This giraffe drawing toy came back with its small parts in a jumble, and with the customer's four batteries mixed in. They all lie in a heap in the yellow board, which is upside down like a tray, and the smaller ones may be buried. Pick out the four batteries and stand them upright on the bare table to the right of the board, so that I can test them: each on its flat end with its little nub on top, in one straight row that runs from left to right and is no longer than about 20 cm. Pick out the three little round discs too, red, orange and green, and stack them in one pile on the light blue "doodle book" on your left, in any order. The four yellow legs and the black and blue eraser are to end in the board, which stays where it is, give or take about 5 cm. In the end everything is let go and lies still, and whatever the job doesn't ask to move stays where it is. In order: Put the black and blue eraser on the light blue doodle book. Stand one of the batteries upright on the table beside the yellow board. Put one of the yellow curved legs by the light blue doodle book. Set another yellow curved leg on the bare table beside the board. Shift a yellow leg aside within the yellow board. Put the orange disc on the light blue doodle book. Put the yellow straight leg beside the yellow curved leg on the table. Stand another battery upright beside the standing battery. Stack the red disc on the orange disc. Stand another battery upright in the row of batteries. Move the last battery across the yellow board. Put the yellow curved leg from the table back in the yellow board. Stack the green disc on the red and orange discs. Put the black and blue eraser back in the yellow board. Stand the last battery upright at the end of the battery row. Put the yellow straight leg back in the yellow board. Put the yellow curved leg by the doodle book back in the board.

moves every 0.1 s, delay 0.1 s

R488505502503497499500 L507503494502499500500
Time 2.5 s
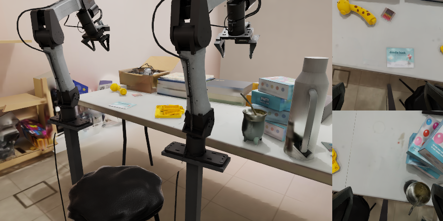C518 R568519471522589540587500451098 L416516560526587543585500448098

R475511504507495497500 L513505489503498500500
R453525512513488498500 L532515481504503500500
R438534518518483500500 L547523478503507499500
R431544520519479502500 L558537476499510500500
R432549520518477502500 L561545479497511502500
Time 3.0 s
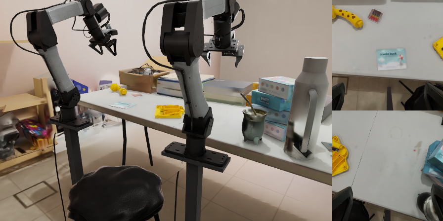C518 R551532478517579559595502470098 L432524553531585541577502437098

R436551519517478500500 L561545477497513502500
R441552518516480498500 L561543476498515502500
R442552517515481498500 L563541471498519501500
R443553516514483499500 L565540467498523501500
R453550513509487499500 L564541467498523502500
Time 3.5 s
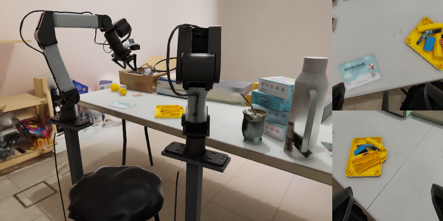C518 R523553489492558581600502508098 L461542542540586530557502418098

R463548509503492499500 L563542468498522502500
R478534507501496499500 L565534470499520500500
R486525504500499499500 L567526471500519498500
R493514503 L556518476500515497500
R495506503 L548508482501512496500
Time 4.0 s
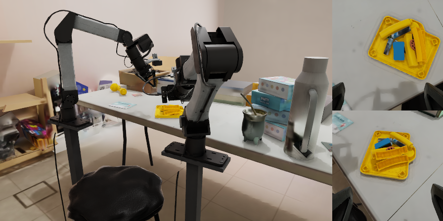C518 R511567492483554582598501519098 L486559531544588518534502406098

R499505502501502500500 L534501488501508496500
R500504501 L528498492500506496500
R500503500 L522496494500505496500
L519494496500504496500
L512500494500504498500
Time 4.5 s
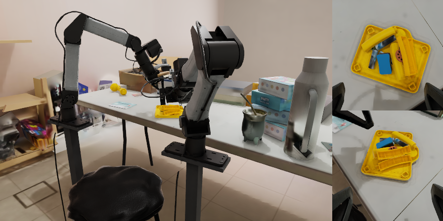C518 R510568493484554583598500519098 L493562528545588515529502404098

L507506494499504500500
L506505495499503500500
L505504495499503500500
L505502496
L505502496
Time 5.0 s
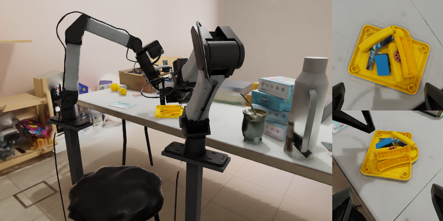C518 R510569493485554583598500518098 L494563527545588515528502404098

L505502496
L505502496
L504501496
L503500498
L502499499
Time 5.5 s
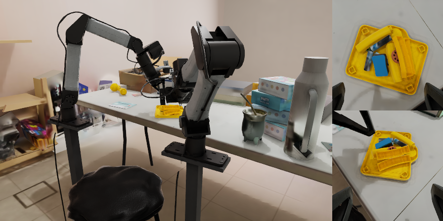C518 R510569493485554583598500518098 L494564526545588513526501404098

L502499500
hold
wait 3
L502496506500489500500
L503493511499477500500
L504496513497463501465
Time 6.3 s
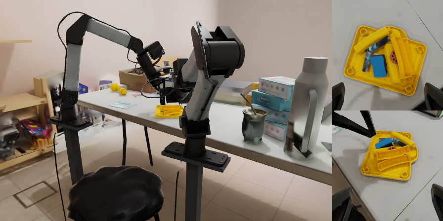C518 R510569493485554583598500518098 L495564526544589514530500405098

L504499515495453501465
L503504514494447501483
L502504515494444500500
L502503515494443499500
L503502515495442498500
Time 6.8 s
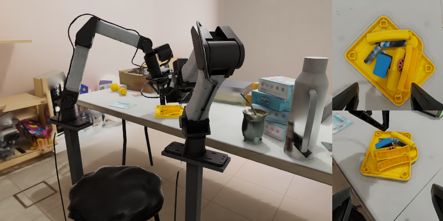C518 R510569493485554583598500518098 L497567528525593526576498436064

L502502517495441497500
L500504518496440497500
L500506516494439497500
L500508513492439498500
L500509511493443498500
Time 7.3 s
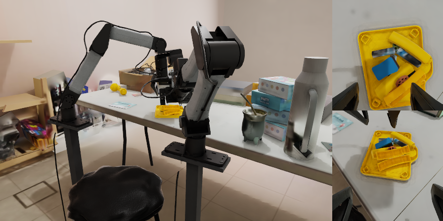C518 R510569493485554583598500518098 L498570530502596527600499498064

L500510510494447498500
L499509508496459498500
L499509506498470498500
L499512500499482499500
L500515494500491500500
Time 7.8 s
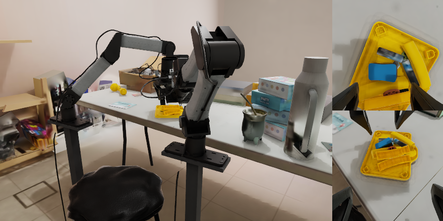C518 R510569493485554583598500518098 L499575531493598519591499541064

L499513495500497501500
L494513498500500504500
L492509499500500504500
L493508500500500504500
L492508500500500504500
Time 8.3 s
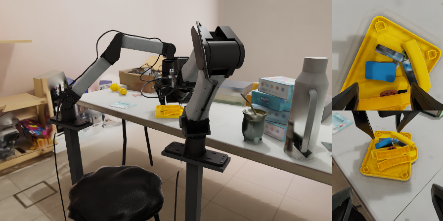C518 R510569493485554583598500518098 L500577530494598519590498543064

L493507500500500503500
L493507501500500504500
L495504501
L497502501
L498501502
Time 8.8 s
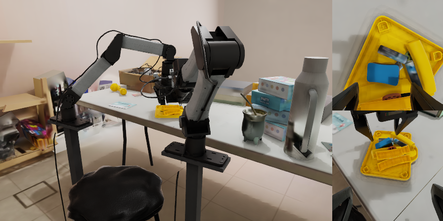C518 R510569493485554583598500518098 L499578530492598518590499543064

L498500502
L498500502
L499500502
L499500502
hold
L500498501
L501498501
L501498500
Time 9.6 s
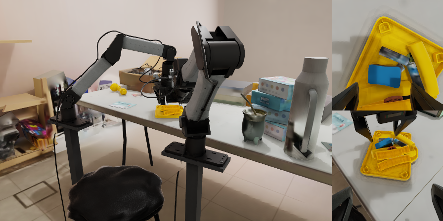C518 R510569493485554583598500518098 L499579530491598519591501542064

L501499500501498497500
L501500500501496496500
L498510500501497498500
L498514499500499500500
L498511499
L499508500
L499507500
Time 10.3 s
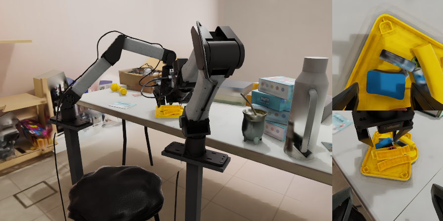C518 R510569493485554583598500518098 L498584530490598519590501543064

L499505499
L499503499
L499503499
hold
hold
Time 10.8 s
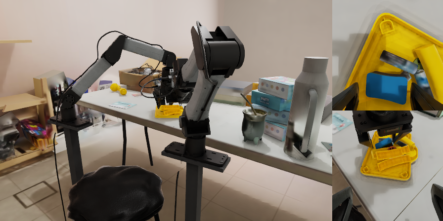C518 R510569493485554583598500518098 L498585530490598519590501543064

hold
hold
hold
L501497500
L501497500
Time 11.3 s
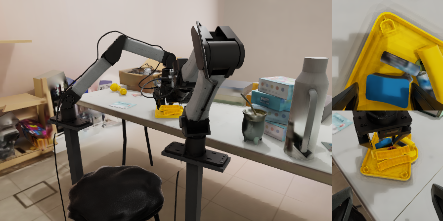C518 R510569493485554583598500518098 L498586530489598519590502543064

L501497500
L502491500500500498474
L503485500501500497474
L502473506502499496487
L502462511504498495500
R500497501 L495456525506505495500
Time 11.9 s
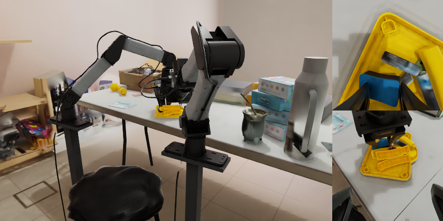C518 R510569493485554583598500518098 L497585530488598519590503543039

R500495502 L490454538509512495500
R500500500 L500500500500500500500
L500500500500500500500
L503508493
L502501498
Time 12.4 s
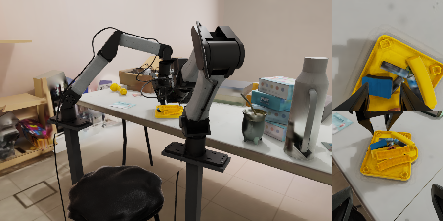C518 R510569493485554583598500518098 L496578534492597523591498541039

hold
hold
L500492500503509499500
L498483502507518498500
L495479501509532498500
L495475498510543499500
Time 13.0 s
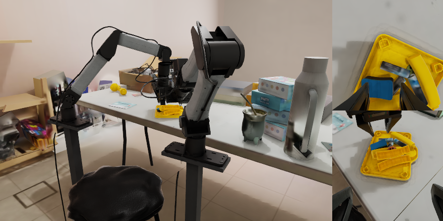C518 R510569493485554583598500518098 L495578535497596527595494531039

L495479491508552500500
L495487486507556502500
L492492493508557504500
L490493498508556505500
L491494497509557504500
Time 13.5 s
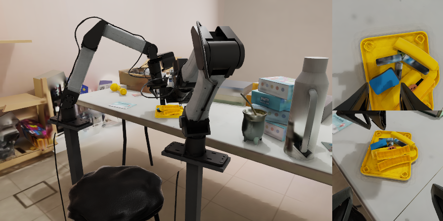C518 R510569493485554583598500518098 L494574532520593531595490469039

L492496495510558503500
L494499494510556503500
L495503493510555504500
L498504495507544503500
L499505496505533502500
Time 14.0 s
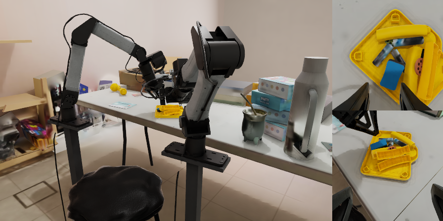C518 R510569493485554583598500518098 L491576531535591523558499419039

L502508491502523502500
L503513486500516503500
L503511488500511502500
L502511492499507501500
L501511493499505502500
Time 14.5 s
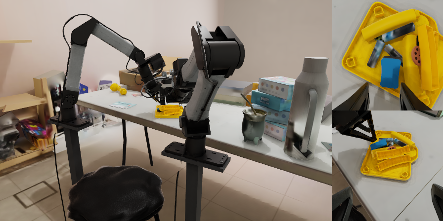C518 R510569493485554583598500518098 L492578530537591520544501410039

L501509494499504502500
L501508494499504502500
L501507495499504501500
L501507495499504501500
L500507495499503502500
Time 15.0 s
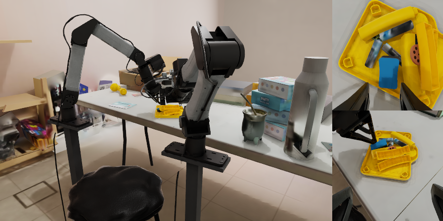C518 R510569493485554583598500518098 L492579529537591519542501409039

L500504496
L500502498
hold
hold
hold
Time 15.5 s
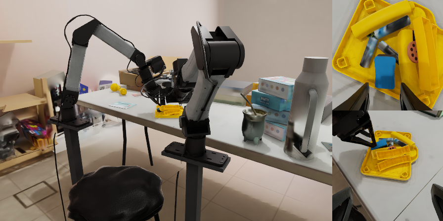C518 R510569493485554583598500518098 L492581528536592517540501408039

L499506503
L497513506499498499500
L496518507
L494520507
L497516503
L499513498500500500500
L500508498
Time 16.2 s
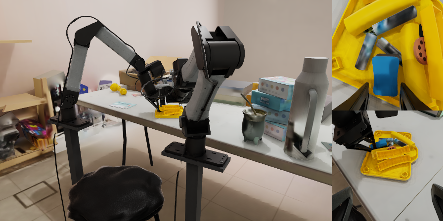C518 R510569493485554583598500518098 L491587528537591517540500408039

L500506500
L500503500
L500503500
L500503500
L500503500
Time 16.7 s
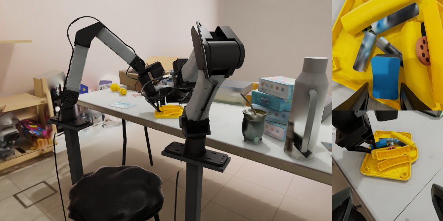C518 R510569493485554583598500518098 L492588528537591517540500408039

L499502500
L499502500
L499502500
L498502500
L498502500
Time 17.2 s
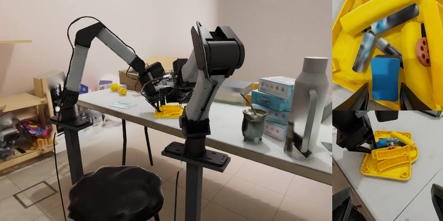C518 R510569493485554583598500518098 L492588528538591517540500408039

L498501500
L498501500
hold
L498501500
L498501500
L501495500500500500477
L503490501500500499477
R500497501 L504477505501499497489
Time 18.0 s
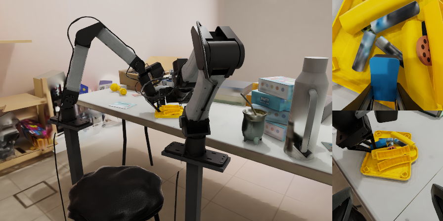C518 R510569493485554583598500518098 L491589528537591516540500408024

R500495502 L506464509501498496492
R497493513495506504500 L499452526501494496492
R494491525490512508500 L496441541501491495492
R493488540484523514500 L487447564500486496490
R495490546480532518500 L483458576499484498490
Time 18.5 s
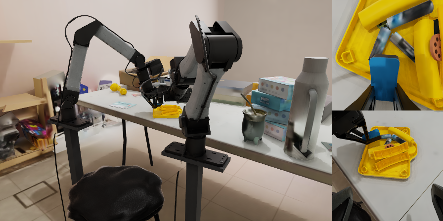C518 R507570497487564576599507511098 L483582536527595515549501413024

R497490541483534518460 L477469580498484500490
R499490535487532517460 L477477581498485500490
R502492529488530517460 L476487578497486501490
R504493529488528518461 L475491577498487501490
R503494528488527517473 L481493566499491500490
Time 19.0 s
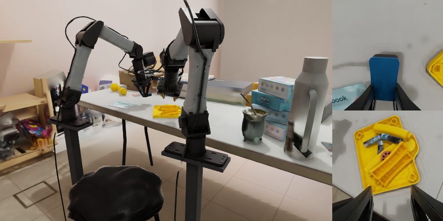C518 R504569508498581558593522472029 L468579567513598513570500429024

R501495527488526516492 L487495555501494498490
R498496526487525516500 L496501536502498497490
R497497526487524516500 L500507523502500497490
R497498526487524515500 L508505510502503497490
R497499525487524515500 L514501503503504496490
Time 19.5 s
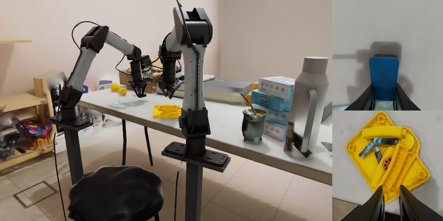C518 R503569516498592539576527441021 L463584579510599512575501434024

R497500525487524515500 L512498501502504496490
R497500525487524515500 L508498501502503497490
R497501526487524515500 L507496502502503497490
R496502526487524514500 L506495503501502497490
R496504525486524514500 L506494504502502497490
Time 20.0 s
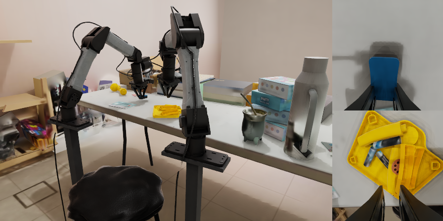C518 R501570524492597521553522418021 L464585579511599513574501433024

R496506525486523514500 L507494504502502497490
R496508525486523514500 L506494504502502497490
R496509525486523514500 L505494503501502498490
R496511522487521513500 L505494503
R497513520488519512500 L504494503
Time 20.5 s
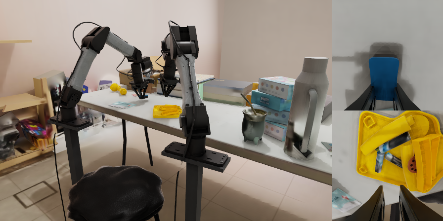C518 R499572533481598505526510404021 L464585579512598513573500432024

R498515517489518511500 L504494503
R498516516489517510500 L503495503
R500522511491513508500 L503495503
R500528509494510506500 L501497501
R498517504498505502500
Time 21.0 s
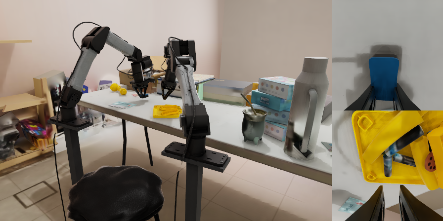C518 R497577538471596498509501400021 L465584580514598514573500432024

R496508500499502499500
R498513496497501498500
R500517497496501498500
R501515496496501498500
R502512497497501498500
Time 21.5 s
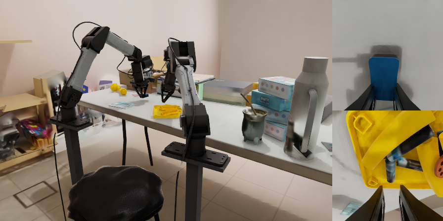C518 R496580538470595498508500400021 L465584580513598514573500432024

R502512497497501498500
R502511498497501498500
R502509499498500498500
R502509499
R502508499
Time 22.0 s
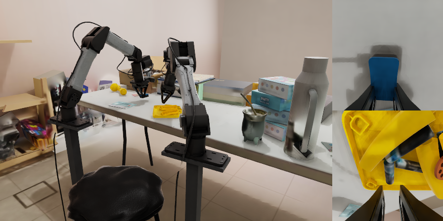C518 R496581538471596497508499400021 L465584580513598514573500432024

R502508499
R501506499
R501502500
hold
hold
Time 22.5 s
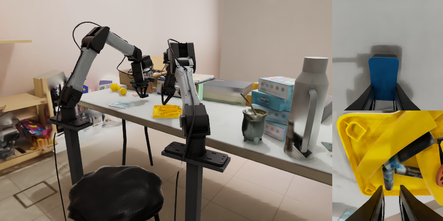C518 R496584537472596496508498400021 L465584580513598514573500432024

hold
R500498501
R500498501
R493494504502500503500 L500506500
R486491507503499505500 L499511500
R484496504502499505500 L499515499
R484505499499498505500 L498518498
R491508497498499502500 L498516498
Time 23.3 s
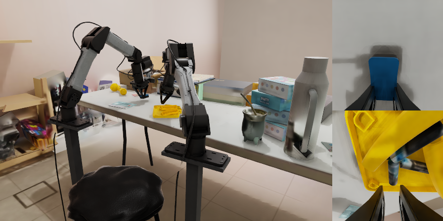C518 R493583539471596497509500400021 L465585580514598515573500432024

R497510499500500500500 L498515499
R499508500 L499513499
R500507497 L498512499
R500508497 L498512498
R500514496499500500500 L498512498
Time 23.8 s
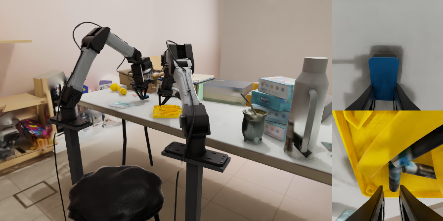C518 R492587539470595497509500400021 L466586580514598515573500432024

R500510495 L498512499
R500510495 L498511499
R500508495 L498510498
R500506496 L499506499
R500504497 L500502500
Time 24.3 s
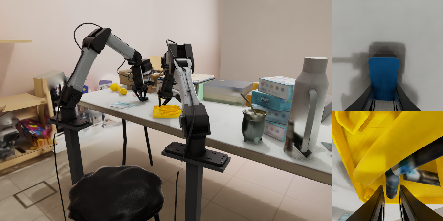C518 R492589539470595497509500400021 L465589579513598514573500432024

R500505497
R500503497
R500502498
hold
R500498501
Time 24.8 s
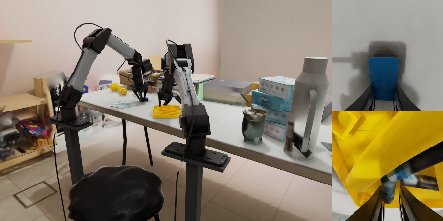C518 R492590538470595496509499400021 L465589579513598514573500432024

R500498501
R500498501
R500498501
R500498501
R500498501
R500498501
R500498501
R500496501500500500486 L501494502501500499522
R500493501500500500486 L502487503502499498522
R500484503502499500494 L500475505502499498514
R500478502502498500494 L497462508503499497500
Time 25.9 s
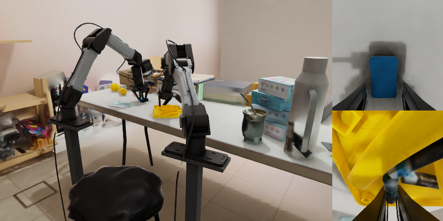C518 R492589538471595496509499400014 L465589579513598513573500432044

R504465501510491497494 L482453495504502496500
R508454502518484494490 L470447481505505495500
R526451496526476488490 L456440465506511493500
R541448493533471484490 L452441457507516492500
R547459486534467480490 L458452458506516493500
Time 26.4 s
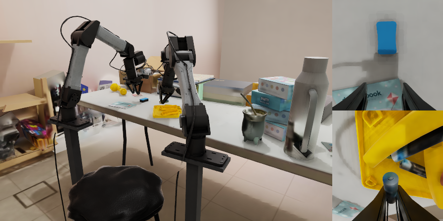C518 R496578537477596513527519406013 L453573568517597515568500426044

R547472482532466477490 L466461463505515494500
R545484480530465475490 L476475473503511496500
R541489479529464474490 L481483480502508497500
R535489479530462475490 L490488484501507498500
R530489479531460477490 L495490484501507498500
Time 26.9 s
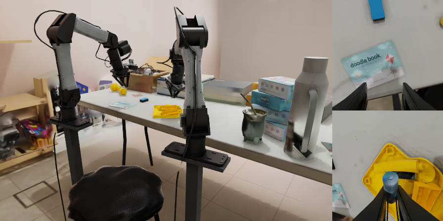C518 R512573532488585552568545442013 L444563557524596517557500418044

R528491478531460476490 L498491488501506498500
R526493478531459475490 L497492491500504499500
R524496477530459474490 L500497496500503499500
R522498477531459474490 L504500501501502498500
R521507476530458476490 L504500501501502498500
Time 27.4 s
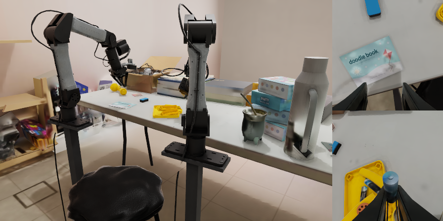C518 R529572526483559579594534495013 L443562556525595517555501417044

R518516473529457477490 L502500499
R511524475526459479490 L500500497
R503530475523462482490 L500500497
R494522481518470488490 L500500497
R489516486513478493490 L500500497
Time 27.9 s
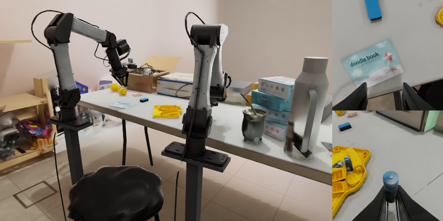C518 R540581521463539585592504538013 L444562557526595518555501416044

R481509491508483497490 L500500497
R479508493504487499490
R487507495501494501490
R494507497498499502490
R496507496497500503490
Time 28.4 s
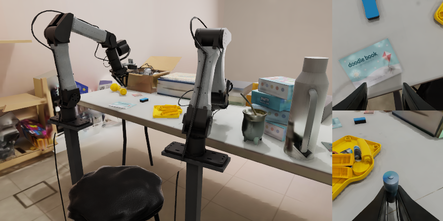C518 R537583520456535583588498548013 L444563556526595516554500416044

R497506496498500502490
R497506496
R497505496
R497504496
R496504496
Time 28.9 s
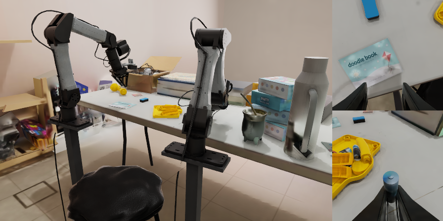C518 R537584520456536583588499547013 L444563556526595516554500416044

R497503496
R497502497
R498500499
hold
hold
hold
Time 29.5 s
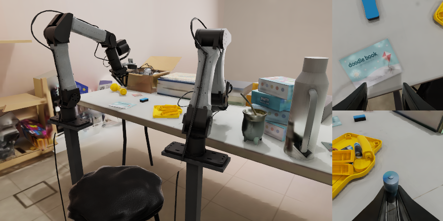C518 R537585520456536582588500548013 L444562556526595517554500416044

hold
hold
hold
R499503499500499501490 L515496501502505499500
R498507499500498501490 L531492502504510498500
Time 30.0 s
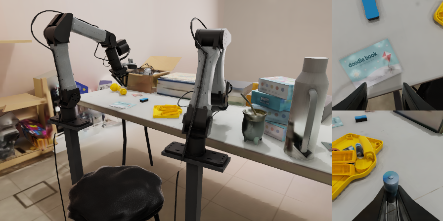C518 R536585519455535582588500548014 L444562555527595516553500415044

R497510498500497501490 L550498496502522501484
R497509499 L563505492500531504484
R501506500501500500490 L569512489500540505492
R504506502500502498490 L571513488501546505500
R504505501 L572511490502549503500
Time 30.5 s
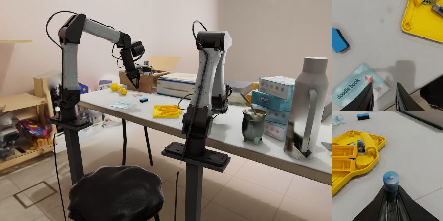C518 R535588519453534581587501550014 L467565550525597504514500401029

R503503501 L574512490502551502500
R503502501 L572516490502548501500
R504502501 L570519490501546501500
R503502501 L556519492501536500500
R503502501 L545519495501528499500
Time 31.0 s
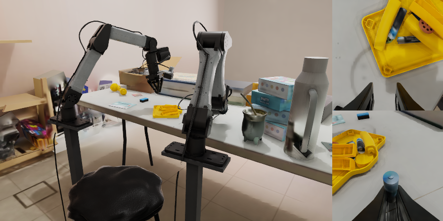C518 R536589519453535581587501550014 L495571546519598491456500410029

R503502501 L527521498501517499500
R502501500 L518524501500511498500
L509522501499506499500
L506519502499503499500
L503518500
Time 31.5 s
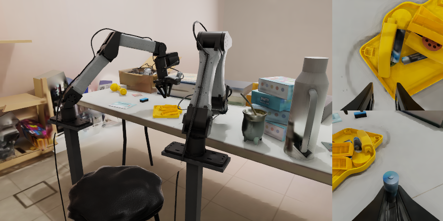C518 R536589519455536582588500548014 L502576545519598490443502418029

L500518499498501502500
L501515500
L501514500
L501514500
L501514500
L501514500
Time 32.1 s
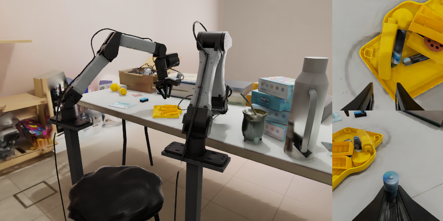C518 R536589519455536582587500548014 L502577545518598489443502418029

L501512500
L501507500
L501501501
L501499501
L501498501
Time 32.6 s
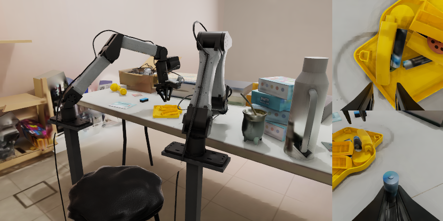C518 R536589519455536582587500548014 L502581545517598487442499418029

hold
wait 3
R502495503501500500521
R503491506502500500521 L501499500500498500500
R503479508503500499515 L502506501
R504467511505500498500 L503513502501496501500
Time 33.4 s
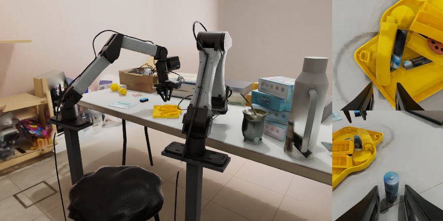C518 R536590519454538581587503548033 L502581545517598488442500418029

R505447511505500498500 L501518503502498501500
R505435510504501498500 L497523502502500503500
R508432504496508497500 L495522498500500504500
R511434500488515496500 L495520495499500503500
R518445491479522494500 L496516495
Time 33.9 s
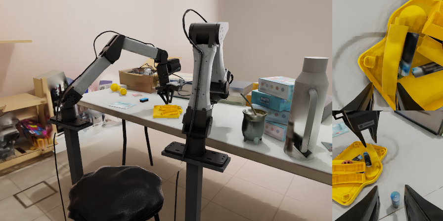C518 R535571515457547577589511544033 L504586546519598489443502418029

R526453486475526491500 L495512495
R535466478470529487500 L497508496
R540475474468529484500 L496508496
R542489474468526482500 L497507496
R542498475470522482500 L497507496
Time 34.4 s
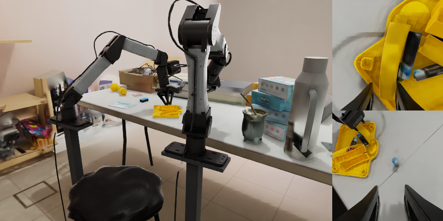C518 R542561500482584551598516509033 L504587546519598489443502418029

R541502481477518484500 L497507496
R539504485484515487500 L497507496
R530500492491511490500 L497505498
R523497496495508493500 L498503499
R513501502497504495500
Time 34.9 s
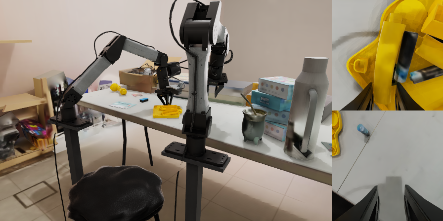C518 R551562492500595531600503492033 L503589544517598488442500418029

R505507504498501496500
R503506505499501497500
R504505505
R503506503
R503505503
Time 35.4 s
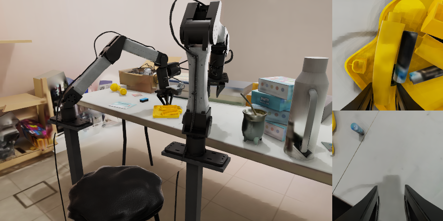C518 R552562492502595531600501492033 L503589544517598488442500418029

R503505503
R503505503
R502505502
R501503501
hold
hold
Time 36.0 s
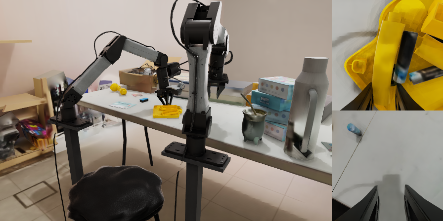C518 R552564492503595530600500491033 L503589544517598488443500418029

hold
hold
hold
R498500501500499501500 L501493502500500499481
R496500502501499502500 L502486502501500498481
R483500507502503506500 L501474507502498498490
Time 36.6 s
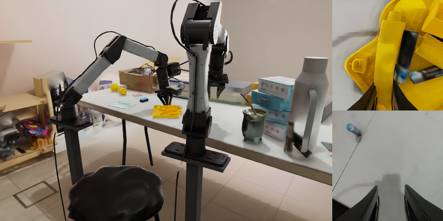C518 R552564492503596529600500491033 L503589544517598488443500418020

R471501511502508510500 L500463513503496497490
R453503517502519518500 L485458523503487499490
R442504521503529525500 L470457531503479500490
R437505521502538530500 L455457547504468497490
R438506519501543533500 L446460556505460495490
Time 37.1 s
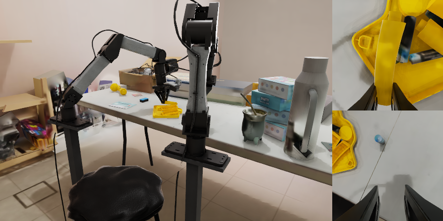C518 R534565500493593535595518473033 L494582551513599492457498410020

R440507518500546535500 L440469557504454496490
R441508517499547536500 L436477553502450497490
R444511517498546534500 L434484550501448498490
R448513518498546531500 L433487550501448499490
R460515513496538524500 L435490549502451499490
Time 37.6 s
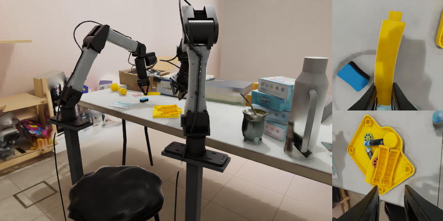C518 R508569510477584549557552436033 L466578573514599504520502402020

R472516509495532519500 L437492548503454498490
R488515505496523512500 L448500538501464499490
R496514503497515507500 L458507529500473500490
R502512500498509503500 L479508516499484498490
R503509500499505501500 L492511506497491496490
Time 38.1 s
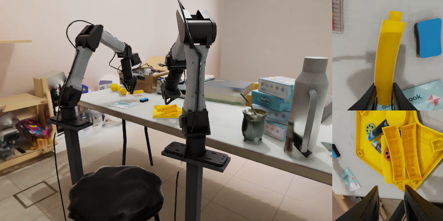C518 R499574513476582551528557423033 L446581587509599511561503421020

R502506500500503500500 L504511498497499497490
R502504500 L510511493498505498490
R502503500 L509508494498505498490
R502502500 L506505495498504498490
R502500500 L505503497498503498490
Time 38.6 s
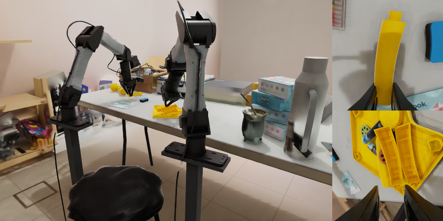C518 R499576513476582552526557422033 L446584587510599510562502422020

R502500500 L505502497499503498490
R502500500 L505502498499503498490
L504501497499503499490
L504501497499503499490
L504501498499503499490
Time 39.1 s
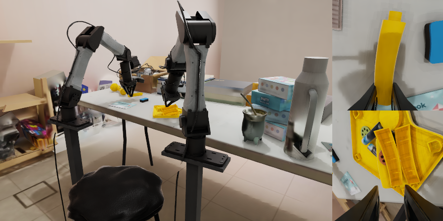C518 R500576513477582552526557422033 L447584587511599510561501421020

L503501499
hold
hold
L501498501
L500498501
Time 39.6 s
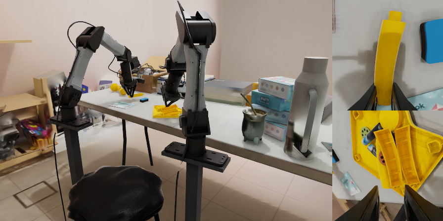C518 R500576513477582552526557422033 L448585586511599509560500420020

L500498501
L500498501
L500498501
L500498501
L500498501
R505492507496496490500 L500503501
R510483514492493481500 L501508501
R515474529490490470514 L501512501
R519470537490488463514 L499515500
R523479537489488459507 L498516497
R527486536489488459500 L497514495
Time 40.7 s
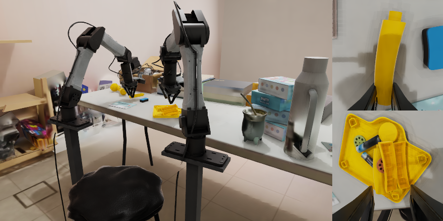C518 R504572516505596528551522417046 L448587587512599510560501420020

R523495529493491467500 L497511495
R518500523498494476500 L497509496
R512506513501499486500 L498508496
R508509508503503493500 L498508496
R505507505503504496500 L498508496
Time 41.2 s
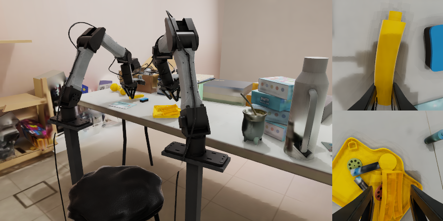C518 R510574523530593522561499421046 L448588587512599510560501420020

R503508502501503498500 L498506497
R502506501500503498500 L499504498
R501505502
R501505502
R501504502
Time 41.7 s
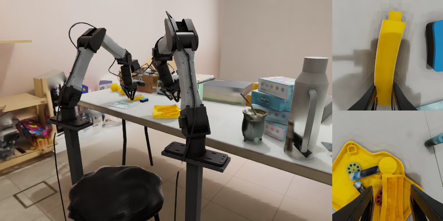C518 R511576523532592522560499420046 L448590586512599509560500420020

R501503502
R500502502
R500501502
R500499502
R500498502
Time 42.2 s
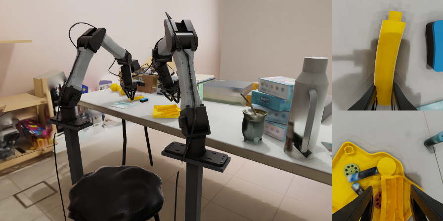C518 R511577523533592521558498419046 L448590586512599509560500420020

R500498502
R500498502
R500499502
R500499502
R500499502
hold
hold
R500498501
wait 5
R499500500500499501500 L500494502501500499516
R497500499499498502500 L501488503502500499516
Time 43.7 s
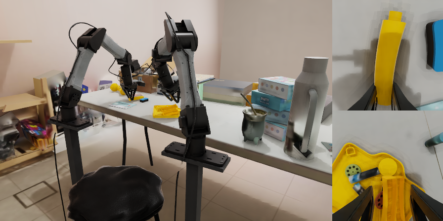C518 R511577523533592522558498419046 L448590586512599509560500420024

R496508500499497502500 L502476503502500498511
R495515500499496503500 L502463503503500498500
R498520498499498502500 L499453486504499495500
R503525492497501499500 L497444470506498493500
R504525490495501499500 L496436453509500489500
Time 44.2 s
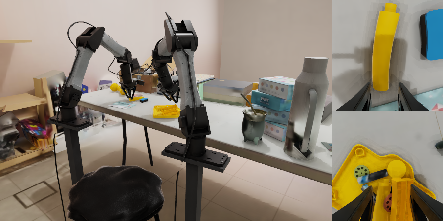C518 R509578526531591527560503420046 L446583581512599509560500420034

R504523490495501499500 L499436446511503486500
R503519490496500499500 L497448445507503488500
R502516490496500499500 L495459449504503490500
R502514490496500499500 L495473462501501494500
R503513490496500499500 L496481472500501496500
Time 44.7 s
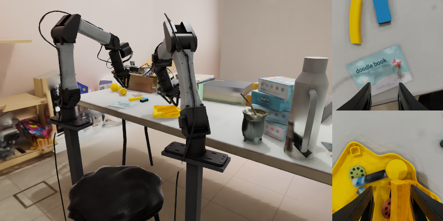C518 R510581526531591526560503420046 L444565560523596517556501417034

R503513490496501499500 L499486483500500496500
R503512490496500499500 L499488487500500497500
R503512490496500499500 L502492493501502497500
R502509492497500499500 L505496498501504497500
R501505496 L504497499501503498500
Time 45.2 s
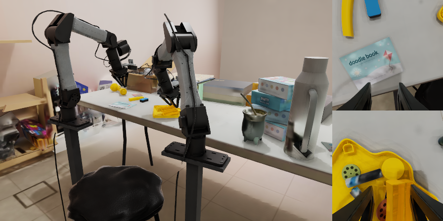C518 R510584524532592524560500420046 L444563556524596517555501417034

R500502498 L504496500501503498500
L502496499501503498500
L502496499501502498500
L502496499
L502496498
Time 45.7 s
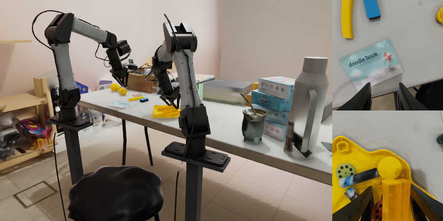C518 R510585523532592523560499420046 L444563556525595517554501416034

L502496499
L501496499
L501496499
L501496500
L500497500
hold
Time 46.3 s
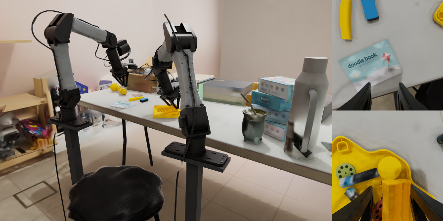C518 R510585523532592523560499420046 L445562556526595517553500415034

hold
hold
hold
hold
R500500500500500500462
R500500500500501500462
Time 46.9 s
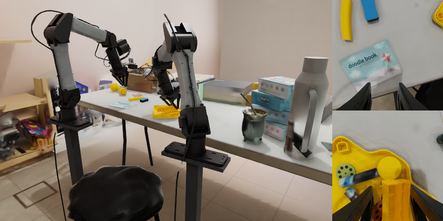C518 R510585523532592523560499420026 L445562556526595517553501415034

R500494502501500500483 L499498502500499501500
R500488503502500501487 L497495503501497501500
R501478504502500502487 L507495497501496503500
R502467505502499503487 L516494492500494504500
R513456509501495504490 L535496480499494506500
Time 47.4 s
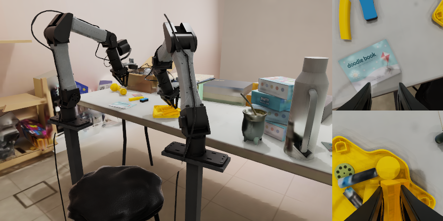C518 R511584522533592521559497419022 L447562553525596516552501415034

R526448513501492506490 L550499476498492507500
R547455516498486507490 L554506472496491509500
R559464518496480508490 L551508474496489509500
R566473518496474508490 L548507477497488509500
R566478518496469508490 L549507476497489508500
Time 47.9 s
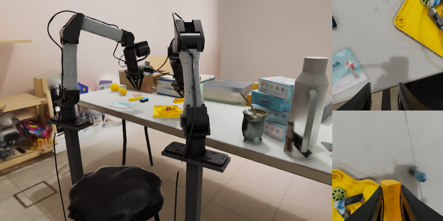C518 R533574527526595517566495425022 L468564538514599509551501414034

R566485522499466506490 L550509473496490507500
R566494527502464505490 L551511470494491506500
R562505524503465504490 L546512472494491505500
R558509523504467503490 L542513476495491505500
R538518514502472503490 L533513482497492504500
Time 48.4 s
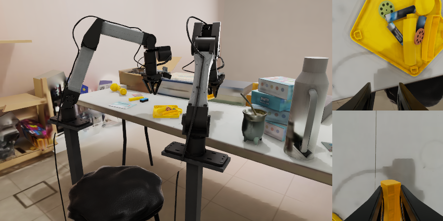C518 R565575533516597521586497448022 L488568526505600502555499416034

R521524508502477504490 L527513486498493503500
R505520506502483504490 L517518492499494503500
R496516504501488504490 L510524497499495502500
R489513504500493502490 L505522500499498502500
R487511505500497501490 L501519501500501503500
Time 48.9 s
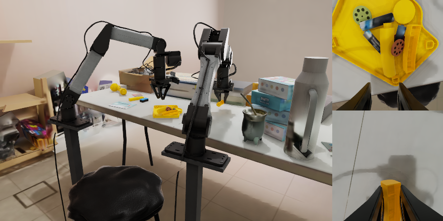C518 R573583534512596524593497463022 L495572522505600501558498418034

R489508504 L498518500500501505500
R490506503 L497518501500501505500
R493504502 L497516501500501504500
R495503501 L498514501500501504500
R496502502 L498513501500500504500
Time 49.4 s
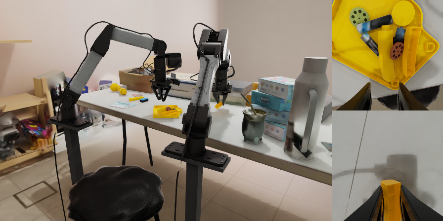C518 R571584535512596524593497463022 L495574522504600500557498418034

R495502502 L498512501500500504500
R496502502 L498512501500500504500
R496501502 L498510501500500503500
R497501502 L499505501
R498500501
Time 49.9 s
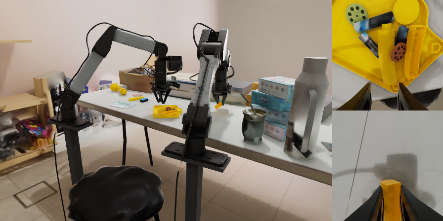C518 R571585535512597523593497464022 L495577522501600500557499418034

R498499501
R499499501
hold
hold
hold
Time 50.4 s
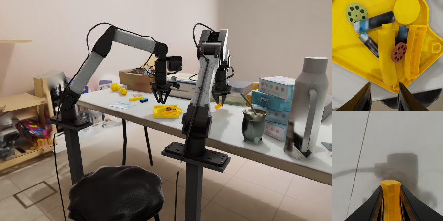C518 R570585535511597523593498464022 L495577522501600500557499418034

hold
R500504501 L499509499501492500500
R500509501 L497518498502483501500
R500513499 L495524498502483502500
R499516496 L495524499503485502500
R499514496 L497521498501490501500
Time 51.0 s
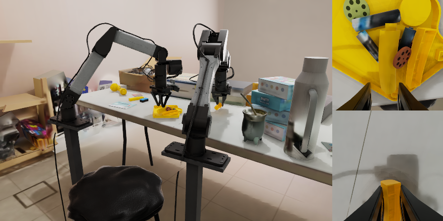C518 R571587536511596525593498464022 L495583521501600501565500424034

R499510497 L498517495498493501500
R499506498 L498512496498497500500
R499504498 L499509496499500500500
R499504498 L498505497
R499504498 L499503497
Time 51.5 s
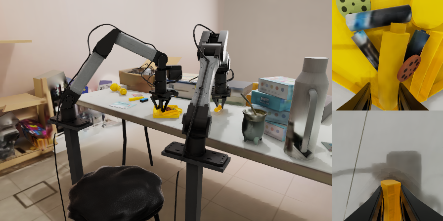C518 R570589536511596525593498464022 L494587521500600502568501426034

R499504498 L499503497
R500503498 L499503497
R500502499 L500503497
L500501498
hold
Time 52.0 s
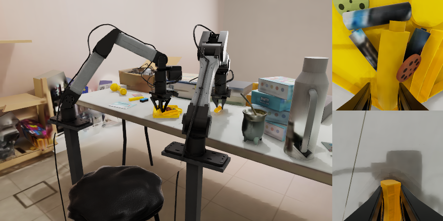C518 R570590535511596524593498464022 L494588520500600502567501426034

hold
hold
R500500500499500500517 L500501499499499500473
R500500500499500500517 L500500500499499500473
R500500500500500500512 L500500500500500500485
R501497501 L500500501500500500485
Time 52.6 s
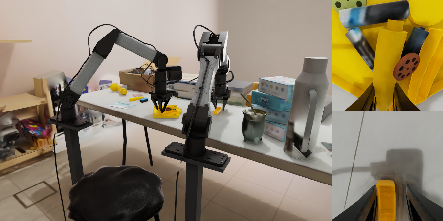C518 R570591535511597523593498464038 L494588520500600501567500426023

R501496501 L500500501500500500485
R501496501
R501490502501500499500 L500494504500497499490
R502483503502500499500 L501488508500495498490
R504470505504499499500 L500477511500492497490
R507457507506498499500 L500465514501489496490
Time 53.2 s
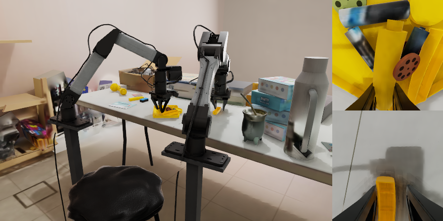C518 R570590534510597521593498464038 L493588520499600500569501427023

R501450489506495500500 L500458515501476494490
R493446471505492501500 L503453513501464492490
R485442453507488499500 L501451510500453492490
R480442445510486497500 L500452508500446492490
R473452434508484498500 L497464508500445492490
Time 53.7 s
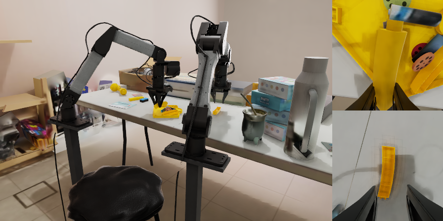C518 R564575520506597523596500473038 L490580522498600499592502460023

R468461427505483500500 L493475507499445493490
R472472435504485500500 L493492500499458496490
R477479446504487500500 L497507492498470500490
R480486465504489499500 L500508492499482500490
R480490476503490500500 L500505496500490499490
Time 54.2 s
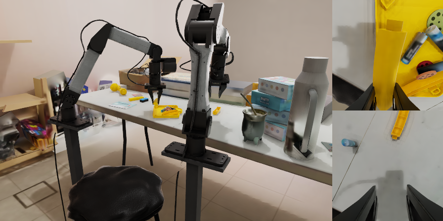C518 R554564496502596528599501489038 L488579522501600498600499507023

R489493484501493498500 L499503497500497500490
R496495486500496496500 L499501499500501500490
R501494493503500496500
R503492498505503496500
R503497500503503498500
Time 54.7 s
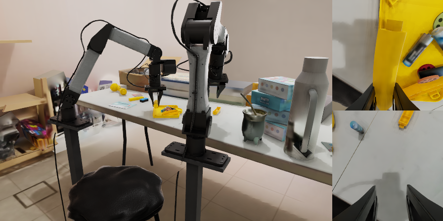C518 R551563492502596529600500493038 L488581522501600498600500510023

R502502500500502499500
R502503499
R502503499
R502502499
R502502499
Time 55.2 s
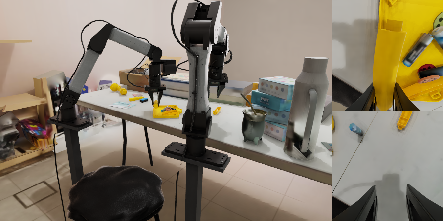C518 R552563493502596529600500492038 L488581522501600498600500509023

R502502499
R501502499
R501502499
hold
hold
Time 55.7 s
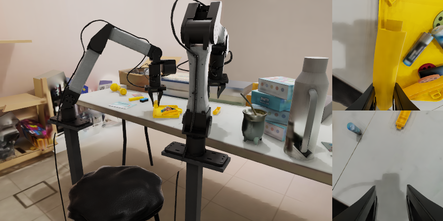C518 R552564492503596529600499491038 L488581522501600498600500508023

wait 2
L499503505
L496508510501499499490
L497512505501500499490
L497511499500501500490
L499507499
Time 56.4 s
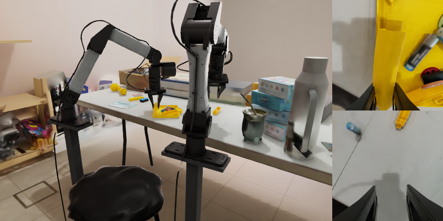C518 R552564492503596529600499491038 L487585521502600498600499507023

L500505500
L499504502
L499503502
L499503502
L499502502
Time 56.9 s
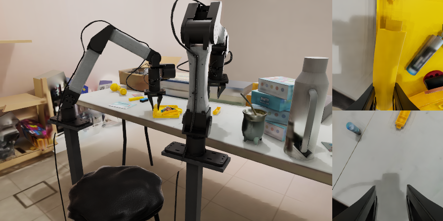C518 R552564492503596529600499491038 L487586521502600498600498507023

L499502502
L499501502
L499501502
L500501502
hold
L501495501501500499514
L503489501501500498509
L503477501501500498505
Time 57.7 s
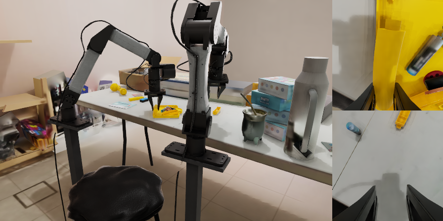C518 R552564492503596529600499491038 L487586521502600498600498507033

L505464502501500496500
L509457503502512494500
L511454503502524493500
L510463504503538495500
L509475505504548497500
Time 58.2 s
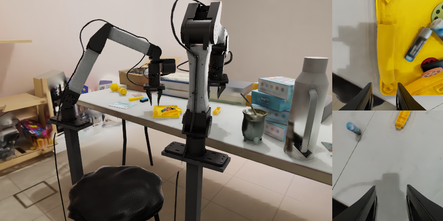C518 R552564492503596529600499491038 L487577521500600498599500490031

L509479506504554498515
L509480508505558499515
L513483506504559499508
L514488503503560499500
L514492503503560500500
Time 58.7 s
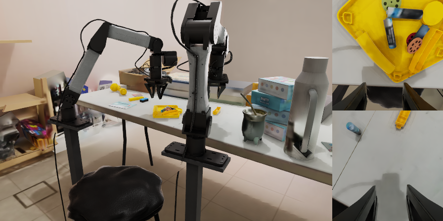C518 R552564492503596529600499491038 L490571523501600499571499430045

L513492503504561501500
L515492503504561501500
L516493503503561500500
L516495502503561500500
L516497501503561500500
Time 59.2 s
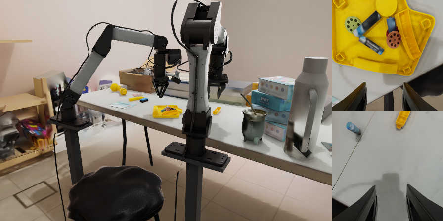C518 R552564492503596529600499491038 L494569523500600500506500400045

L516498500502561501500
L516499500502561501500
L517502499501561500500
L517504497500561500500
L520506499502559499500
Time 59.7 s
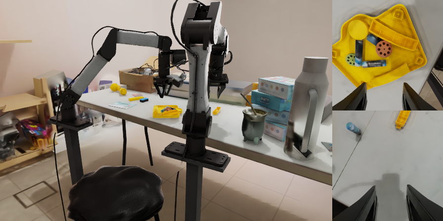C518 R552564492503596529600499491038 L500570524499600502437501422045

L522509502504557497500
L514514498501545499500
L504518493498534501500
L500514492497521502500
L499509492497512501500
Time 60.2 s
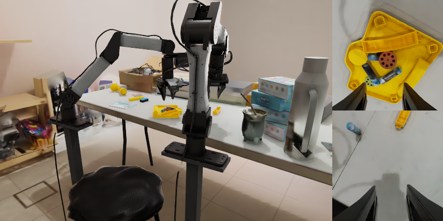C518 R552564492503596529600499491038 L503575524500600502407501464045

L501508493497506500500
L500512493497503501500
L500509494498502501500
L500506494
L501504494
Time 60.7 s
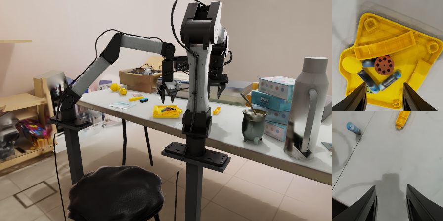C518 R552564492503596529600499491038 L503577523500600501405500468045

L501504494
L501503495
L501503495
L501503496
L501503497
L500503498
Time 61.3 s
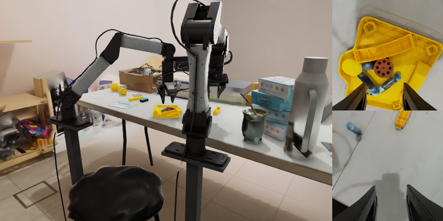C518 R552564492503596529600499491038 L503577522500600500405500469045

L500502499
hold
hold
L500509499
L500517499499500501500
L498520499
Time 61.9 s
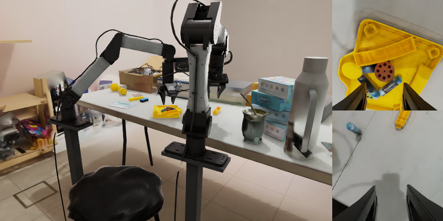C518 R552564492503596529600499491038 L504580522500600500405500469045

L498519499
L499513500
L501509500
L502504501
L502502501500500499500
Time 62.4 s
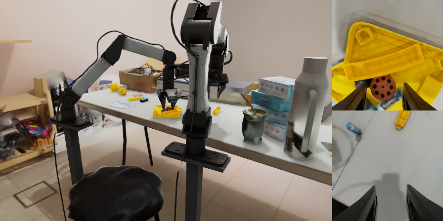C518 R552564492503596529600499491038 L503586522498600499405498469045

L502500501
hold
hold
hold
hold
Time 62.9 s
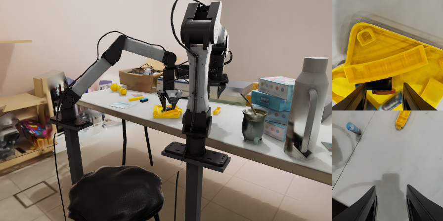C518 R552564492503596529600499491038 L504587522499600499405499469045

hold
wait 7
L499480507499496498500
L499463513498493496500
L501455514487487492500
L508450519478481486500
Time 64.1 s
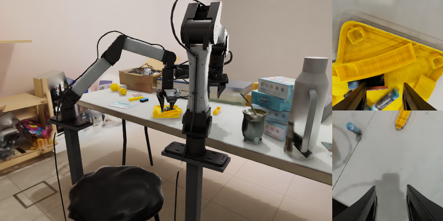C518 R552564492503596529600499491038 L501584522497600494406495467045

L502466519467479486500
L497483515459480488500
L500493511459482486500
L505500509461484485500
L508507502471489488493
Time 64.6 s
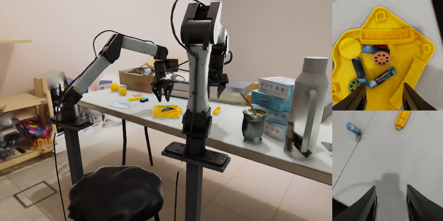C518 R552564492503596529600499491038 L498578533518587454418488444045

L509510497479493491493
L509510488487498495500
L509509483492502497500
L508508487495502499500
L506508492497501499500
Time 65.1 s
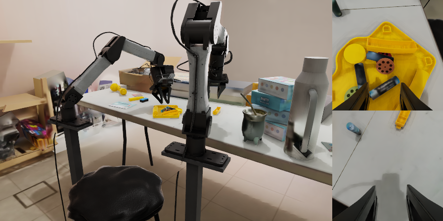C518 R552564492503596529600499491038 L500580531527576441420485443039

L504508496
L503507498
L503504499
L504503499
L504503499
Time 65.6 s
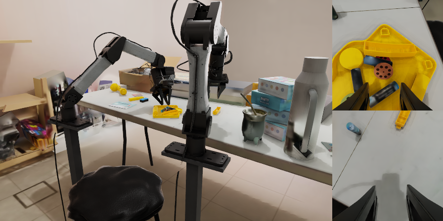C518 R552564492503596529600499491038 L500581530527576440419484443039

L503503500
L503503500
L503501500
L503499500
L503497501
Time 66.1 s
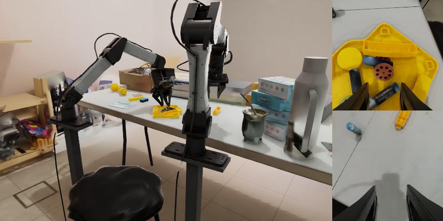C518 R552564492503596529600499491038 L500583529527575440419483443039

L502497501
L502497502
L501498501
hold
hold
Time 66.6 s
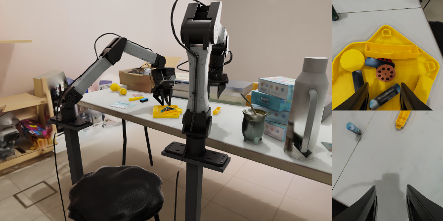C518 R552564492503596529600499491038 L501582530527575440419484443039

hold
L498504497503499503500
L497508494507499506500
L495517491506499507500
L492524488504499509500
L495516491501499505500
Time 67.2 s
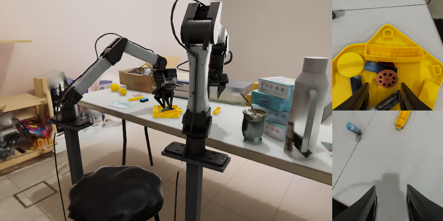C518 R552564492503596529600499491038 L502587527525578443419484443039

L498508493499498502500
L498505495500500501500
L496505495500502500500
L495504495
L495504496
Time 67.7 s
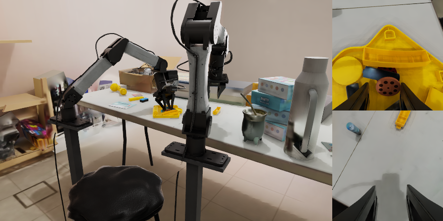C518 R552564492503596529600499491038 L504588526526579444420486442039

L494504496
L494504496
L494504496
L495502498
L496500500
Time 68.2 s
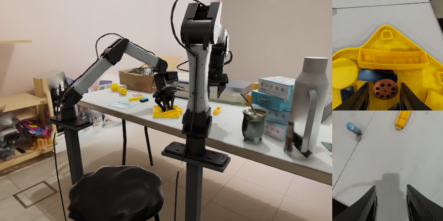C518 R552564492503596529600499491038 L503589524525578442419484443039

L498499502
L498499502
L499498503
L499498503
L500498503
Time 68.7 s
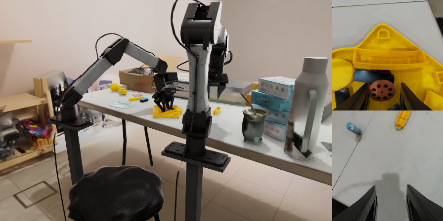C518 R552564492503596529600499491038 L502589524524578442419484444039

L500498502
L500498502
L500498501
L501498500
L501498499
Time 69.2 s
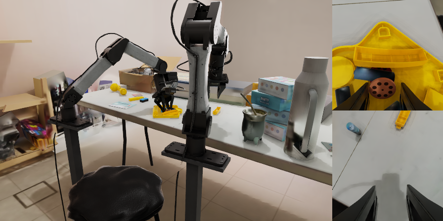C518 R552564492503596529600499491038 L502589525524579444419485444039

L501497499
L501498500499499500480
L501498500499499500480
L501497499499500500490
L501497499499500500491
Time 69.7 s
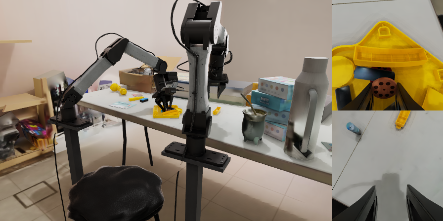C518 R552564492503596529600499491038 L502589525524579444419485444029

L502497500499500499491
L504492501500499498490
L505485501500500497490
L504475506501498498490
L503466511503496498490
L492463515504492502490
L479464519504487507490
L462470533507479510490
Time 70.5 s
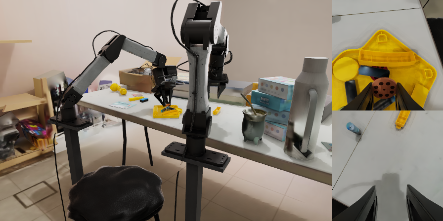C518 R552564492503596529600499491038 L500578527526581447421485440029

L448478542510472512490
L434489546511466517490
L428496547512462520490
L424504545512458523490
L422509546513456525490
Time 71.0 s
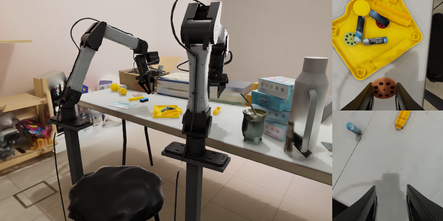C518 R552564492503596529600499491038 L476569542529591470455485412029

L421513546513455525490
L420516547513456525490
L421521545512459523490
L423524543511462522490
L437531532508471519490
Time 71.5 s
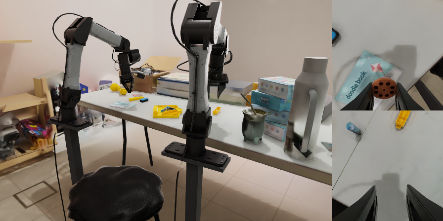C518 R552564492503596529600499491038 L446573559512599496510495401029

L451536522504479517490
L469533511501487513490
L480530505500491510490
L493527496497498506490
L501524490495504503490
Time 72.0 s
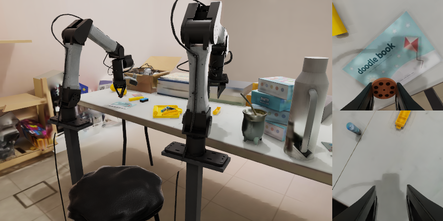C518 R552564492503596529600499491038 L436581564502600504527503404029

L502521490495504503490
L501519491495503503490
L499517493495503503490
L498516494496502503490
L497516494496502503490
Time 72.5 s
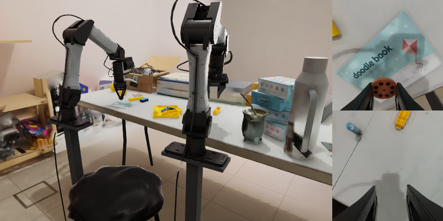C518 R552564492503596529600499491038 L437583564503600503525502403029

L497515494496502503490
L497515494496502503490
L498512495497502503490
L499507497
L500502499
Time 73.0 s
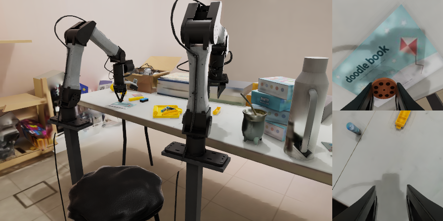C518 R552564492503596529600499491038 L437586562500600500524500403029

hold
hold
R488502505501504502500 L500505500500498500490
R476505509502508504500 L500510500500496500490
R455511517503519510491 L500512499499498501490
R441515521503529515491 L499511499499500501490
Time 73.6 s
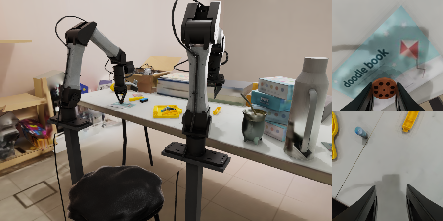C518 R545565496501595531599502488034 L437589562500600500524499403029

R433518523503540521495 L500508500
R432522523502547524500 L500505500
R436528521500549525500 L499503500
R439534519498549525500 L499501500
R455534514497541520500
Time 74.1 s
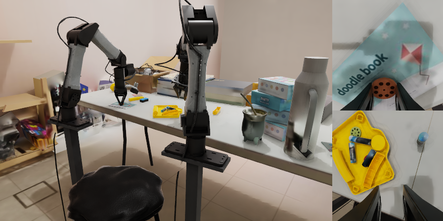C518 R513571508491590542582531451029 L437591562500600499523499403029

R468531509496534515500
R485528504495524508500
R494526501496517504500
R501523499496511501500
R503520497496506500500
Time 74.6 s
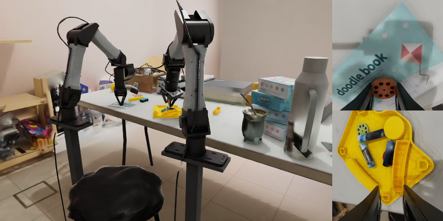C518 R503578511490590543560540431029 L437591562500600499523499403029

R504517497497504499500
R503515498497502499500
R503514497497502498500
R503512498497502498500
R503512498497502498500
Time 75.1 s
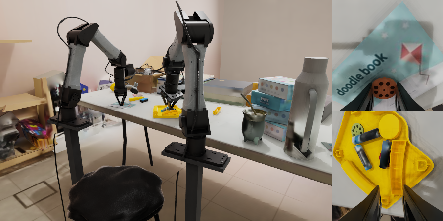C518 R503580511490590543558541430029 L437591562500600499523499403029

R503511498497501498500
R503511498497501498500
R502509498
R502505499
R501503499
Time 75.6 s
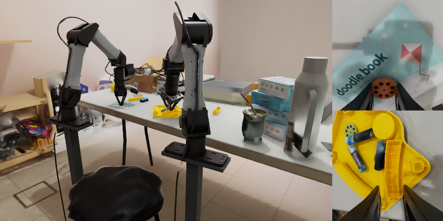C518 R504582511492591541558538428029 L437591562500600499523499403029

hold
hold
hold
hold
R499498501 L502495501501498499515
R499496502 L503490503502497499515
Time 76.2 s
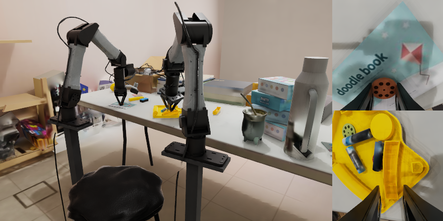C518 R504582510492591541558538428029 L437591562500600499523499403033

R498501506498500499500 L504478504503496497510
R496505510496500497500 L505465505504495496500
R495505516498500498500 L509448497506488489500
R495501522 L514436490509481482500
R498503515502500500500 L521431489511477476500
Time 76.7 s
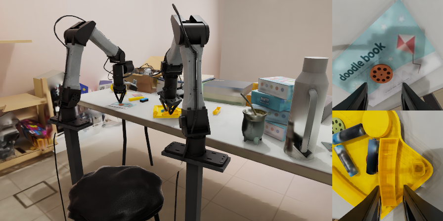C518 R503588512495593535560531426029 L437581561505600504532502405042

R500506508501500499500 L525437486510477474500
R500504505 L521451486505481480500
R500502504 L517459488502486485500
R500500503 L511471491500490490500
R500499503 L509476494500493492500
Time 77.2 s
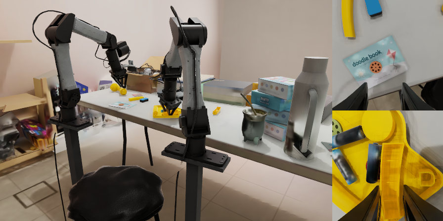C518 R503590513495593536560531426029 L442564556523596517552502415042

R500499503 L509486498501498494500
R500499503 L509496499500502497500
R500499503 L508497499501502497500
R500499503 L507497499501502497500
R500499503 L505497498
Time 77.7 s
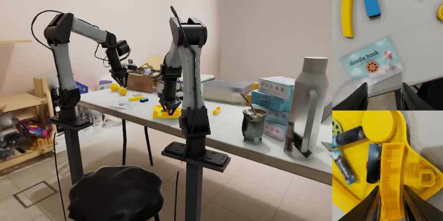C518 R503590513495593536560531426029 L444563556525595518554502416042

R500499503 L504498497
R500499502 L504497497
R500499502 L504497497
R500499502 L503497498
L502497499
L502497499
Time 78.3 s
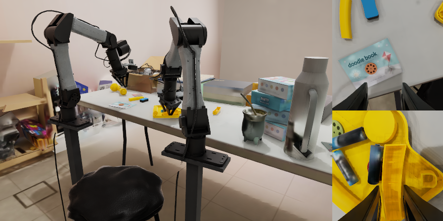C518 R503590514496593536560532426029 L444563556526595517553501415042

L501498500
L501498500
L500498501
L500498500
L500498500
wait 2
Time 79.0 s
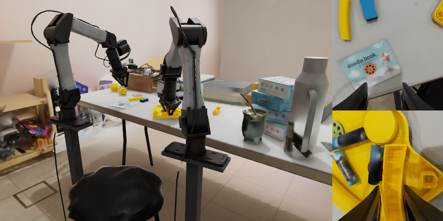C518 R503590514496593536560532426029 L445563555526595517553501415042

hold
hold
R499493502501500501481 L500497504501499500500
R499488504502500501481 L500494507502497500500
R500477505503499502490 L514494504502493501500
R501468504503498502491 L528494500502489501500
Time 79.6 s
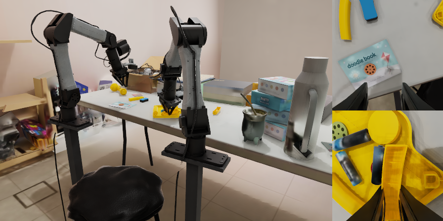C518 R503589515496593536560532426020 L445562555526595517553501415042

R503452503503497502491 L548502488497481505488
R507437504504496503490 L558513478492474509488
R531435506505493501490 L553517480491472509493
R552442507504491498490 L543514488494471507500
R570465504499487495490 L537508494497472505500
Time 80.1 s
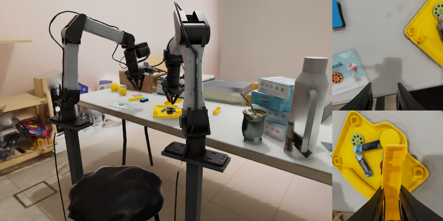C518 R513572515496594533561528426020 L468566544515598511566499425031

R575482504496483493490 L537507495497474504500
R576493504495479492490 L539511489495477504500
R576502503494478492490 L540514485492479503500
R579507500493477490490 L539515485493480504500
R582507500493478487490 L539515486493480504500
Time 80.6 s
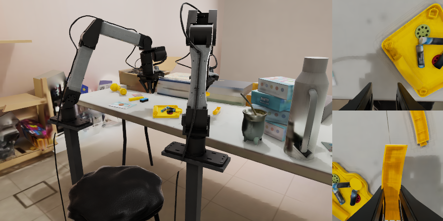C518 R548569517503597524574515434020 L484569539508599507582498443031

R580512500493479488490 L533514489495483504500
R577516500493480489490 L528514492496485503500
R562520502495483491490 L523514493497487503500
R549520505498486492490 L522514494498489503500
R524523501498489495490 L521517496499491501500
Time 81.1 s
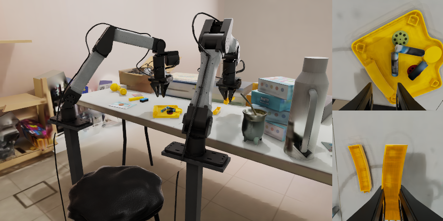C518 R579578518511598519585501448020 L496573534504600502590497456031

R508525495497492499490 L522520499499492499500
R494521495497496501490 L509523500499494502500
R486520496496499503490 L500526500499495504500
R487516496497500503490 L496522500499499504500
R490513496498500502490 L494520500499502505500
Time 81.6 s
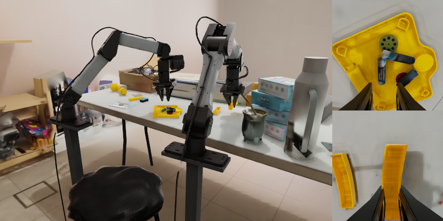C518 R581583520512598518588499453020 L499578533504600501592497460031

R492510495 L495516500499502505500
R493509494 L496514501500502504500
R493508494 L497514501500501504500
R493507495 L496514501500501504500
R494507495 L496514501499501504500
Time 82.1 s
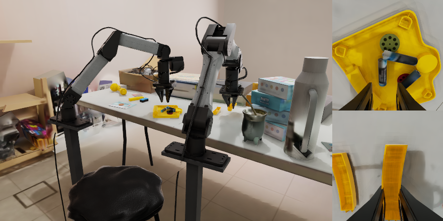C518 R580584520512598519588499453020 L499579533504600501591497459031

R494506495 L496513501500501504500
R495504496 L497509501
R496502498 L498504501
R498500499
hold
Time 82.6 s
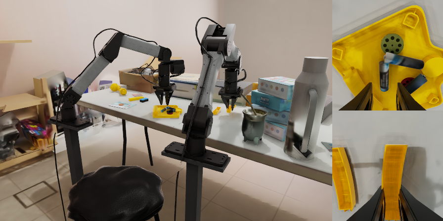C518 R579586518510598516588499453020 L499582533501600500591499458031

hold
R500498501
R500498501
R500498501
hold
R500498501
R500498501
R500498501
R500503501 L499502497500498499500
R501508501 L498505495500496498500
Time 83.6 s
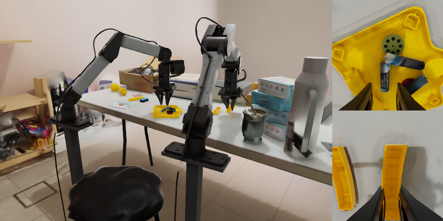C518 R579586519511598517588499453020 L498583533500600500591500458031

R500512499 L497512494500498499500
R499514497 L499513496500499500500
R499513497 L501507498
R499512497 L503506500
R499510497 L502504500
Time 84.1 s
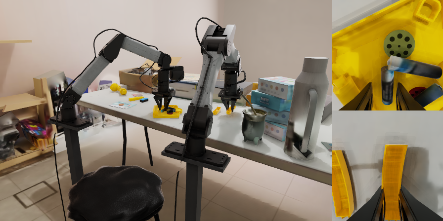C518 R579588519511598519588499453020 L497590531499600500591501458031

R499509497 L503502500500499498500
R499509497 L503501500
R499508498 L502500500
R499508498 L502499500
R499508498 L502499500
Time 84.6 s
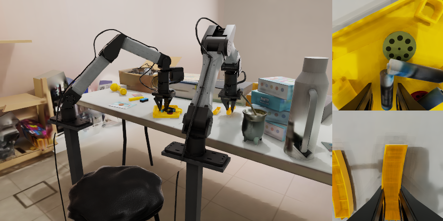C518 R579589519511598518588499453020 L497591531499600500591501458031

R499507498 L502499500
R499504499 L502499500
R500502499
hold
hold
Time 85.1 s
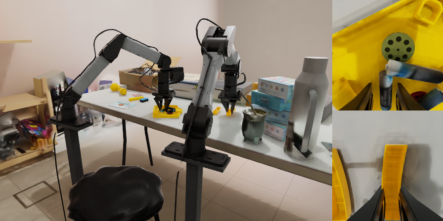C518 R579590519511598517588499453020 L497591531500600500591500459031

hold
R500500500500500500517 L500499499500500500476
R500500500500500500516 L500499499500500500476
R500500500500500500511 L499499500500500500490
L499499499500500501494
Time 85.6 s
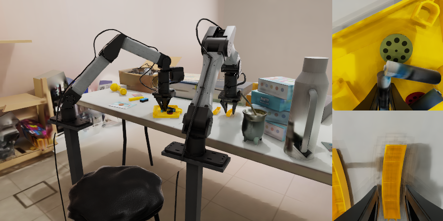C518 R579590519511598517588499453034 L498591531501600500591500459013

L499499499500500501494
L499499500500500500494
R501494501 L502493500
R501488503501500499500 L502486500500500498490
R500476505503499499500 L504474501501501497490
R500463508505497499500 L504462501501502496490
R490453499506492500500 L509453503502516494490
R481445490507487500500 L513447504503530491490
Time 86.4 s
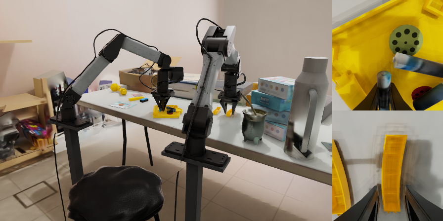C518 R577589517508599514589499454034 L495588531496600499590503457014

R468436479511481498500 L513447503503544491490
R459435472514476496500 L511450501503552492490
R451444461511474497500 L512470499503553493490
R448454454509473498500 L512489497503551493490
R455466460506478499500 L509504498501541496490
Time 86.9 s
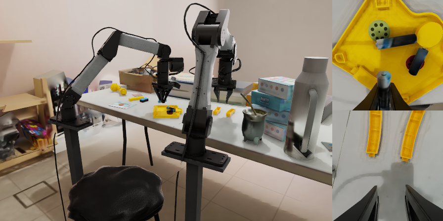C518 R562570502504597525597501477034 L497579530500600500556500417014

R463474468506482499500 L502515498500531500490
R478481480505488497500 L501512500500520500490
R488485483502492495500 L501511501500512500490
R493487489502497496500 L502508501501508499490
R495489491502500498500 L502506501501505499490
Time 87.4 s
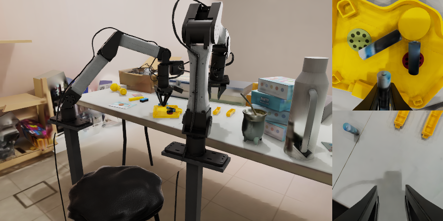C518 R553565492502596527600501491034 L497584529500600499535499406014

R498492496502501498500 L501503501500504500490
R500495502503501498500 L503500501500503499490
R501495502503500498500 L504499502501503499490
R501495501502500498500 L503499502501503499490
R501494500 L504499502501503499490
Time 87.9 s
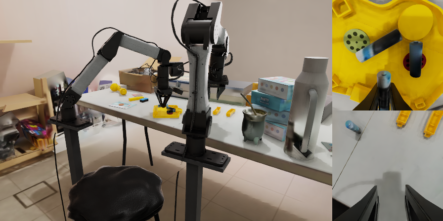C518 R552565492502596528600501491034 L497585529499600499534499406014

R501494500 L503499501
R501494500 L503499501
R501494500 L503499501
R501494500 L503499501
R501494501 L503499501
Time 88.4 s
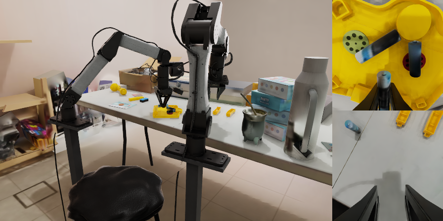C518 R552565492502596528600500491034 L497585529500600499531499405014

R500494501 L503499501
R500495501 L503499501
R500496501 L502499500
R501498501
R500499501
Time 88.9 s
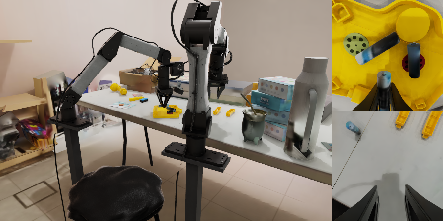C518 R552564492503596529600499491034 L498584529500600500531499405014

R500499501
R500499501
R500499501
R500499501
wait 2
L499506501
L499511501
L496515500
L491519498499499504490
L489520497498499505490
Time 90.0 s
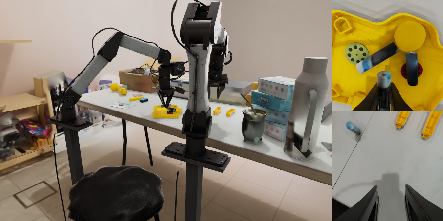C518 R552564492503596529600499491034 L500586530504600501531500405014

L489519498498500505490
L490514498499500504490
L491511498499500504490
L491509498499500504490
L491509498499500504490
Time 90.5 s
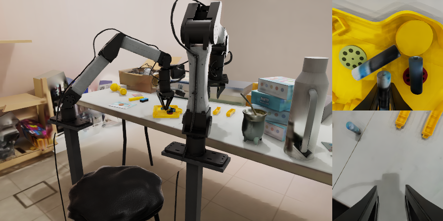C518 R552564492503596529600499491034 L500588530503600501531500405014

L491508498499499503490
L491507498499499503490
L491507498499500503490
L493505498
L495502499
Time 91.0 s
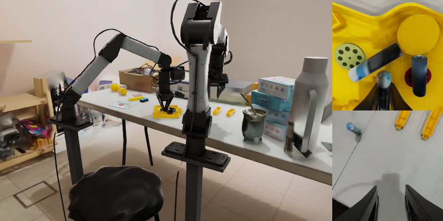C518 R552564492503596529600499491034 L499590530501600500531500405014

L497501499
hold
hold
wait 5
R501497500 L501492501500500499514
R501495500 L502486501500500498511
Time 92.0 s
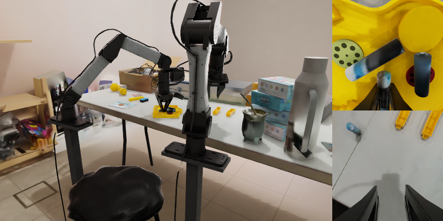C518 R552563492504596529600499491034 L498591530500600500531500405015

R489496508497505502500 L502474506502499497508
R477500516494511505500 L503461512503498496500
R459509529486524510500 L491449519505496495500
R449520535479536514500 L481441524506494493500
R449523534478539516500 L464440532506492488500
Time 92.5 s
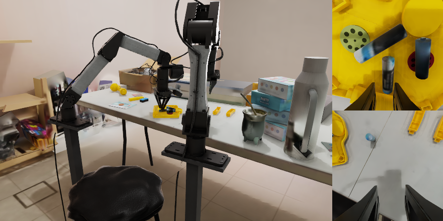C518 R539562501499598518598505479034 L494582531499600502533502406024

R456520528481540516500 L451448534505491484500
R462516524482538515500 L439459537506491483512
R463516523483536514500 L432465536506491485512
R461519523482533514500 L429472535506492487507
R460521522481532513500 L430476534506494487500
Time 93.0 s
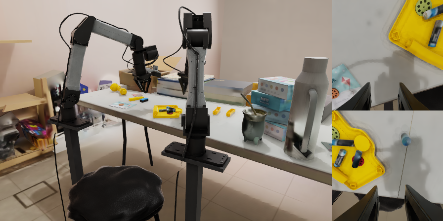C518 R522566513487599498579509439034 L466566546517598512550503413035

R463521521483529512500 L441481528505497489500
R466521519484526511500 L452484523504499491500
R470520515486522510500 L471489515503502494500
R472520513487519509500 L481492510502503495500
R478523512490515507500 L491493506501504496500
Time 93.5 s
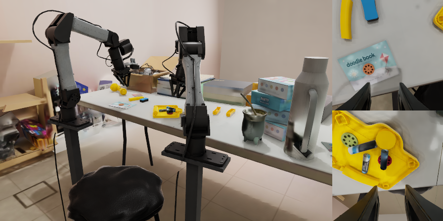C518 R510570522473596489556506418034 L445562555523595519557503418036

R483526513494511506500 L493493504501503496500
R494530503493507502500 L497498503500503497500
R501532494492504499500 L498503502498502499500
R503529491492502498500 L504502499499504499500
R503527489492501498500 L508501496499505499500
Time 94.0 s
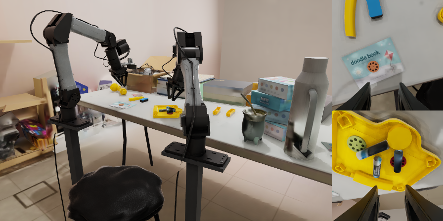C518 R506575525469594488549505413034 L443562556524595519555502417036

R502523491493501499500 L508501496499504499500
R502521491493500499500 L506501498499503498500
R502520491493500499500 L505501499499503498500
R502520491493500499500 L505501499499502499500
R502520491493500499500 L505500499
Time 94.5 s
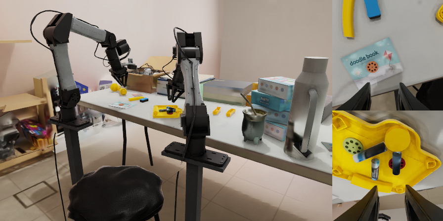C518 R506576525469594487548504412034 L443562556525595518554502416036

R502518492494500499500 L505500499
R501511495496500499500 L504500500
R501504499 L504499500
L503499501
L502498501
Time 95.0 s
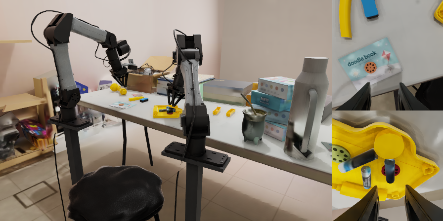C518 R507581523470594482548499412034 L444563555525595517553501415036

L501498502
L501498501
L501498502
L501498501
L501498501
L501498501
L501498501
L501498501
R500506500501498501500 L501498501
R499513499501496501500 L500498502
R499518497499498501500 L500498501
R499520493497500500500
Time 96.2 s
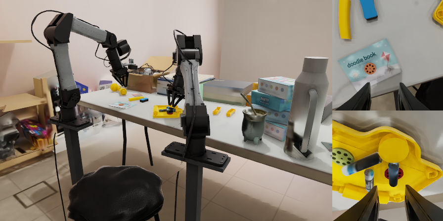C518 R507583524470594484549500413034 L445562555526595517553501415036

R499518494497500500500
R499515494
R499511495
R499508496
R499506495
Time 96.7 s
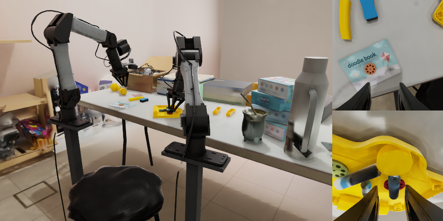C518 R507587524471594483549499413034 L445562555526595517553501415036

R499505496
R500503496
R500503496
R499504496
R499503497
R500501498
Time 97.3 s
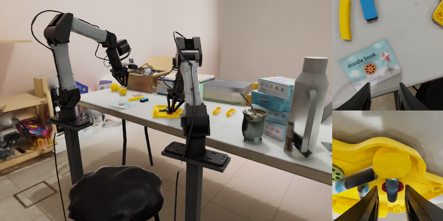C518 R507589523471594481549498413034 L445562555526595517553501415036

hold
hold
hold
hold
R500499501501500500473
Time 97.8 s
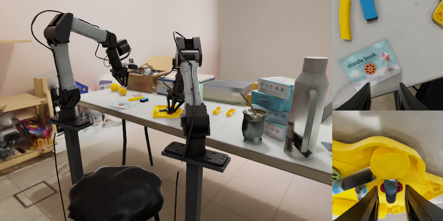C518 R507589522471594481549498413034 L445562555526595517553501415036

R500499501501500500473
R500499500501500500488
R500498500501500500494
R500498500501500500494
R500498500501500500494
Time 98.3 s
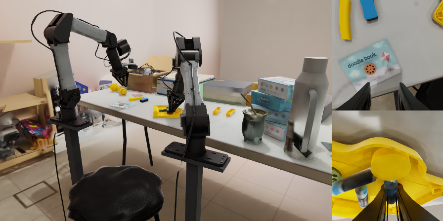C518 R507589523471594481549498413014 L445562555526595517553501415036

R500493501 L500497503501499500500
R500487502502500500490 L500494507502497499500
R503475504504500501490 L513494502503497500500
R507463506506499501490 L525497494502497502500
R515455505517491497490 L543507477499500506510
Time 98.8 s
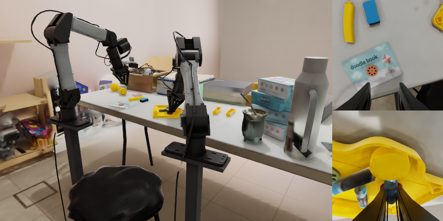C518 R507588521471593479549496413014 L449559556527594520553503415036

R523450507530483494490 L552517464494501510510
R533448500538475490490 L549520465494501511505
R538452492539471486490 L543517474496500509500
R536462488539468486490 L538513481498499507500
R532469486539466486490 L538512481498500507500
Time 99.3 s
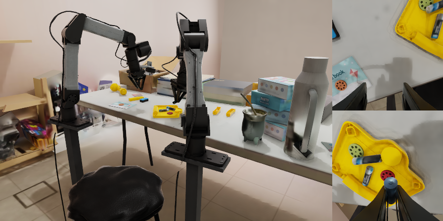C518 R516574521480596520571528435013 L470564542517598511545503411045

R532473486539465485490 L539514476496501507500
R532475486539464483490 L541516472494502506500
R530477486539464482490 L540517473494502506500
R527479486539463482490 L539517475495502506500
R526483485539462482490 L538518476496502506500
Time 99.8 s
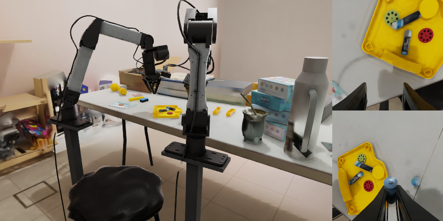C518 R533568517483576563593533485013 L488568533510599506539502408045

R524485484540461482490 L537519475496502505500
R522499483539460483490 L532519478496502505500
R518511483539459485490 L527519480496501505500
R506524486531463489490 L523518484497500504500
R493532487524468493490 L521518485497500503500
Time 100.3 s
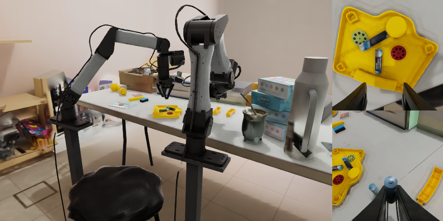C518 R550573513468545584595507532013 L501572525504600502535501406045

R486520493517477496490 L519519488498502501500
R488513495511485498490 L518522491499504499500
R489508499504492501490 L507525493498504502500
R491508502500496502490 L498528494498503505500
R493506503499498503490 L495525495498502505500
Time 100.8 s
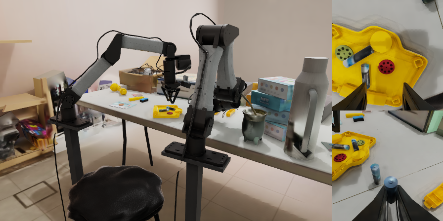C518 R547581512456536582588498548013 L507577523504600502533500406045

R496504502 L495523495498502504500
R497503501 L493521495498502505500
R498502501 L493518495498502505500
R499501502 L494517495498502505500
R499501502 L494517495498502505500
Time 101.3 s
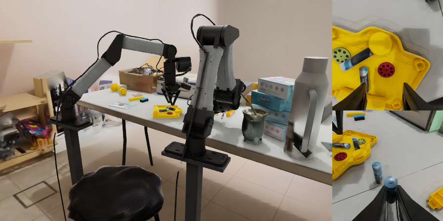C518 R546582512456536582588499548013 L507579523504600502533500406045

R499500502 L494517495498502504500
R499499502 L494515495498502504500
R499498502 L497510496499501503500
R500497502 L499504498
R500497502
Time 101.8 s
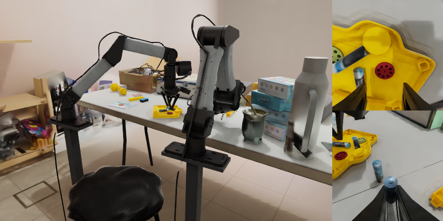C518 R546583512455536582588501548013 L505583522500600500531500405045

R500496502 L500498501
R501497503 L500498501
R501497502 L500498501
R501498502 L501498501
L501498501
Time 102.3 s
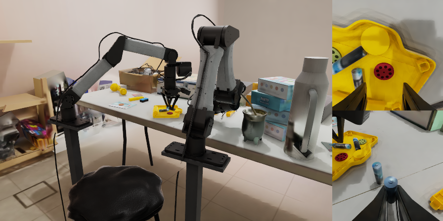C518 R546582512454536582587501549013 L505583522500600500531500405045

L501498501
L502498501
L501498501
L501498501
R500505500 L501504501
R500509499 L501511501
R500511499 L499516501
R500511499 L495521500
R499509498 L494519500
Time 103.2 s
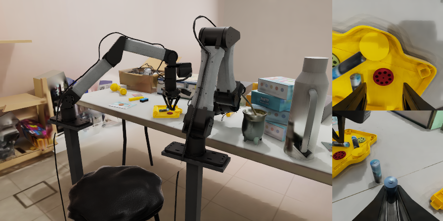C518 R546585513454535582587500549013 L507586522502600500531500405045

R499507498 L494517500
R499504498 L495513500
R499503498 L495511500
R499502498 L495510500
R499502498 L495510500
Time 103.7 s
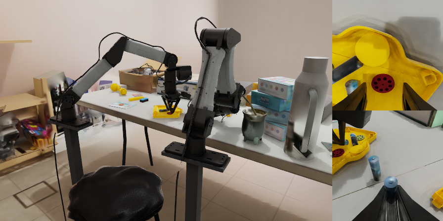C518 R546586513454535582587501549013 L506588522502600500531500405045

R499502498 L495509500
R498502497 L495508500
R498503497 L495509500
R498503497 L496507500
R498503497 L497505500
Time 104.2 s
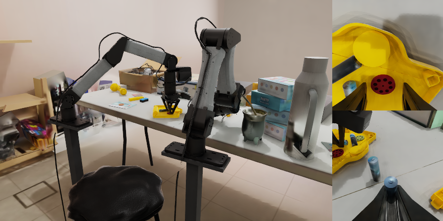C518 R546586513454535582587500549013 L505590522501600500531500405045

R499503497 L499502500
R499502498
hold
hold
hold
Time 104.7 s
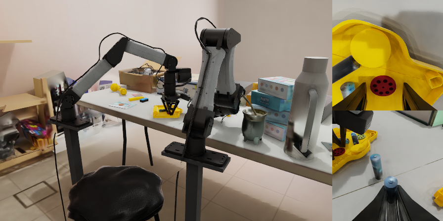C518 R546587512454535582587501549013 L505591521500600500531500405045

hold
R500500500500500499521 L500500500500500500474
R500500500500500499521 L500500500500500499474
R500500500500500499515 L500499500500500499487
L499499500500500500491
R502495503501500499500 L501493500500500499491
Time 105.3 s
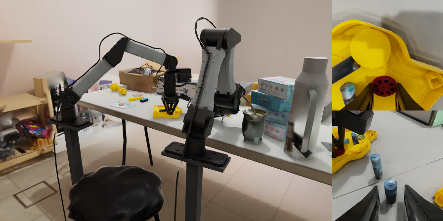C518 R546587512454536582587501549033 L505591521500600500531500405029

R504491505502500498500 L502487500500500498491
R505480507503500498500 L502475504501498497490
R506469509504500497500 L503463508501496496490
R504447511500505498500 L497450514501493495490
R501431512496509499500 L494441521502490492490
R488435518486519503500 L472447533502486492490
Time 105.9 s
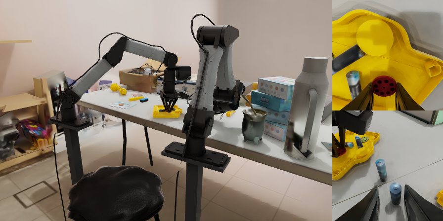C518 R543578511454540579588508547033 L502585523497600499534500406029

R479448523476528506500 L455455541502483492490
R474474524466535511500 L438468545502480494490
R480489524461541511500 L433478545502478496490
R486494524461545510500 L431484543501480497490
R488493525463547509500 L432486543502482497490
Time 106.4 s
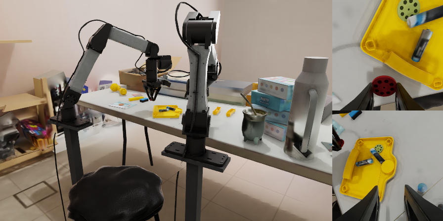C518 R524570515467572561593534511033 L477577540500600500557500418029

R487495526464547509500 L433489543502482497490
R485497525465547509500 L433492543503482497490
R478497525466545510500 L434496542503484497490
R471497525466543512500 L435498540503486498490
R467499526466543513500 L448499533503490498490
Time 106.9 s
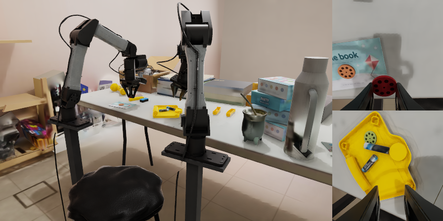C518 R511572519477595520579530447033 L447579557500600500578500438029

R464502526466542512500 L460500526503494498490
R464506525470539511500 L476505515502498499490
R462509524473535511500 L485510508500500500490
R471510518481527508500 L497508501500503500490
R480510514488520506500 L503507497500504500490
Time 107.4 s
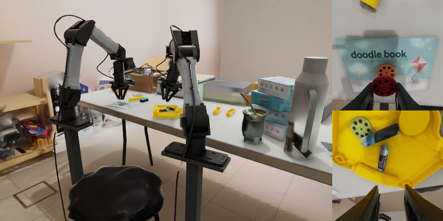C518 R496577526468594488545504411033 L437583563501600500582500443029

R490510508495513503500 L504505497500503500490
R496511507498508502500 L502504498
R502510504500504498500 L502502499
R506511501499502496500
R507509500499501495500
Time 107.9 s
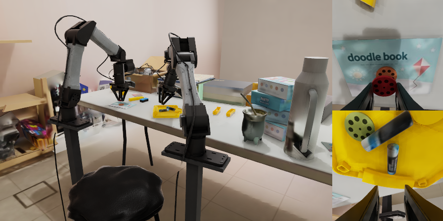C518 R494580528464592487536501407033 L437585563501600500582500442029

R506507501499501496500
R505506501499501496500
R505506501499501497500
R505505501500501497500
R504505501500501497500
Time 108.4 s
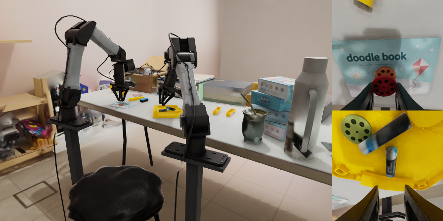C518 R494581528465593487536500407033 L437585563501600500581500441029

R504504501
R503503500
R502503500
hold
hold
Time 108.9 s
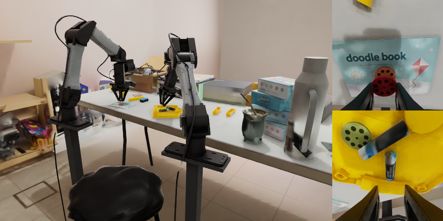C518 R495582528467594487535499406033 L437585563501600500581500441029

hold
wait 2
R500507500499501500500 L500504499
R500514499 L500508498
R501518498 L499511497
R501518497498502500500 L499511497
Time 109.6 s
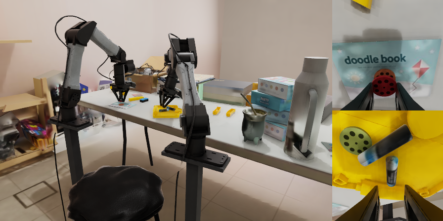C518 R495586528467594487535499406033 L437587563501600501581500441029

R500513499 L498509498
R500509500 L499506499
R500505501 L499504499
R500503501501500501500 L499502500
hold
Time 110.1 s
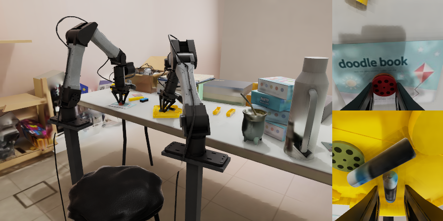C518 R495590528467594487534498406033 L437589562501600501581500441029

hold
hold
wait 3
R500499500500500500474 L500500500500500500515
R499499500500500500474 L500500500500500500515
R500499501501500500489 L499500500500500500510
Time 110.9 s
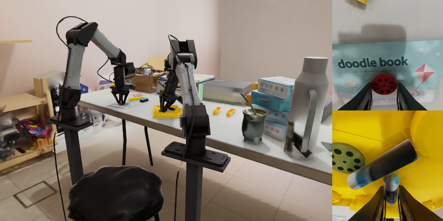C518 R495590528467593487534498406013 L437589562501600501581500441042

R500499501500500500495
R500499500500500500495
R500499501500500500495
R500492502501500500490 L501495501
R500486503502500500490 L502490503501500499500
R503474505504499501490 L504479505502500498500
R506463507506499501490 L505468507504500497500
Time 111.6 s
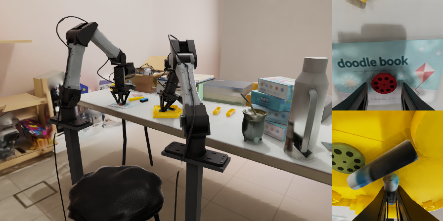C518 R495590528467593486534498406013 L437589561500600499581500441042

R519455504515492495490 L521457504505509495500
R533450500524486490490 L535449499507517493500
R548446491533479483490 L557458489506531491500
R556446485537474478490 L569469481504541490500
R559455480538471474490 L573477476502547490488
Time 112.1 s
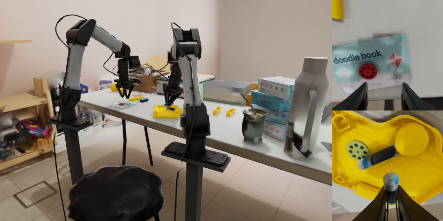C518 R506579525478597509548519415013 L450577557504600501563499422042

R558464478536470471490 L572484474501550491488
R557472476534469469490 L569488474500552491493
R555475476534469468490 L569488474501553490500
R551477476535467469490 L570489474501554489500
R545479475534466470490 L571490472501555489500
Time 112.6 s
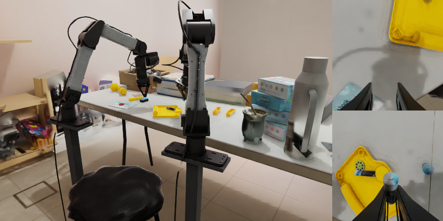C518 R529571518499582557581535453013 L478575547512599496502496400031

R542484474533465470490 L572493470501553490500
R539487474533464469490 L573495469501552490500
R538502473531463470490 L562498474500542491500
R535516473529462472490 L550500479500532491500
R515529480521466479490 L536501488500521491500
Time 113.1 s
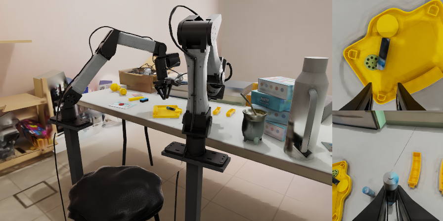C518 R556569509502544590599510492013 L504577536515598488445498416031

R494539486513471486490 L529501495501514491500
R482527494508478492490 L515505496500508495500
R485518497504485496490 L506510494498505498500
R490509501502492499490 L502508494498503500500
R492506504501497501490 L500507493497503500500
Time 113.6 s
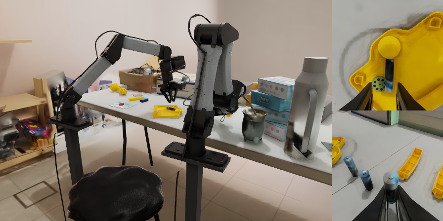C518 R556582506487536592599499515013 L508580536517598487437501422031

R494504503 L502504494498502500500
R496503502 L502503494
R498501502 L502502495
R498499502 L502502495
R498498502 L502502495
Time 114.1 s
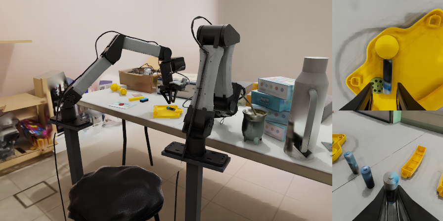C518 R555584506486536592599499515013 L508581536517598487437500423031

R498498502 L502502495
R498498502 L502501497
R499498502 L501500498
R500498502
R500498502
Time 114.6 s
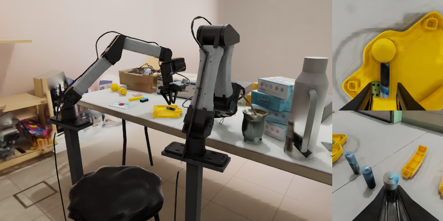C518 R555584506486536592599500515013 L508582534516598485436499423031

R500498502
R500498501
R501498501
R501498501
R501498501
R501498501
R501498501
R501502501 L500507500
R501506502 L499515500
R501510501 L496519499
R500511500 L495517498
R500508500 L498512499
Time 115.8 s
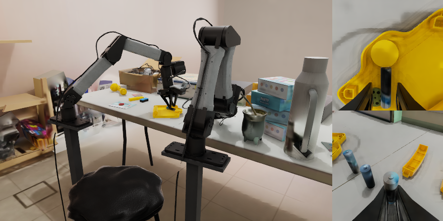C518 R555586507486535592599499515013 L508587534518597486436500423031

R500506500 L498510500
R500504500 L499507500500501500500
R500503500 L499507500
L498506499
L498504500
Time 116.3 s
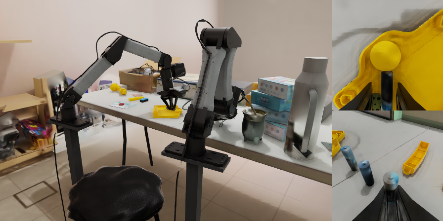C518 R555587507486536592599500515013 L509589535518597486435501424031

L498504500
L498504500
L498504499
L498504499
L498504500
L498504500
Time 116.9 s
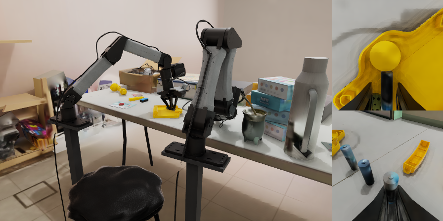C518 R555588507486536592599500516013 L509589534518597486435501424031

L498502500
L499501500
hold
hold
hold
R500500500500500500521 L500499501500500500476
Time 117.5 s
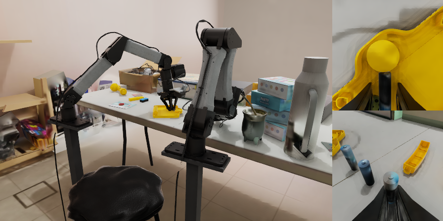C518 R555588507485536592599500516013 L508590534517597485435500424031

R500500500500500500521 L500499500500500500476
R500500500500500500516 L500499500500500500490
L500499500500500500494
L500499500500500500494
L500499500500500500494
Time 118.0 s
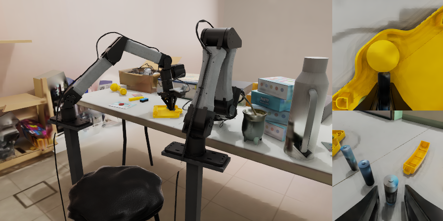C518 R555588507485535592599500516033 L508590534517597485435500424013

R502496502501500500500 L502493501500500499490
R504492505502500499500 L503486501501500498490
R505483506 L504474503502498497490
R504475506502500498500 L505463506504497497490
R503458504501501498500 L505455507505484495490
R503446503500503498500 L505453507506471494490
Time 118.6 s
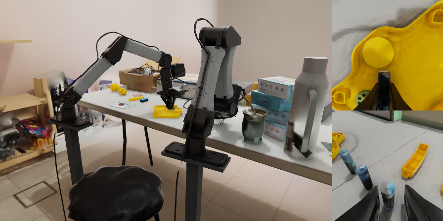C518 R556584508484537591599502516033 L507587534515598485437498423013

R505444507493508498500 L497453496504458493490
R508448511487512498500 L492454486503451492490
R515462521477518499500 L489471481500452493490
R524475528470523500500 L490487484499455493490
R531487534466528499500 L492499493499466495490
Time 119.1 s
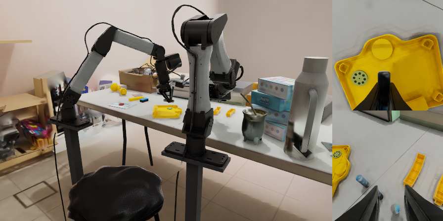C518 R555568512489562578599512505033 L505578528527596498480503402013

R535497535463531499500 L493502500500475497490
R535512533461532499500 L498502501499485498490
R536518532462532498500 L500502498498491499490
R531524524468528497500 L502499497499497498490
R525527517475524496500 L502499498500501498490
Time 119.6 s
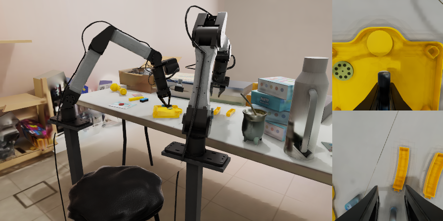C518 R562573527502594533594509468033 L503584526526596499498500400013

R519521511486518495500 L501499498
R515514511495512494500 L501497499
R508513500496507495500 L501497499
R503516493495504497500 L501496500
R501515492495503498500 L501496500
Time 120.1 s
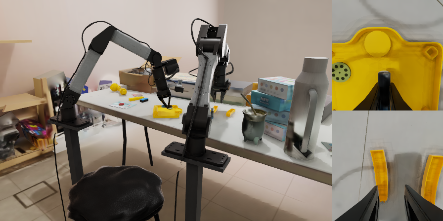C518 R566580530508597521589502455033 L503584526527596498497499400013

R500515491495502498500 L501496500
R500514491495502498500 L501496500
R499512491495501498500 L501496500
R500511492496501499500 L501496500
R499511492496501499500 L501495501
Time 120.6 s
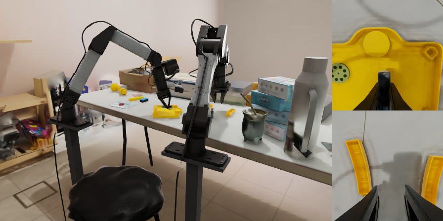C518 R567581530509597521589502454033 L503585526527596498496499400013

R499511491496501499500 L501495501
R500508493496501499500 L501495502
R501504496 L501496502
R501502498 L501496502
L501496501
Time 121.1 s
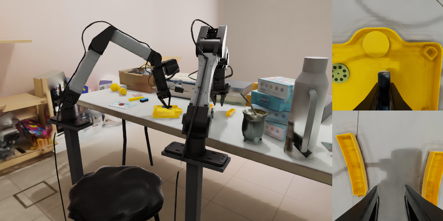C518 R567583528510598517588500453033 L503584526527596499496500400013

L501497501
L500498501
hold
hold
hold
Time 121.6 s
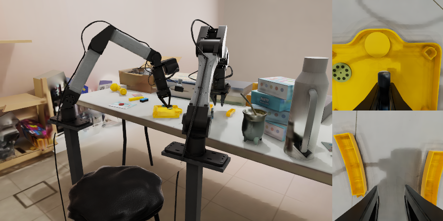C518 R567583528510598517588499453033 L503584526528596499497500400013

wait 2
R491489514501493501500 L499496488501501499490
R482478528502487503500 L498491476502501498490
R478474545504483502500 L497494469502503499490
R477475554506481501500 L497500469501503500490
R488489545507485498500 L495514479499503502490
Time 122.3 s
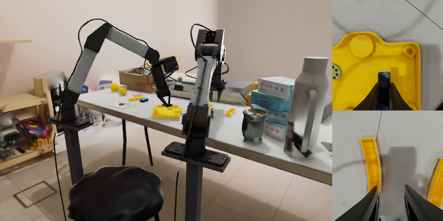C518 R561578538507599516593500464033 L504580517531595500490503401013

R499501534507490496500 L494524486498503504490
R503511513503496498500 L495524492498501504490
R503514504501501500500 L497524494498501503490
R503510499 L496524495497500504490
R502508498 L495525495497500505490
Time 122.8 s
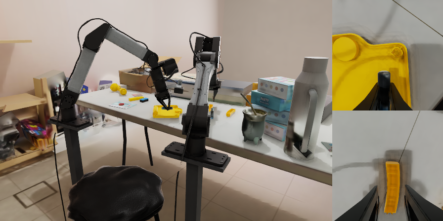C518 R559582543506598518596499471033 L503584515531595500489504401014

R503503501 L495524495497500505490
R503502501 L495524495497500505490
R503502501 L494524495497500505490
R503502501 L495523495497500505490
R503502501 L494522495497500506490
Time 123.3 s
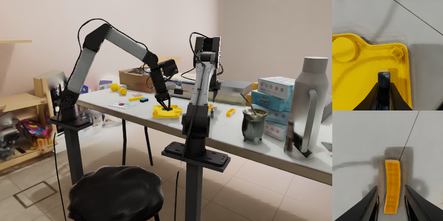C518 R559583544506598518595499470033 L503584515532595500489504401014

R502502500 L495521495497500506490
L495521496497500505490
L496516496498500504490
L497508497
L499503498
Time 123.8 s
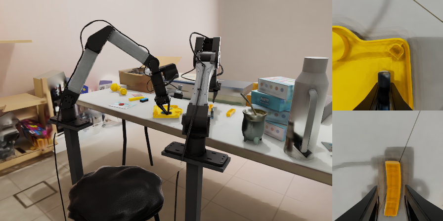C518 R559583544506598518595499470033 L502589514528596498488502401014

L499502498
L499502499
hold
hold
hold
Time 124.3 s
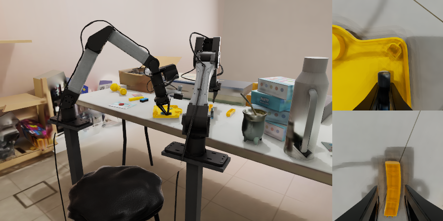C518 R559584544507598518595499470033 L502590514527596498488501401014

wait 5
R503499500 L502494501500499499514
R506499499500501500500 L504488501499498498511
R509505498500502499500 L504475507500495498508
R510512497 L504462512502493497500
R501517498 L508454527502479497500
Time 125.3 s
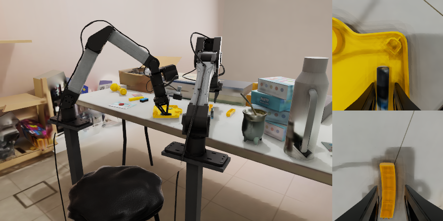C518 R561585543507598519595499468033 L500589513523597497491499400024

R493516499499498500500 L510450541504465498500
R492511501 L512453553504452497500
R494511500 L512461560503445497500
R495511498 L508477561502442499518
R496512496 L506488560501440501518
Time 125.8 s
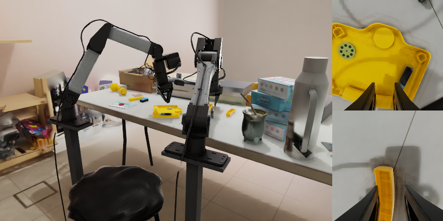C518 R561589544506598521595501468033 L503575527519598508541500409032

R497510495497499499500 L505496558501444500510
R498509494497499499500 L506499556502448499500
R499505497498499498500 L508501545503461496500
L511503535505472494500
L507507510502485497500
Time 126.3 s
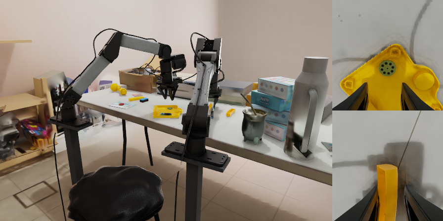C518 R560591543506598519595500469033 L505579543509598516584501445042

L506511493499494499500
L503507493499500500500
L501506495500504501500
L499504499500503501500
L499503502
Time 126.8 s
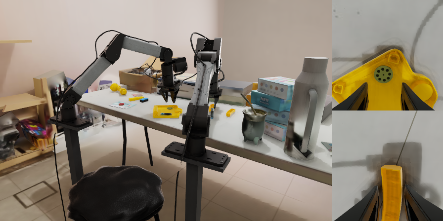C518 R561591543507598519595499469033 L506582542510598515586499449042

L499501502
L499501503
L499501503
L499501503
L499501503
L499501502
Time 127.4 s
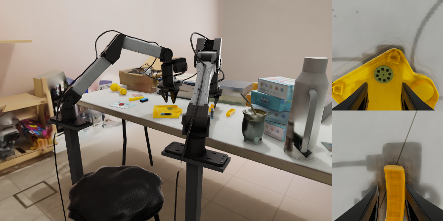C518 R561591543507598519595499469033 L506582542510598515585500448042

hold
hold
hold
L499506503502500501500
L498513504
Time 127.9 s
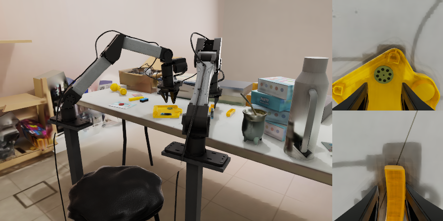C518 R561591543507598519595499469033 L506583542510598515585499447042

L496517505503500502500
L495519505503500503500
L497515502501500502500
L498512498499500501500
L499508498
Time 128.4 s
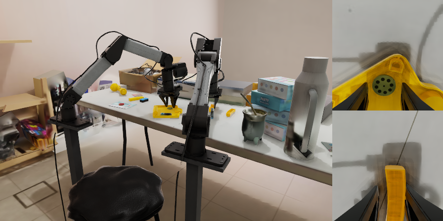C518 R561591543507598519595499469033 L506589543509598516585501447042

L499506498
L499504498
L499503498
L499502499
hold
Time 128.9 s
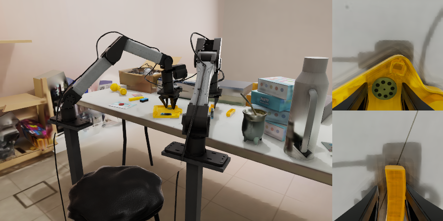C518 R561591543507598519595499469033 L506590543509598516585501447042

hold
L500501498
hold
R499500500500501501477 L500501499500500500477
R499500500499500501477 L499501500500499500477
R500500500500500500488 L499500500500499500488
R500500500500501500491 L499500500500499500491
R500500500499501500491 L500500500500499500491
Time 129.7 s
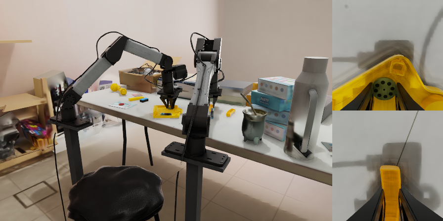C518 R561591543507598519595499469020 L506591542509598516584501447029

R500500500500500500491 L499500500500500500491
R500493501 L501493500
R500487502502500500490 L502487500500500498490
R501474503503499499490 L502475505501499497490
R501462504504498498490 L502462509501498496490
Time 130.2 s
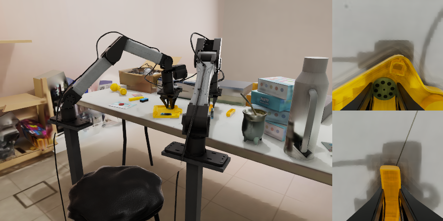C518 R560591542507598517595499469020 L506591542509598516584501447029

R493446504505495498490 L486456515502498496490
R484435503506492498490 L476451524503498493490
R458440497505489499490 L450453529503499494490
R437445491505488499490 L437456531503501494490
R422452491507485499490 L428464529503504495490
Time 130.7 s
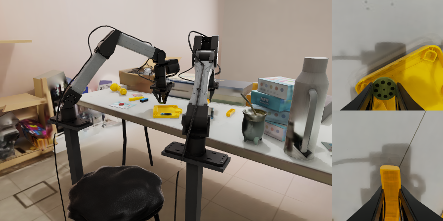C518 R549579540505599515598498479020 L489582548507599515587502450029

R419463492508484499490 L427471528503506496490
R422477492507485500490 L426479526503508497490
R425486489505486500490 L426483525503508497490
R441496489504489501490 L428487524503509498490
R456500491505493501490 L430490524504509498490
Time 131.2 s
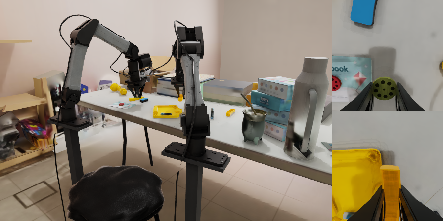C518 R514577537500598518600499505020 L455579559508599515586501450029

R478507493503495500490 L444493521504509498490
R494511495501496499490 L456496516504509498490
R501505498502499500490 L476502510502509498490
R503503498502502500490 L486508505500507499490
R503501498 L500506501501507499490
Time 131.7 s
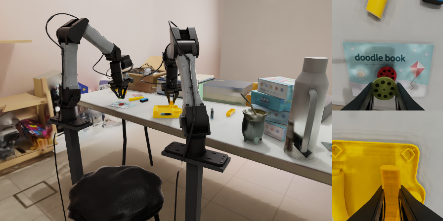C518 R507584535499598519599499510020 L437582564508599515584501445029

R504498498 L507504497501507499490
R504496499 L507502498501505499490
R504496499 L505501499500504499490
R504495499 L505499500500503499490
R504494500 L504497501501503499490
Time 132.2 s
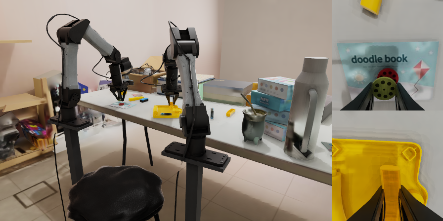C518 R507585535499598518600499510020 L437585563508599514582501443029

R503494499 L504496501501502498490
R502492501 L504496501501502498490
R502491501 L504495501
R501490502 L504495502
R501491502 L503495502
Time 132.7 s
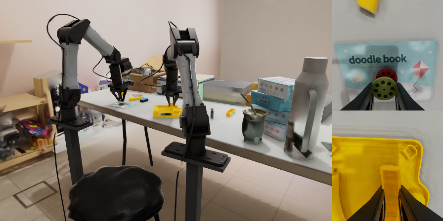C518 R508585534499598518600499509020 L437585563509599513581500442029

R501494501 L503495502
R501498500 L503495502
L502496502
L502496503
L502496503
L502496503
R507505501500502500490 L502500502
R513510502500504500490 L502505502
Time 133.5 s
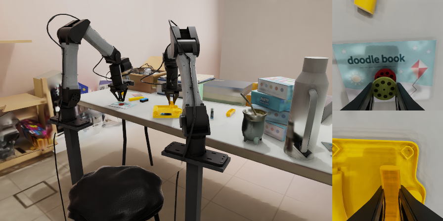C518 R508584535499598520600499509020 L438585563510599514581500441029

R508513500499503500490 L501509500
R499515498499500500490 L498513497
R494514498 L496515493
R495514497 L494516491497500503490
R496511498 L494515491497500503490
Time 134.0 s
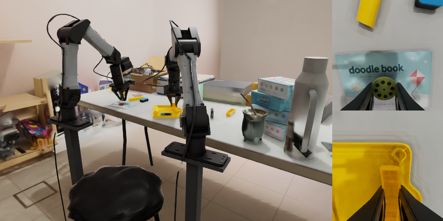C518 R510587535500598522600499506020 L439585565513597518580500441029

R496511498 L493514491496500503490
R496510498 L493513492496500503490
R496510498 L493512492496499503490
R496510497 L493512492496499503490
R496510497497499500490 L494511494497499503490
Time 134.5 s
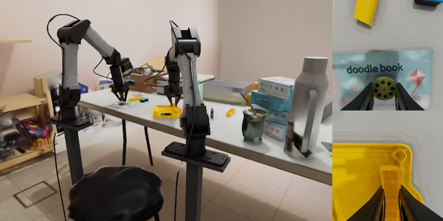C518 R510587535500598522600499506020 L439586564512598517580500440029

R496509497 L496509496498499502490
R497509498 L497505498
R498509498 L498502500
R499508498
R499505499
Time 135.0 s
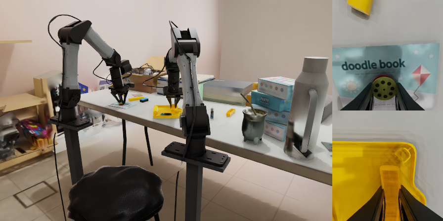C518 R510589535500598520600499507020 L438588563511598515580500440029

R500502500
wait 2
R500498501
R500498502
R500498502
R500498502
R500498502
R500498502
R500498502
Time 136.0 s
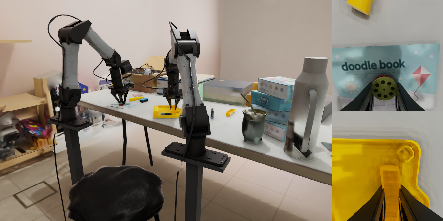C518 R509590535500598519600499507020 L438588563511598515580500441029

hold
hold
hold
hold
R500494501501499500514 L502495501500500500515
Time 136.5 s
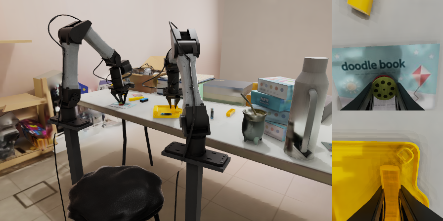C518 R509589535500598520600499507020 L438588563511598515580500441029

R500488502502498500511 L503490503501500499515
R500475503503496499507 L504478505502499499510
R500463504503495499500 L507466508503498497500
R497463499498482494500 L526461521504500497500
R495466493492470490500 L544460531504502496500
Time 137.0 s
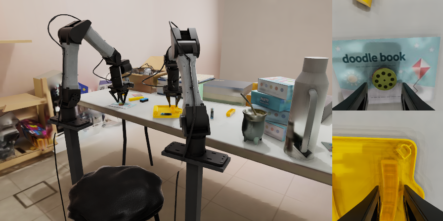C518 R510583534500599516599498511030 L438584563509599512581500442042

R492473487489459486500 L563467540505507496500
R490484482487452483500 L569477541503511498500
R490492479485448481500 L563486537503510498500
R491494479485447481500 L555490533504509497500
R494497475484446481500 L539495525505507496500
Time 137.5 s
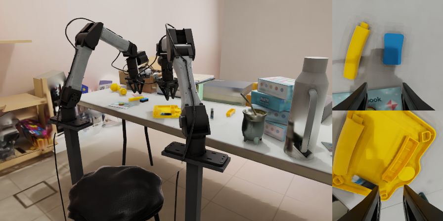C518 R505574525514599499576490564030 L463577579513598515576500435042

R496500470482446480500 L529499520505505496500
R495503474485448481500 L513506508503504498500
R494507476487450481500 L505511501501504500500
R498513483489460485500 L501509496499503501500
R502515489491470488500 L500508495498503502500
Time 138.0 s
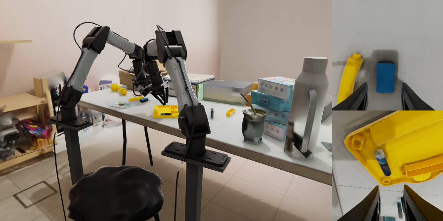C518 R499579515538592494522497598030 L467581583515597517574500433042

R506510494495482492500 L502504497499503501500
R507507496497489494500 L502502498500503500500
R507505497499496496500 L502501498500503500500
R506504497501500497500 L502501498500503500500
R505503497 L502500498500503500500
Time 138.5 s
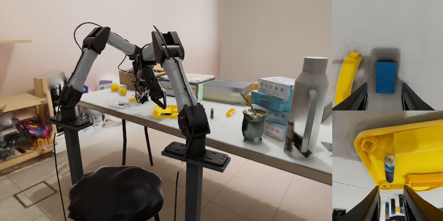C518 R500582515543590497508500600030 L467582582514598516574500433042

R505502496 L502500498
R504501497 L501500498
R504501497
R504501497
R503500498
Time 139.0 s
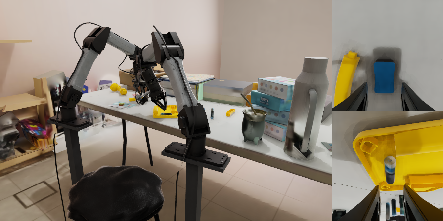C518 R500583514544590496509500600030 L468582582514598516573501431042

R502498499
R501497500
R500496500
R499496500
R499496501
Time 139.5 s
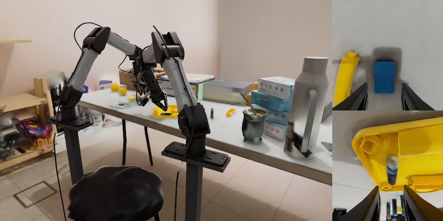C518 R501583514545589496509500600030 L468582582514598516573501431042

R499496501
R499495501
R499496501
R499498500
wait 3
R500508499 L498505503
R501515498499500499500 L496512505500499500500
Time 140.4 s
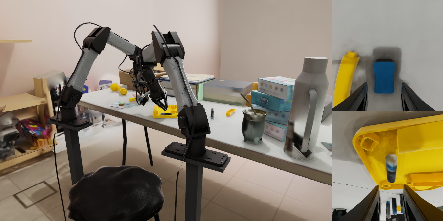C518 R501583514545589498509498600030 L468583582515598516573501431042

R502518497 L493517505
R502519497 L492520504499498501500
R501517499 L496520501499499502500
R501516499498500499500 L499519497498501502500
R501514500 L500516497498501502500
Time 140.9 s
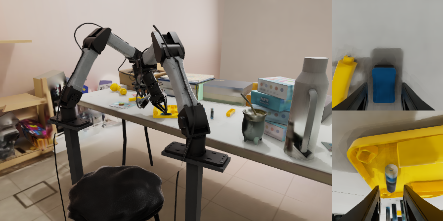C518 R501586515544590499509497600030 L468587583516597518573501431042

R501514499 L498515497498500502500
R502513498497500499500 L498512499
R502513498497500499500 L497511499498500502500
R502513497497500498500 L498510499498500502500
R502512497497500498500 L498510499
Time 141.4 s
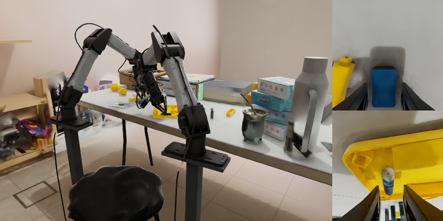C518 R500587515544590500509496600030 L468588582516597518573501431042

R502512497497500498500 L498510499
R502511497497500498500 L498509499
R502511497497500499500 L498507499
R501508498 L499503500
R501504499
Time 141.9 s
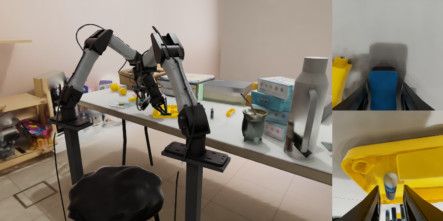C518 R501589514545589498509498600030 L468590582515598516573500431042

hold
hold
hold
R500500500500500500477 L500499501500500500474
R500500500500500500477 L500499501500500500474
R500500500500500500491 L500499501500500500487
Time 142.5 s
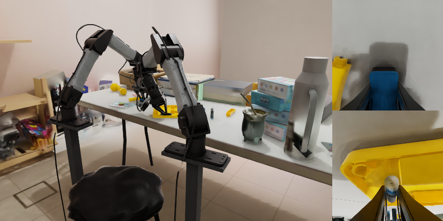C518 R501590514545589498509498600013 L468590582514598516573500431023

R500500500500500500495 L501499501500500500493
R500500500500500500495 L501499501500500500493
R500500500500500500495 L501498501501500500493
R500494501 L503492503
R499489503501500501490 L503486504502500499490
R501478506503502501490 L504474505503501497490
R503466507504503502490 L505465503504501497504
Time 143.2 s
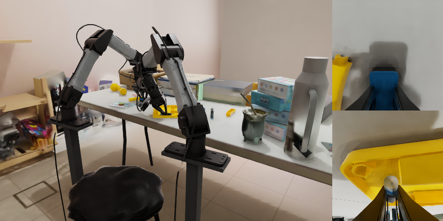C518 R501589514545589497509499600013 L468589582514598515572500431023

R514460506514512503490 L510465481503506498500
R527458503524521505490 L515466460502511498490
R540454497533530506490 L520467451502514498490
R546452494537535506490 L518474452502515498504
R545457491538538506490 L514480458501513499500
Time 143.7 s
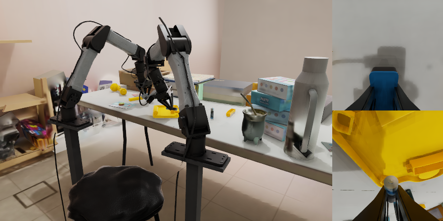C518 R511579513541591509533476591013 L474581569515598513562501422023

R545464490538539506490 L512482460501513499490
R544470489538540507490 L513482459501514498490
R544472489538541508490 L514481458501515498504
R543473489538541508490 L516479460502516497500
R543474489539540509490 L519477461502516496490
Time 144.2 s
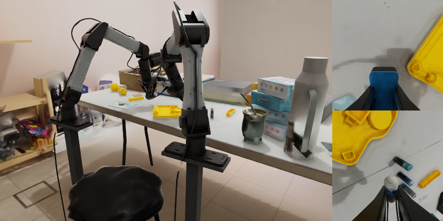C518 R528572508542585532572447545013 L481577553517598510546501411023

R543475488539540509490 L520476461502516495490
R544476487540539510490 L522475462502516495504
R545478487541539510490 L521481462502516496500
R546481485541538511490 L522487462501516497490
R548484484541536511490 L521489461501515497490
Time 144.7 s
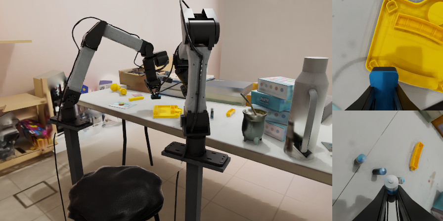C518 R544568505552569551585452478013 L489575537518598506525501403023

R549486483541535511490 L521489462500514497504
R548501484539532513490 L520492461500513497500
R547515486538529514490 L520494462500513498490
R535526485528524511490 L521498468501510497490
R523536485518519508490 L523500475501508495504
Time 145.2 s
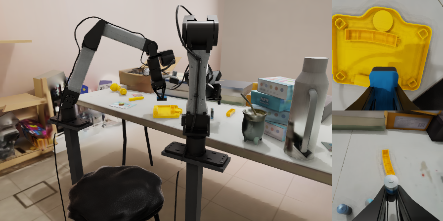C518 R563571501566547558569491428013 L497573521520598502507501400023

R507529492510510505490 L520502480501506495500
R499519497506505502490 L517503481500505496490
R498509500504502501490 L507512484500504499490
R499504501503502500490 L500521488499504501504
R500501501 L496521494
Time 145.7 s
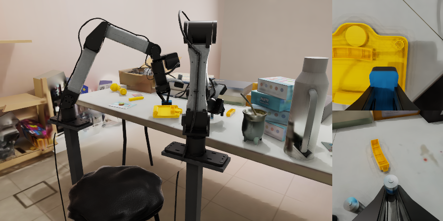C518 R564582499568546557564499423013 L502576515524597501500502400023

R500499501 L492521495499501503490
R500497500 L495514496
R500496500 L496510497500501501504
R500495501 L496508497
R500494501 L495508497499500501490
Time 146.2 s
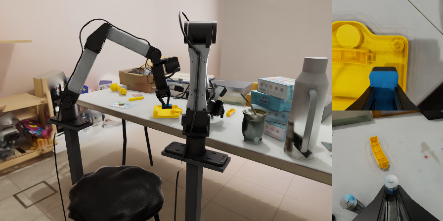C518 R564583499569546556564499423013 L501580515523597501499501400023

R500494502 L496507497
R501495501 L496506497499500501504
R501495501 L496506497
R501496501 L496505497500500501490
R500496501 L497504497
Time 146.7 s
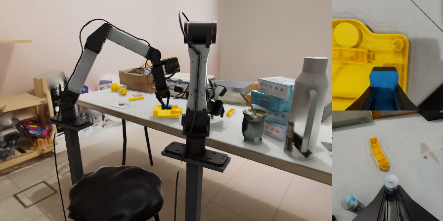C518 R564582499569545556563499423013 L501582514522598501499501400023

R500496501 L499502498500500500504
R500497502
R500497502 L500499500500500500490
R500497501
R500497501 L500499500500500500504
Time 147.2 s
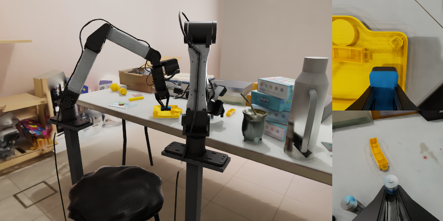C518 R564582499569545556563499423013 L500582514521598500498501400023

R500497501
L500499500500500500490
hold
L500499500500500500504
hold
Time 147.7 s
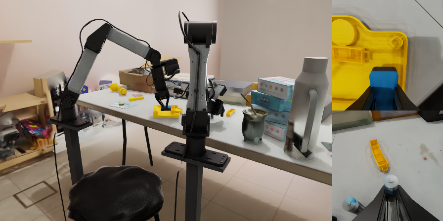C518 R564582499569545557563500423013 L500582514521598500498501400023

R500504501 L500504500500500500490
R500508501 L500509499
R500512500 L500513499500500500504
R500520498496500501490 L499516499
R499520496495500501490 L498516499499500502490
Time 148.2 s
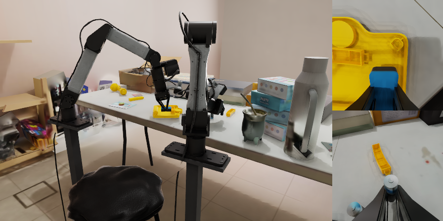C518 R565581500570542558563502423013 L501584514523597501498501400023

R499517496495500501490 L498515499
R499513496496500501490 L498512500500500501504
R499512496497500501490 L499509500
R499512496497500501490 L498507500500500501490
R499512496497500501490 L499506500
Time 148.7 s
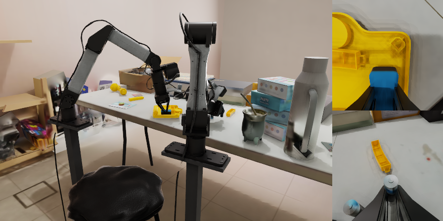C518 R565583500570543558563502423013 L500587514522598500498501400023

R499512495496500501490 L499505500500500501504
R499510496497500501490 L499505500
R500506497 L499505500500500501490
R500504498 L499505500
R500502499 L499503500500500500504
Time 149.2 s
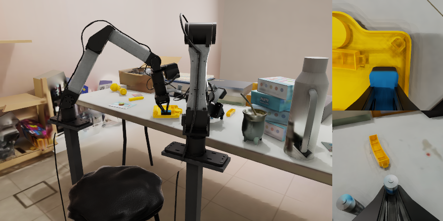C518 R564585499569545556563500422013 L500588514521598500498501400023

hold
L500500500500500500490
hold
L501499500500500500504
R501496503501499500521 L503493500500500499515
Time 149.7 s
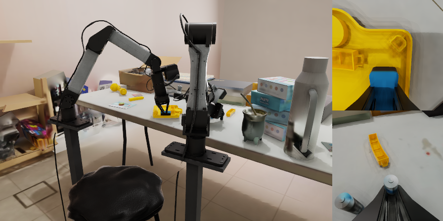C518 R564586499569545556563500422013 L500589514521598500498501400023

R501492506502499499521 L504487501500500498515
R502481508503499500516 L505475505500499497510
R503471510504499500500 L506462508501498496500
R504453511504498502500 L495458524501495496500
R506440513504497504500 L481457538501492496500
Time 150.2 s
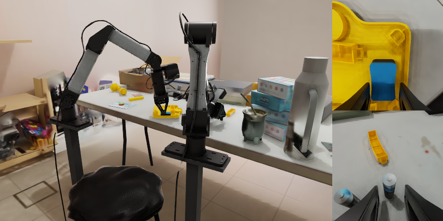C518 R564584498568549554564497423033 L498586514518598500498500400037

R511437518498493508500 L469459560501488496500
R514440526491489511500 L461463571501487496500
R520462539483485519500 L456473573501486497500
R523481549478481525500 L453480571501487498500
R524502553476480530500 L457484572501487498500
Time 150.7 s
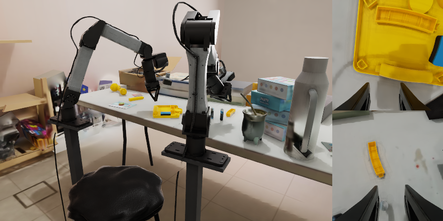C518 R572569504551576541570492429033 L483577542519598504521500402037

R521513551476478532500 L461485575501487497500
R517513547483480527500 L461486575502487497500
R515512543489483521500 L462487576503487496500
R508509530495487514500 L461494575502488498500
R504507520499490508500 L459498573501489499500
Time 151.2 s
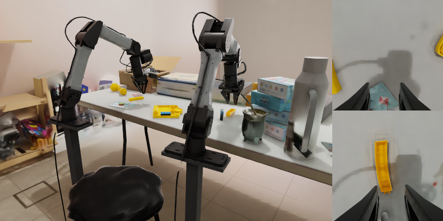C518 R580579518514598516583497444033 L464575572517598509544501410037

R498507512501495503500 L466500562501492498500
R495509509501498500500 L473500552502495498500
R496507507 L484506533
R496508502 L491512520501501498500
R496507500 L502510508501503498500
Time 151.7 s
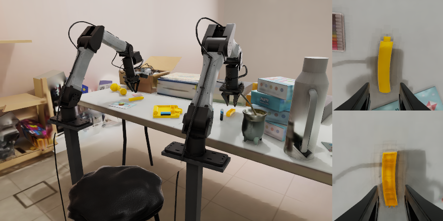C518 R580582521512598517585499447033 L453579590516598512553501415037

R497505500 L508509498500504499500
R497504500 L506507496499504499500
R497504500 L503507496
R497504500 L502505497
R498504500 L501503498
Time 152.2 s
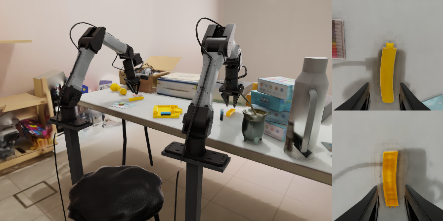C518 R580583520511598517585499447033 L454582591518598512552501414037

R498503500 L501502498
R499501501 L501502498
L501502498
L501502499
hold
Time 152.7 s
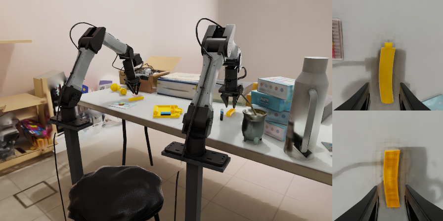C518 R580584520511598516585499447033 L454582591518598511550500414037

hold
hold
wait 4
R501505501 L499506500
R501512501 L499513500
R500517501 L498517500
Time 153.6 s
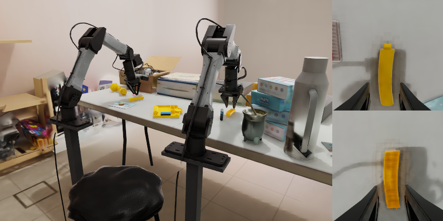C518 R580584522512598518585499447033 L454584591519598512550501413037

R498521496 L498518499
R497519495 L498514499
R497516495 L498511500
R497511496 L499506500
R497509496 L499504501
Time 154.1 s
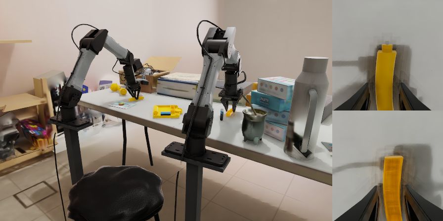C518 R580589522512598517585499447033 L454590590518598511550500413037

R498507496 L499502501
R498506497
R498505497
R498505497
R498504497
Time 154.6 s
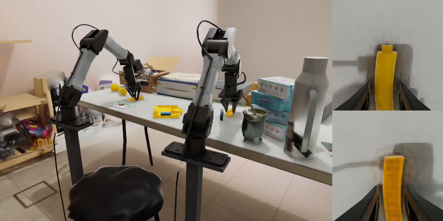C518 R580590521511598517585499447033 L454590591518598511550500413037

R498504497
R498502498
hold
hold
hold
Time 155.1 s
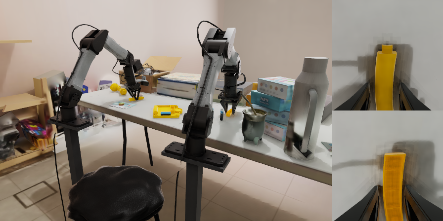C518 R579591521511598516585499447033 L454590590518598511550500413037

hold
R501493501501500499476
R502487503502500498477
R502475504502499498489
R503463505503498497491
R502446506504496497491
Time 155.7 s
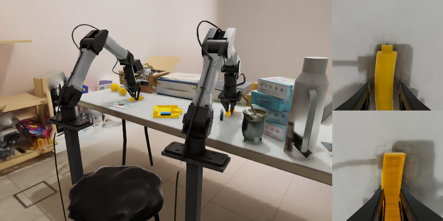C518 R578591519509599513585499447020 L454590590518598511550500413037

R501432509506495495491
R477433509506494496490
R454439508506493497490
R434450510505490498490
R427460510504488498490
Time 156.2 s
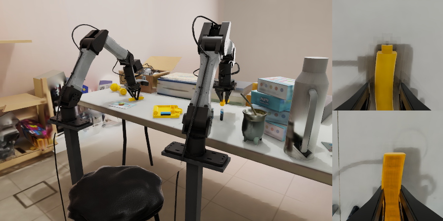C518 R565575522508599515590499456020 L454590590518598511550500413037

R427471511505487498490
R428477514506487498490
R428481516506486498490
R428483520507486498490
R427486518506486498490
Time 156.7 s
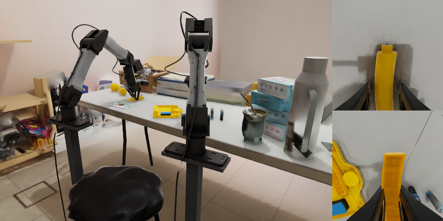C518 R530572527503598517598500479020 L454590590518598511550500413037

R427489518506487498490
R429497518505489499490
R432507517504490499490
R450518510501494499490
R466524504499496498490
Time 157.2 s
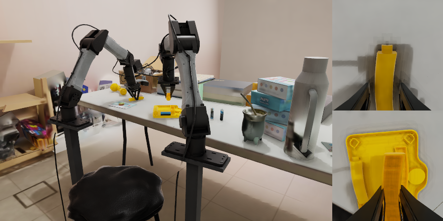C518 R498576530499598520600501500020 L454590590518598511550500413037

R486519503
R498515504
R504510502
R505509501
R506507501
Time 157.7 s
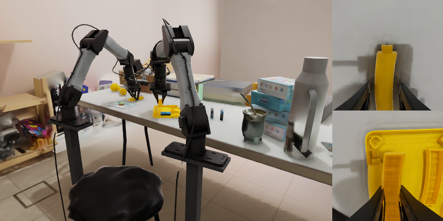C518 R493582531499598519600501502020 L454590590518598511550500413037

R506505501
R506503501
R506502501
R506502501
R506502501
R504501501
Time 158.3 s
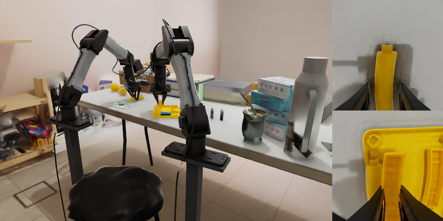C518 R494583531500598519600500502020 L454590590518598511550500413037

R503501501
hold
hold
hold
hold
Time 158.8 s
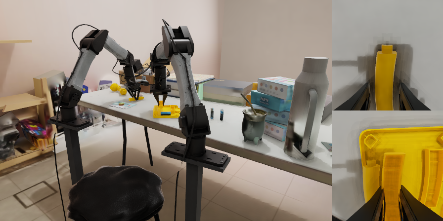C518 R494584531501598519600499501020 L454590590518598511550500413037

R506505502
R512510503500502500490
R507513500
R499515497499499500490
R495511497
R496509497
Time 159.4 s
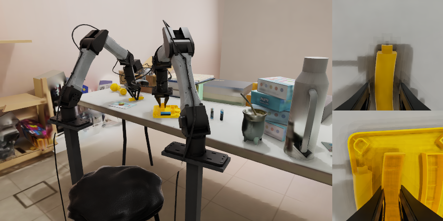C518 R496588532501598520600499500020 L454590590518598511550500413037

R497506498
R497504498
R497503498
R497501498
R497501498
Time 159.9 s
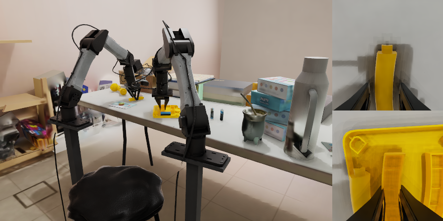C518 R496590531501598520600499500020 L454590590518598511550500413037

R497501498
R497501499
R497500499
R497500499
R497500499
R498500499
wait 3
R499500500499500500514 L500500500500500500472
R499500500499500500508 L500500500500500500472
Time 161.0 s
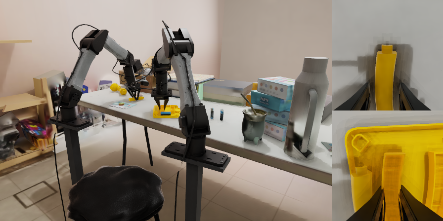C518 R496590531501598520600499501022 L454590590518598511550500413024

R499493502501500500500 L501494501501499500486
R499485504 L502487503501498499490
R502473506503500501500 L501476504502496499490
R505461510505500501500 L501464506504494500490
R516456500505500502500 L514457492504488500490
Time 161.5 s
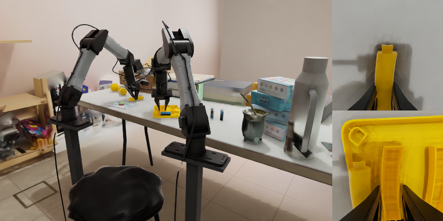C518 R496589529502599516600498501028 L453589590517598509551499414020

R526452487503501502500 L526453478505482501490
R542446474505503503500 L543450459504474500490
R552445465506505503500 L551451450504466498490
R558449460507506502540 L552461447504457499490
R560454458507506501540 L551472446504451500490
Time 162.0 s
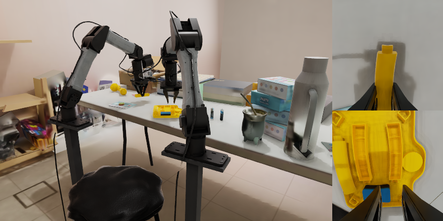C518 R512574519501598518600500496048 L470579570509599509569500427020

R560460456507506501522 L551475446506448499490
R560463455506505500500 L551480446508447497490
R560465455506505500500 L550489446508448496490
R559467455507504499500 L549492446510450495490
R557469456507503499500 L541499458510458494490
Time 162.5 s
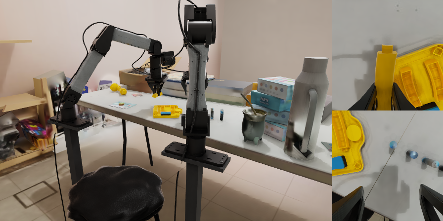C518 R538562501503597523599500484069 L493574542501599516595504470020

R554471457506502499500 L534504468509465494490
R544470469507500498500 L518513486507474495490
R535469479508498497500 L508519500506481497490
R522473487507497498500 L501516503503487498490
R517475492507498498500 L496516499500492501490
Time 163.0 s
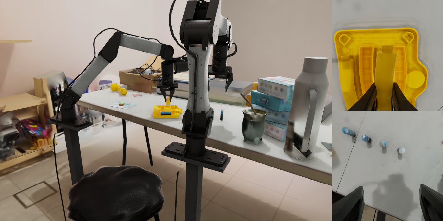C518 R557555488505596526598500479069 L503579532502598522600499497020

R511484495505498499500 L495512499500497502490
R508492495502499500500 L496509499500501502490
R505495498502500498500 L496506500
R505496502502502497500 L496504501
R504496502502502497500 L497502501
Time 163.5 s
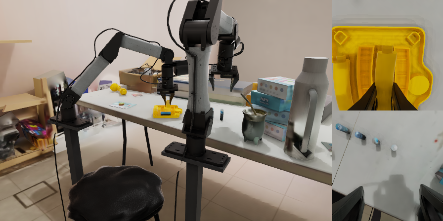C518 R560554487505596528598500481069 L503582532501598521600499499020

R504497500501503498500 L497502501
R503497498501503498500 L497502501
R503497498501503498500 L497502501
R503497498501503498500 L498501501
R503497498 L498500501
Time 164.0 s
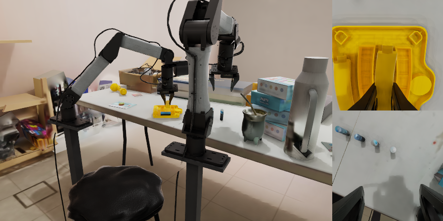C518 R560554487506596528598500480069 L502582532500598521600500498020

R502496499 L499500502
R501496499 L499500502
R501496499
R500496499
R500498500
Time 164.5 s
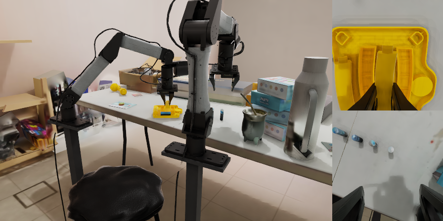C518 R561554486508596528598499478069 L502583532500598521600500498020

hold
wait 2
L500505500500498500490
L500510500500496499490
L500514500500497500490
L499514500500499501490
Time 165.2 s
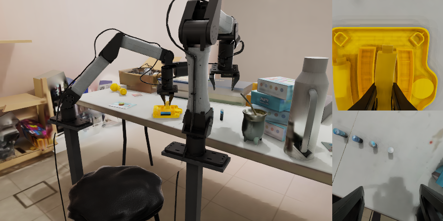C518 R561554487508595529598499478069 L502585532500598522600501498020

L500511500
L500509500
L500506500
L500504500
L501502500
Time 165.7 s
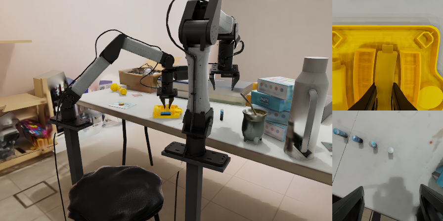C518 R561554487508595529598499478069 L502588532499598522600502498020

L501502501
L501502501
hold
hold
hold
L501494500500500498514
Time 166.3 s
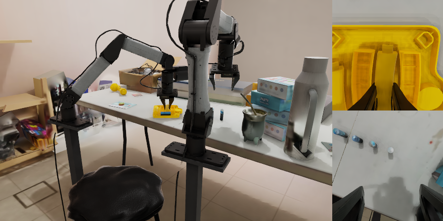C518 R561554487508595529598499478069 L502588532499598522600501498020

L503488500500500497506
L502474504500499497500
L501461507500499495500
L501454508502513490500
L499450509502526485500
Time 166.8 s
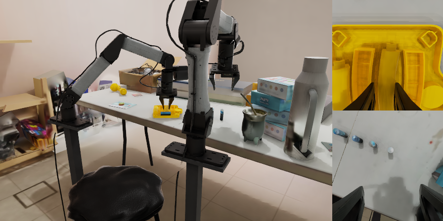C518 R561554487508595529598499478069 L501586532499598522600502497026

L491446503505540484500
L486447496507549485500
L482455489511554488540
L481460487514555489540
L479464486518555490525
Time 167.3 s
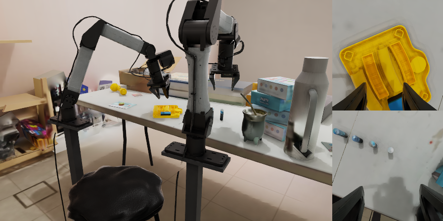C518 R561554487508595529598499478069 L495572532532592524583485446064

L478465486521554489506
L479468486522548490500
L480471486521542492500
L488477482516533494500
L493481480512526495500
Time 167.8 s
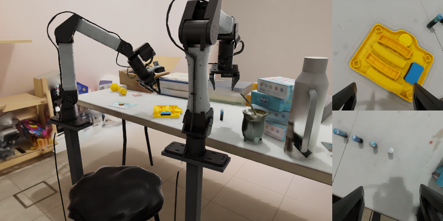C518 R561554487508595529598499478069 L486564528554582522542497409070

L498483483507518495500
L499484488505513496500
L502490491502509497500
L503497492500507499500
L503497492499506498500
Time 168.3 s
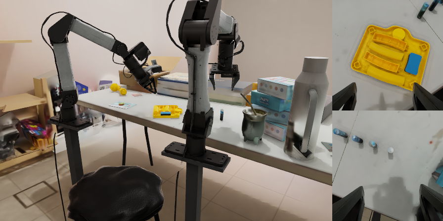C518 R561554487508595529598499478069 L485564526556580521531503405070

L503496492499505498500
L503496493499505498500
L503495493499504498500
L503495493499504498500
L503495493499504498500
L502495494499504498500
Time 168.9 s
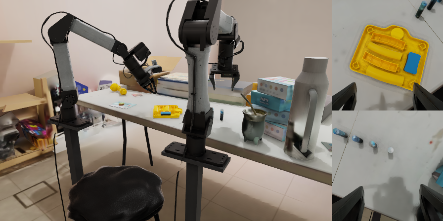C518 R561554487508595529598499478069 L485564525556580519529502404070

L502495496500503498500
L501496498
L500496499
L499496500
L499496500
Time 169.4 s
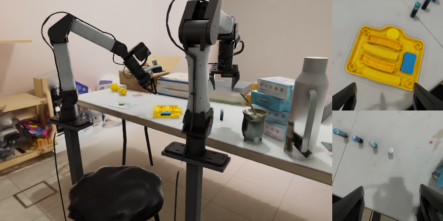C518 R561554487508595529598499478069 L486564524558580517526502404070

L500497500
hold
hold
hold
hold
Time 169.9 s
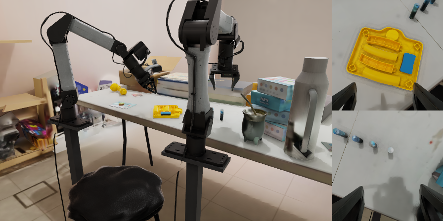C518 R561554487508595529598499478069 L486563524558579517526502403070

hold
hold
hold
hold
hold
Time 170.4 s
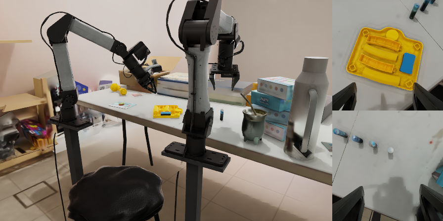C518 R561554487508595529598499478069 L486563524558579517526502403070

hold
hold
hold
hold
hold
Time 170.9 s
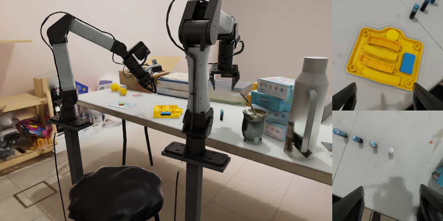C518 R561554487508595529598499478070 L486563524558579517526502403070

done
